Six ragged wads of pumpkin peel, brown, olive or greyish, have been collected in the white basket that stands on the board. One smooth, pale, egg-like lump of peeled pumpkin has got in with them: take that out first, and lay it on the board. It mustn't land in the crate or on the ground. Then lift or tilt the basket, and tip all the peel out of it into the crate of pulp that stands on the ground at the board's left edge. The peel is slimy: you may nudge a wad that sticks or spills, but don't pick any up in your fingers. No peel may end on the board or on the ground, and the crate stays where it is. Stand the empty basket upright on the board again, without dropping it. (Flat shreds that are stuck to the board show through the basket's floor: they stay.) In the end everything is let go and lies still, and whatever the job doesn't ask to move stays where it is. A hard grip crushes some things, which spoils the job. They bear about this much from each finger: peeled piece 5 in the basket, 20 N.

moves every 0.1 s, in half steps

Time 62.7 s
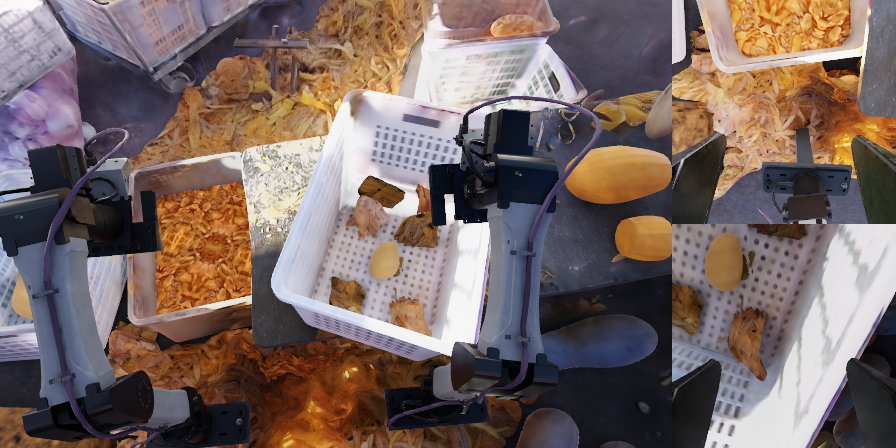C559 R553668349495587549600502507087 L406669334494588546600501510087

R484524497504502500500
R466550495508504503500
R457562490512506503500
R454550500520508504500
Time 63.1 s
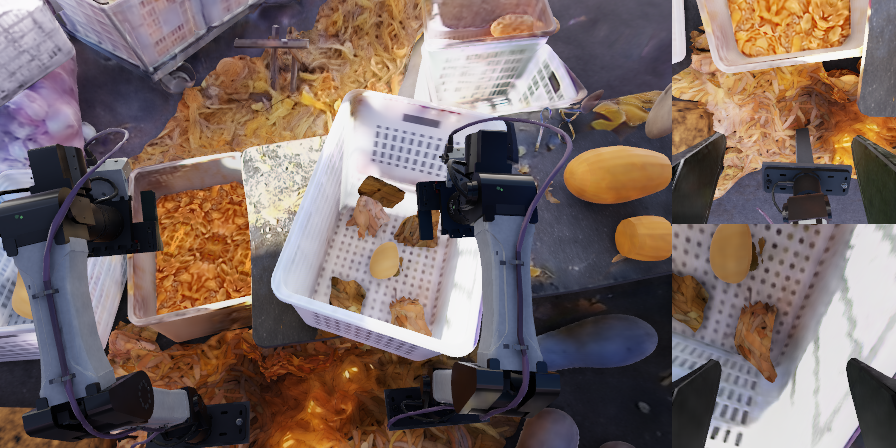C559 R548679346492589546600505508087 L406669334494588546600501510087

R459544514526512502500
R462544521526514502500
R462552521524514504500
R462552523526514504500
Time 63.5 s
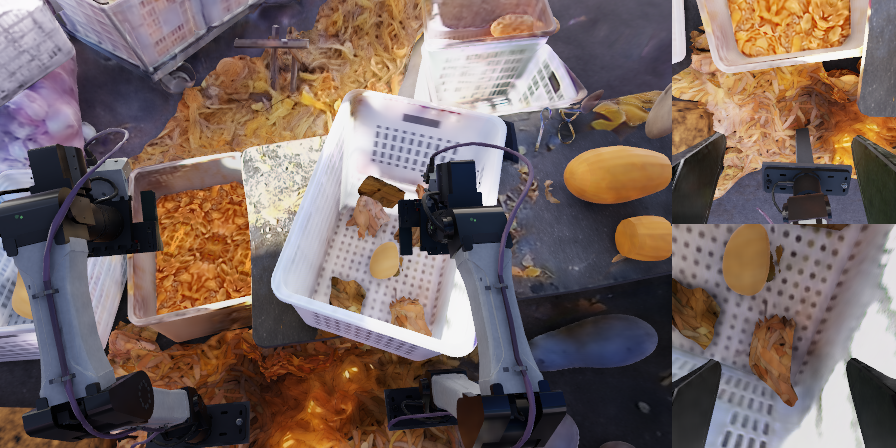C559 R541690345492586551600506506087 L406669334494588546600501510087

R462548521526514504500
R460548520528514505500
R462548523528516507500
R464546523528516507500
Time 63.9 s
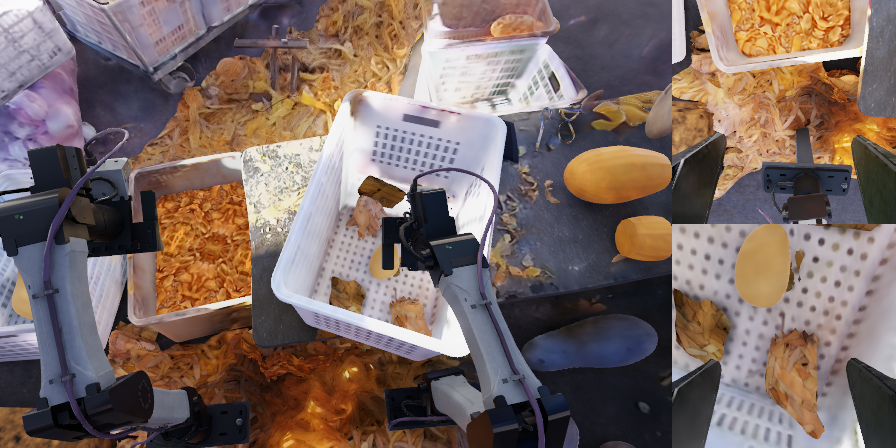C559 R534703344492583556600507504087 L406669334494588546600501510087

R464546523528516507500
R464546525530514507500
R466542523528514507500
R478520524526514506500
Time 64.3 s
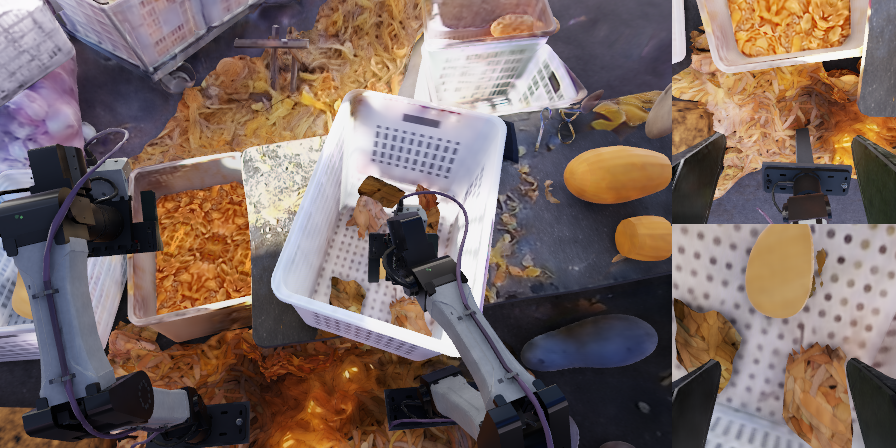C559 R528714343492579560600508501087 L406669334494588546600501510087

R485510531526514506500
R491508533526512506500
R491514529522510506500
R492510525518510506500
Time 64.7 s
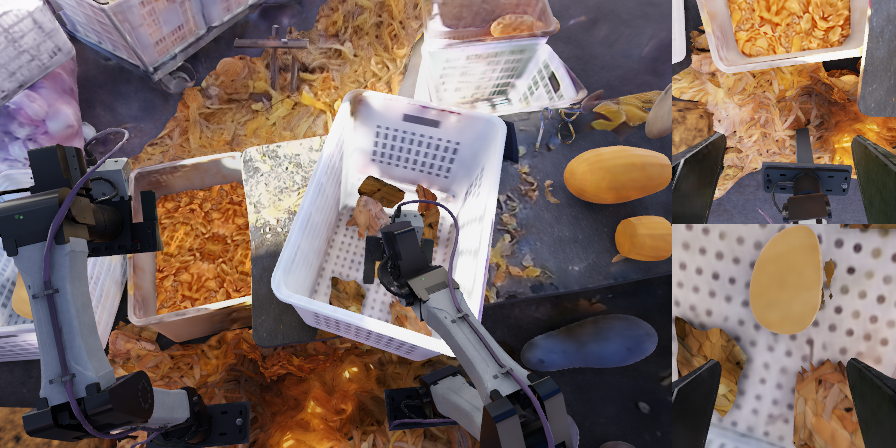C559 R526719345493576565599510499087 L406669334494588546600501510087

R492504525518508504500
R494502522514506503500
R496508518512506501500
R498510518510506501500
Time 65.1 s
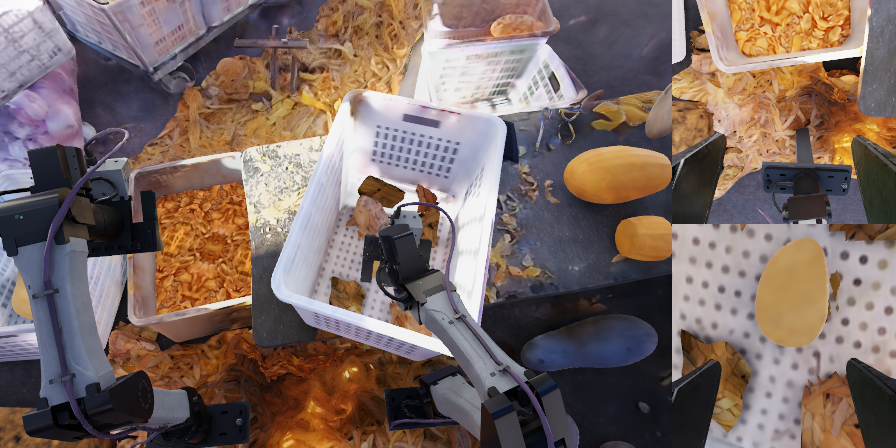C559 R525720348493572569599512498087 L406669334494588546600501510087

R500512518510506501500
R500512518508506499500
R501506516508504499500
R501502514508504499500
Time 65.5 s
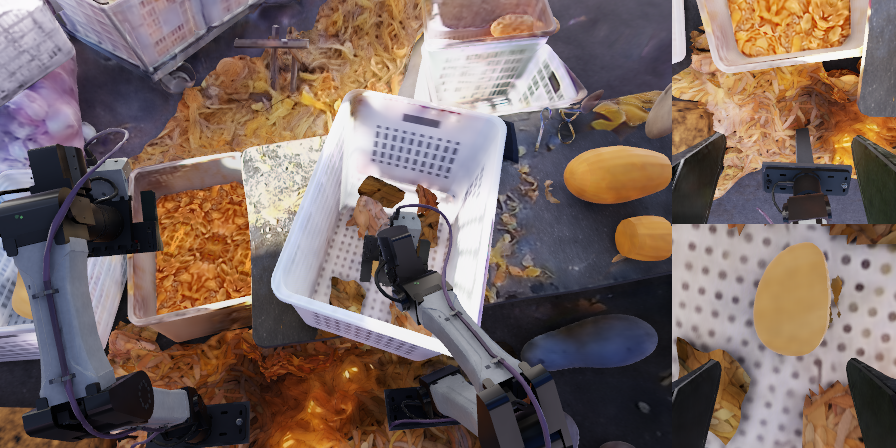C559 R525722349493571570599512497087 L406669334494588546600501510087

R501498510508504501500
R501498508506504501500
R501498506504504498500
R504498504
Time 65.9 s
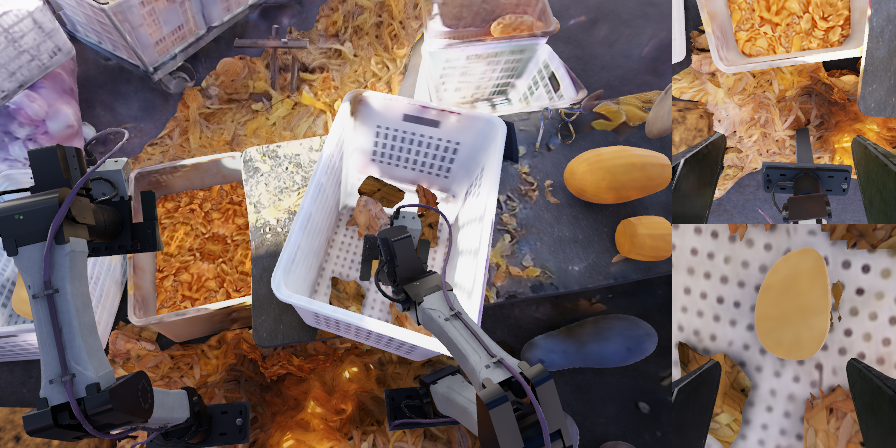C559 R525722350494570571599513497087 L406669334494588546600501510087

R502500504
hold
hold
hold
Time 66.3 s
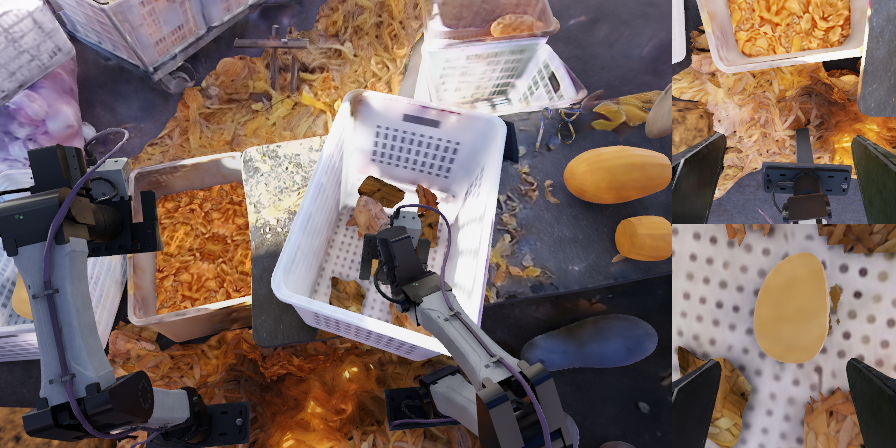C559 R525722350495569572599512495087 L406669334494588546600501510087

hold
hold
hold
R501524512
R502544522
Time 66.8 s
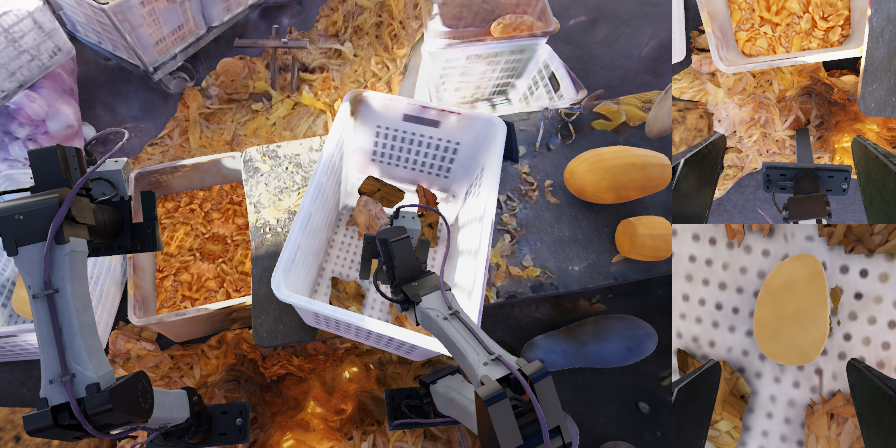C559 R525724351495570572599512495087 L406669334494588546600501510087

R502542522
R502534526
R499520534508498505500
R499524534508496505500
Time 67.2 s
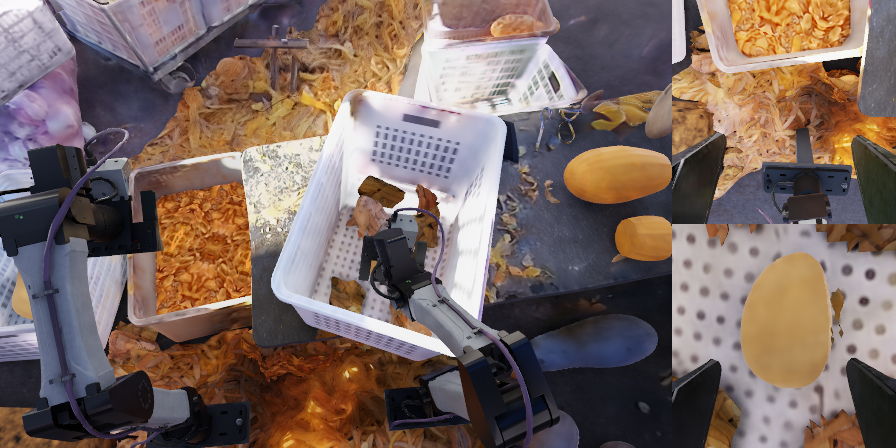C559 R526732353497571571599511493087 L406669334494588546600501510087

R497522528506494503500
R496516524506494503500
R494508524506494505500
R496510520504494504500
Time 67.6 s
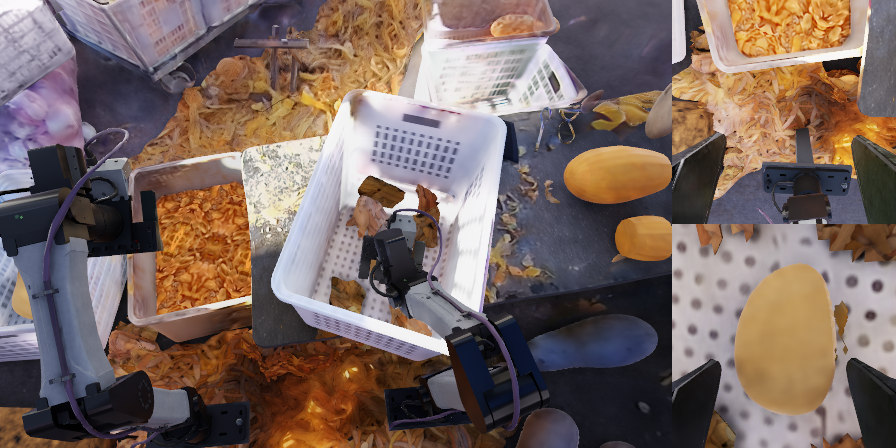C559 R525735356497570572599511493087 L406669334494588546600501510087

R497512516502494502500
R497512514502494502500
R497512512502494502500
R499510512502494502500
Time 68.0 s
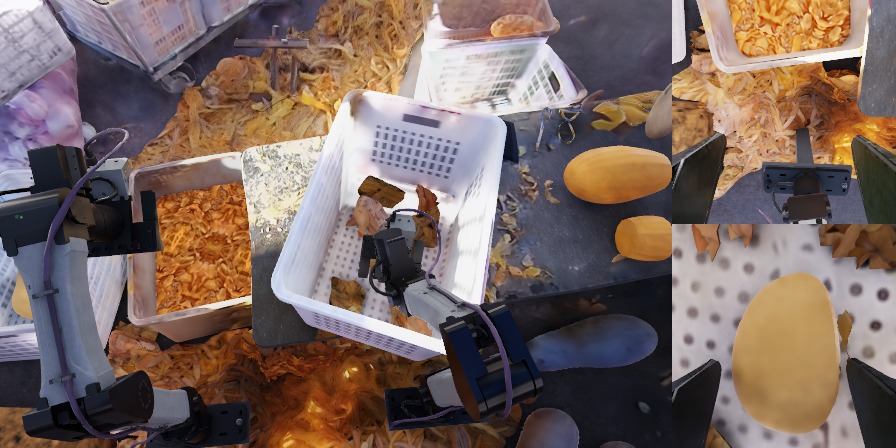C559 R525738358496569572599512494087 L406669334494588546600501510087

R499506510500494502495
R499502508500494502495
R498498504500494502491
R498498504500494502491
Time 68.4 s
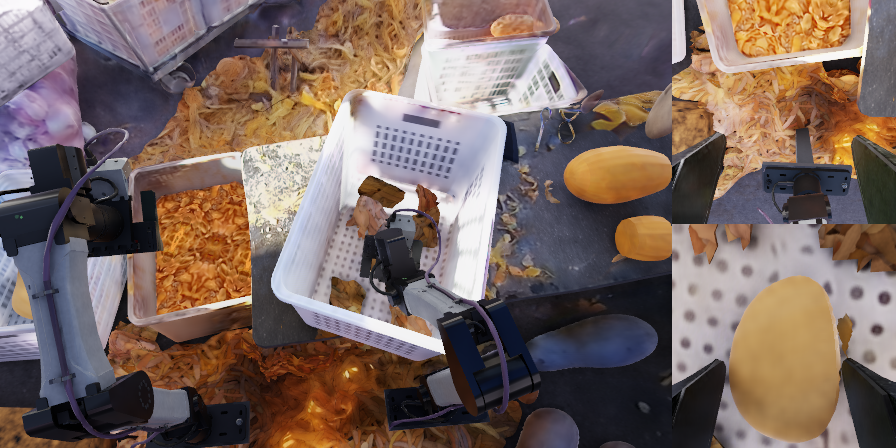C559 R525739358496569572599512494078 L406669334494588546600501510087

R498498504500494502491
R498498504500494502491
R498498504500496500491
R498498502500498500491
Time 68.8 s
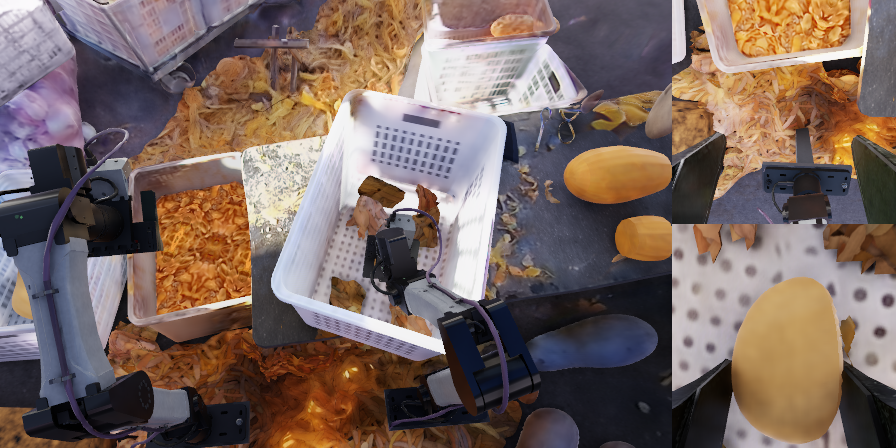C559 R525739358494569572599513496068 L406669334494588546600501510087

R500498502500500500491
R502498502500500500495
R500498502500500500495
R500498502500500500495
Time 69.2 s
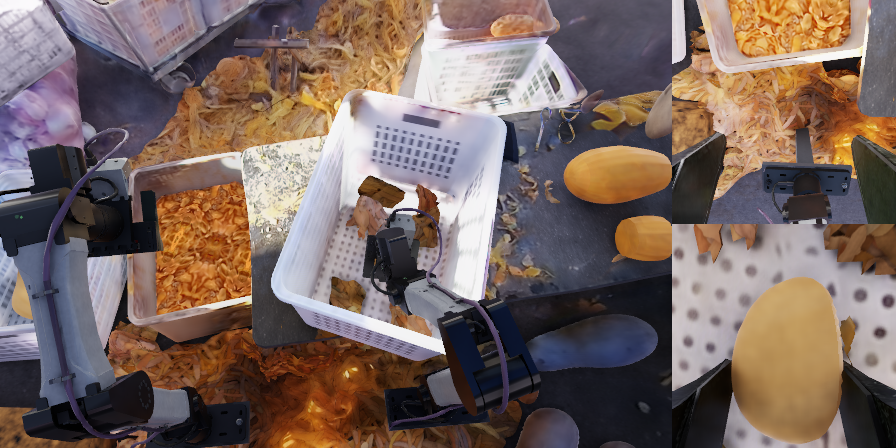C559 R525739359494569572599513496068 L406669334494588546600501510087

R500498502500500500506
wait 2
R501466492504500500500
R502434480508500501500
R510390475514500501500
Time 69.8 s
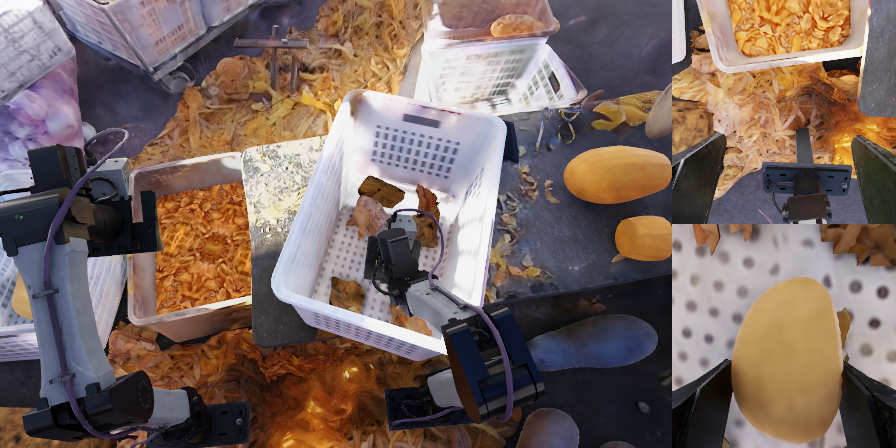C559 R526738357494570571599512496068 L406669334494588546600501510087

R516354479524502506500
R527340490528504507500
R534340497526504506500
R544350504522502506500
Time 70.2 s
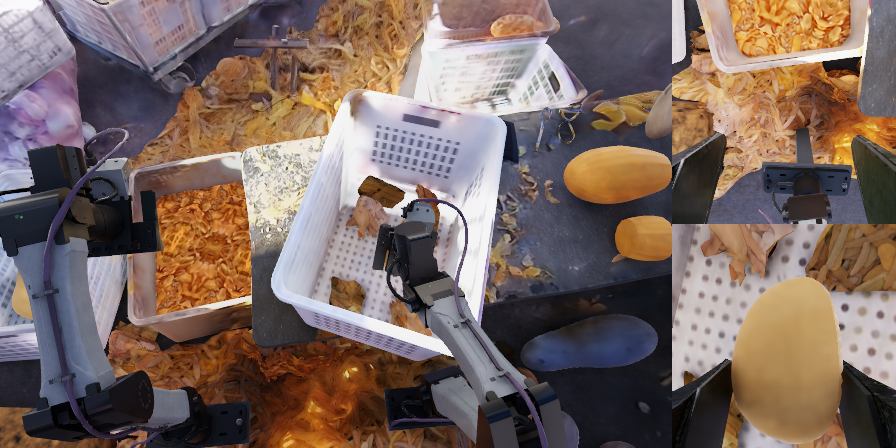C559 R531713355494559581599516496068 L406669334494588546600501510087

R546354506522500506500
R549356509524500506500
R551352511526498506500
R557352511528498507500
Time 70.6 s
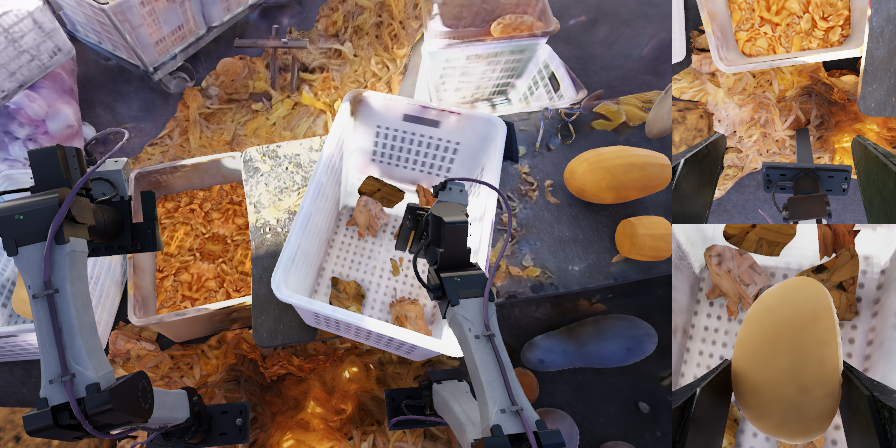C559 R542694358497552585598519492068 L406669334494588546600501510087

R561350512530496507500
R570360506531496507500
R574366503532496505500
R568392500530494505500
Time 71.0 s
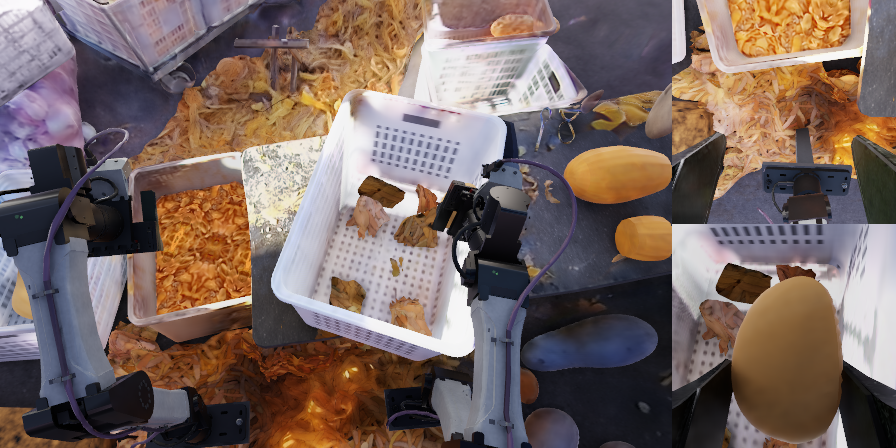C559 R556678359502543590597522487068 L406669334494588546600501510087

R558410501528490505500
R550426501526488504500
R526436504524486502500
R530436507526486500500
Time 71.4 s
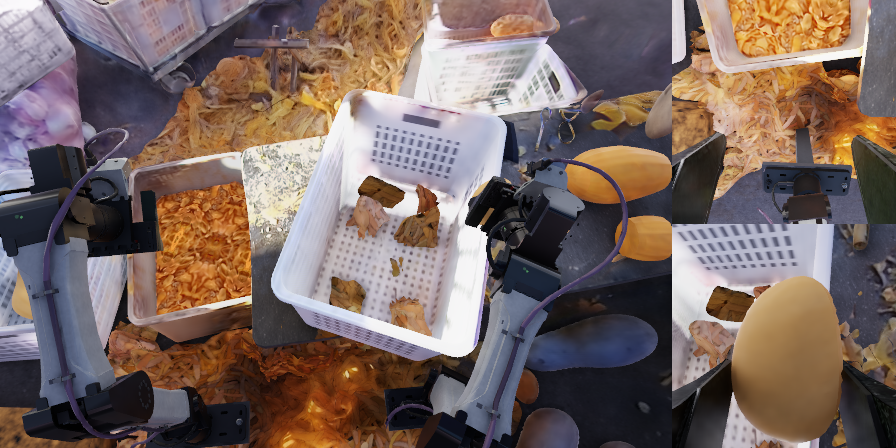C559 R570672358503538592595528485068 L406669334494588546600501510087

R539436510530488499500
R561434512534490499500
R545434512533492495500
R541442514533488493500
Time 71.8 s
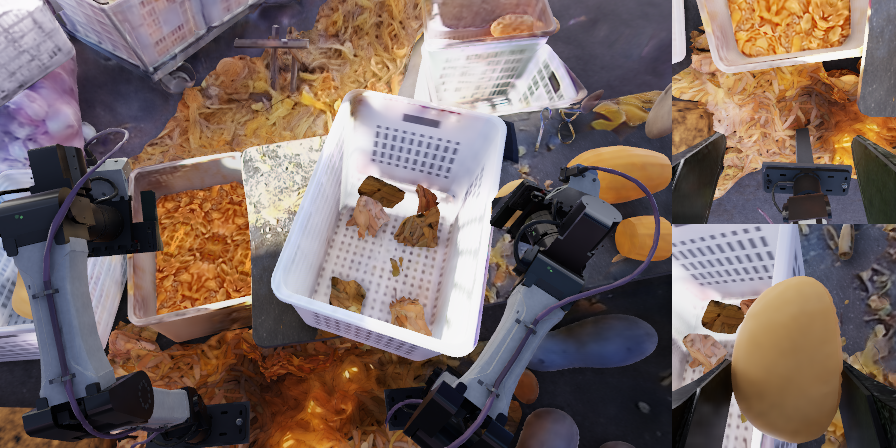C559 R582672358504534594593533484068 L406669334494588546600501510087

R545450514533486491500
R563462514533488493500
R547470512527490492500
R539482510523488492500
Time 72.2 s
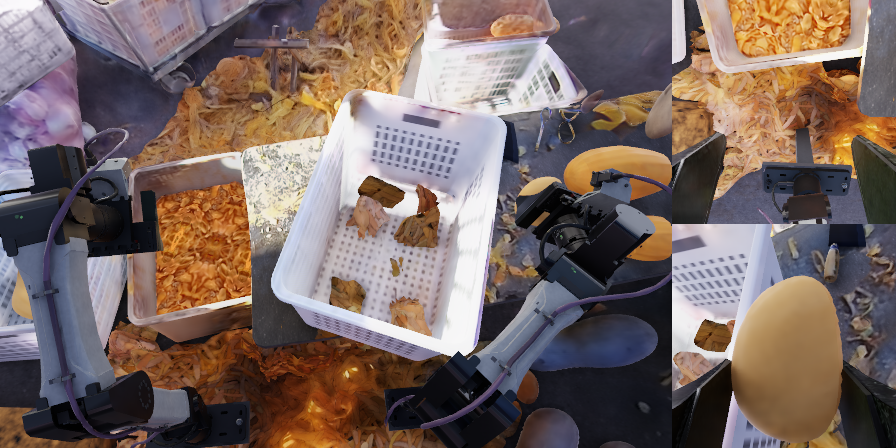C559 R593671358504526597593535486068 L406669334494588546600501510087

R540492506521486494500
R554504505520486496500
R542504504516490495500
R538508505512488495500
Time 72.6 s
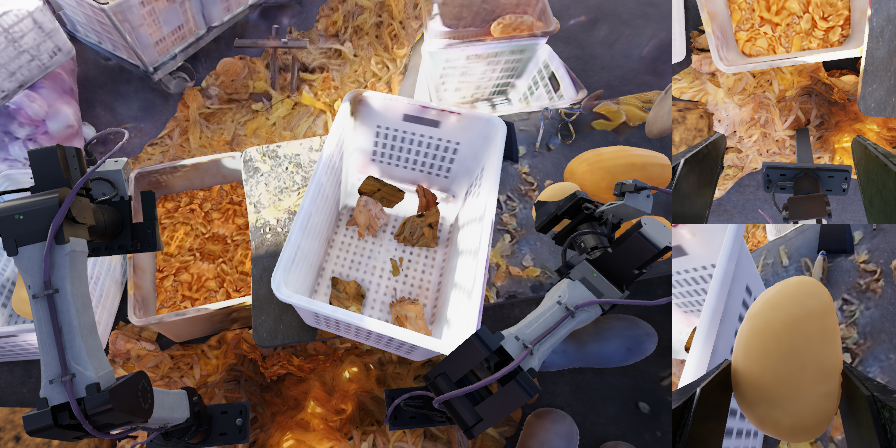C559 R603676358504523597592538488068 L406669334494588546600501510087

R538504505513488493500
R552512507513488493500
R544500506513490491500
R541496510511490489500
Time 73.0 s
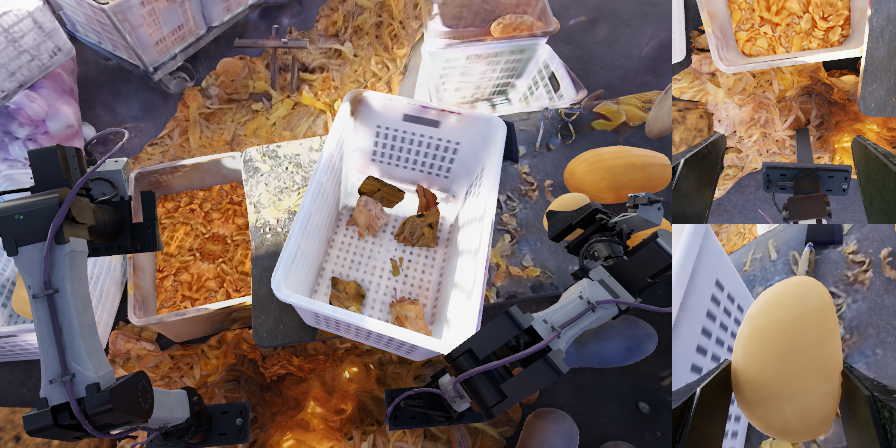C559 R612684358502523597590542488068 L406669334494588546600501510087

R543492516511488487500
R557498517509490487500
R547492514509492489500
R543500514507492489500
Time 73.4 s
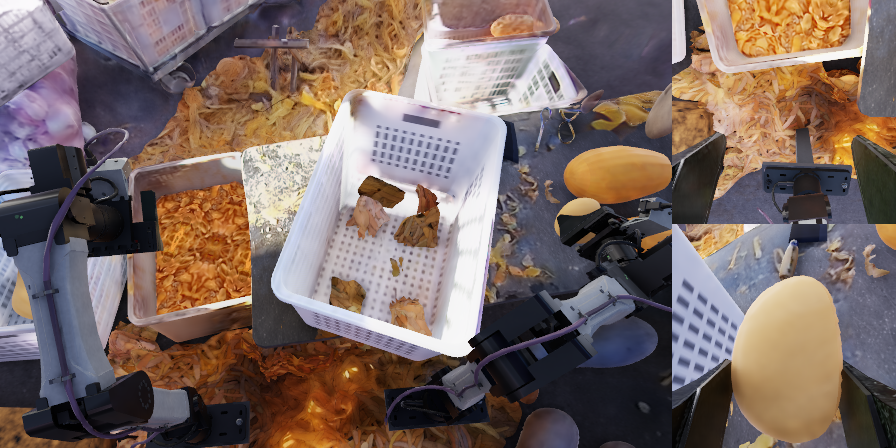C559 R621691359502525597589543487068 L406669334494588546600501510087

R542502520505492488500
R554510523505492488500
R542504520505492490500
R538512520501494490500
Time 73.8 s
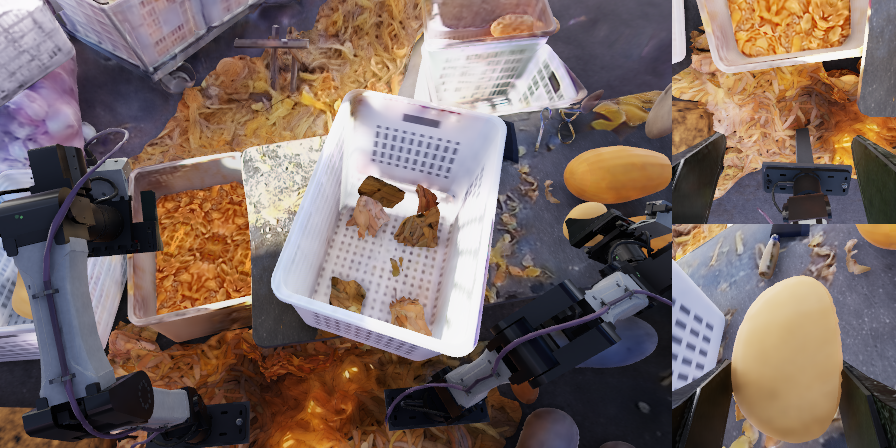C559 R628698361501527596590543487068 L406669334494588546600501510087

R538516524499496490500
R546528528495498489500
R532526521497498494500
R528536523490502495500
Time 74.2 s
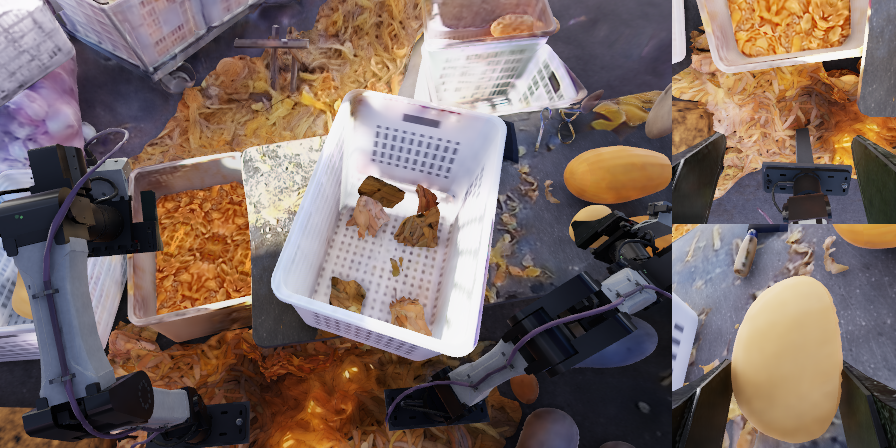C559 R635704363502530595591540485068 L406669334494588546600501510087

R526542526486506495500
R533550533481508492500
R521538532485506493500
R515546534481508492500
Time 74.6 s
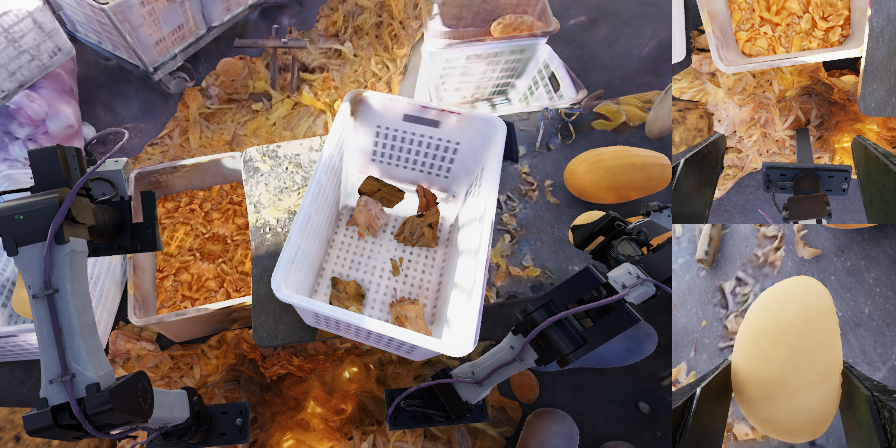C559 R640715366508540592590536477068 L406669334494588546600501510087

R513552533475512492500
R515546534475512490500
R511558535471514489500
R509562531467516487500
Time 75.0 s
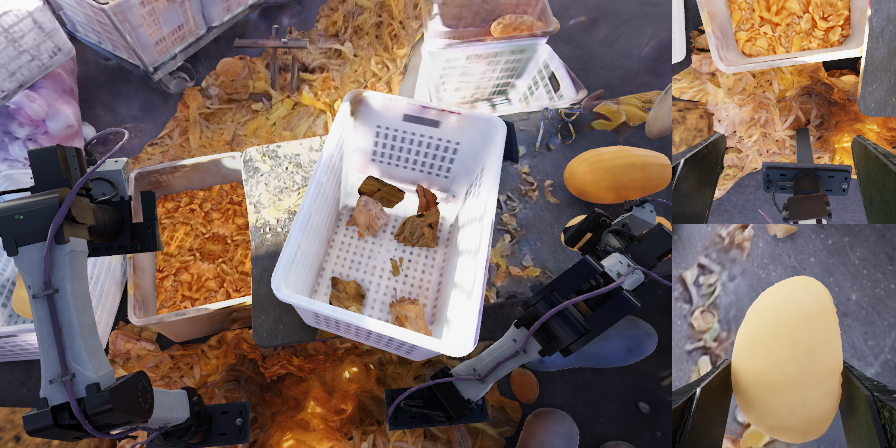C559 R641725370514552584590529466068 L406669334494588546600501510087

R510548525473516487500
R510542523475514490500
R512532519479512490500
R512526519483512490500
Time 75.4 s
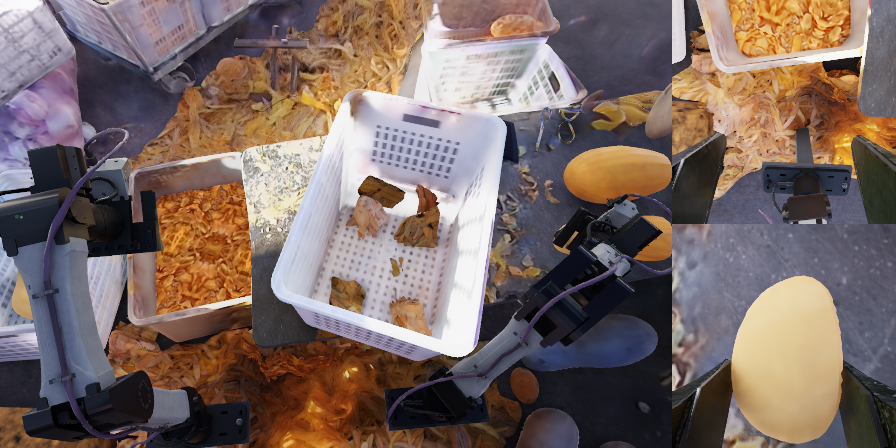C559 R642735372521563575588521457068 L406669334494588546600501510087

R508522521485508491500
R504510518491506493500
R504506518494504495500
R504500518496504496500
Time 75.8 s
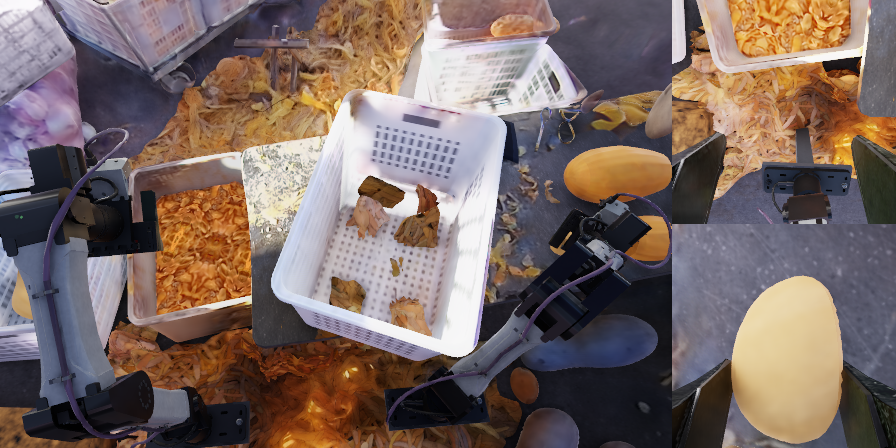C559 R642740372525568569587516453068 L406669334494588546600501510087

R504500520496502496500
R500502522
R498504524496500498500
R498504522496502498500
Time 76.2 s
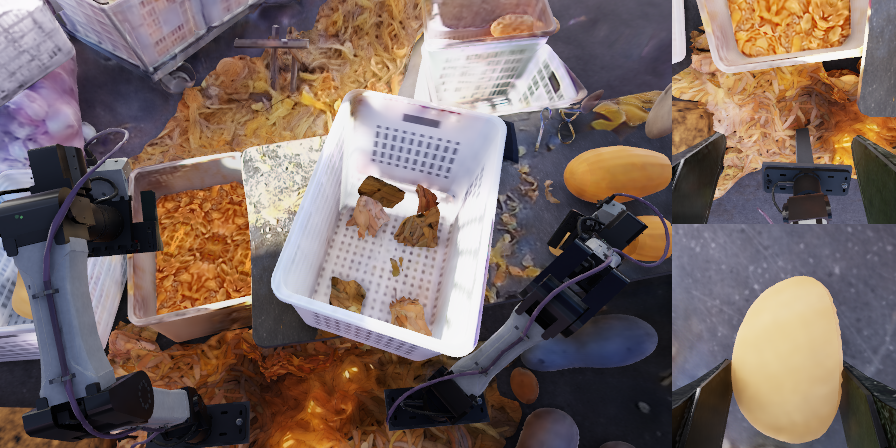C559 R643742372526569567586515452068 L406669334494588546600501510087

R500498520
R500490518
R500486518
R500486518
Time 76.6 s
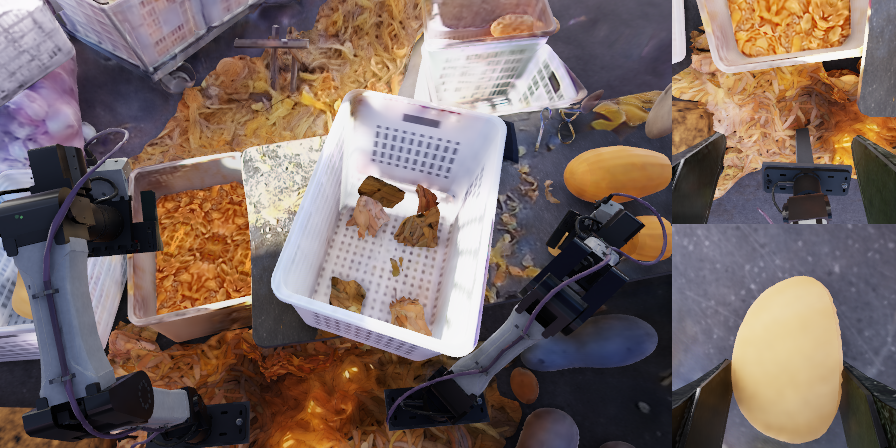C559 R643743373527571566586513451068 L406669334494588546600501510087

R498486520
R498486520
R498488518
R499492512
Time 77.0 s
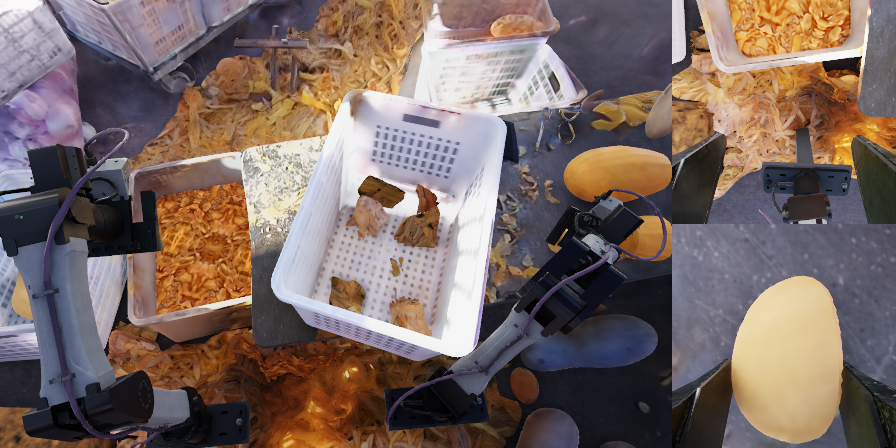C559 R643742375527570567587512452068 L406669334494588546600501510087

R500498504
hold
hold
hold
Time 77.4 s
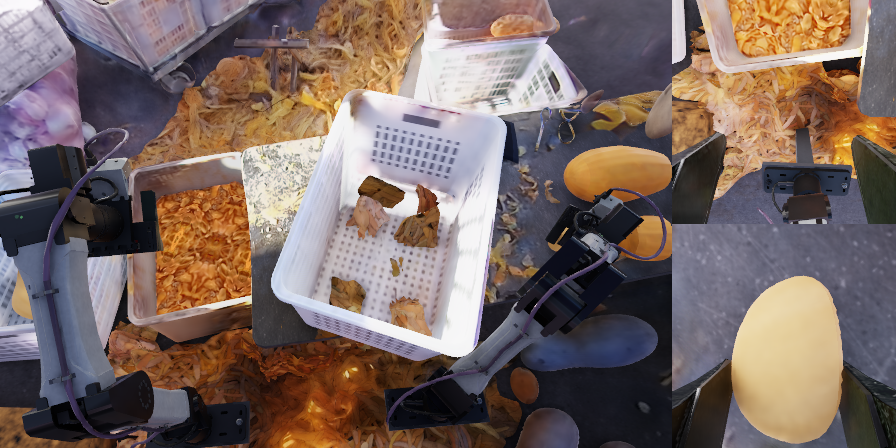C559 R643742375527569567586513451068 L406669334494588546600501510087

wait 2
R500508498
R500514498
R500518498
R500520498
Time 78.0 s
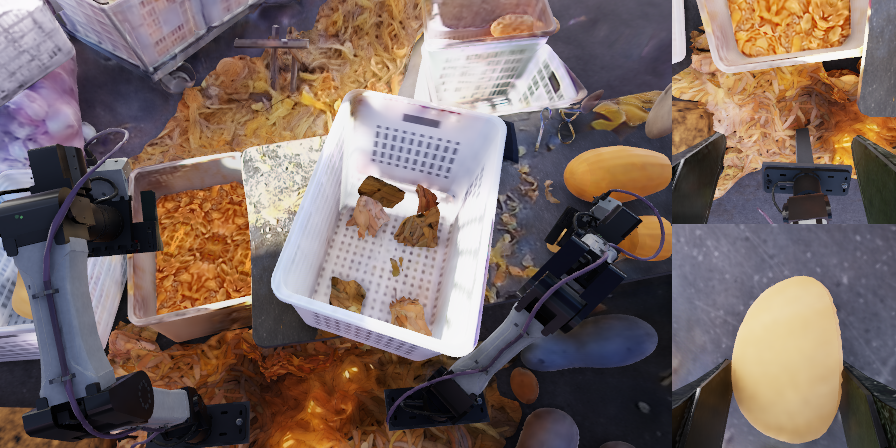C559 R642743375526570566586513451068 L406669334494588546600501510087

R502518500
R504518500
R502518500
R502518500
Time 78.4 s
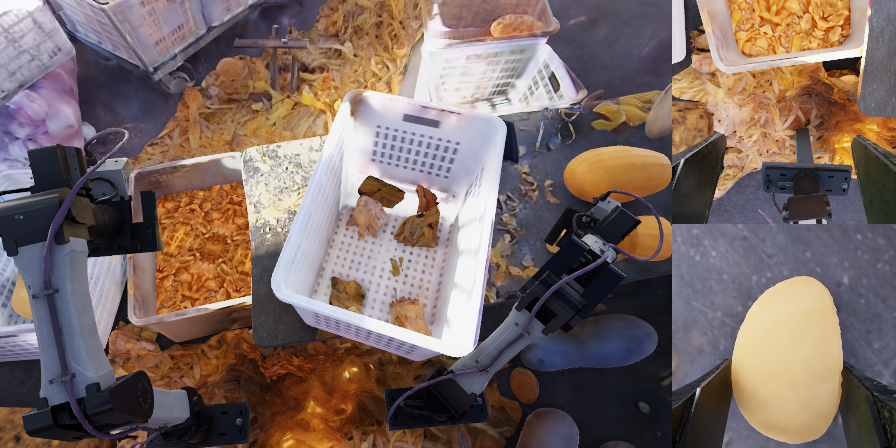C559 R643744375527570566586514451068 L406669334494588546600501510087

R500518498
R500518498
R498518496
R498518496
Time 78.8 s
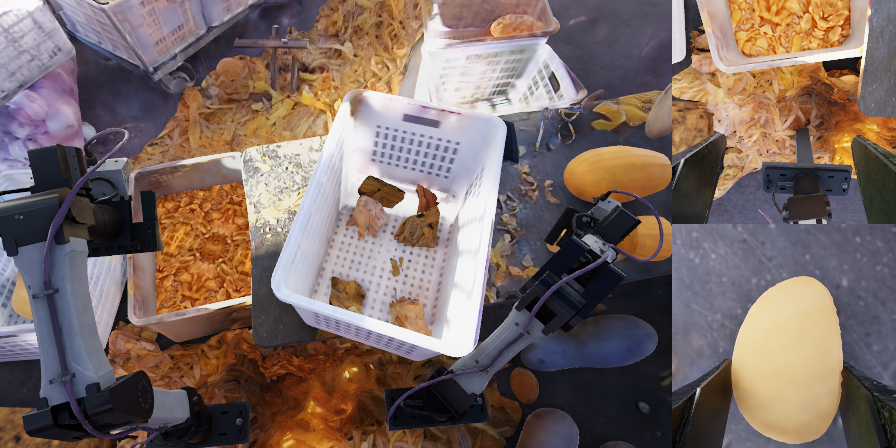C559 R643744376527570567586514451067 L406669334494588546600501510087

R498518496
R496518496
R497516494
R495516491
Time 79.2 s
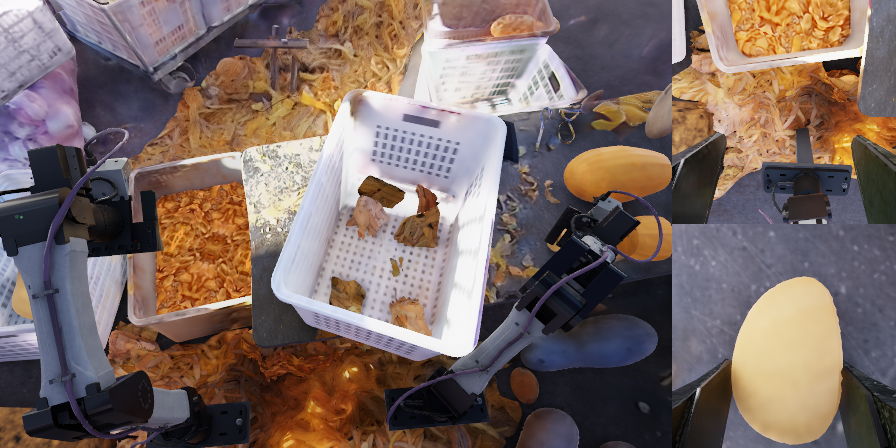C559 R644744376528568568586513451068 L406669334494588546600501510087

R493518491
R493516489
R493516489
R491516489494498503500
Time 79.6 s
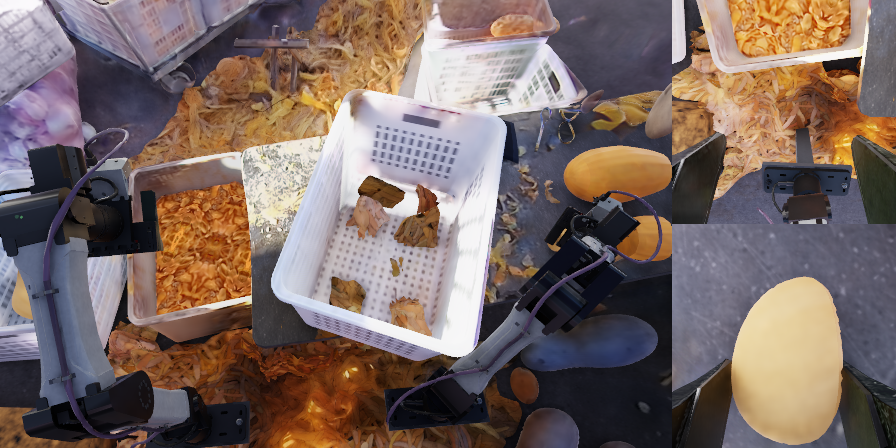C559 R644744376528567568586513451067 L406669334494588546600501510087

R491508489494500503520
R491500489494500503520
R488474481494498503514
R485446470494498503500
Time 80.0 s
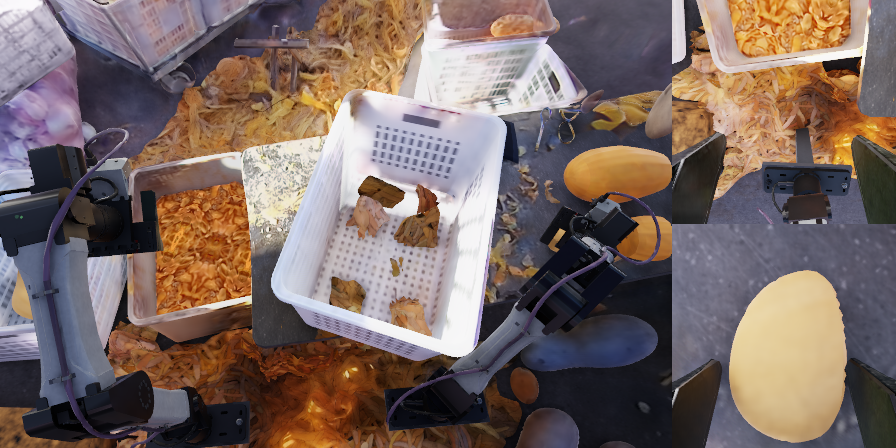C559 R643746375528569567586513451086 L406669334494588546600501510087

R480422458495496506500
R477394450497494506500
R479370446502494504500
R482386458504494504500
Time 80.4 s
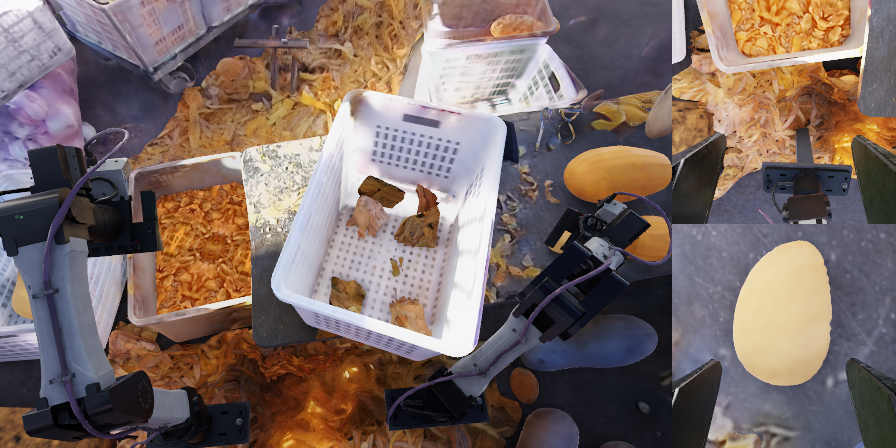C559 R642737369527571565586513451086 L406669334494588546600501510087

R472400453503492508500
R463414444501488512500
R458408434501486514500
R463414446503488510500
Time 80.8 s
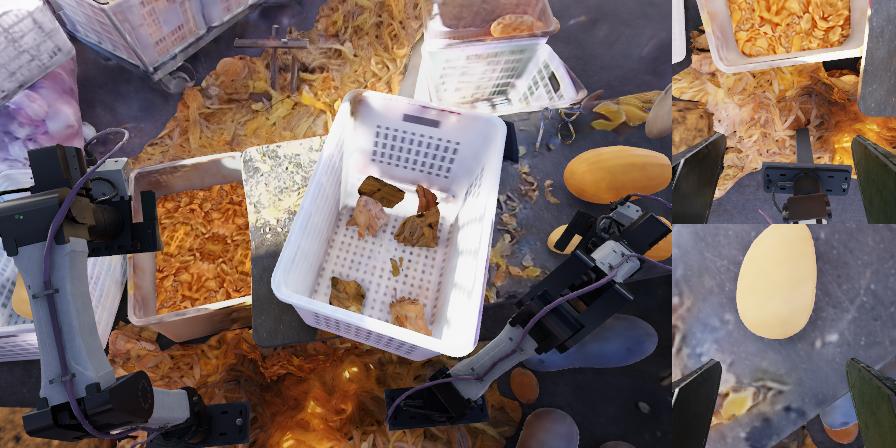C559 R641729361523572565587515453086 L406669334494588546600501510087

R459410444503488508500
R453412441503486510500
R446410429503486512500
R455422442505488511500
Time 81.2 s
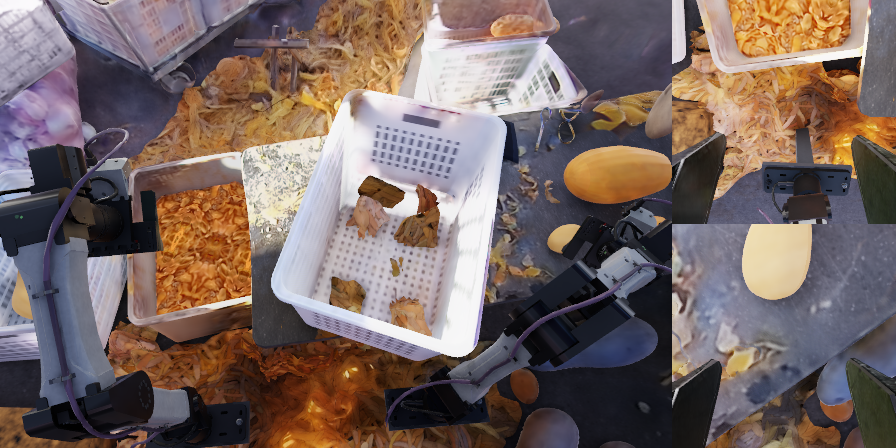C559 R639721353519573566588517456086 L406669334494588546600501510087

R447420443505488511496 L523500508500504498500
R437420442505486512500 L547500516502508496500
R430414433505486512500 L564500524502510496500
R439422446505490511500 L548500521502504496500
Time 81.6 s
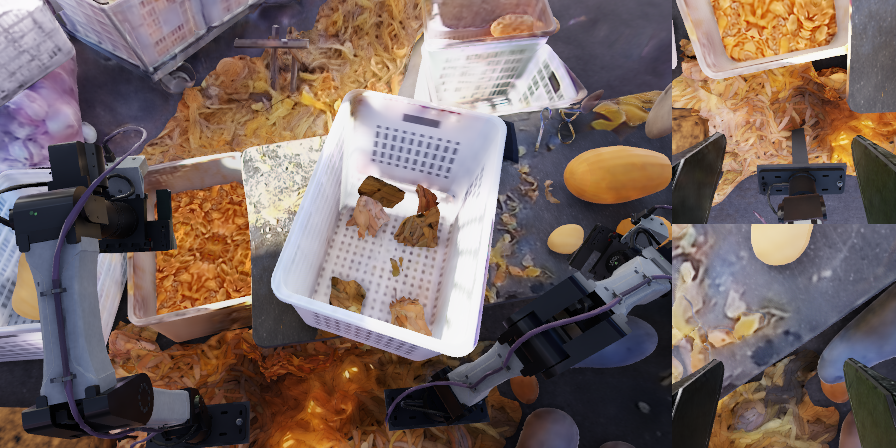C559 R635714344515573567589520458083 L414669336499588547600500502087

R432420452505490509495 L546502524505500494494
R420420454503488510495 L548502528505500494494
R410414448501488510500 L561502534505504494500
R422424455503492508500 L546502528
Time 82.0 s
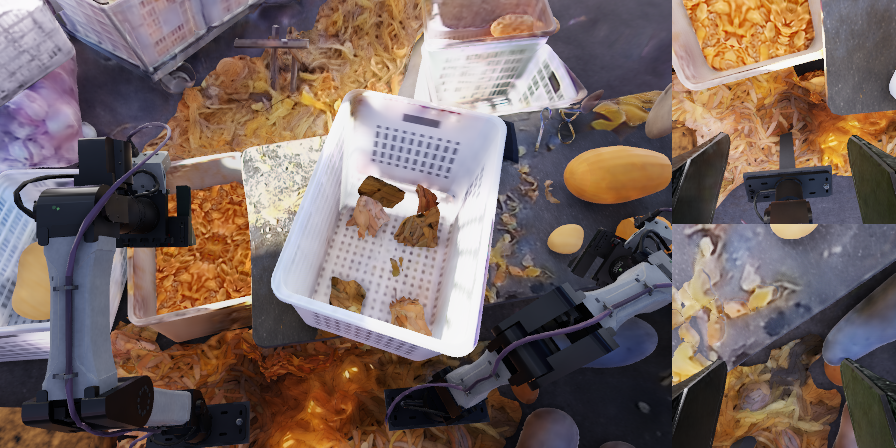C559 R629707338512574567590521461079 L423669339504588548600497497081

R415424460501492508500 L543502530504500496500
R407426465499492508500 L547496530506498497500
R395422464497492508500 L561494536506502497500
R408432469499494506500 L543494530506500499500
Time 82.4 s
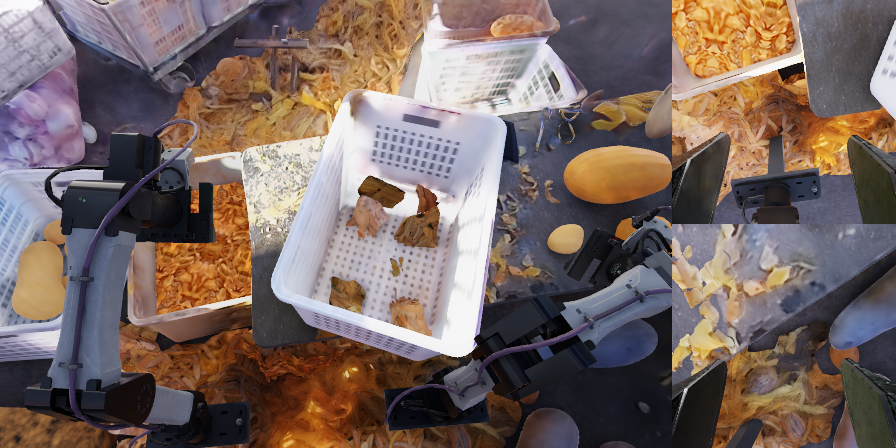C559 R623700334511574566590520462079 L431671341508588547600495493081

R404434471497494506495 L541490534508498497495
R398440473495494506495 L547486534510500497495
R386438471491494507495 L563484538512504495500
R404446473493496505500 L547486534510502497500
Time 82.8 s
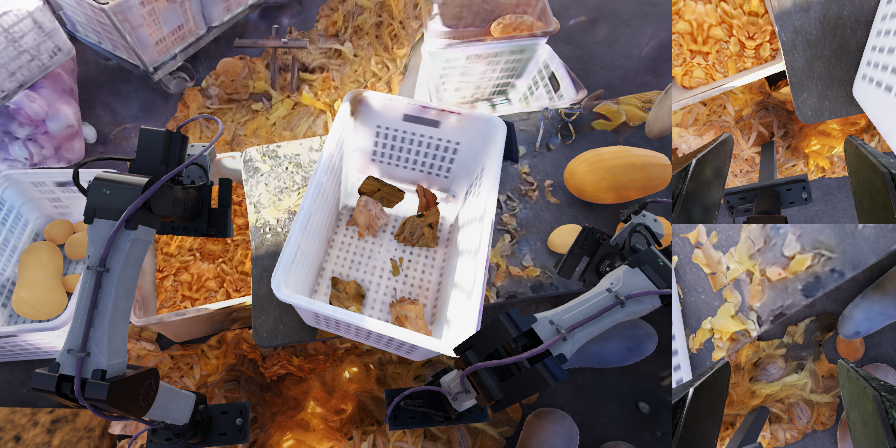C559 R612691332511575566592518465073 L440671344512587547599493488077

R404444469493498505495 L545486534511500495500
R403444465491500505495 L549484537511500495500
R391436464491500505500 L565484540511502495500
R409440467493500505500 L551486535511500495500
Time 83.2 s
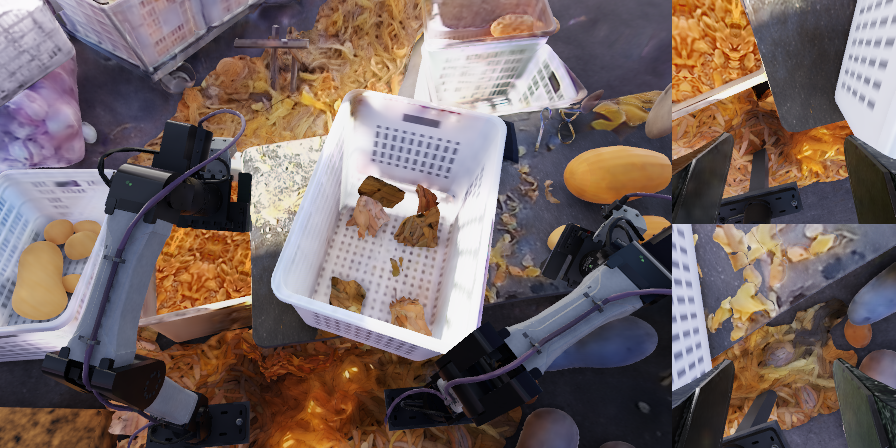C559 R602686330509577563593517466068 L449671348516587548598491484077

R407438465496500504500 L549486537511500495494
R405438463496500504500 L551486535511500495494
R391434460494500503500 L565484540511504495500
R409438464 L551486535509502495500
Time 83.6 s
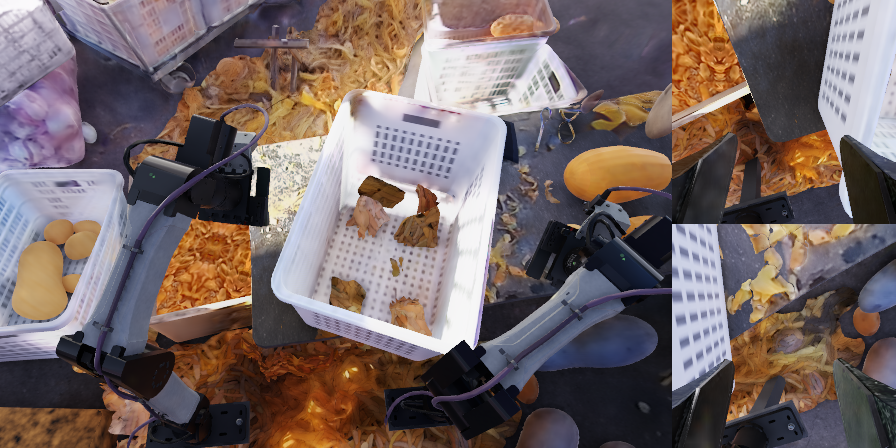C559 R594682328508579561593516468068 L456671351519586548597489480071

R405444459496502502500 L549492535509502495500
R400454453494502503500 L553494535511502493500
R392456450492500503500 L565494536511504493500
R408458453 L555494535511502493500
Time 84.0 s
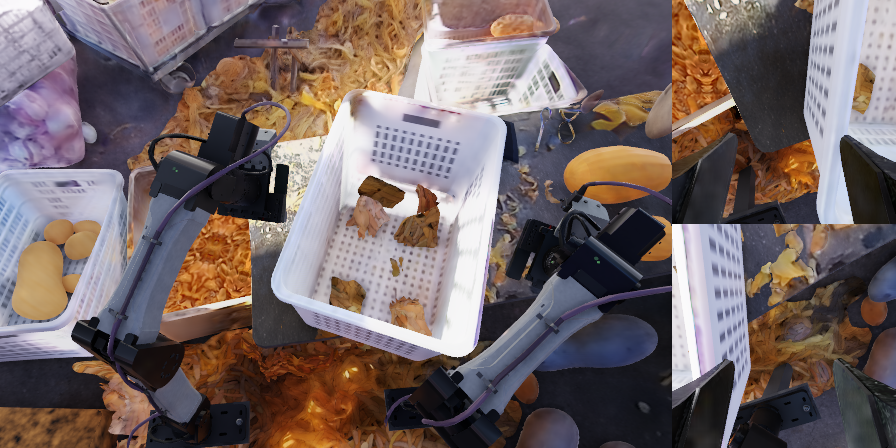C559 R582676325507580560594514470068 L465672354523585548596488475071

R418464452496502502500 L547494534511500493495
R426476455496504504500 L539496532511500495495
R428480455496502504500 L539494530511500495500
R434482456 L537496530509500495500
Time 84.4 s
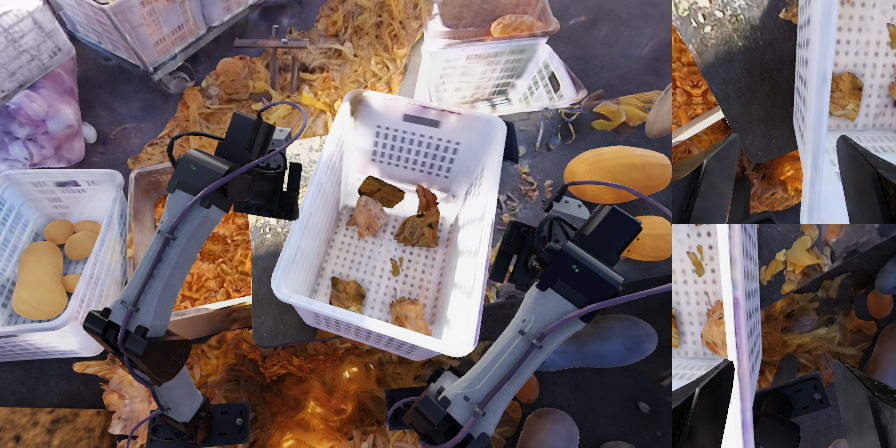C559 R574674323507580559595513471068 L471674356526584548595487473067

R442486456496504504500 L531494529509498495500
R451490461496504504500 L524490524509498495500
R455494464496504504500 L522488522509498495500
R457496464496504504500 L522488520509498495500
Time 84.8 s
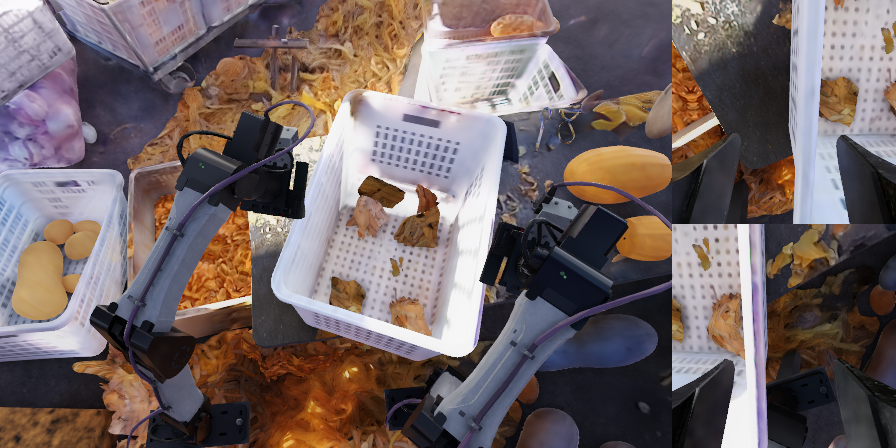C559 R570673322507581558595512472068 L473675358527584548595486472067

R455496462496502504500 L524490522509498495500
R455498460495502506500 L524494522509500495500
R459500460495502506500 L524494520508498497500
R465500463495504506500 L518492520506498497500
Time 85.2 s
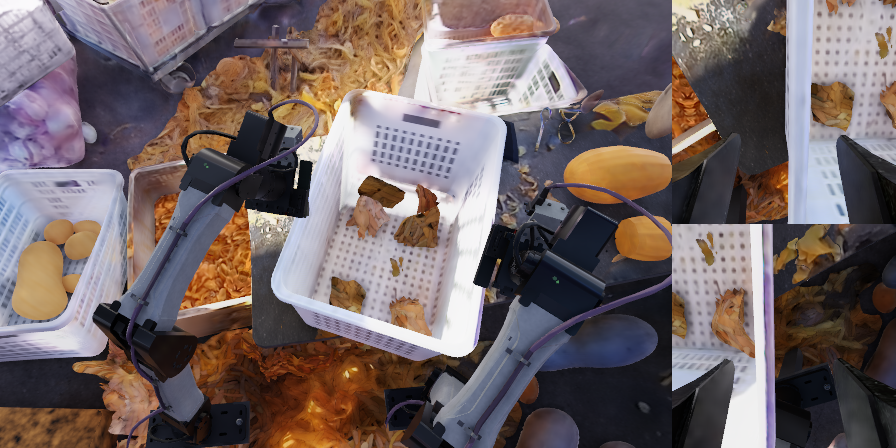C559 R568673321507581558595512472068 L475675358528583549594486471067

R469498465495504506500 L514494517506498497500
R471496467498504504500 L510492517506496497500
R471496467 L509490515506496497500
R473496467 L509490513506496497500
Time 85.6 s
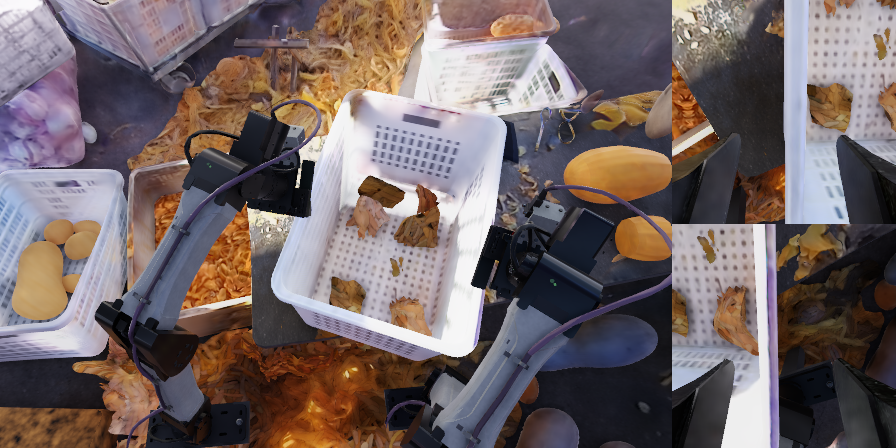C559 R567673320507581558595512472068 L476675359528582549594485471067

R476498472 L507492513504496498500
R484500480 L507492513
R493502491 L505494511
L502496504
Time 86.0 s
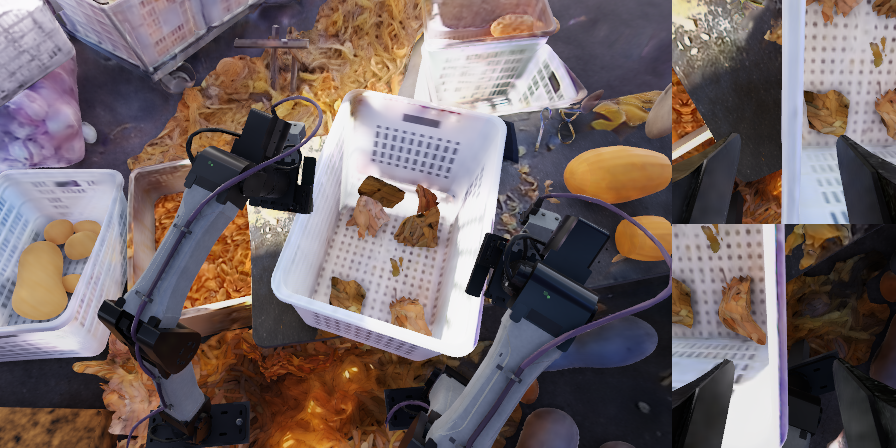C559 R564673316507582557595513470068 L477674360528581551595485471067

hold
hold
hold
hold
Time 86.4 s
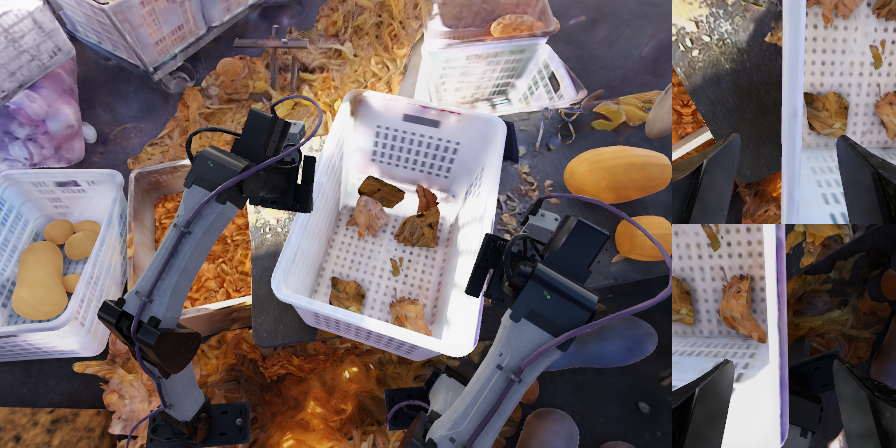C559 R564673316506582557595513470068 L477674361528581551595485472067

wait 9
R495526493488498503490 L505528509494502501491
R487556487473496508490 L512554517488504503491
R487560485473496508494 L512556517488504503495
R488570479467500511492 L516562522486504503492
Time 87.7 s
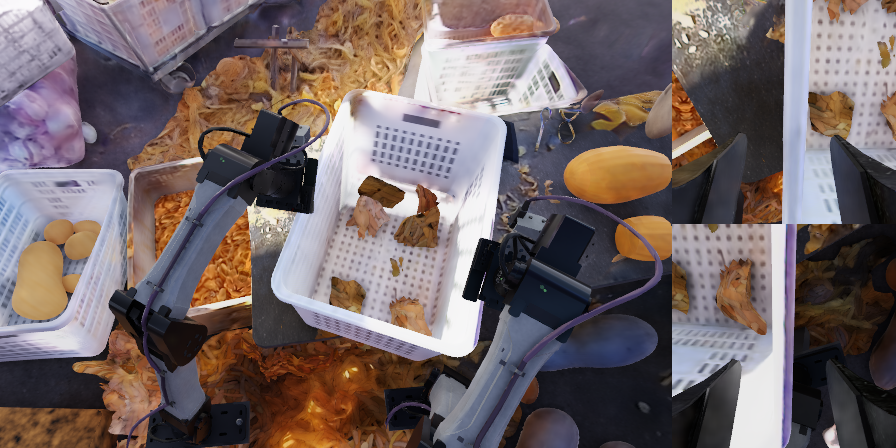C559 R562678315502586550595513473058 L478680363526584547595486473057

R490566477467502511492 L516554520488504501492
R486568477467500511494 L516552522488504501495
R490556479473502510500 L514538519492504499500
R490546481475502508494 L513528515494504497495
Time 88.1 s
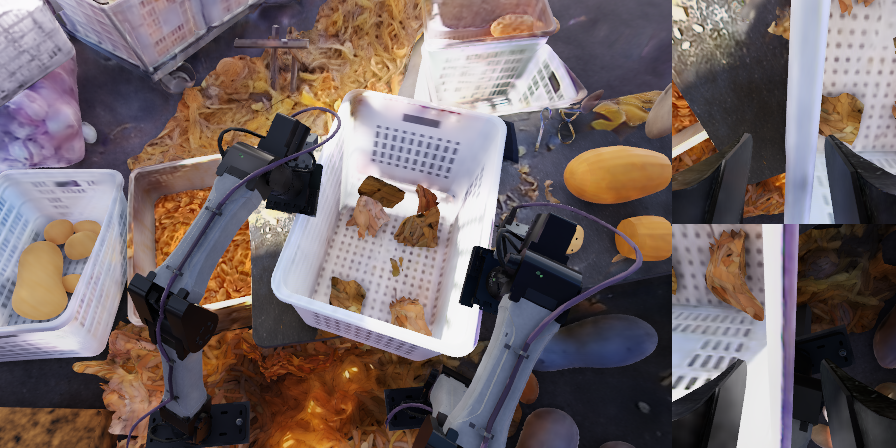C559 R561687314498592539595513473050 L480689365522588541596488474050

R492540483479502506494 L511516511496504496495
R492538483479502506500 L511514511496506496500
R493536483481502506500 L513516513496506496500
R493532485483502507500 L511518509494506495500
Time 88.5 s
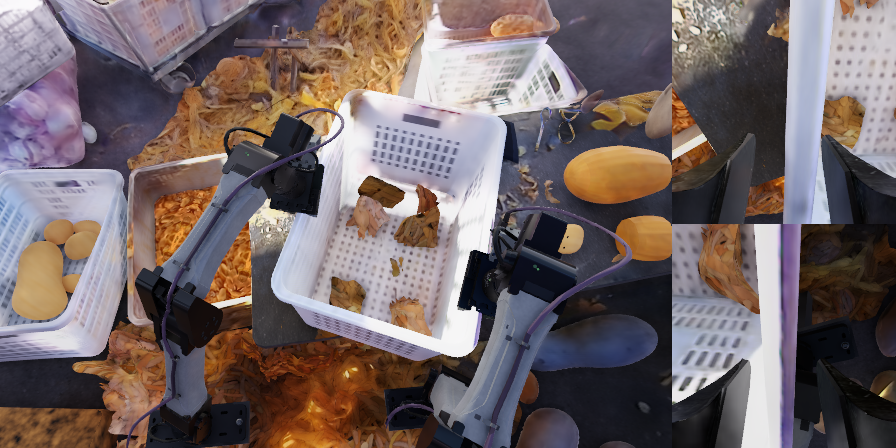C559 R560690313496595532595513472046 L481691367522589540596488474046

R493530485486502505500 L509516507496506496500
R493528485486502505500 L510512505496506496500
R493530487486502505500 L509512507496506496500
R495526489486502505500 L509512507496506496500
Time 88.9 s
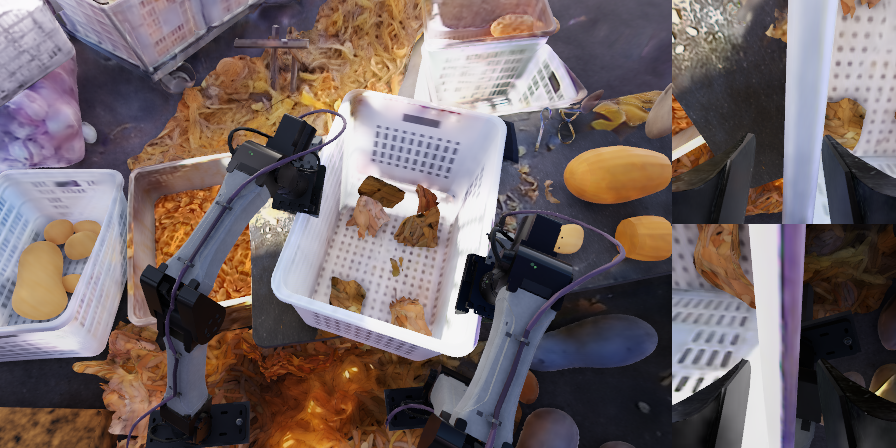C559 R559693312495596528595513472046 L481693368522590538596488474046

R497522492488502503460 L508510505496506496460
R499516492492502503460 L506506501496506496460
R499514492494502503471 L506502501499504494471
R499514492494500501494
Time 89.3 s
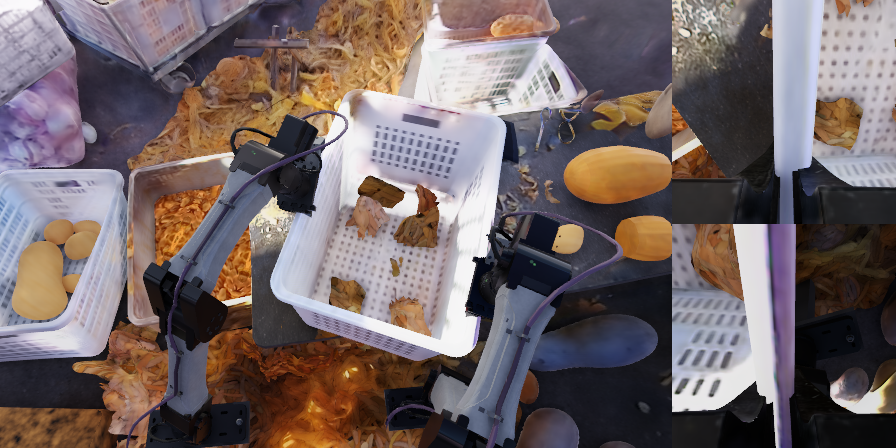C559 R559694312495596527595513470006 L482694368523590537595487472004

R499514492494498501495
R499514492494498501495
R497514492494498501495
R497514492494498501495
R499514492494498501495
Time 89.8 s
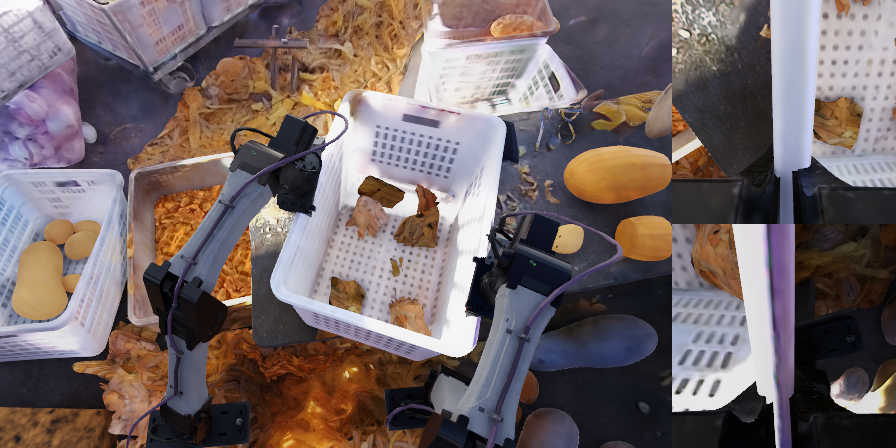C559 R559694312495596527594513470005 L482694367524590537595487471004

R499514492494498501495
R497514492494498501495
R497512492494498501495
R499512492494498501495
R497512492494498501495
R494510499494490501495 L481498486500492500496
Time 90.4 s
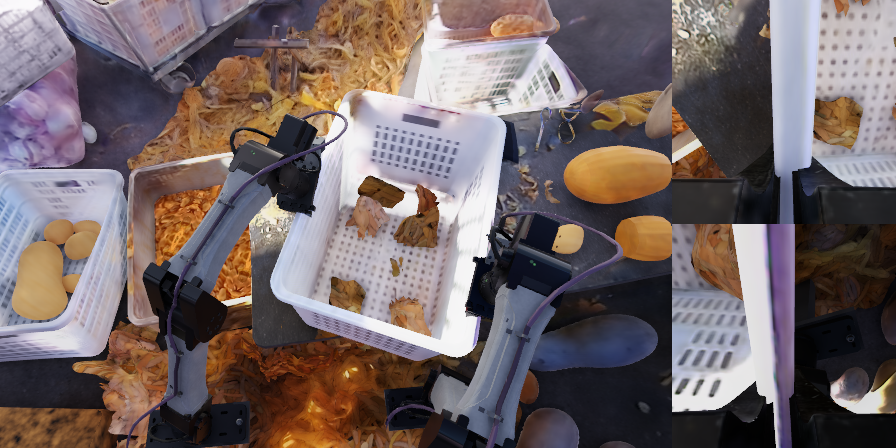C559 R559694312495596527594513470005 L482694367524590537595486471004

R489506507494482501495 L462496472500484500496
R484506517494472501495 L440494452498474500496
R480502524496462502495 L422492435494464501496
R482502522496462502495 L420490430494462503496
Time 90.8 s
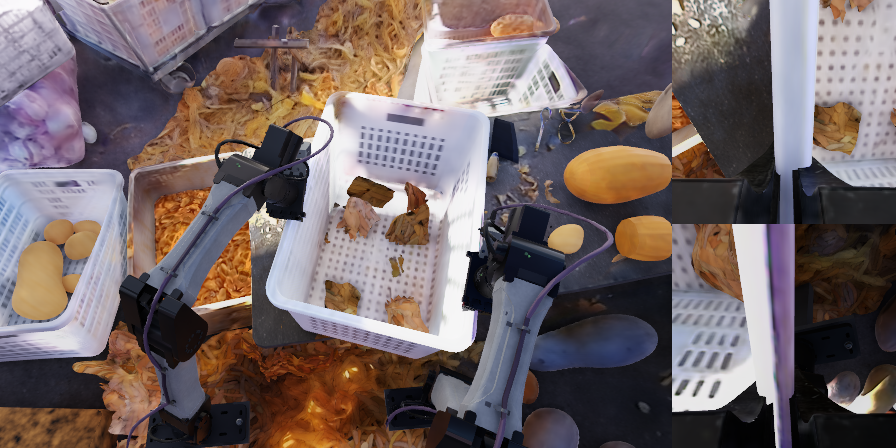C559 R557694315493596526597513478006 L476694364523588542597485479004

R480502520496460500495 L423490421492462503496
R478504518496460500495 L425488417494462503496
R500500500500500500495 L500500500500500500496
R500500500500500500495 L500500500500500500496
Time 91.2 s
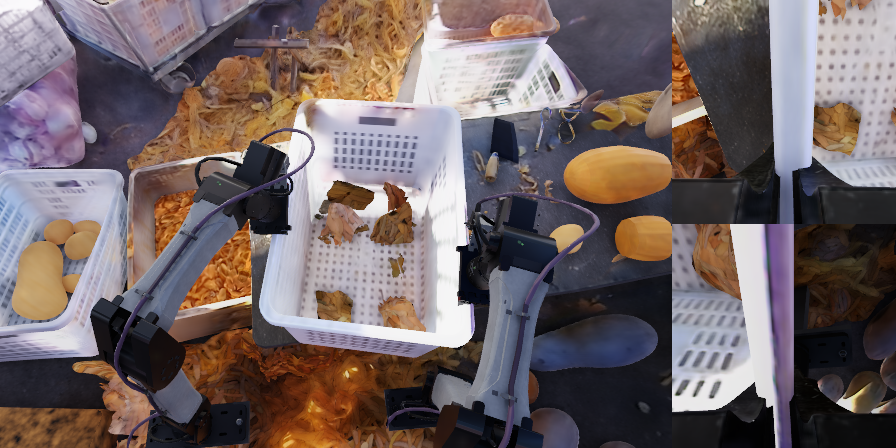C559 R555694317490596525598514488005 L469695358519588543598485489004

R505498494500506500495 L513498511
R507498495 L510496503
R507498495 L510496503
R507498495 L512496503
R507482495506502497495 L510480503509502495496
R507464495511502493495 L508462501515502493496
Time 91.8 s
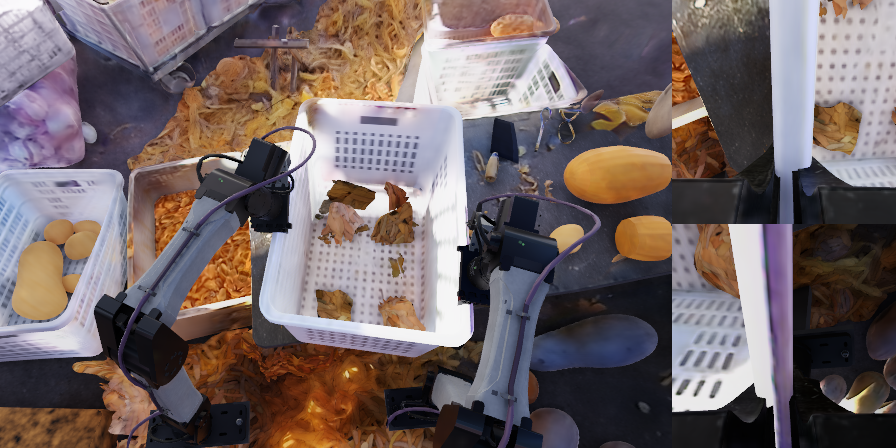C559 R555694317489596525598514488005 L470695358518589542598485489004

R502454498517496492495 L497450488519496490496
R500442504523490488495 L486438473525490488496
R495442512523480490495 L470438451525482490496
R490450519521474490496 L456436436523474492496
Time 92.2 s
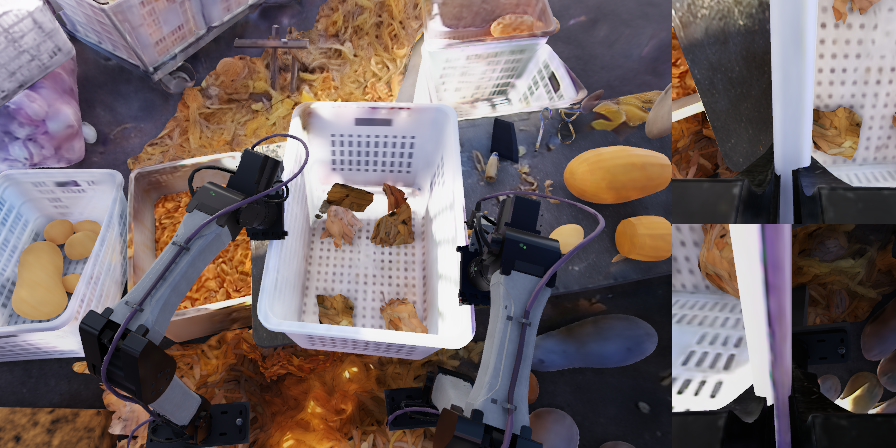C559 R554690316490596526599513492005 L467695353519587546598482493004

R492462525521476494496 L461436448520476496496
R489474533519476494496 L460442456520476496496
R491480537518478496496 L465448463518478498497
R492482541516476495496 L467454463518476498496
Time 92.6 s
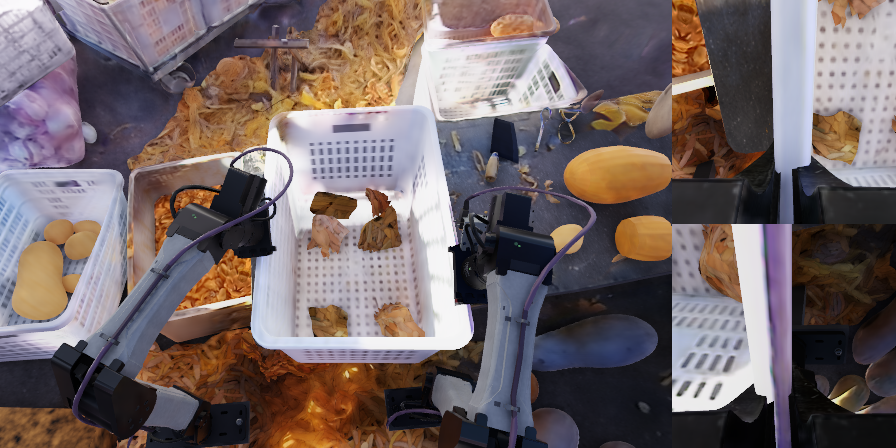C559 R552690316487596525599513501005 L462694345514586548598482502004

R496482540516480495496 L474454474516482497496
R499490538514482495496 L480462480512484497496
R499494534512486497496 L485470485510486499496
R499498534510486497496 L485476485506488499496
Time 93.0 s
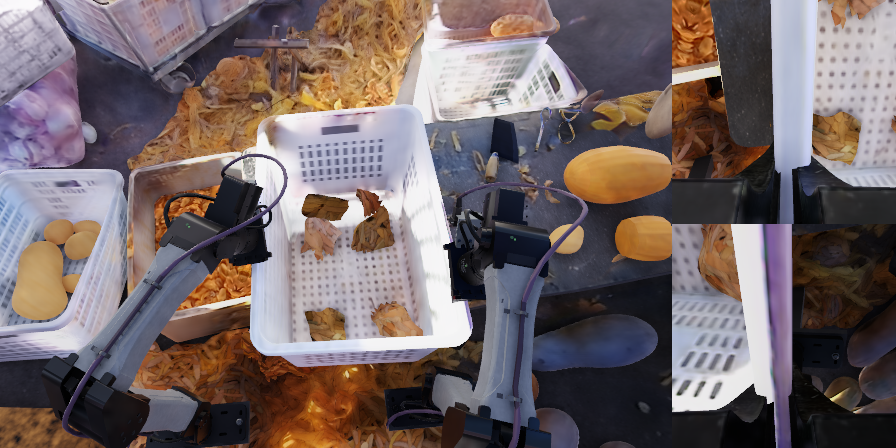C559 R551690318486596524599513506005 L459694342512586549598483507004

R499502532508486499496 L485480485504488498496
R499504528506488499496 L487480485504488500496
R500508524504490498496 L490486483500490500496
R498512518500490500496 L490490483498492502496
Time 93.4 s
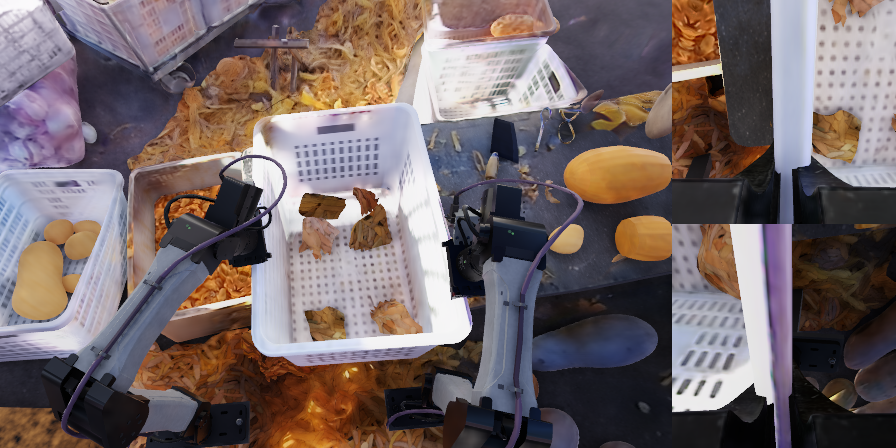C559 R551692320485596523599513508005 L459695342510587549598483509004

R499516516498492500496 L489494485494492501496
R499512514500492500496 L491494485496494502496
R499506512500494500496 L493492483496494502496
R499504510502494500496 L493492483496494502496
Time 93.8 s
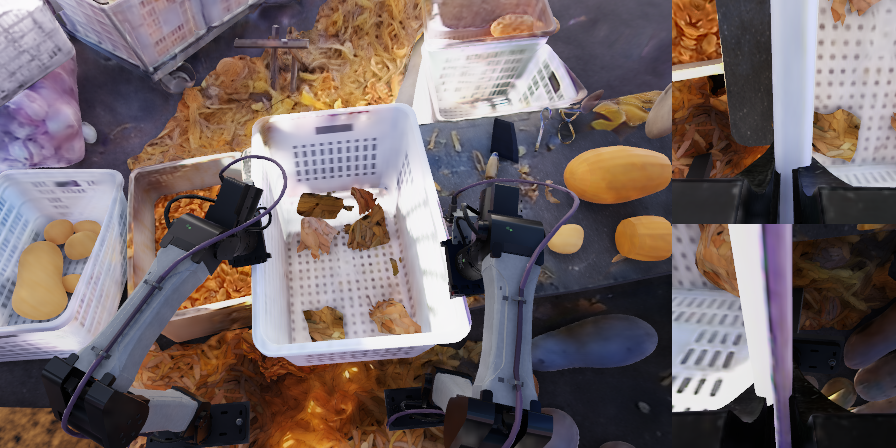C559 R551693321484596521599514509005 L459695342510587549598484510004

R499504510502494500496 L493492483496494502496
R499504510502494500496 L493492483496494502496
R499504510502494500496 L493492483496494502496
R499504510502494498496 L493492485496494502496
R499504510 L491492487496494502496
R499502508 L493492489498494500496
R499500506 L495492491
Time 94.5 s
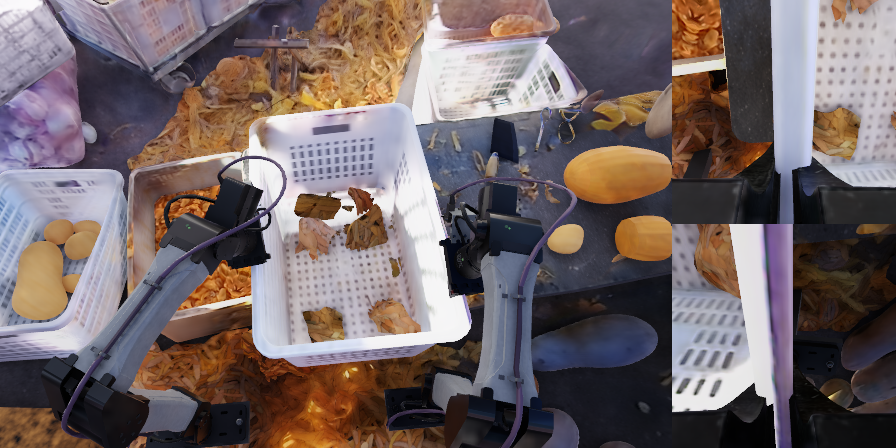C559 R551693321484596521599514510005 L458695341508587548598484512004

R500500504 L497492494
R500500504 L498492496
L498492496
L500492498
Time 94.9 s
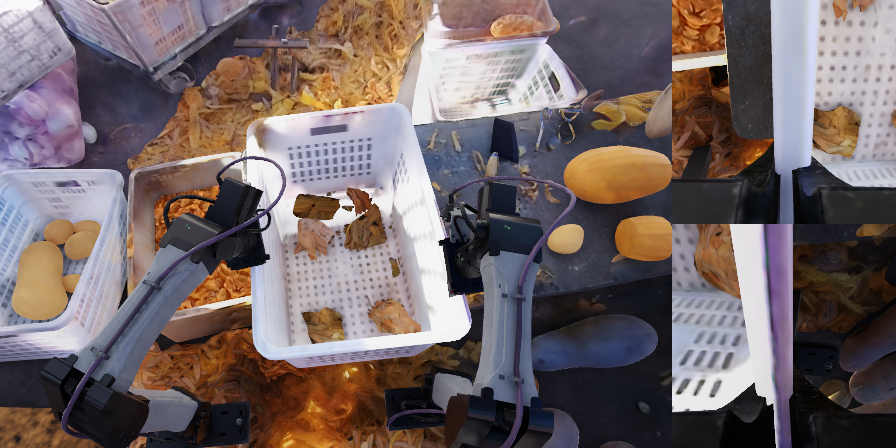C559 R551693322484596522598513511005 L458695341508588547598484513004

L500492500
L502492502
L502492504
L502492504
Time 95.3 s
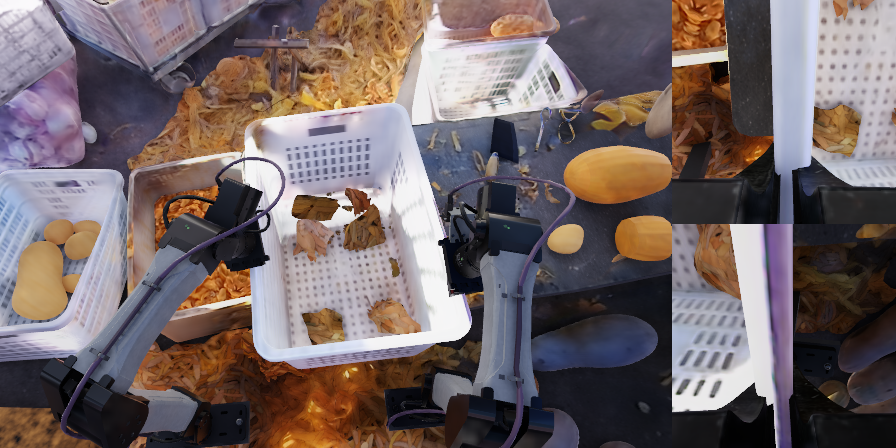C559 R551693322484596522598513512005 L458695340507588546598485514004

L502492504
L502494504
L501494506
L501494506504502500538
L501494506504502500538
L503496506502504500529
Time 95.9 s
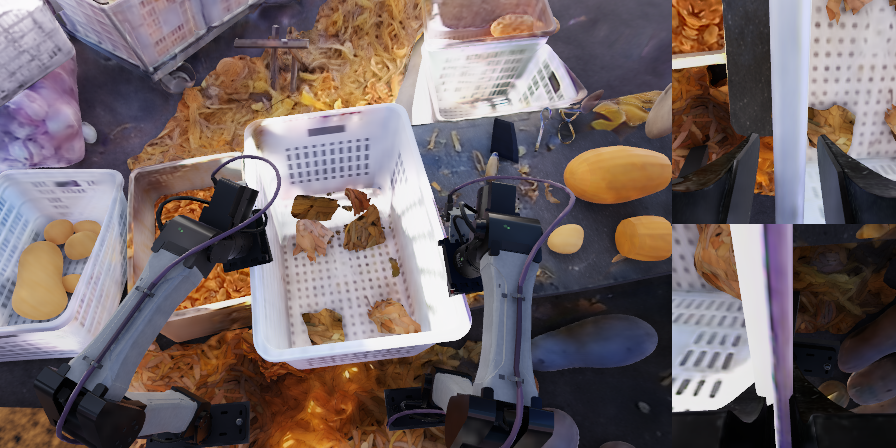C559 R551693322484596522598513513005 L458691340509586549597482513040

L501514506
L501526506494504503500
L502526504493502505500
L502524504493502505500
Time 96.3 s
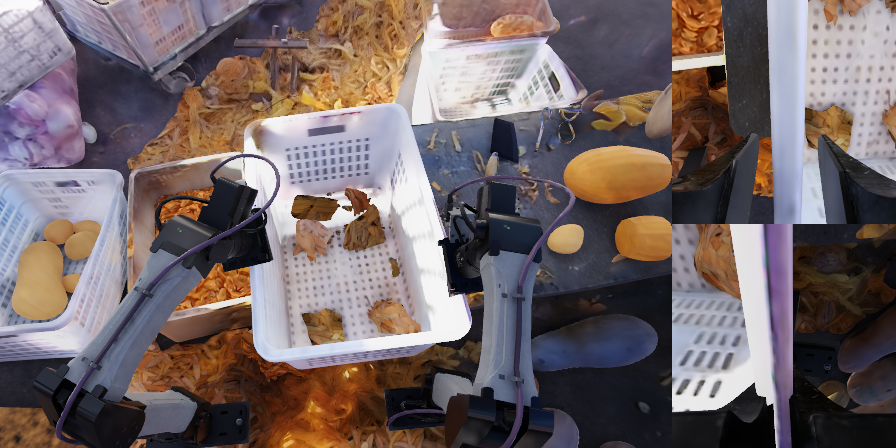C559 R551693322484596522598513513005 L458692340509587549597482514041

L499512532488504503500
L495496558484506501500
L495486552488506499500
L489486549486506499500
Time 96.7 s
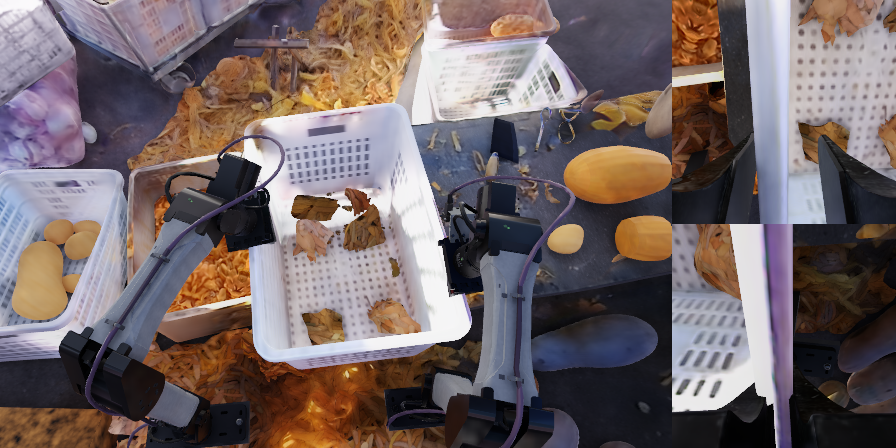C559 R551693322484596522598513513005 L458692350509589545598483514041

L488488543480508500500
L489488557476508500500
L487504553474508500500
L487516531472510499500
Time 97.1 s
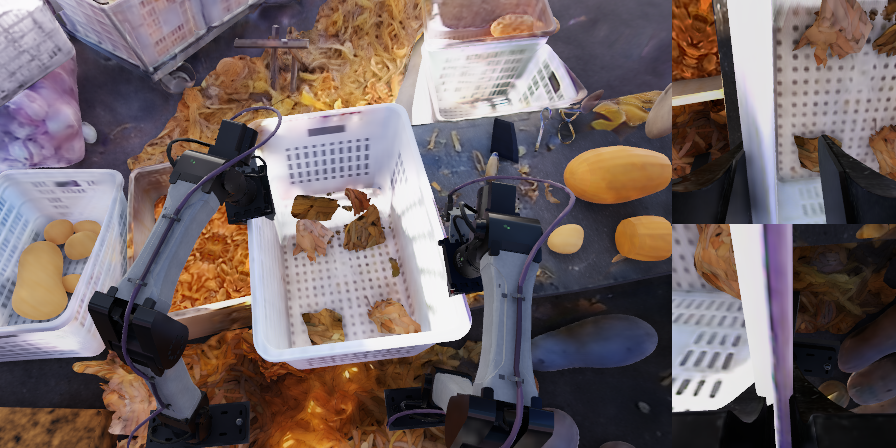C559 R551693322484596522598513513005 L457691363511592539598483513041

L487514515476508500500
L489510507478508500500
L490506497482506500500
L490510495484504501500
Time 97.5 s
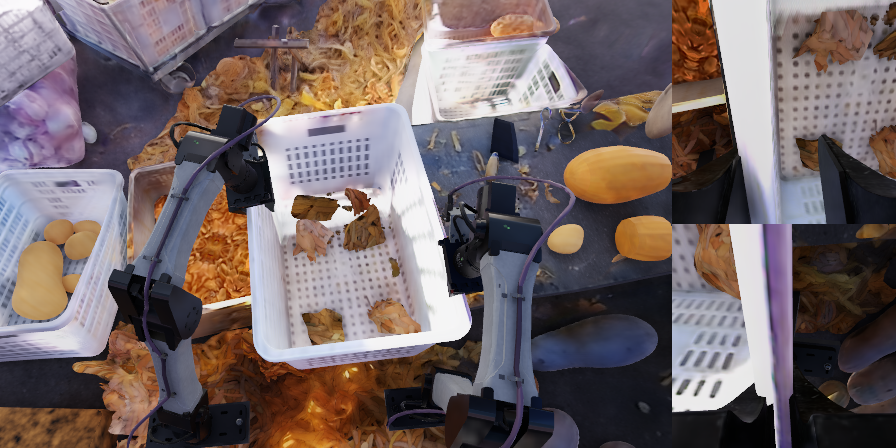C559 R551693322484596522598513512005 L457692368512593533598483511041

L491516491484504501500
L491516493486502501500
L490518497486502501500
L492514495488502501500
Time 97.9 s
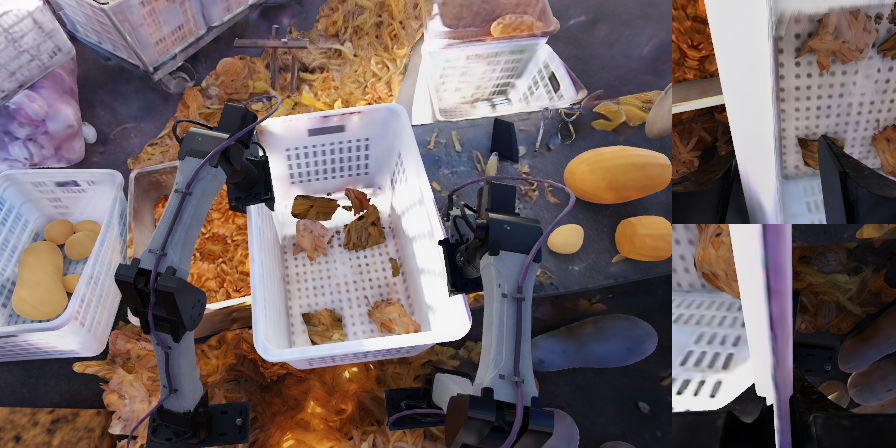C559 R551693322484596522598513512005 L457694370513594530598484511041

L492514495490502501500
L493516491490502501500
L491512491490502499460
L491512489490500499460
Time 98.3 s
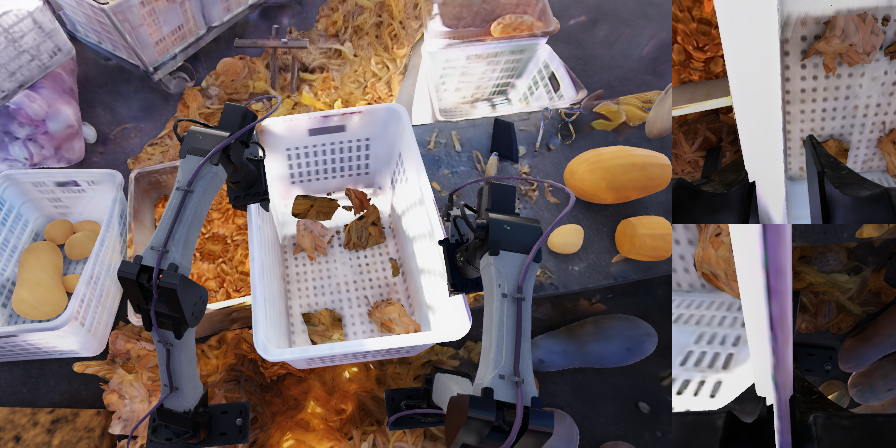C559 R551693322484596522598513512005 L455695371511595529598485511014

L497510488490500497476
L513506485492504497500
L511506485492504499500
L511506485492504497500
L511506487492504497496
L511506489492504497496
L511506489492504497496
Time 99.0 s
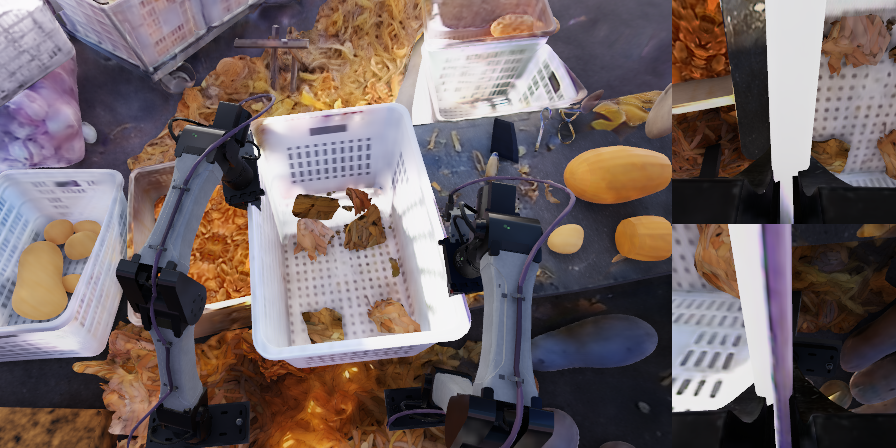C559 R551693322484596522598514511005 L453695371511595528598485513004

L509506489494504497496
L509506489494504497496
L509506489494504497496
L509506489494504497496
L509506489494504497496
R492472501504494498495 L486470475502498496496
R482444502509488495495 L461436460509492495496
R468416517519482494495 L438402454519486492496
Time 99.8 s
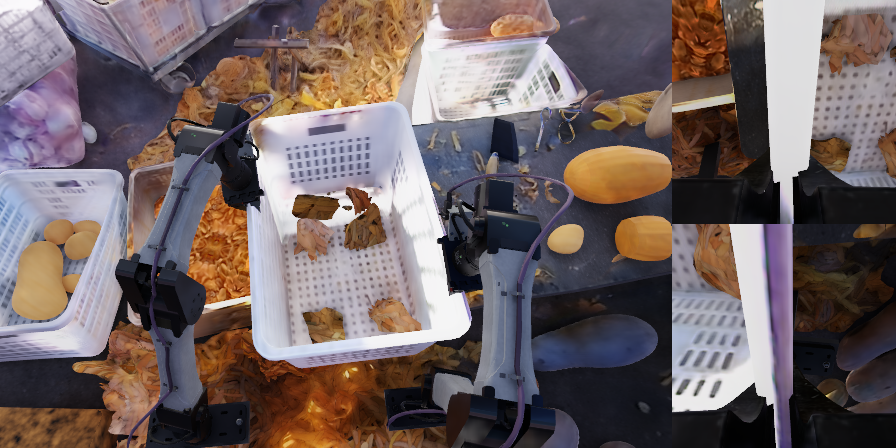C559 R550691323486597521599511513005 L452695370512595527598484514004

R455396530529478493495 L416366448531480491496
R462414525528482499495 L430370455533484495496
R456414546540482498495 L426348477549484496496
R454410568549480496495 L422340499561484494496
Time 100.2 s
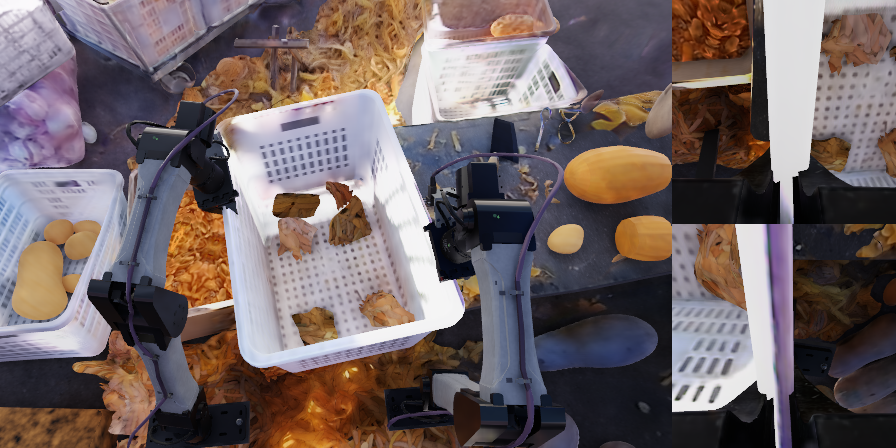C559 R543682326486595527597508522006 L442686364511595530596482523004

R462424561543484494495 L439362506555488495496
R463428575547486494495 L444360519561490494496
R464430583553488495495 L443360533567492494496
R463426593557488493495 L442356545573492495496
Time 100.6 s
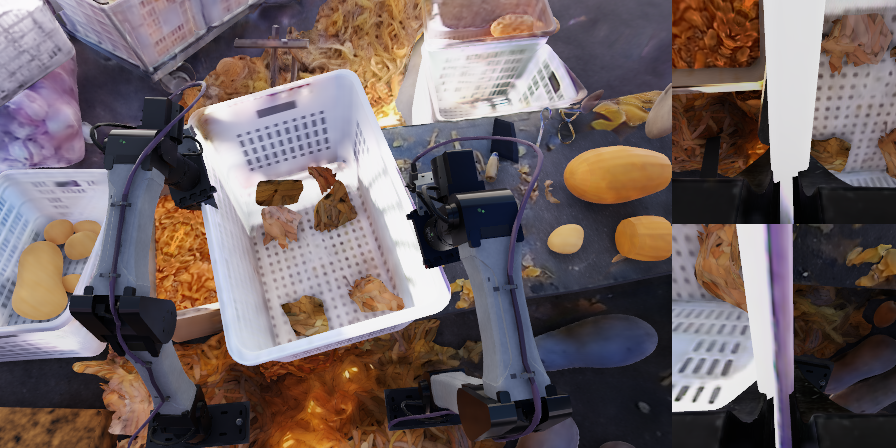C559 R537677331485593534596506528006 L433681364510592537594479527004

R474430586555490495495 L460360543571494496496
R473428598561492496495 L459354554577496495496
R485432581553494495495 L472364548569498496496
R475430592557496493495 L462360561575498497496
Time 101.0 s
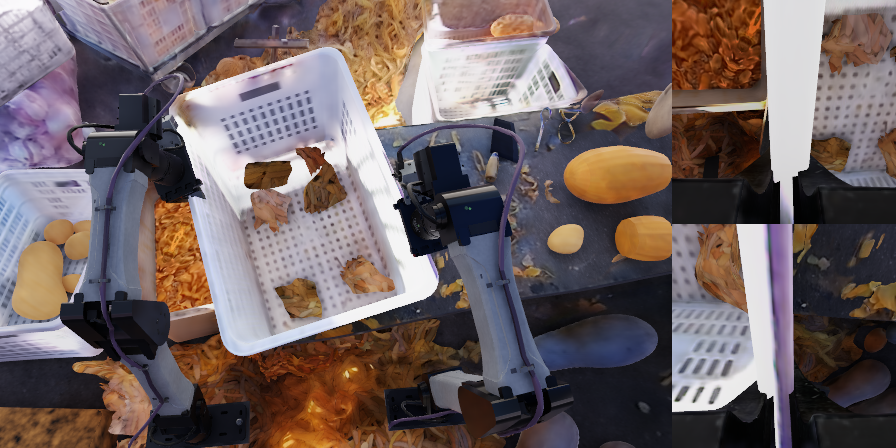C559 R532676338484589542595502531006 L428677368510588546593475527004

R480432583553496495495 L471364550568500498496
R473428594559496495495 L462356561577500497496
R484428583555496495495 L473358552572500499496
R493430572551498497495 L482362547568500498496
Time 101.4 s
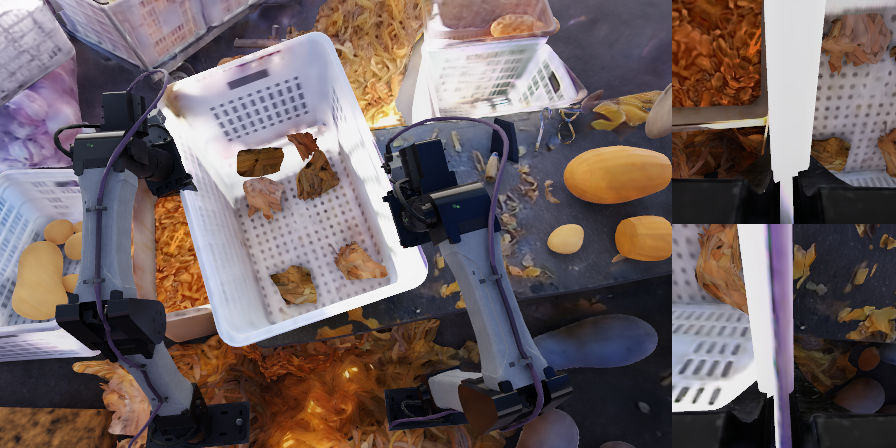C559 R528675343484586549595499532005 L423676372510585552592472527004

R482432587555498497495 L475356558574502501496
R485434577551498497495 L475360552570500500496
R487436573549498496495 L479362548568502502496
R477436592555498497495 L470356562574502501496
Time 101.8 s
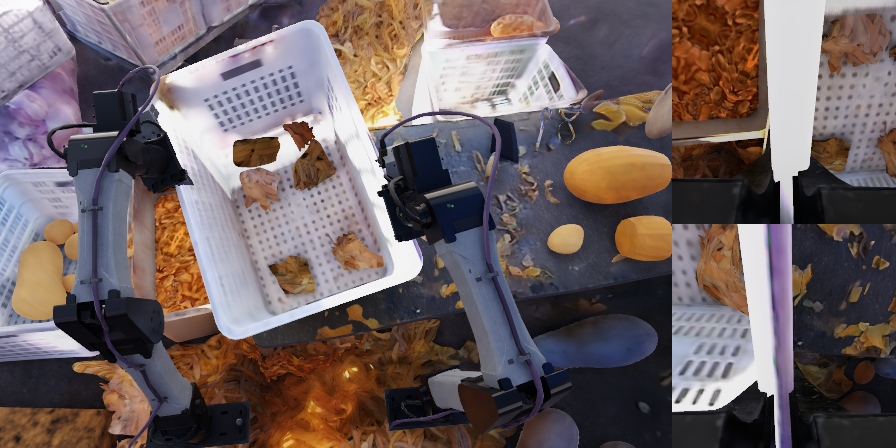C559 R526674347485583554594496533005 L421675375511582557592470526004

R483438581551500497495 L473358556572500503496
R487438575549500496495 L479360552570502502496
R494436566544500498495 L488362545566504502496
R487434579553502497495 L477354558572502503496
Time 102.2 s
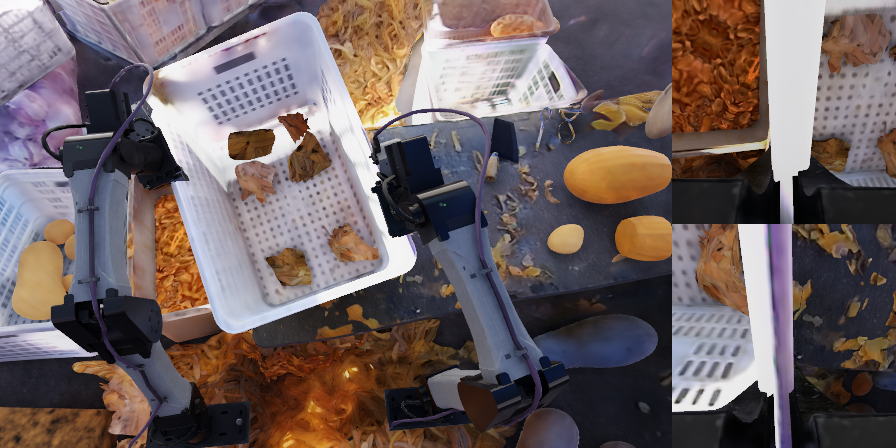C559 R524674350484581557594495534006 L419674377511579560591469526004

R487434577551502497495 L479356556570502502496
R489432573549502496495 L483356555570504502496
R496428564546502498495 L492358547566504502496
R503430556542502498495 L496362544564506502496
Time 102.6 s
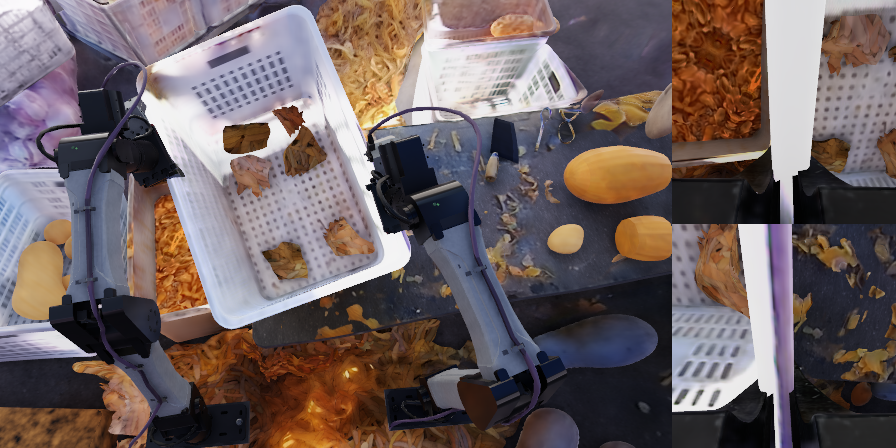C559 R522675353484579560594493534006 L416673379510577563591468525004

R489430579551504497495 L482358565572506503496
R489432579551504497495 L482358565572506503496
R489434575549504496495 L486362561570506502496
R480440591552504499495 L477364574572506503496
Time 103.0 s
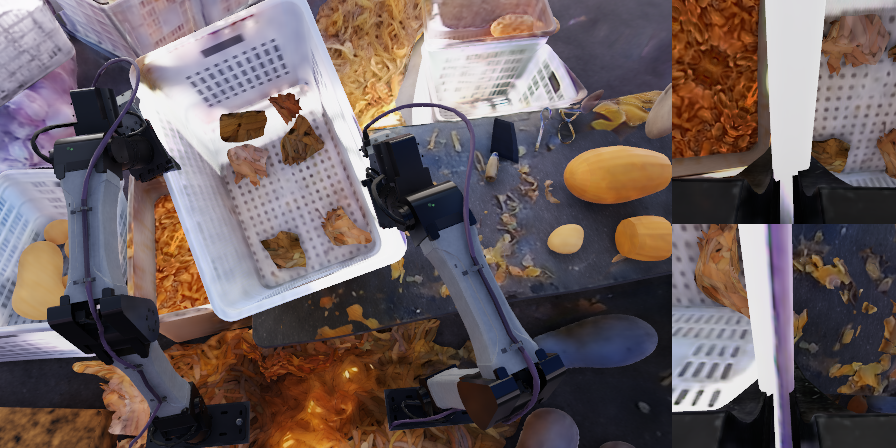C559 R520673357485574565594490533006 L414671383510572568591465523004

R485444579546504498495 L478370564566506504496
R475444594552504499495 L471368580572506505496
R482442585548506498495 L481372573568508504496
R477442598553508497495 L474374590574510503496
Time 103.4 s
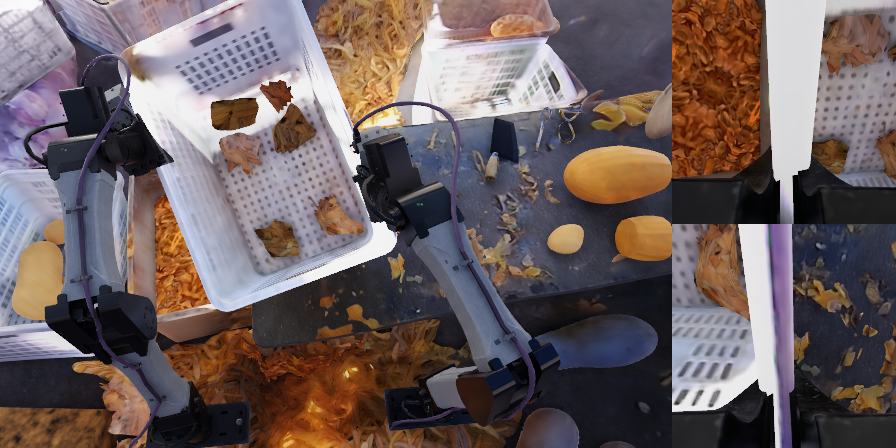C559 R517674362483570569593489534006 L410670386509568573591465522004

R486438585549508496495 L483376579568510502496
R477440598553508497495 L473372592574510503496
R486436585548508498495 L481368577570510504496
R491430574546508498495 L488364565568508504496
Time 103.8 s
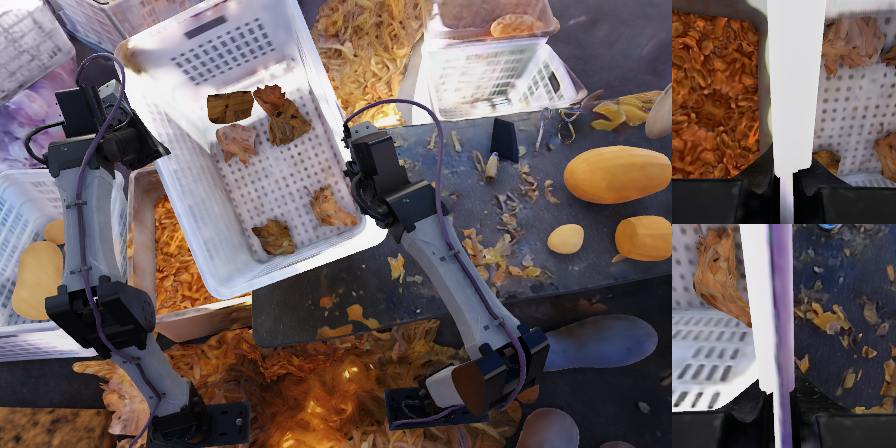C559 R513676369484565574594486532006 L407671393511563577591462518004

R499430558542508498495 L495364550562508506496
R489432575549508496495 L484364567568508506496
R489432571547508496494 L486364565566508506496
R494432568545508496494 L489366559564508506496
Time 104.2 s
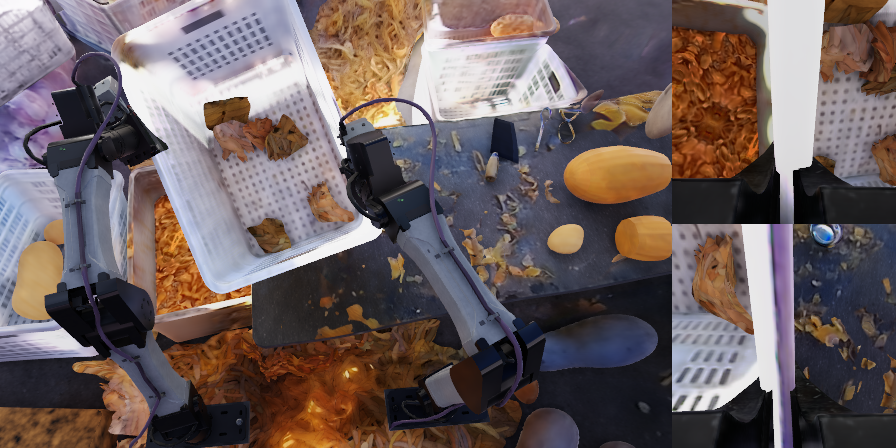C559 R511676371485562577594485531007 L405670396511559580591461516004

R480438583549508496494 L477368572568508504496
R485440575547508496494 L480366566566508506496
R490440569545508496493 L484366563566508506496
R483448581545508496493 L477364574570508506496
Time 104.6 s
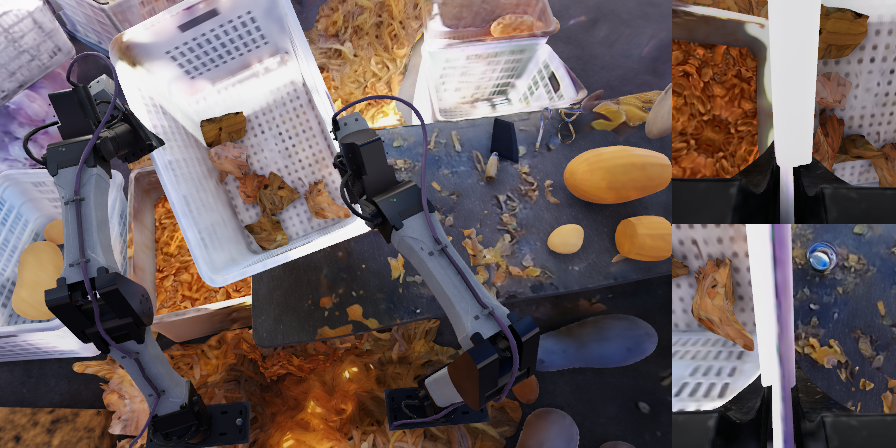C559 R508674376484555582594482530008 L402671400511556582590459516005

R489456571539510496493 L484360567570510508496
R492456566537510495493 L488360561568510508496
R501460550531510495492 L495358550564512508495
R508466543526510496492 L502356542561514510495
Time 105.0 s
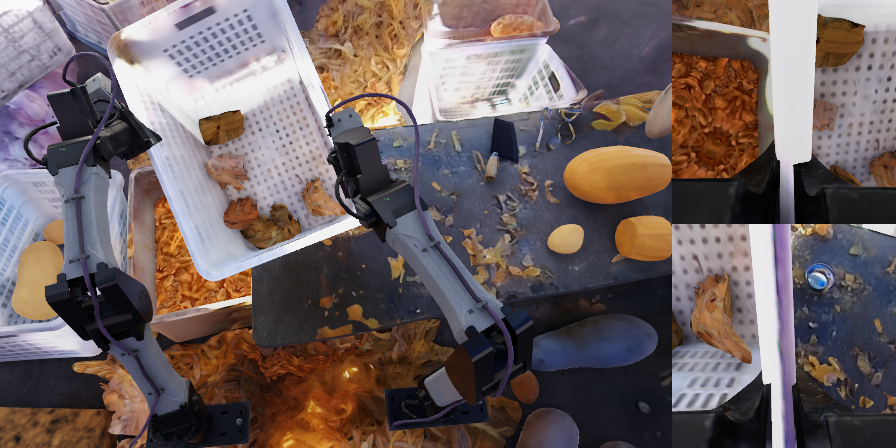C559 R505673380484550585594481530009 L400672403510553584589458516005

R510466539524512496492 L504358541559514509495
R510466539524512496492 L506356539559514509495
R511466537522512496492 L506358539559514509495
R497470558531512495492 L493360558566514508495
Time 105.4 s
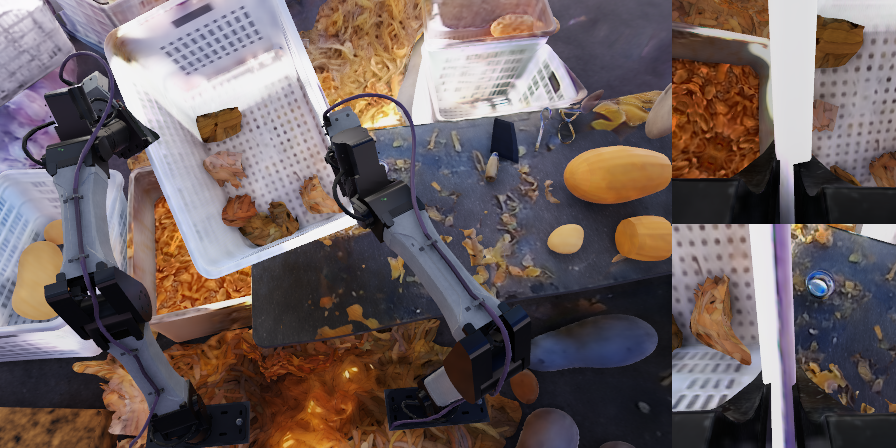C559 R504673382483548586593480529009 L398671404509551586589458515005

R501470550527512494492 L499364554564514508495
R490474565535514493492 L489370571570516508495
R483478573539516494492 L484378583574518507495
R474480582543518492492 L477378592578520507495
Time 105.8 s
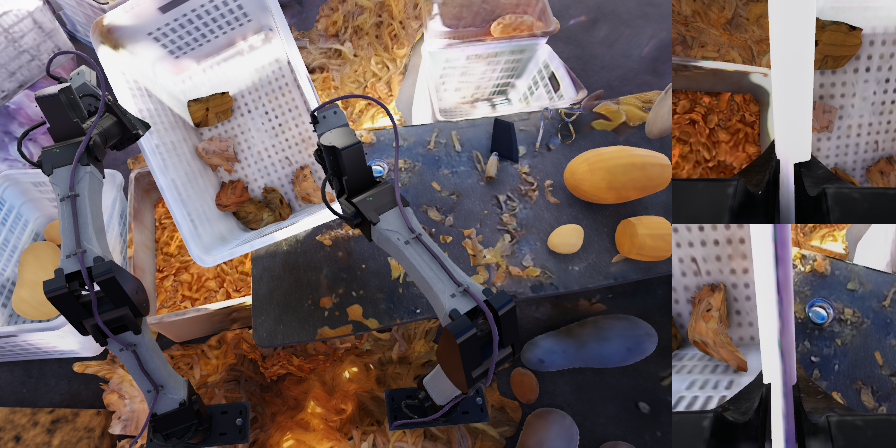C559 R498673389484538591593477527010 L392668411509540591589456510006

R468476589549518492491 L467380593584520506495
R464474589553518491491 L466382591586520504494
R479470572547518490490 L479388572578520503494
R480462562551518489490 L480388560580518503493
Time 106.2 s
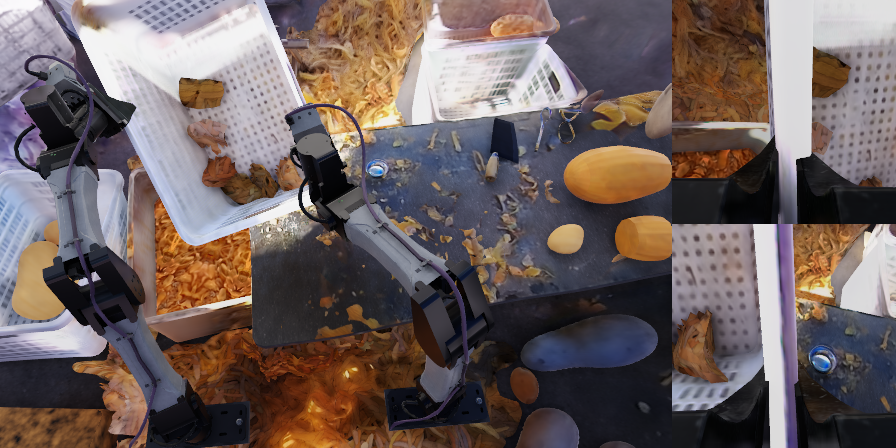C559 R488675399486522597594472520011 L383666421511522597589454500008

R481452558553518487490 L479384550584518504492
R479436552562518486490 L475376536590518502492
R478422544566518484490 L470366519592516500492
R483404531568516484490 L474354496594514503492
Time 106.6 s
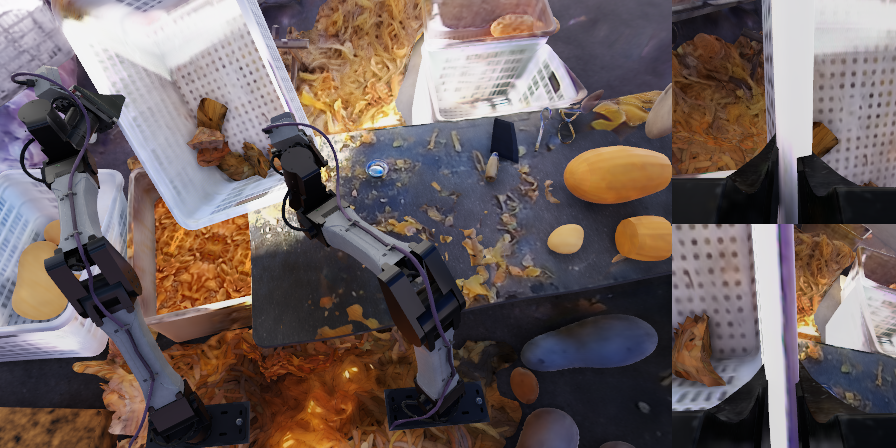C559 R479676406490500599593464510012 L373667430514498599586450487009

R504402518553514489490 L495348484582512506491
R521398510541512492490 L513342473570510508492
R532398505533510495490 L523340468561508512492
R532408505526510496490 L525346466555506513492
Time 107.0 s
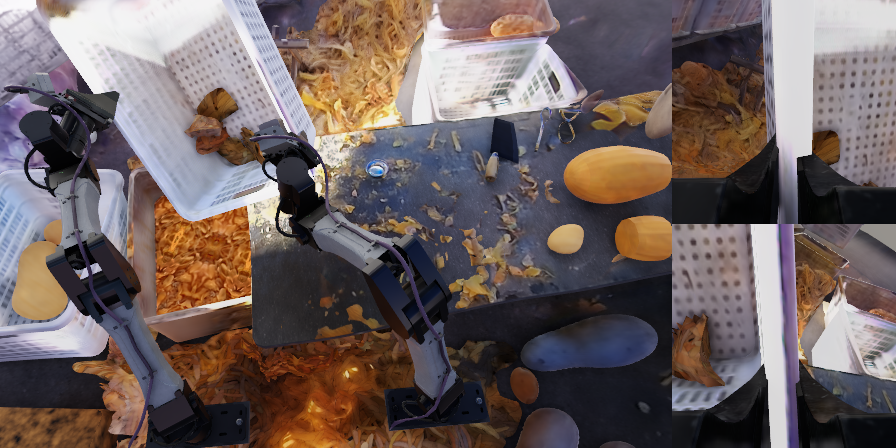C559 R476674407491489599592460504013 L371665431515486598584449480009

R532418505522508498490 L523358468551506515492
R517408508535508495490 L507350463563504512492
R517410508535508495490 L507352463563504512492
R517410508532508497490 L507354463561504512492
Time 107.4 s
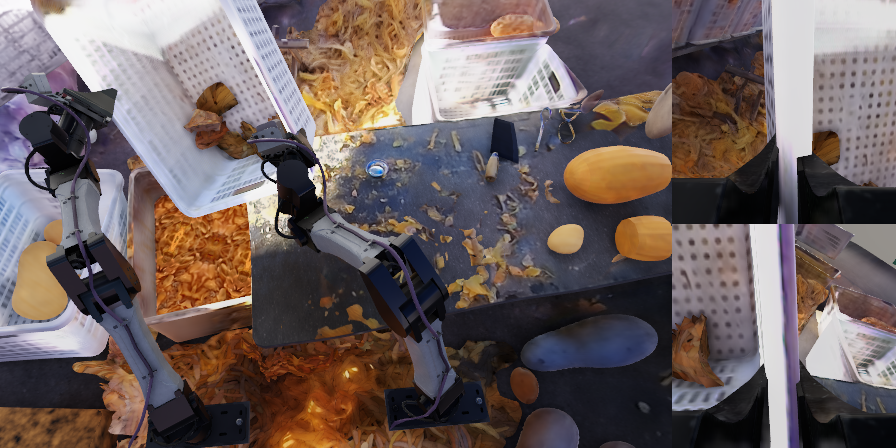C559 R475672408492484598591459501013 L370663431515481597583450477009

R522414506526506496490 L514360461555504513492
R516400503535506495490 L504352452563502510492
R516404505533506495490 L504356452561502510492
R518408506531506495490 L506360454559502511492
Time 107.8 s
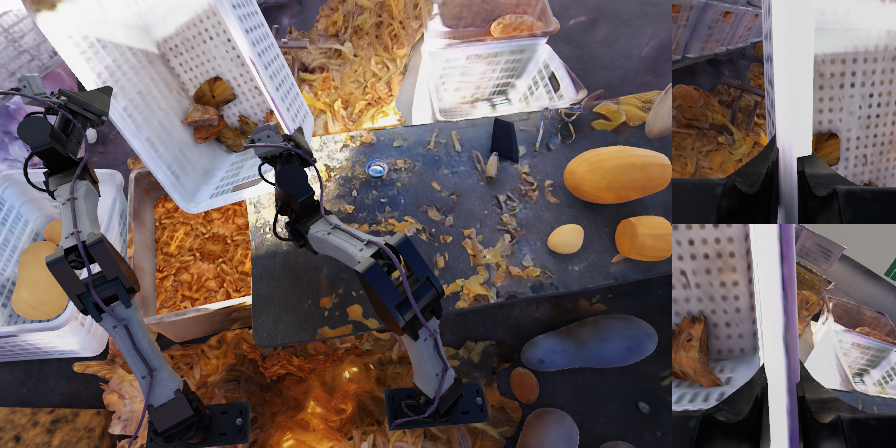C559 R474671407492478597591459498013 L369661431515476596583451475009

R510396503539504494490 L501354446568502508492
R514398505535504493490 L501360448564500508492
R516402505531504493490 L505364450561500510492
R510386501537504493490 L500352436568498508492
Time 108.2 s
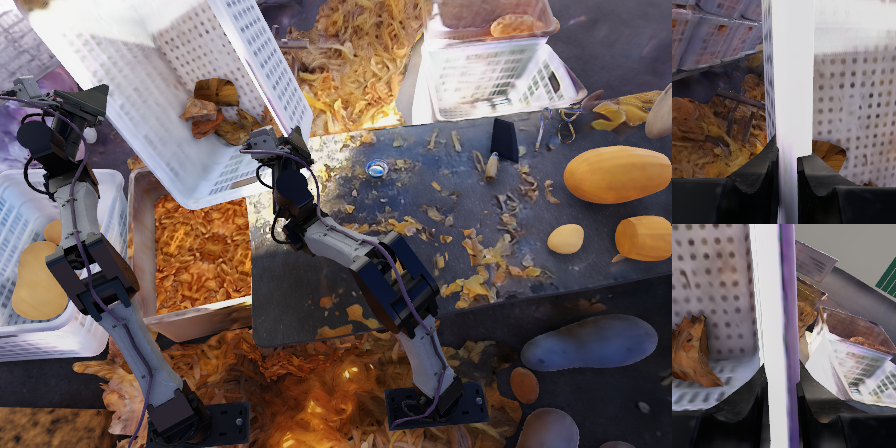C559 R473670407493473596591458495013 L368660430515471594583451472009

R512386501535504493490 L500354438566498508491
R514392503533502493490 L503356440564498508492
R518398506529502495490 L511364443559498509492
R512386501537502493490 L500354432568496508491
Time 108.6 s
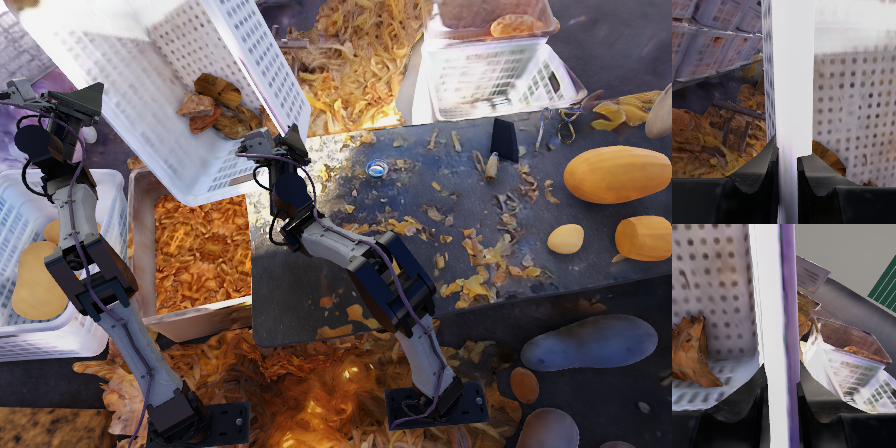C559 R472667406493468595590457492013 L366657429515465593582452469009

R512388503537502493490 L498358432566496508491
R514392503533500493490 L502362436564496508491
R516396503529500495490 L508364438559496509491
R520396504527500494490 L509366441557496509491
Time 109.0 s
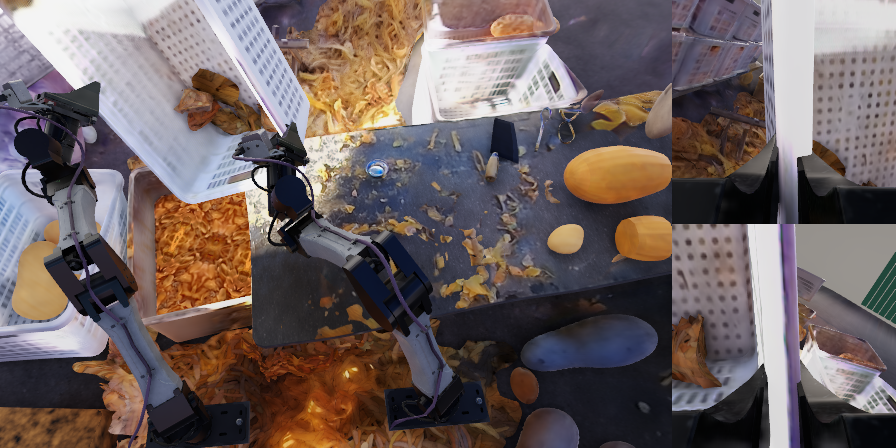C559 R471666406493465593589456490014 L365656428515462591581452467009

R512378497537498493490 L499354424568494506491
R510378497537498493490 L501354424568494506491
R512382497537498493490 L503356426566494508491
R512388499533500495490 L504362430564494508491
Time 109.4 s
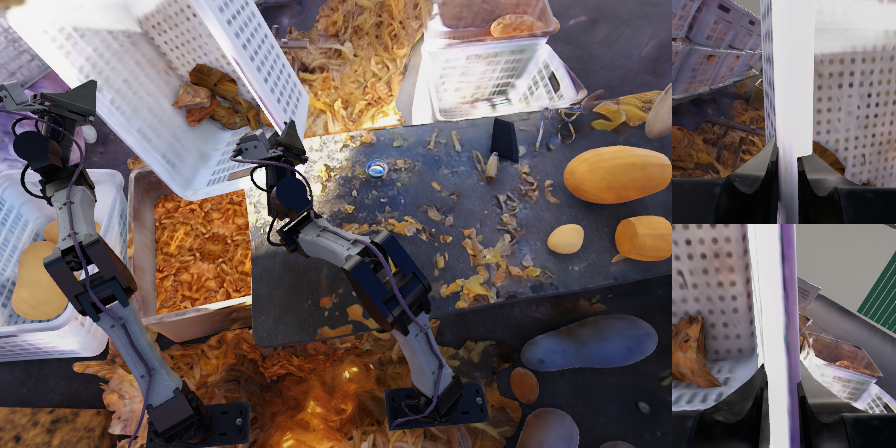C559 R471663405493461592589456489014 L365653427515458590581453465009

R514396501529500495490 L508370434559494509491
R509378495539498494490 L497358419570492506491
R511378495539498494490 L497360419568492506491
R512380495537498493490 L501360422568492506491
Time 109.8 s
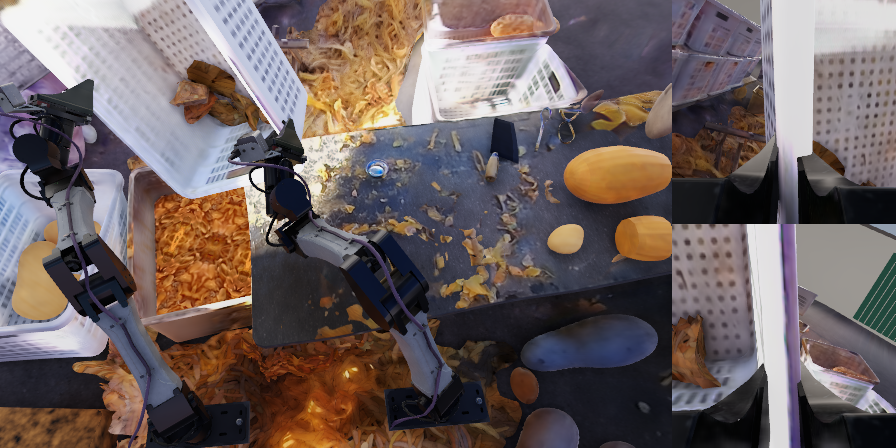C559 R470662405492459591589456487014 L364653426514456589581453464009

R514386495533498495490 L505362424564492508491
R516390497531498495490 L507368426562492508491
R516392497529498495490 L507370428560492507491
R516392499529498495490 L507372428559492509491
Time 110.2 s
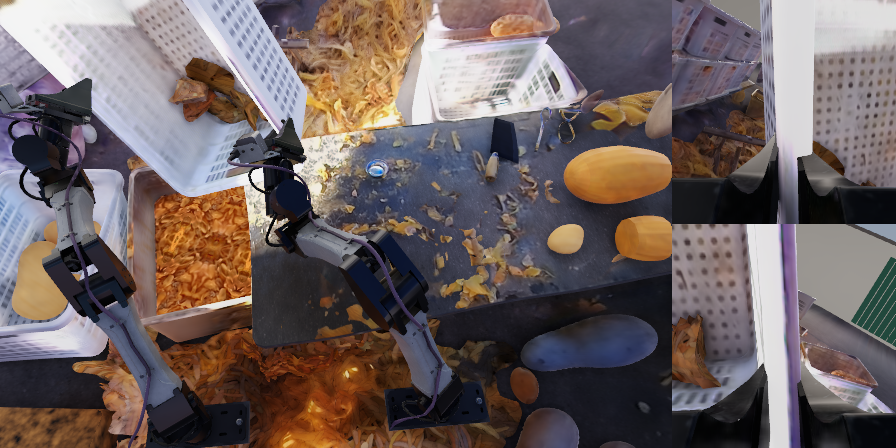C559 R470661404492457590589456486014 L364651426514454588581454463009

R516394499529498495490 L506372430559492509491
R516394499529498495490 L506372430559492509491
R516394499529498495490 L506372430559492509491
R516394499529498495490 L506372430559492509491
R509370489541498494490 L498356409570490506491
R509370489541498494490 L498356409570490506491
R509374489539498494490 L500358412570490506491
R513380489535498493490 L504366418566492506491
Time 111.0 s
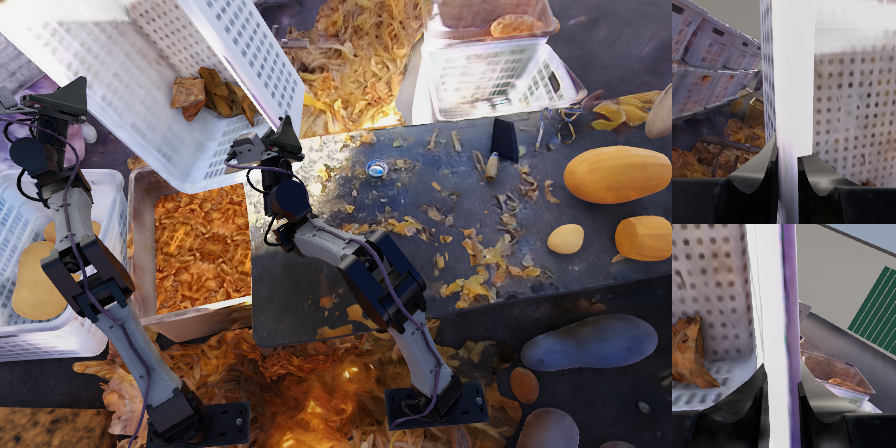C559 R469659404492453588588456485014 L363649424513450586580455462009

R517388493531498495490 L507372422564492508491
R516392495531498495490 L507376424562492508491
R509370485541496492490 L499360405572490505491
R509370485541496492490 L499360405572490505491
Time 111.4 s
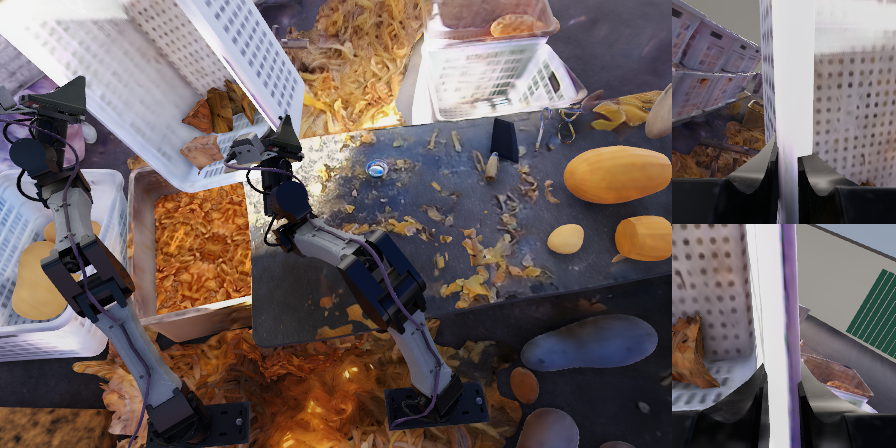C559 R469658403491452587588456484014 L362648423513449585580455461009

R509372487539496494490 L500362408570490506491
R511380487537496493490 L502368412568490506491
R513386489533498495490 L504376416564490508491
R513390491533498495490 L504378416564490508491
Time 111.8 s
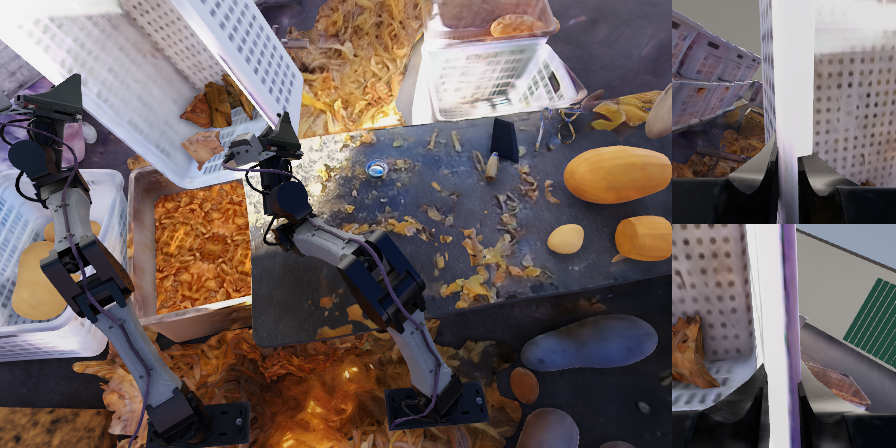C559 R468656403491449586588456483014 L362646422512446583580456459009

R508366481543496492490 L497360397574488505491
R508366479543496492490 L497360397574488505491
R510368479541496492490 L501364400572488505491
R514376481539498494490 L505370404568490506491
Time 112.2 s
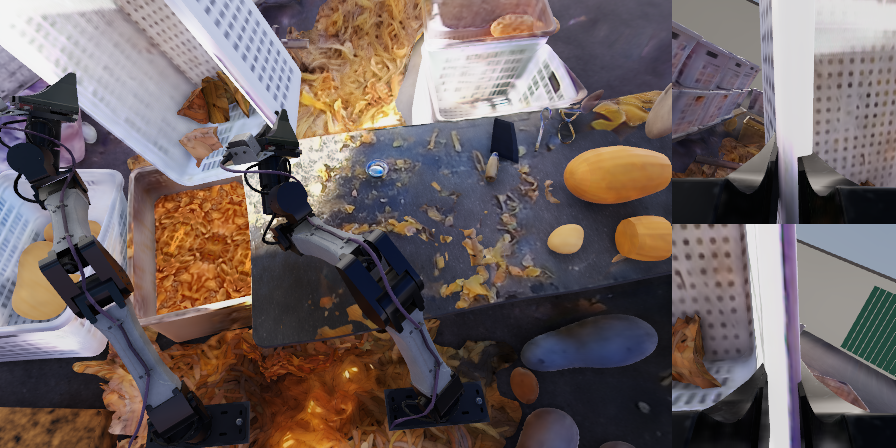C559 R468653402490446584588455482015 L361644421511443581580457458010

R514382483535498493490 L504376408566488506491
R513386485533498495490 L504380410564488506491
R513386485533498495490 L504380412564488508491
R513386485533498495490 L504380412564488508491
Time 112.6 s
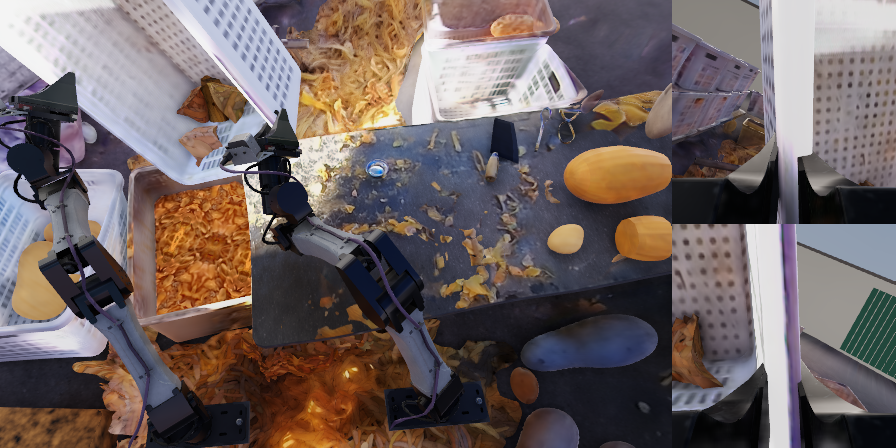C559 R468653402490445583588456482015 L361643420511442581580457458010

R513388485533498495490 L504380412564488508491
R515386485533498495490 L506380412564488508491
R515388485533498495490 L506380412564488508491
R515386485533498495490 L506380412564488508491
R515386485533498495490 L506380412564488508491
R515386485533498495490 L506380412564488508491
R500500500500500500490 L500500500500500500491
hold
R500494500 L498496498
R506470503508498497490 L495478488512496497491
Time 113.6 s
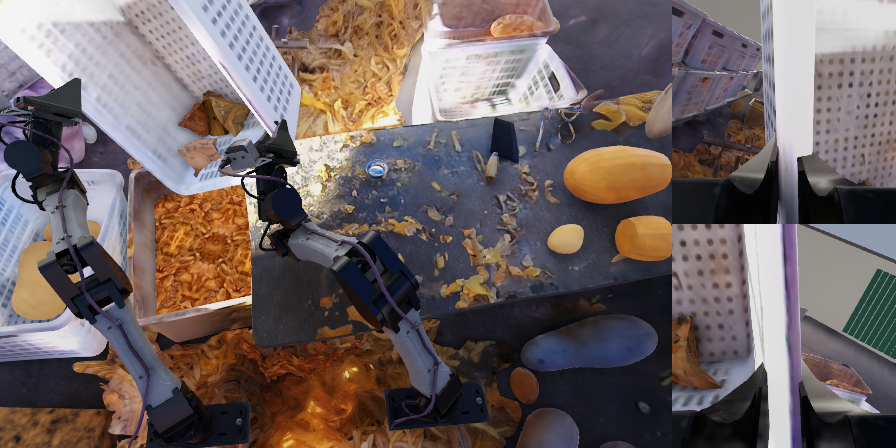C559 R467661402494452587588456482016 L361650423514451586581455461009

R508444503517494493490 L494456479521496494491
R508430503521492494490 L496440474527494494491
R508428501521492494490 L497434470529494493491
R508428501521492494490 L495434469529494493491
R512422525527486490490 L495438471535488491491
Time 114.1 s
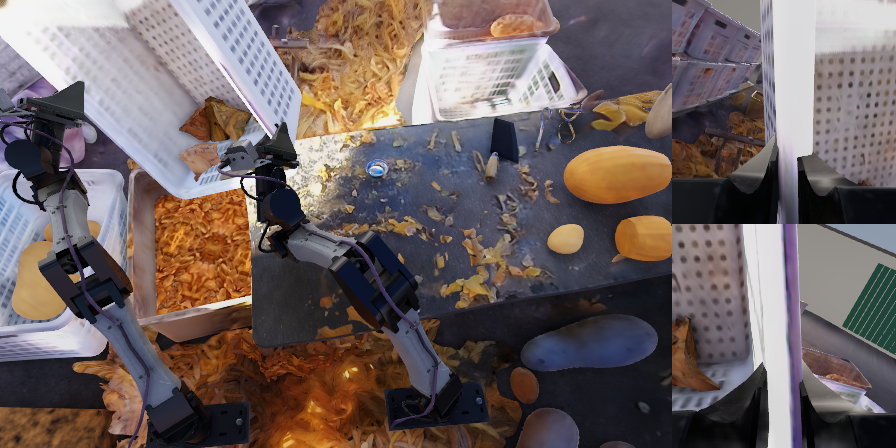C559 R466662402494453588588456482016 L361651423515453587580454462009

R514416547533482487490 L492440473541484488491
R510400569542474484490 L485438468550478482491
R503380581550470479490 L475438462560472477491
R486358561559470473490 L463430444567472474491
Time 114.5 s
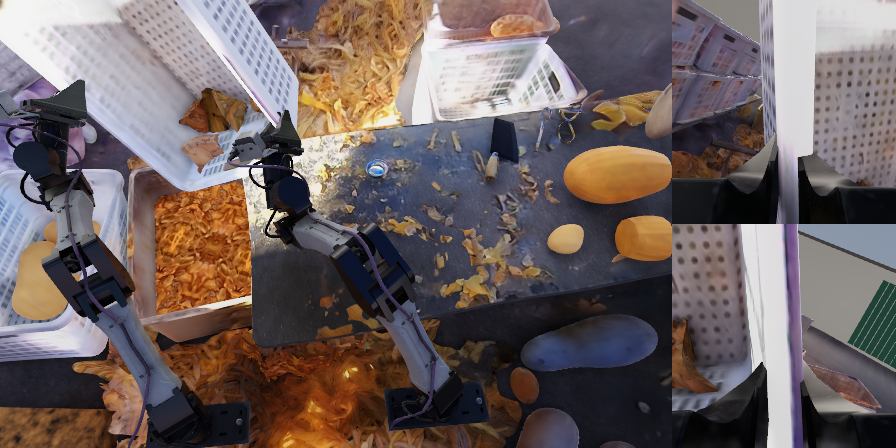C559 R467661412488447584588455485017 L360652425508448585582455465010

R473340534563472472490 L450420427573474473491
R476350504554478477490 L459418424566480478491
R470334477558480477490 L454402409572484479491
R479346464552484481490 L464402412566488482491
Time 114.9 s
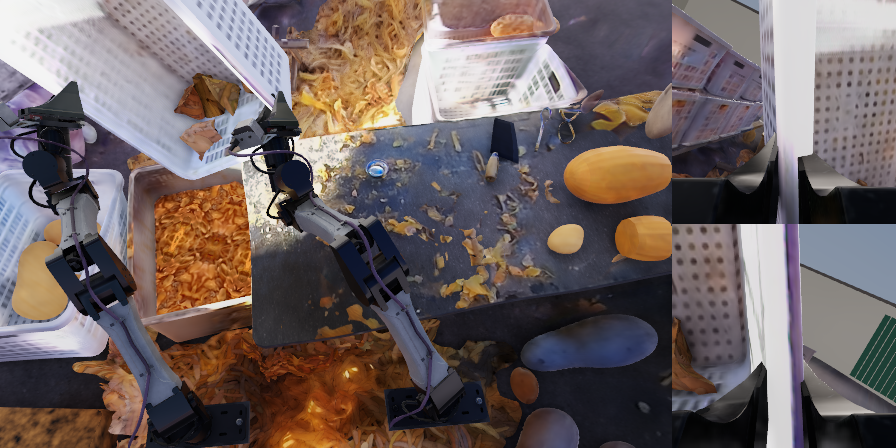C559 R463656419479440578586451486017 L355652424499441581582453467010

R485354463550486484490 L471402417564488486491
R480342456556484485490 L469388405570486484491
R486348457551486489490 L472386407567486488491
R490350455551486489490 L478388408567488488491
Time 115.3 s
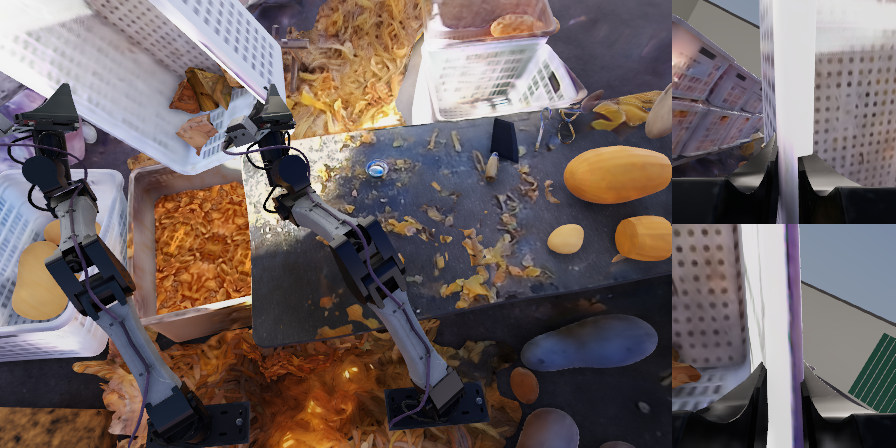C559 R460653420474438574585449486017 L352652422495438578581452466010

R499360450547490490490 L488392413563490490491
R500364452545490492490 L490394415561490492491
R489338443553488489490 L477378399571488488491
R489338443553488489490 L477380401569488488491
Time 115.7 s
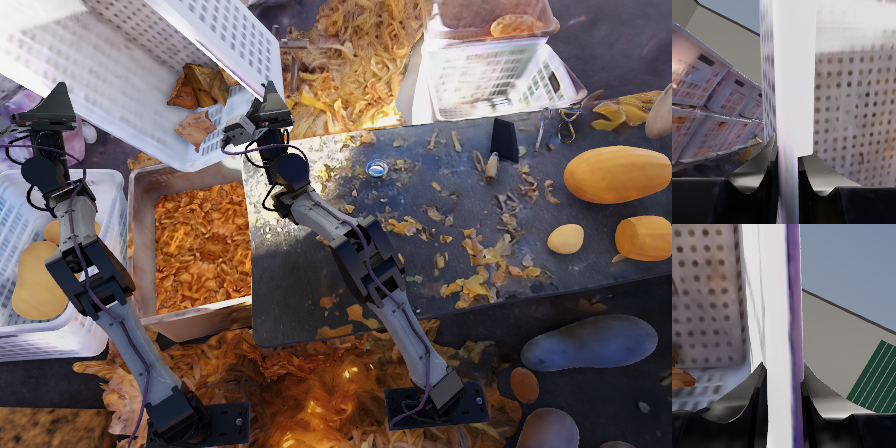C559 R459650420473435571584448485017 L351650422494435576581452465010

R491346443551488491490 L481384402567488488491
R497362444547488492490 L489394407563490492491
R488346439551488491490 L477384397567488490491
R490352439549488490490 L479388400565488490491
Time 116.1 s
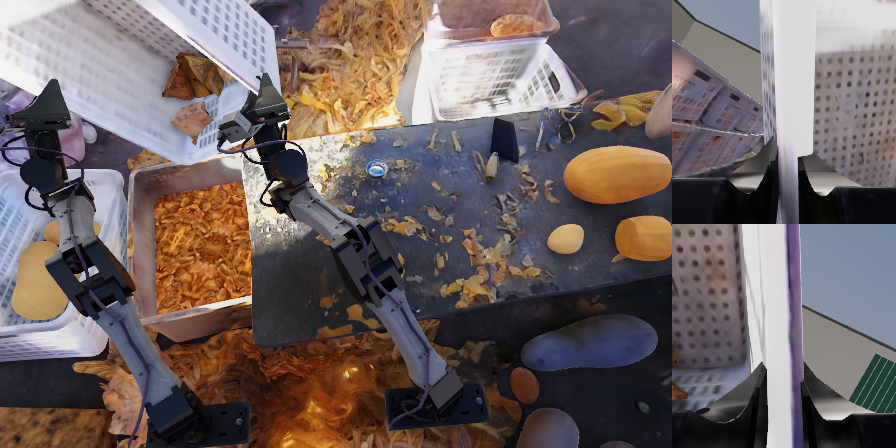C559 R457645419471432567584448483017 L349647420492431572580453464010

R492358439547488490490 L483392402563488490491
R500370440543490492490 L490404409559490491491
R494350433549488490490 L483390398565488490491
R494352433547490490490 L483390398563488490491
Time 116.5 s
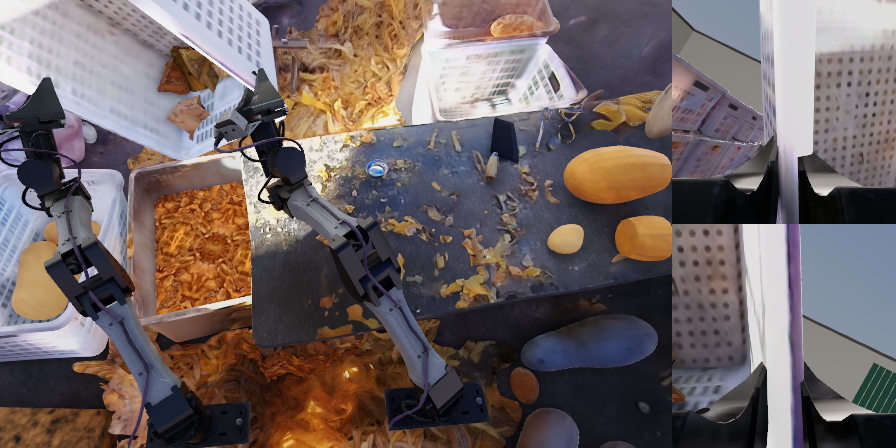C559 R456642418470430564583448482017 L348644418491429569580454463010

R496356433547490490490 L485392400563490490491
R502370434543490492490 L491402405559490491491
R495352427547490490490 L486390394565488490491
R495354427547490490490 L485394396563490490491
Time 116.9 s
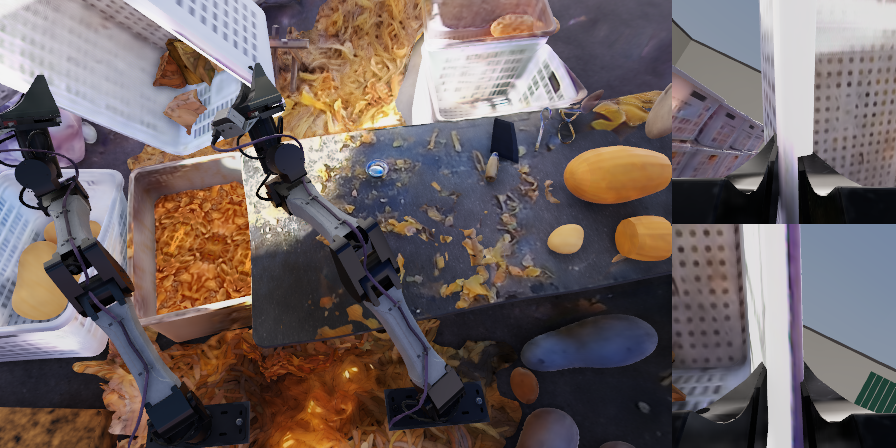C559 R455638418468428562583447481017 L347642417490426567580454462010

R496358429547490492490 L485396398563490490491
R500372430543490492490 L489404403559490491491
R497362423545490490490 L488400394561490490491
R497370427543490490490 L487410400559490489491
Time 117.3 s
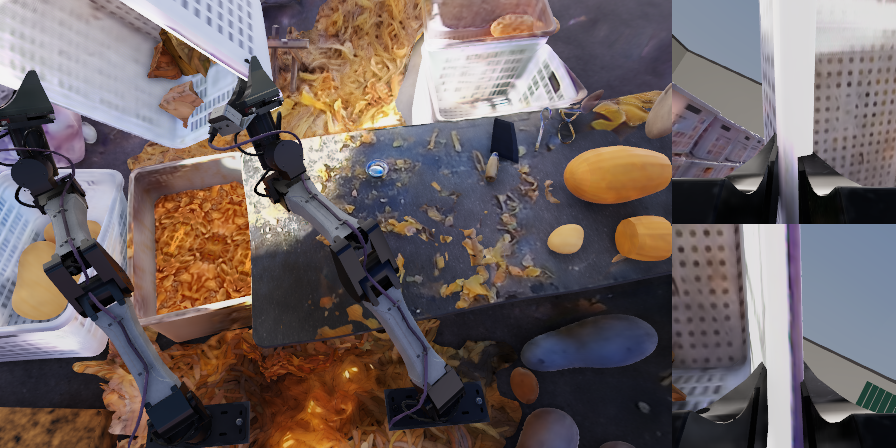C559 R455634416468426559583448479017 L346638415490424564580456460010

R496372429543490492490 L487412400559490489491
R496356417549490490490 L486394388565490490491
R497362419547490492490 L486398390563490490491
R499370422545490492490 L488406394561490492491
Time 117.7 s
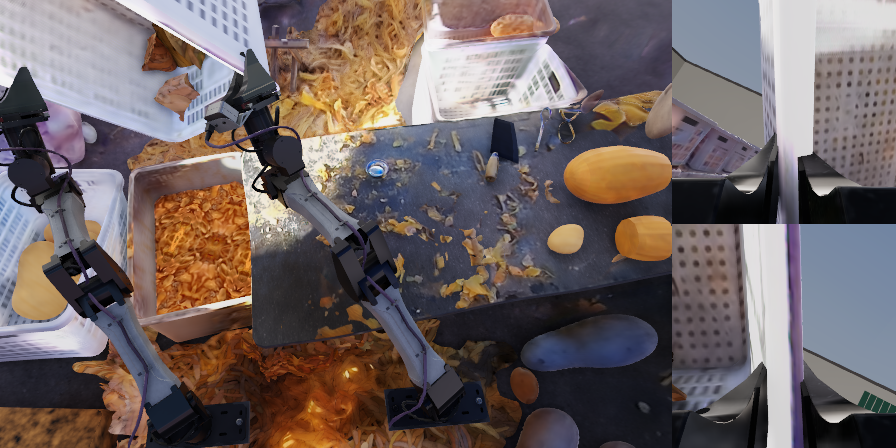C559 R454629415467423554583448477017 L345634412488421560580457459010

R500366416545492490490 L488406390561490490491
R501378422541492492490 L489416399557490489491
R500370414543492490490 L488408390559490489491
R502374416543492492490 L490408391559490491491
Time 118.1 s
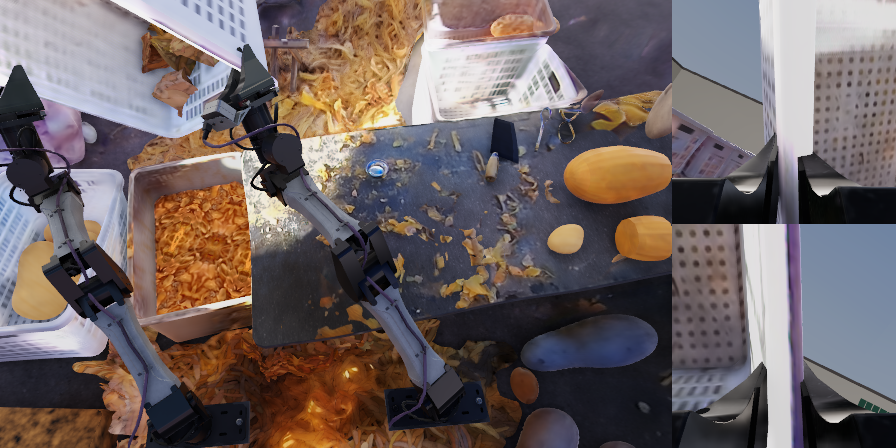C559 R453626413466422552582448476017 L345632411487419558580457458010

R504380418541492492490 L492410393557490491491
R505384420541492494490 L496412395557490493491
R507390424539492494490 L497414397555490493491
R509390425539492494490 L495414399555490493491
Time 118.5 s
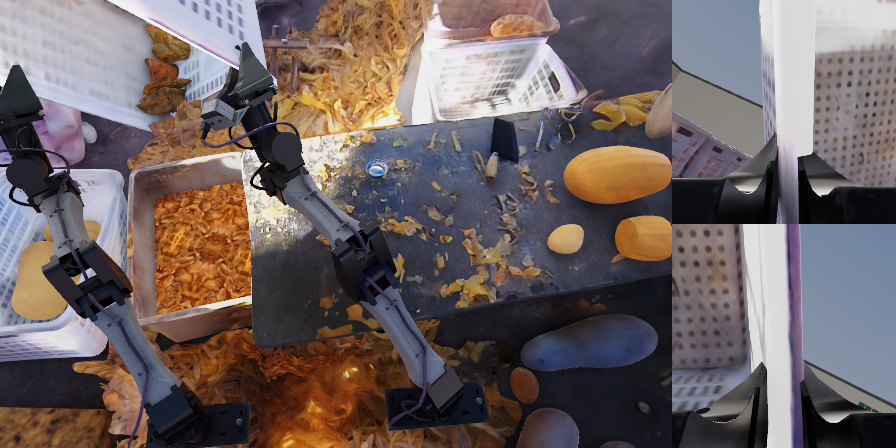C559 R453624413465422551582448476017 L344631411486419557580457457010

R509390425539492496490 L497414399555490493491
R507396426537492495490 L497418401553490495491
R506412436530492497490 L500426412549490496491
R507432450522492498490 L501436426540490498491
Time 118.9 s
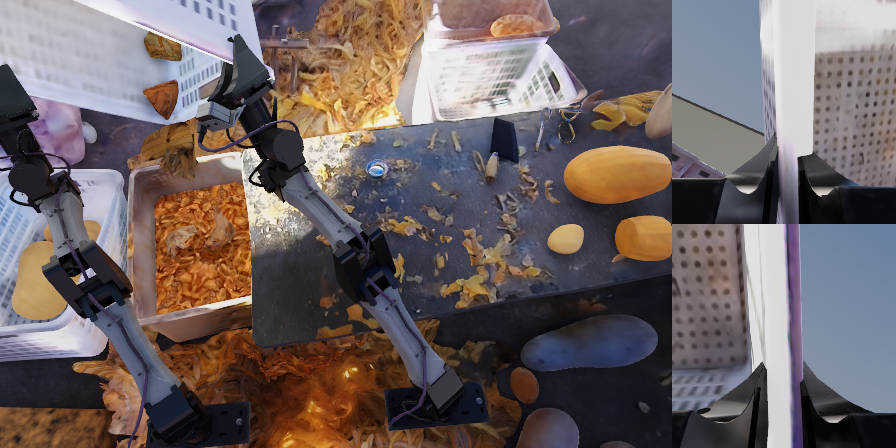C559 R452617408462418542580448471017 L344627406484414548579459453010

R507454467514492501490 L502446440530492499491
R508466479506494501490 L502458454522492500491
R509476491 L503468468516494501491
R510488503 L504480482508496501491
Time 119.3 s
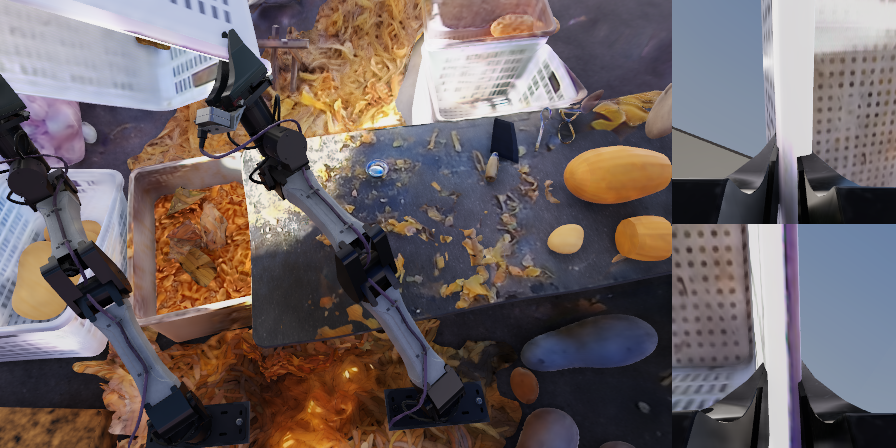C559 R452610401459414531581450469015 L344620398482408535580466451009

R507504515492502503490 L501496494
R506518525488504503490 L495510508
R503528530486504503490 L492524519492500499491
R499530534486506501490 L490530523490500497491
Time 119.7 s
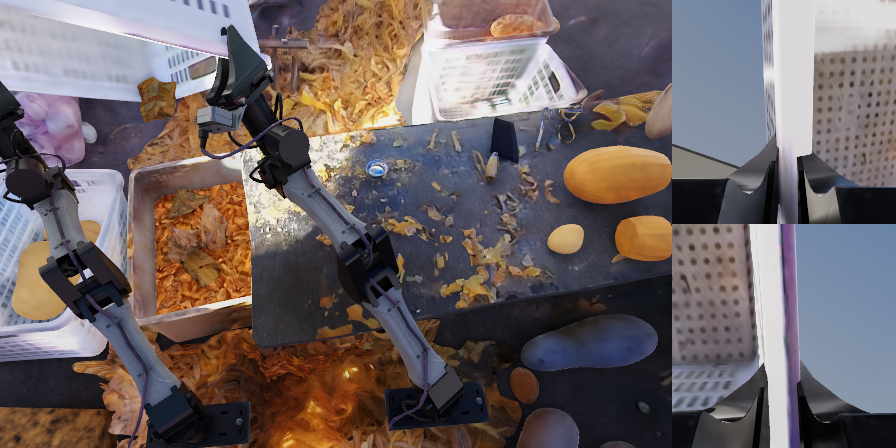C559 R453607399460413529582452470014 L345617395482406531581469450009

R499530534486506501490 L492528523490500497491
R499530532486506499490 L490528523490500497491
R499528530488506499490 L490528523490500497491
R500526526490506499490 L490526521490500497491
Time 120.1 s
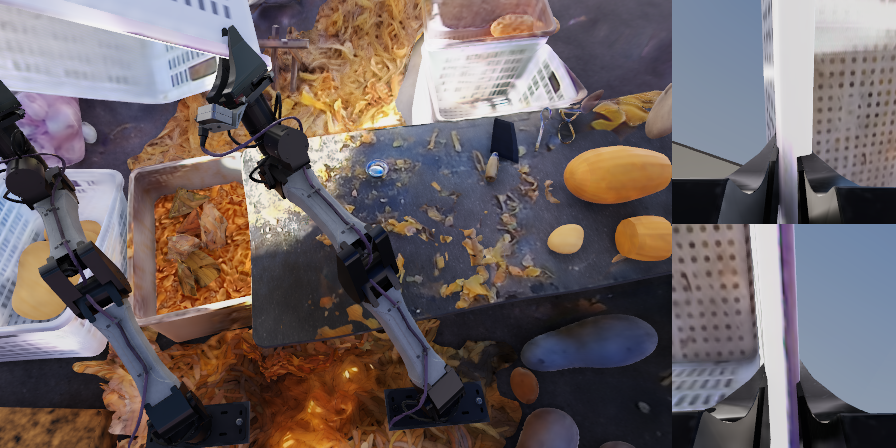C559 R453608401460414532583452472013 L345617396483407532581468451009

R498520522492506497490 L490524517492502497491
R501518516496506498490 L493520513494500497491
R503514512 L495514510
R503510506 L495510506
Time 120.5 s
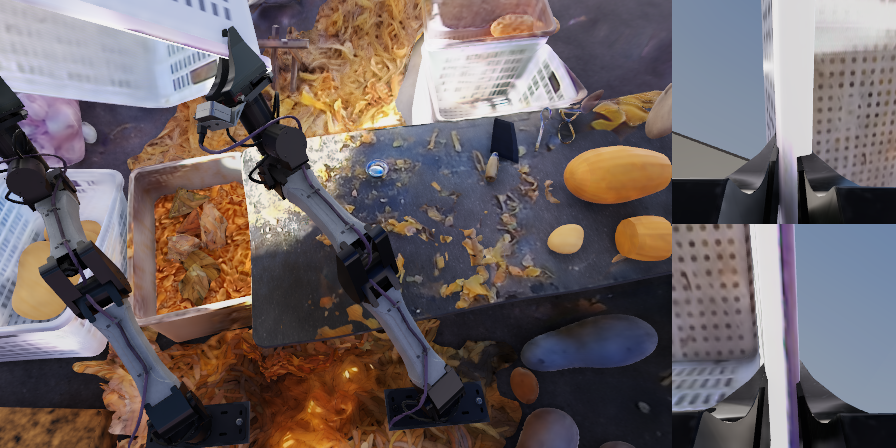C559 R452610402460415535582450473013 L344619398482408535581466452009

R504508504 L496506502
R504506504 L496506502
R504506504 L498506502
R504506502 L496504500
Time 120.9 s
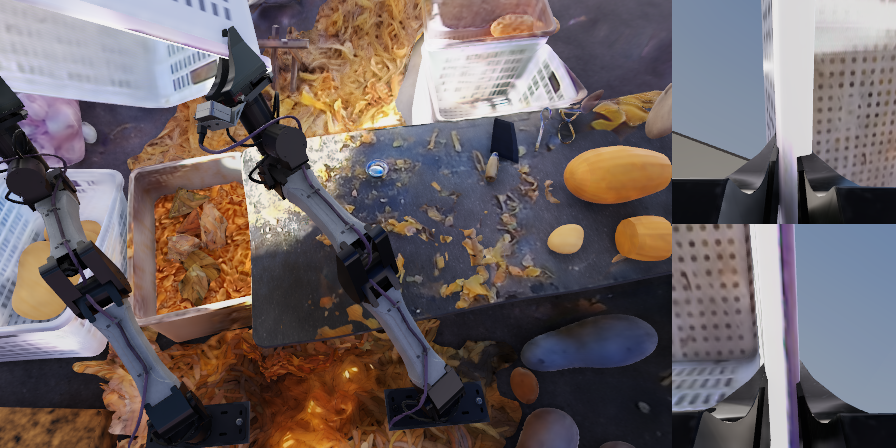C559 R452610402460415535582450473013 L344619398482408535581466452009

R504506502 L496504500
R504506502 L496506502
R504506502 L498504502
R510508503494506499490 L506502505494502499491
R518510504486506501490 L511500507486502501491
R534508503470508501490 L527498511470506501492
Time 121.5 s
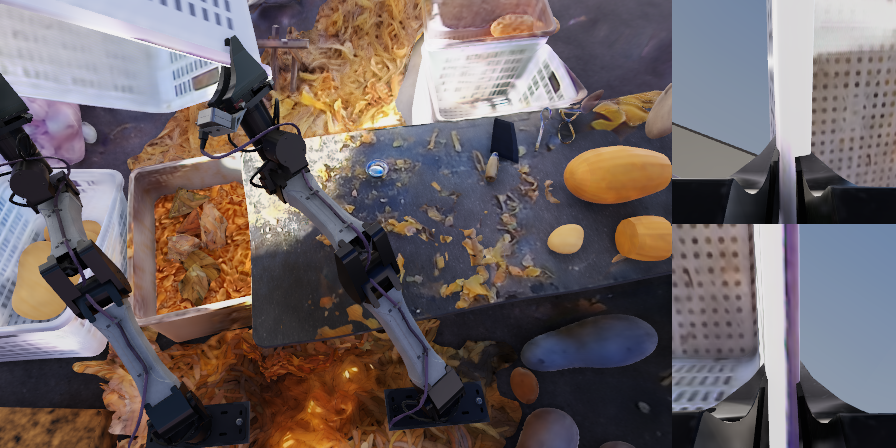C559 R451617405459418540580447473013 L343626401481411541581462455007

R553482493459508506490 L548472502461510504493
R575452469459506514490 L572428477463512509494
R570418454478502518490 L571386450485510513494
R557404449498498518490 L556370435505506512494
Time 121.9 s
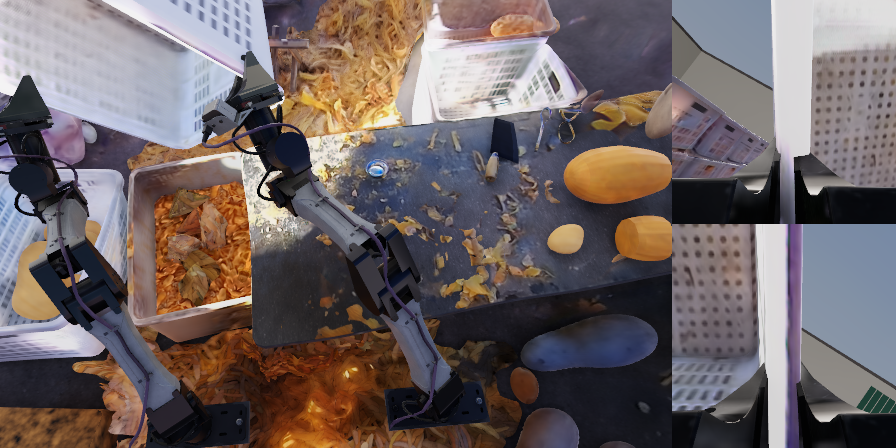C559 R456624407461433563577439483013 L348634408482426565578449464006

R540406454510496517490 L538378433517504512494
R546434458497496516490 L546404440503506510494
R562454460478498516490 L559422447485508511494
R578464457464500517490 L575428447471508511494
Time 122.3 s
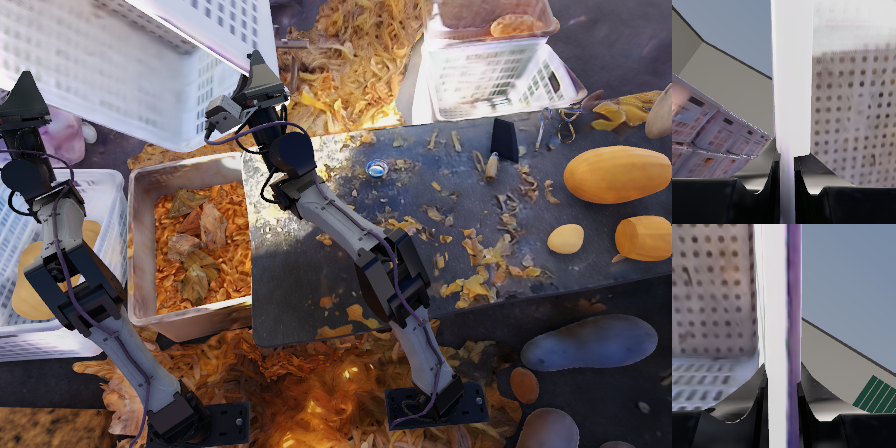C559 R460623405463437568578439486014 L352632406484431571578448467006

R589462452458502518490 L586422444465510513494
R591464448458502520490 L592426440465510513494
R591476446456502520490 L592436438463508513494
R591490448454502520490 L590450438461508512494
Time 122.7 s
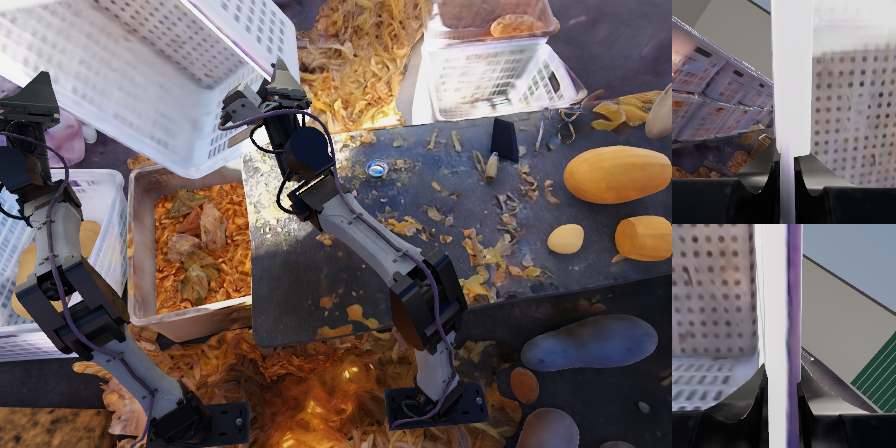C559 R472622398468454583579439497014 L364629403489449585579443476006

R591506450452502522490 L590468440459508512494
R589520452450502521490 L590482442457508512494
R567518466462500519490 L567484450469506509494
R566524464462500521490 L567488448469506509494
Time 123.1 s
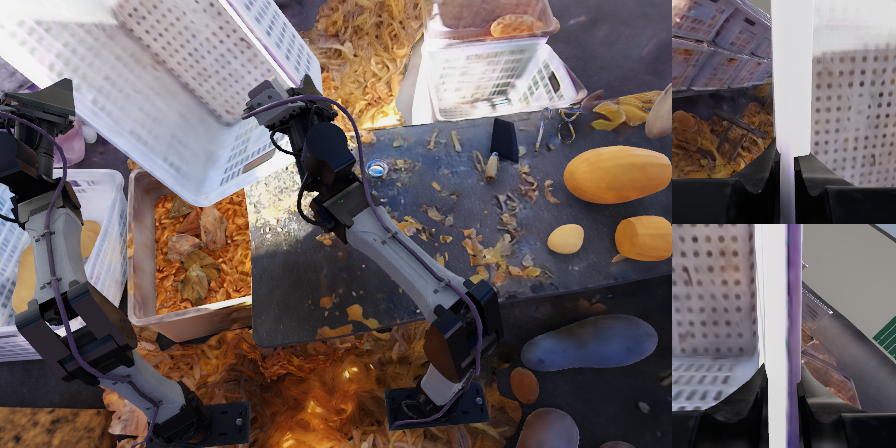C559 R483625392472472592581442507014 L375630399494469595579441486006

R566528460462500521490 L567492444469506511494
R562524461466500521490 L561488443473504510494
R567522452466500521490 L568488438473504510494
R569524446466502521490 L570486434473506510494
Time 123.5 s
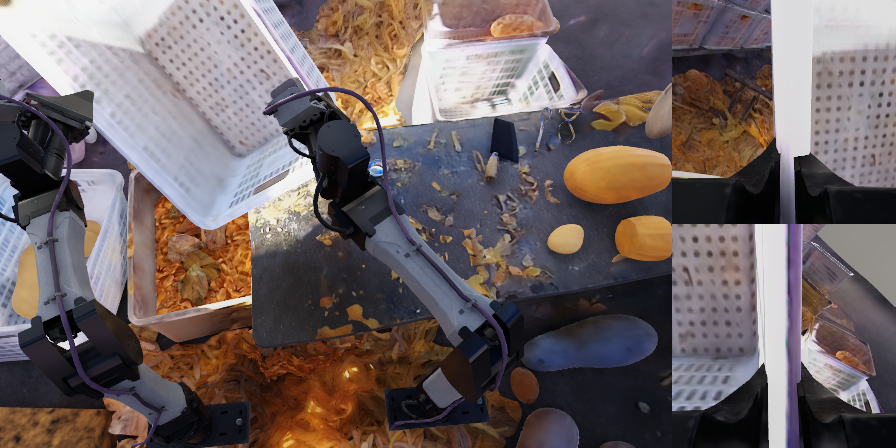C559 R491631387475489596583446515014 L384635396497487599581441494006

R565522448468502521490 L566484434475504512494
R565526444466502521490 L568490434473506512494
R566530442466504523490 L569490432471506511494
R559530445468504523490 L562486433473504512494
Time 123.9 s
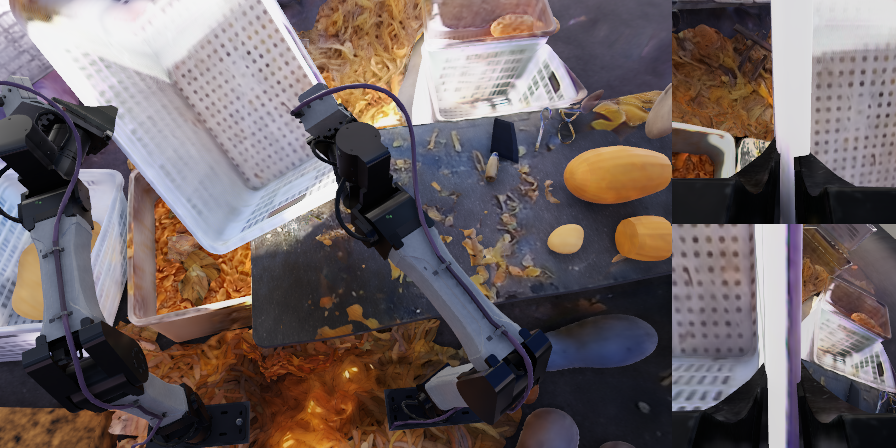C559 R501637380478506597584451522014 L394641392500505600582442503006

R560528439466504525490 L563482429473506514494
R560526433466504525490 L563476425475504514494
R554522437470504525490 L557470427479504514494
R555520431468506525490 L559470425477506514494
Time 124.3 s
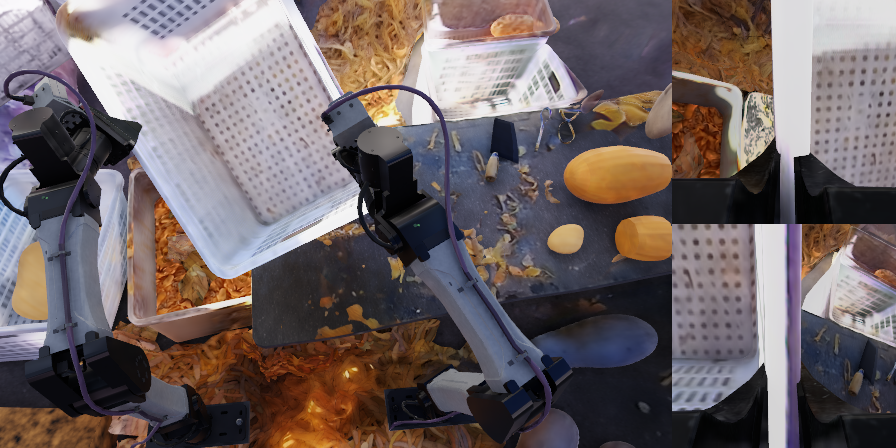C559 R511644373480523595587458528013 L403647387503524597584446511006

R555520427466508525490 L559470425477506514494
R548516432468508523490 L551470428479506514494
R551520426468510521490 L555480431477506512494
R549528422466510521490 L556488433477508512494
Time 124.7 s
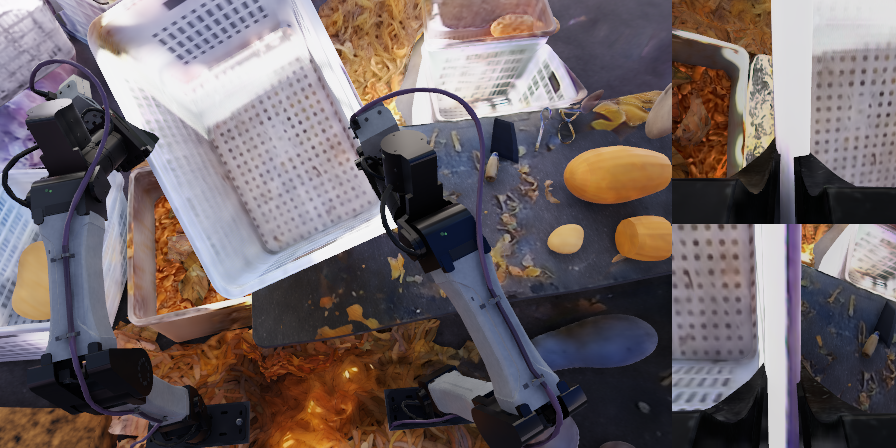C559 R519648365481536591589467531013 L412649382504539592586453517006

R549530424466512521490 L554494437477508512494
R547540422464512521490 L556508441475510510494
R543548422464514519490 L553520447475512510494
R541556423464514519490 L553526453475512510494
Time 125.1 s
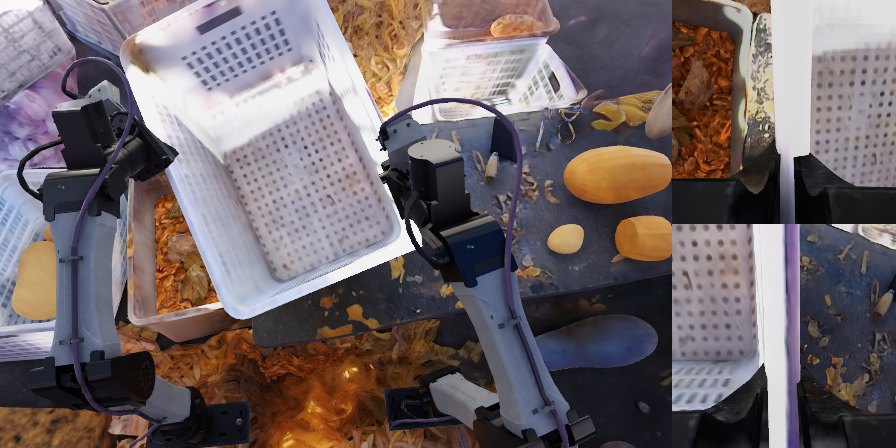C559 R527652357483547587591474532013 L420652376505551586588457520006

R539566423466516519490 L552538459477514510494
R535578425466516519490 L549546464479514510495
R531582429468516519490 L545556468479514508495
R528590432468516517490 L545570472479514506495
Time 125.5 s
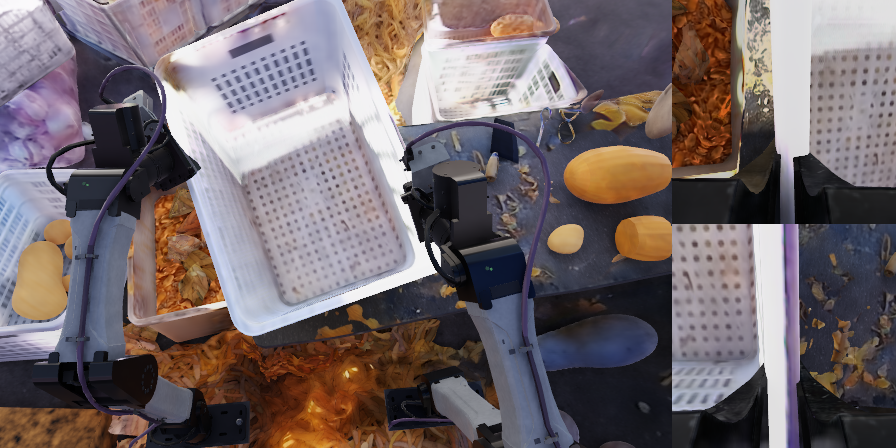C559 R536660347487556582594480529013 L431660373508561579591463519005

R524594434468516517490 L543578474479514506495
R522588438472516516490 L538570475483514507495
R510562453479514514490 L524542478492512503495
R506550460485512515490 L520528484496510504495
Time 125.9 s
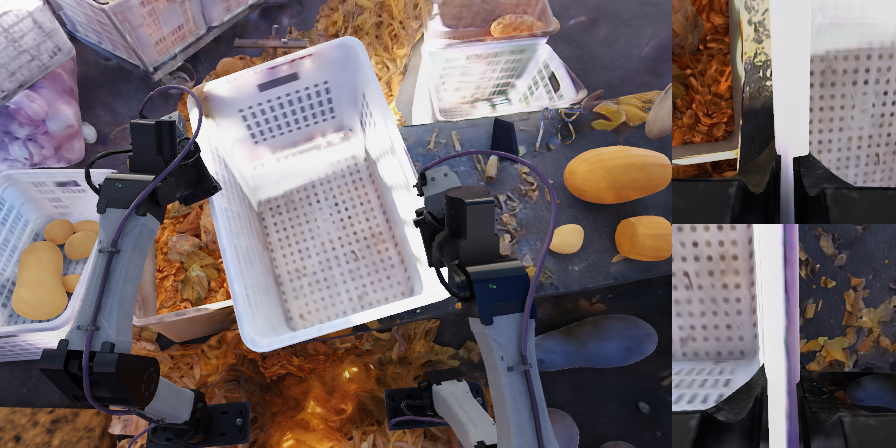C559 R541671340489565576595485526013 L437673371510570571593468519005

R503544468489512513490 L515520487500510502495
R505546470489512513490 L517518488500510502495
R503542472489512513490 L513516487500510502495
R498536478489510513490 L507510485500508502495
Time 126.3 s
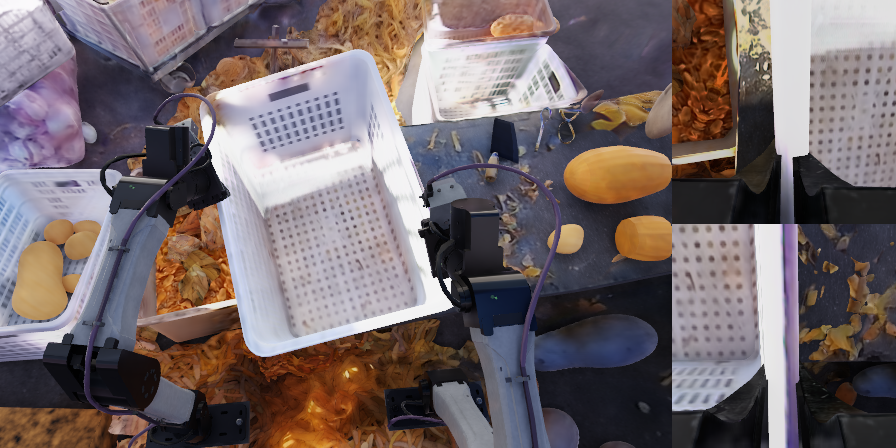C559 R543676336491566574596487523012 L440678370512571569593469517005

R496530482489508511490 L505504486502506502495
R496528482491508511490 L503504486502506502495
R496530482491508511490 L503504486502506502495
R496532480491508509490 L503504486502506502496
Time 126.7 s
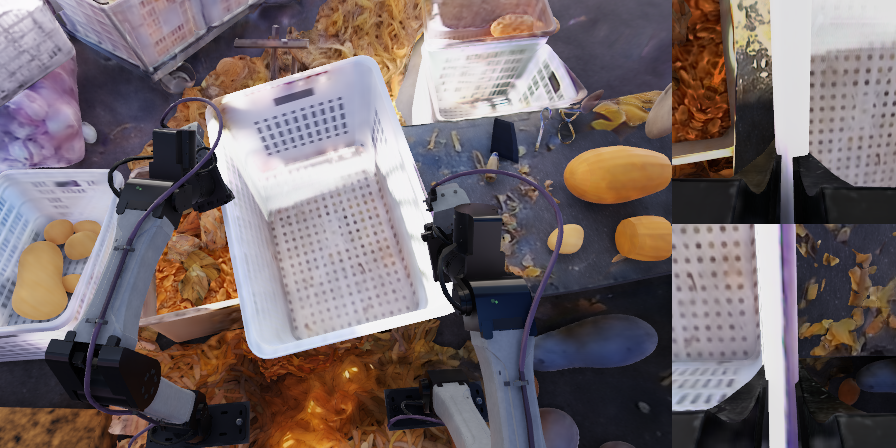C559 R544678335492567574597488522012 L442680370512572568594469516005

R496532482489508509490 L503504486502506502496
R493528483491506509490 L501500486502506502496
R491524487491506509490 L497496486502506502496
R491520487491506509490 L497492486504506502496
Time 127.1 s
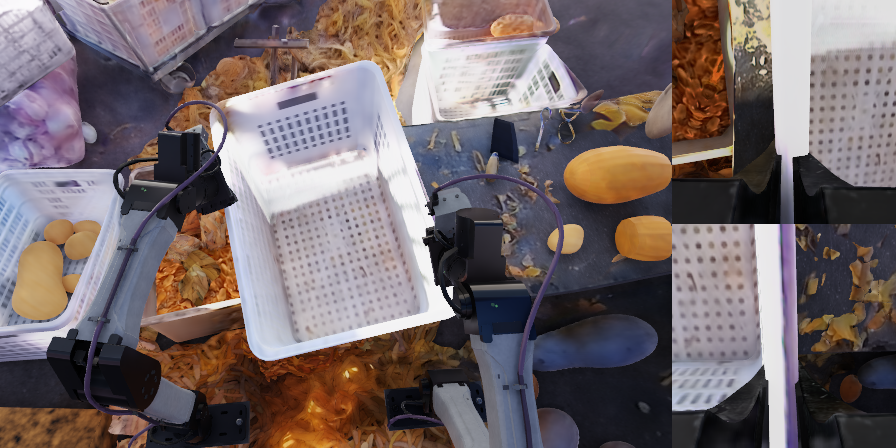C559 R545680334492568573597489521012 L443682370513573567594469516005

R489518489491504509490 L495490488
R489518489491504509490 L495490488
R489518489491504509490 L495490486
R489518489491504509490 L495488486
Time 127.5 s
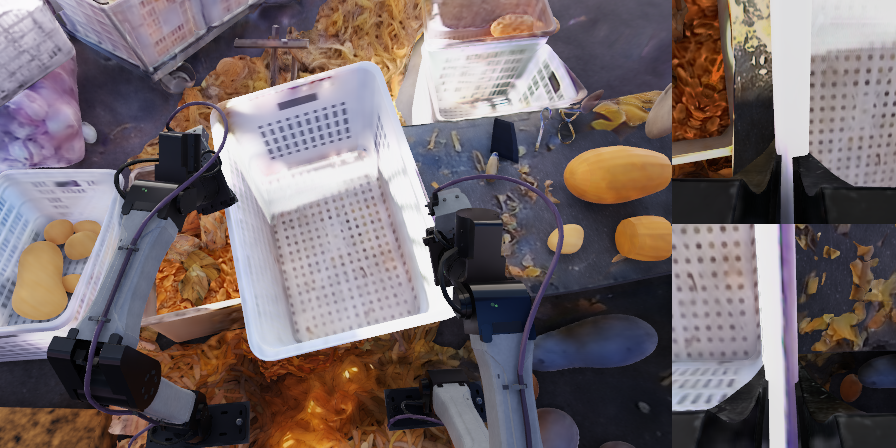C559 R545680334492568573597489521012 L443683370513573567594469516005

R489516491493504509490 L495486488
R491510491495504508490 L495482489504504500496
R491506493495502506490 L497480490504504500496
R494506495 L499482492504504500496
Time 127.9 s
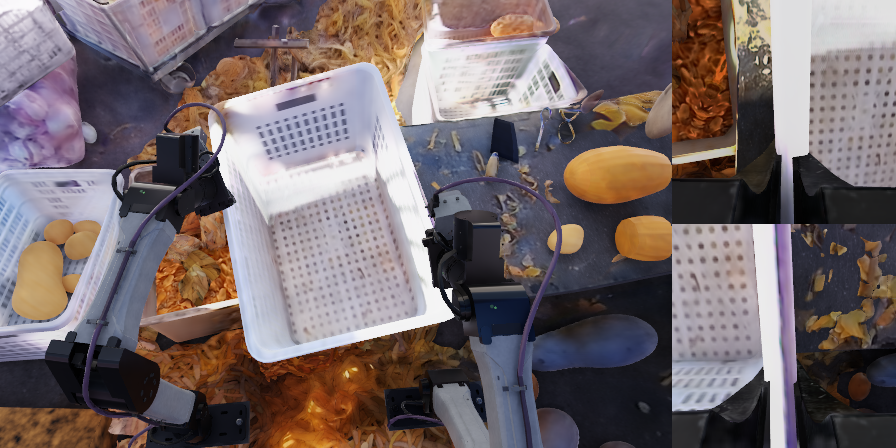C559 R544681333491568573598492520010 L442682369512572568594470516005

R498508496 L503488492
R502508496 L507494495
R504506496 L509496495
R504506496 L509498495
R504506496 L509498495
R505504494 L509498495
R504504496 L508498497
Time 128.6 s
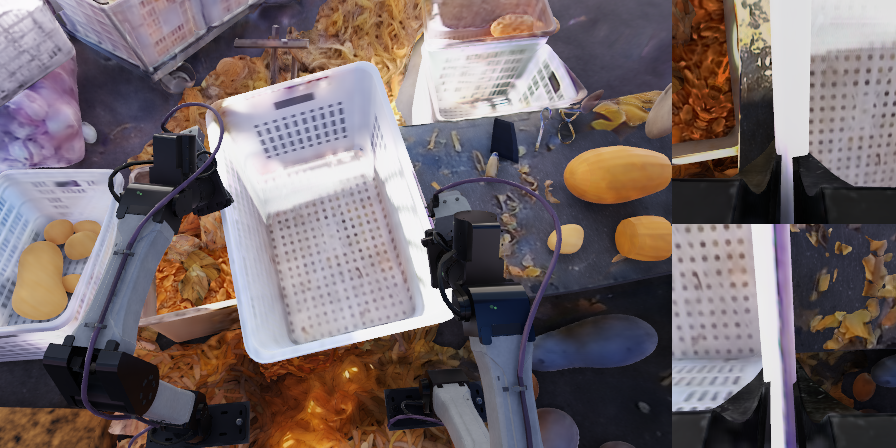C559 R543681333490568572598494520010 L441681369511572568594470515005

R504504496 L506498497
R504502496 L506496499
R504502498 L506496499
R504502498 L506496499
R504502498 L504496500
R504500498 L504496500
R504520496492502503491 L506510501494504503496
R503536492487502507491 L508522503487504507496
R503538492485502509491 L508524503487504507496
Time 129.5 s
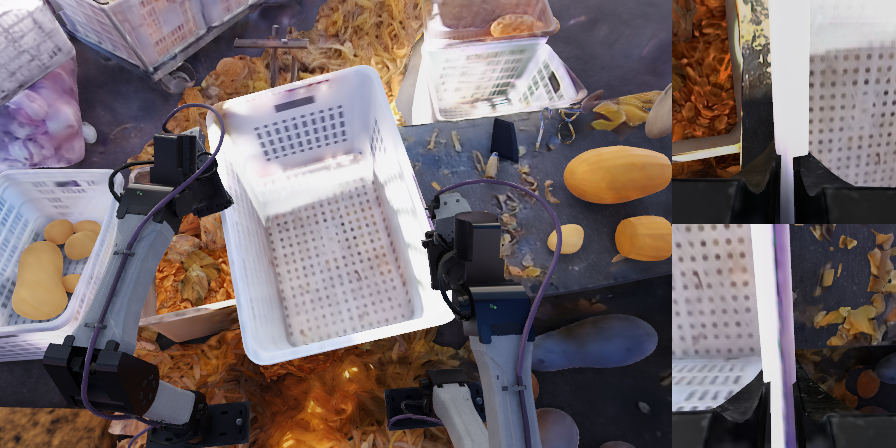C559 R543683332488570570598496520010 L441682368511573567595472515005

R503544492483504508491 L507532507483504510495
R505544492483504508491 L511540511481504510495
R505544494483504507491 L511544513481504510495
R504542496485504507491 L509546511481502508495
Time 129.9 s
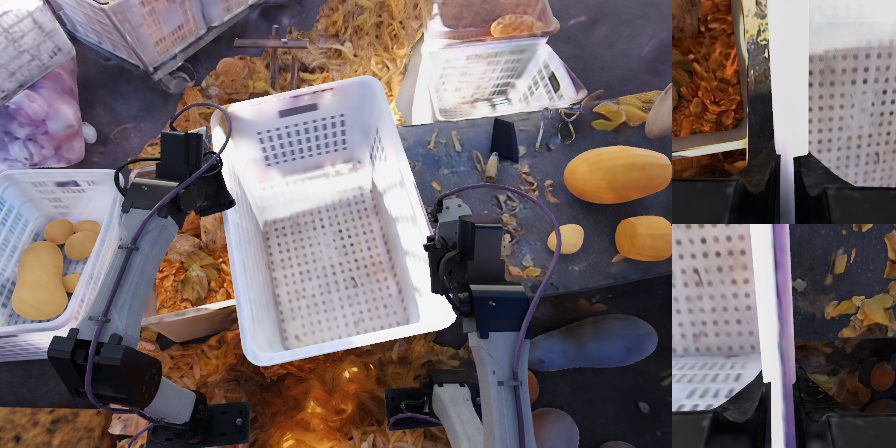C559 R543687331486573567598502519009 L442683368509576564596476514006

R502536498488502505491 L507544509481500508495
R502536498488502505491 L505540509483500508495
R502534498489502505491 L505540511483500507495
R502530500489502505491 L505540509485500507495
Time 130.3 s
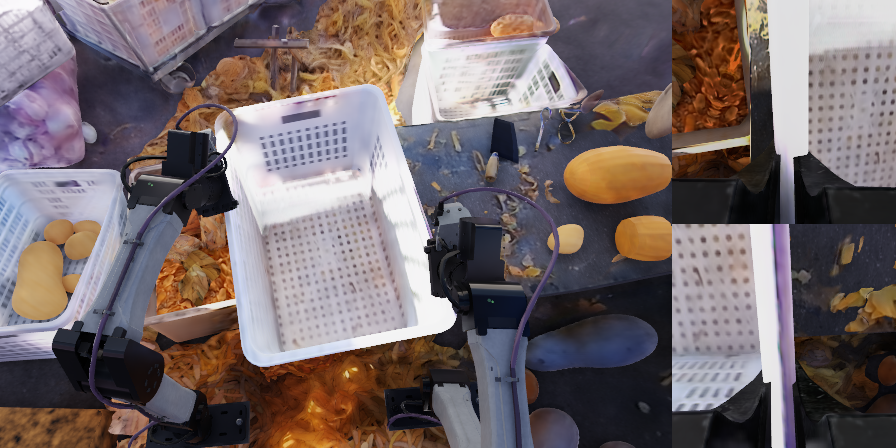C559 R543690330485575564598504518009 L442685368508578562597478514006

R500528502492500503491 L505538509486500505495
R500528502494500501491 L503540508486498505495
R500528502494500501491 L503540508486498505495
R500528502494500501491 L503540508486498505495
R500526502494500501491 L503540508486498505494
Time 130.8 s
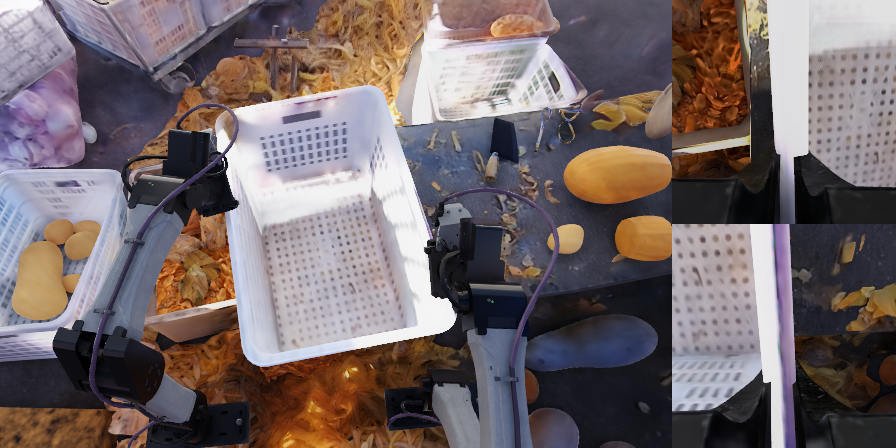C559 R544691330485575564598505518010 L443685368508578562597479514006

R500526502494500501491 L503542508486498505494
R500526502494500501491 L501540506488498505494
R498524502494500501491 L498540502488498505494
R498524502494498501491 L498538500488498503494
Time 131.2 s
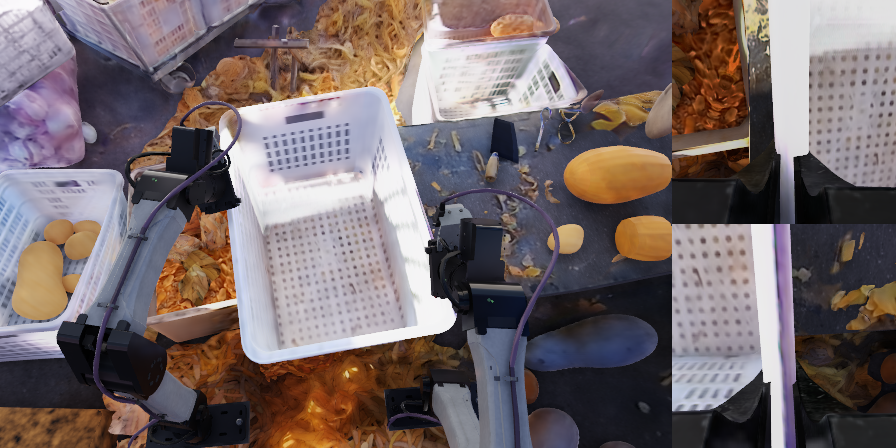C559 R544691330485575564599505516010 L443686370508579561597479513006

R498524502494498501491 L496536498488498503495
R498524502494498501491 L495532493490498503495
R498524502494496499491 L495528489490496503495
R498522502494496499491 L493524485490496503495
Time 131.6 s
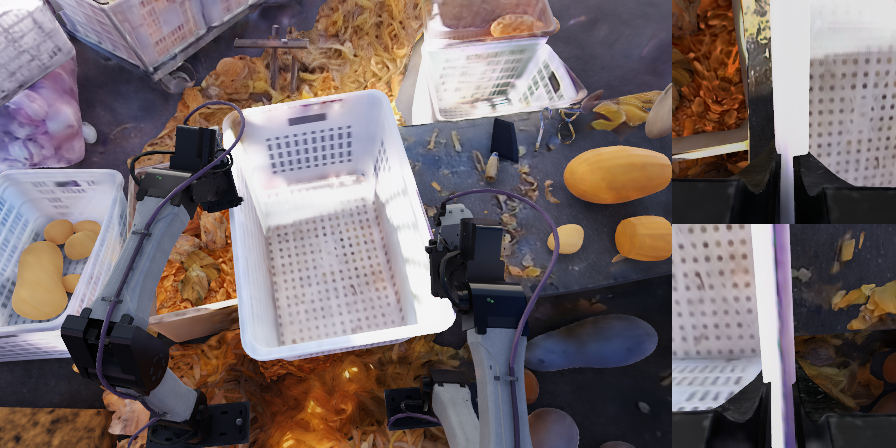C559 R544691330486575564599506515009 L444687371508579561597480513005

R498522500494496499491 L493522485490496503495
R498522500494496499491 L493522485490498503495
R498518500486494503491 L493522485483496507495
R498516500477494506491 L493522485475496510495
R498504498479494506540 L493506483475496508540
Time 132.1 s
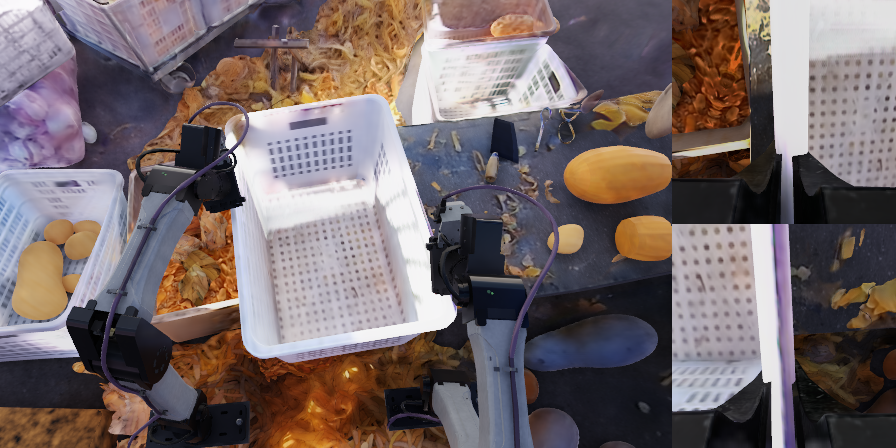C559 R544691331486577562599506515009 L444690372507581558597481514005

R500500500500500500540 L500500500500500500540
R500500500500500500536 L500500500500500500540
R474496502505492512507 L494510499498498502511
R464496501505490516500 L490500501500496504506
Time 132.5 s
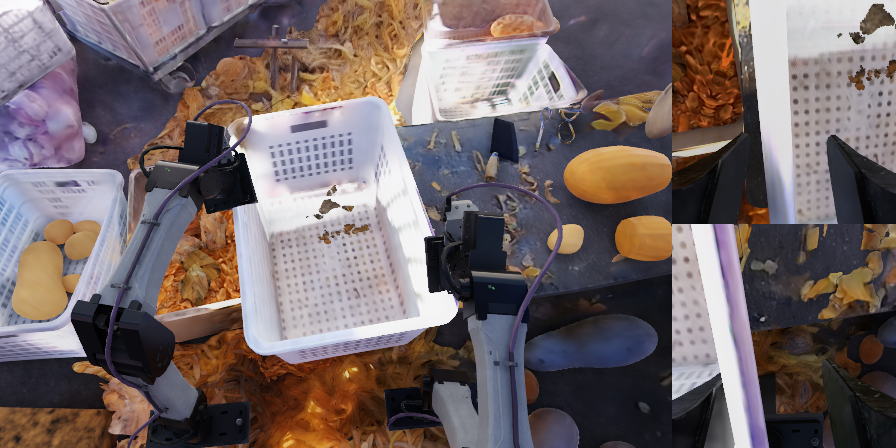C559 R551692331498579561600496509053 L446690373510582556597479513053

R460498502502488518500 L488500501499496506500
R458498500502488520500 L486500501499496506500
R458498500502488520500 L486502501497494506500
R458498500502488522500 L486502501497494506500
R446482501502488522500 L478484500499494506500
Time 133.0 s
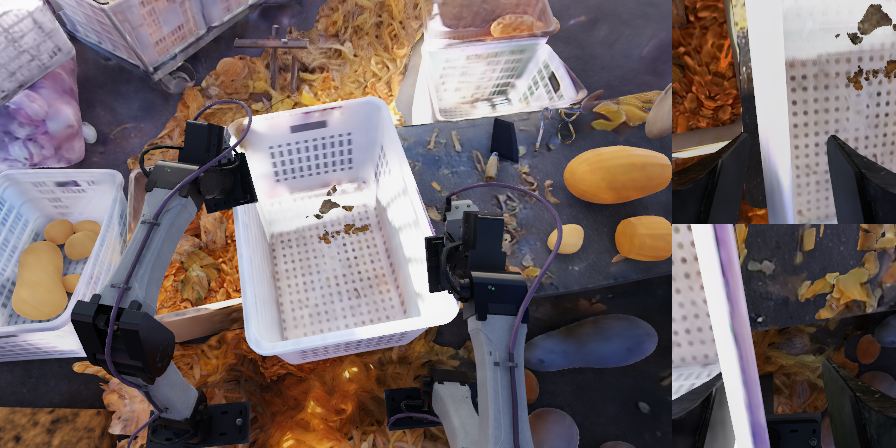C559 R551692331499579561600495509054 L447690373511582557597479512053

R432466500502488522500 L472470497497496506500
R437426506502488520500 L471440483495496506500
R453390510502494520500 L473426465491496505500
R467376511498496518500 L470424451487496507500
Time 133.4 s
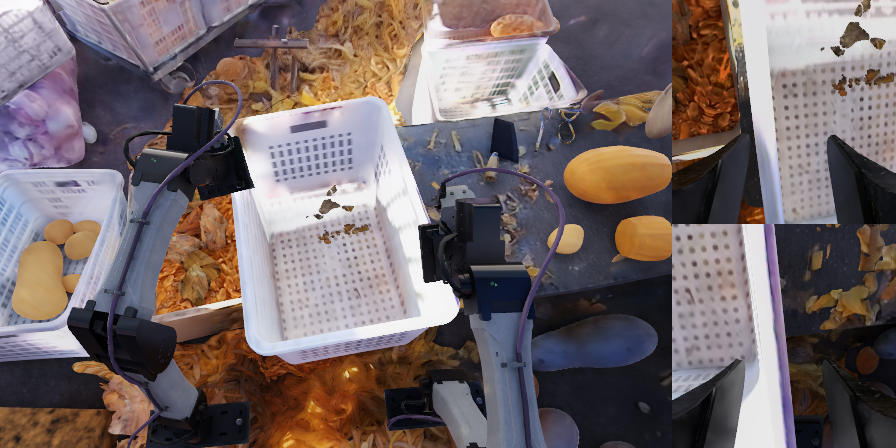C559 R547679334496575566599495511054 L446676374511578562597477510053

R470390503492494519500 L469430443483496507500
R469426491486492519500 L471460445481496508500
R467452483486492519500 L472486451477496508500
R466480475486490519500 L474516457475496508500
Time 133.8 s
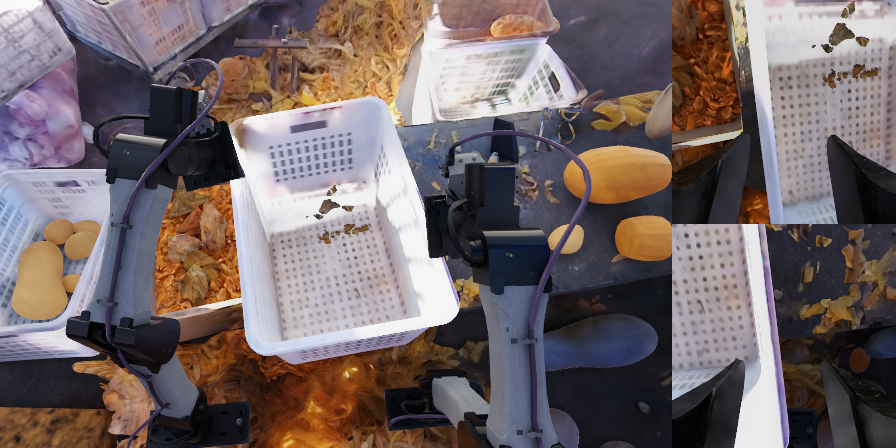C559 R547665337497575566599495510054 L445663370511577563597477510053

R466492477488492519500 L477526470479496508500
R467502483490492519500 L478530476481496506500
R467502489492492519500 L480524482485496507500
R467500493494492520500 L479522486485496507500
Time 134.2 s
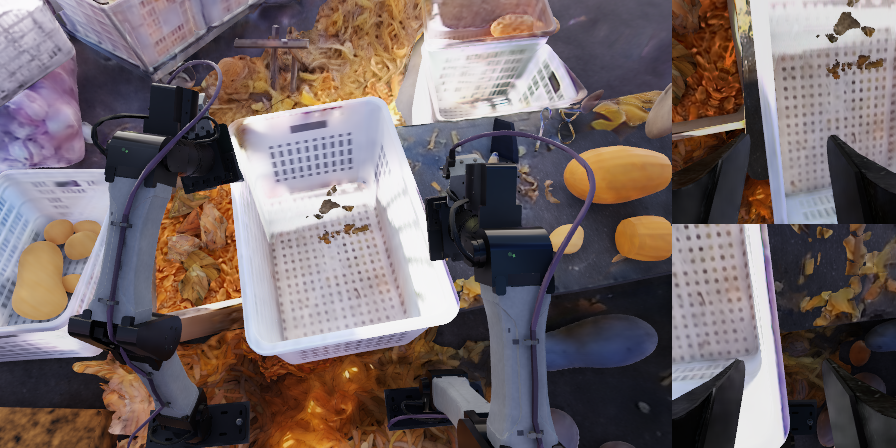C559 R547665335497577564599496510054 L445664368511579560597478511053

R467498493494492520500 L481522488488496505500
R466496495496492518500 L483518490489496505500
R470496495499490516500 L487510493496498504500
R474498496499492514500 L492506495
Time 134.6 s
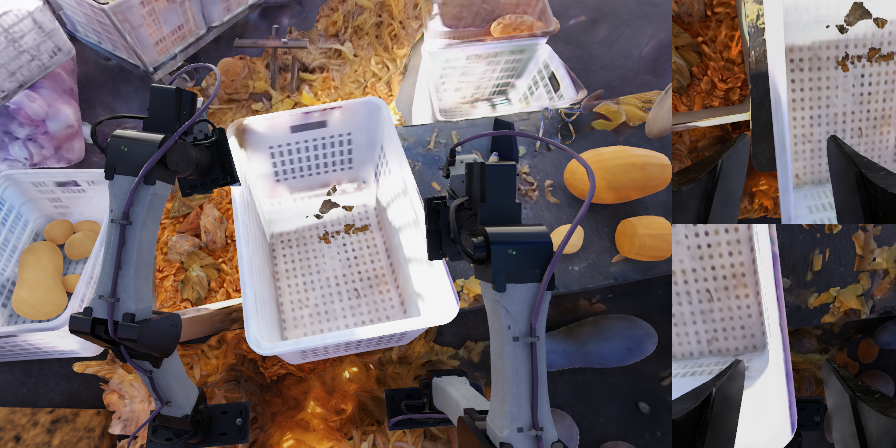C559 R545665335494578562599500511054 L443666367509582557597480513053

R480498498499492510500 L494504497
R486498499499494506500 L496502498
R492498501
hold
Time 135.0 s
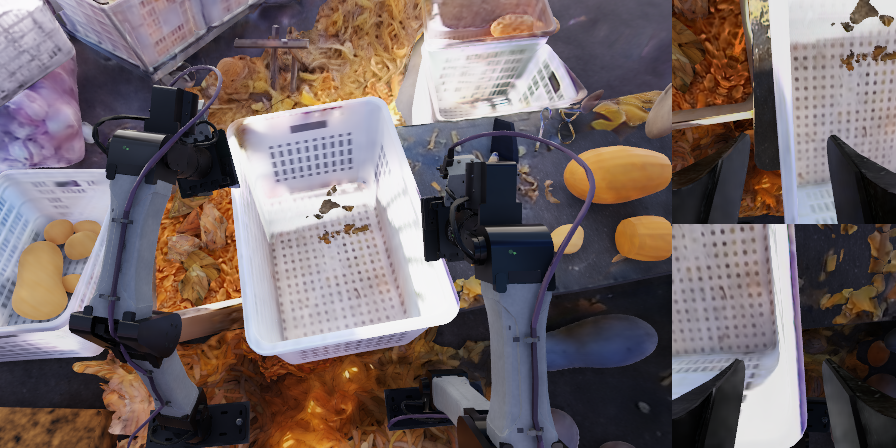C559 R543665335489578562599504513054 L442667366508583555597481513053

L500494500
L500492500
L500492500
L500492500
L502494500
L502494500
L502494500
L502494500
L500494500
L500494500
L502494502
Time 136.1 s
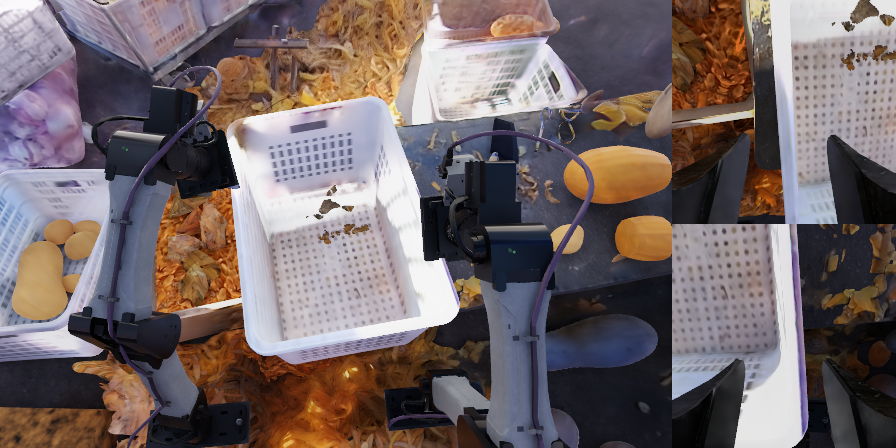C559 R543665335489578561599504514054 L442667366508583556597481514053

L502498502
L502498504
L502498504
L502498504
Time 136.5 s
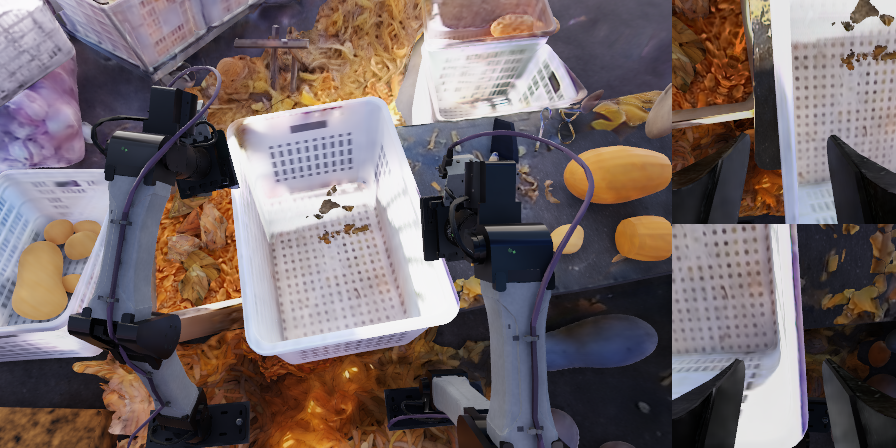C559 R543665335489578561599504514054 L442667366508583556597481513053

L502498504
L502498504
hold
hold
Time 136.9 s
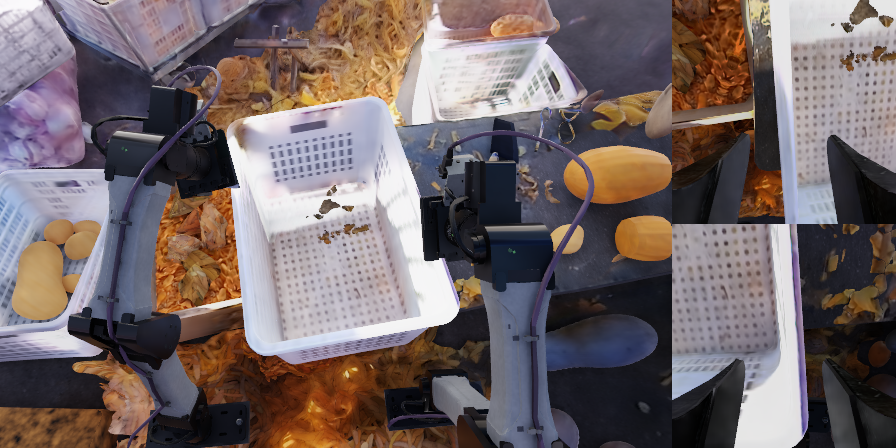C559 R543665335489578561599504514054 L442667366508582556597481513053

hold
hold
hold
hold
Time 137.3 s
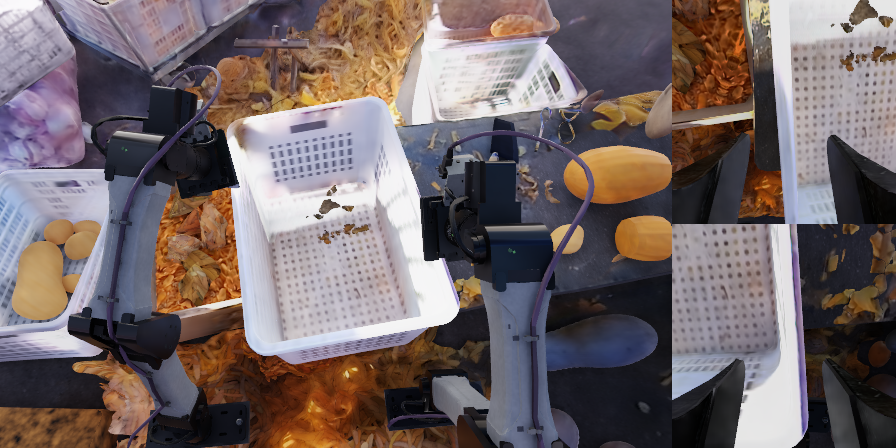C559 R543665335489578561599504514054 L442667366508582556597481513053

done
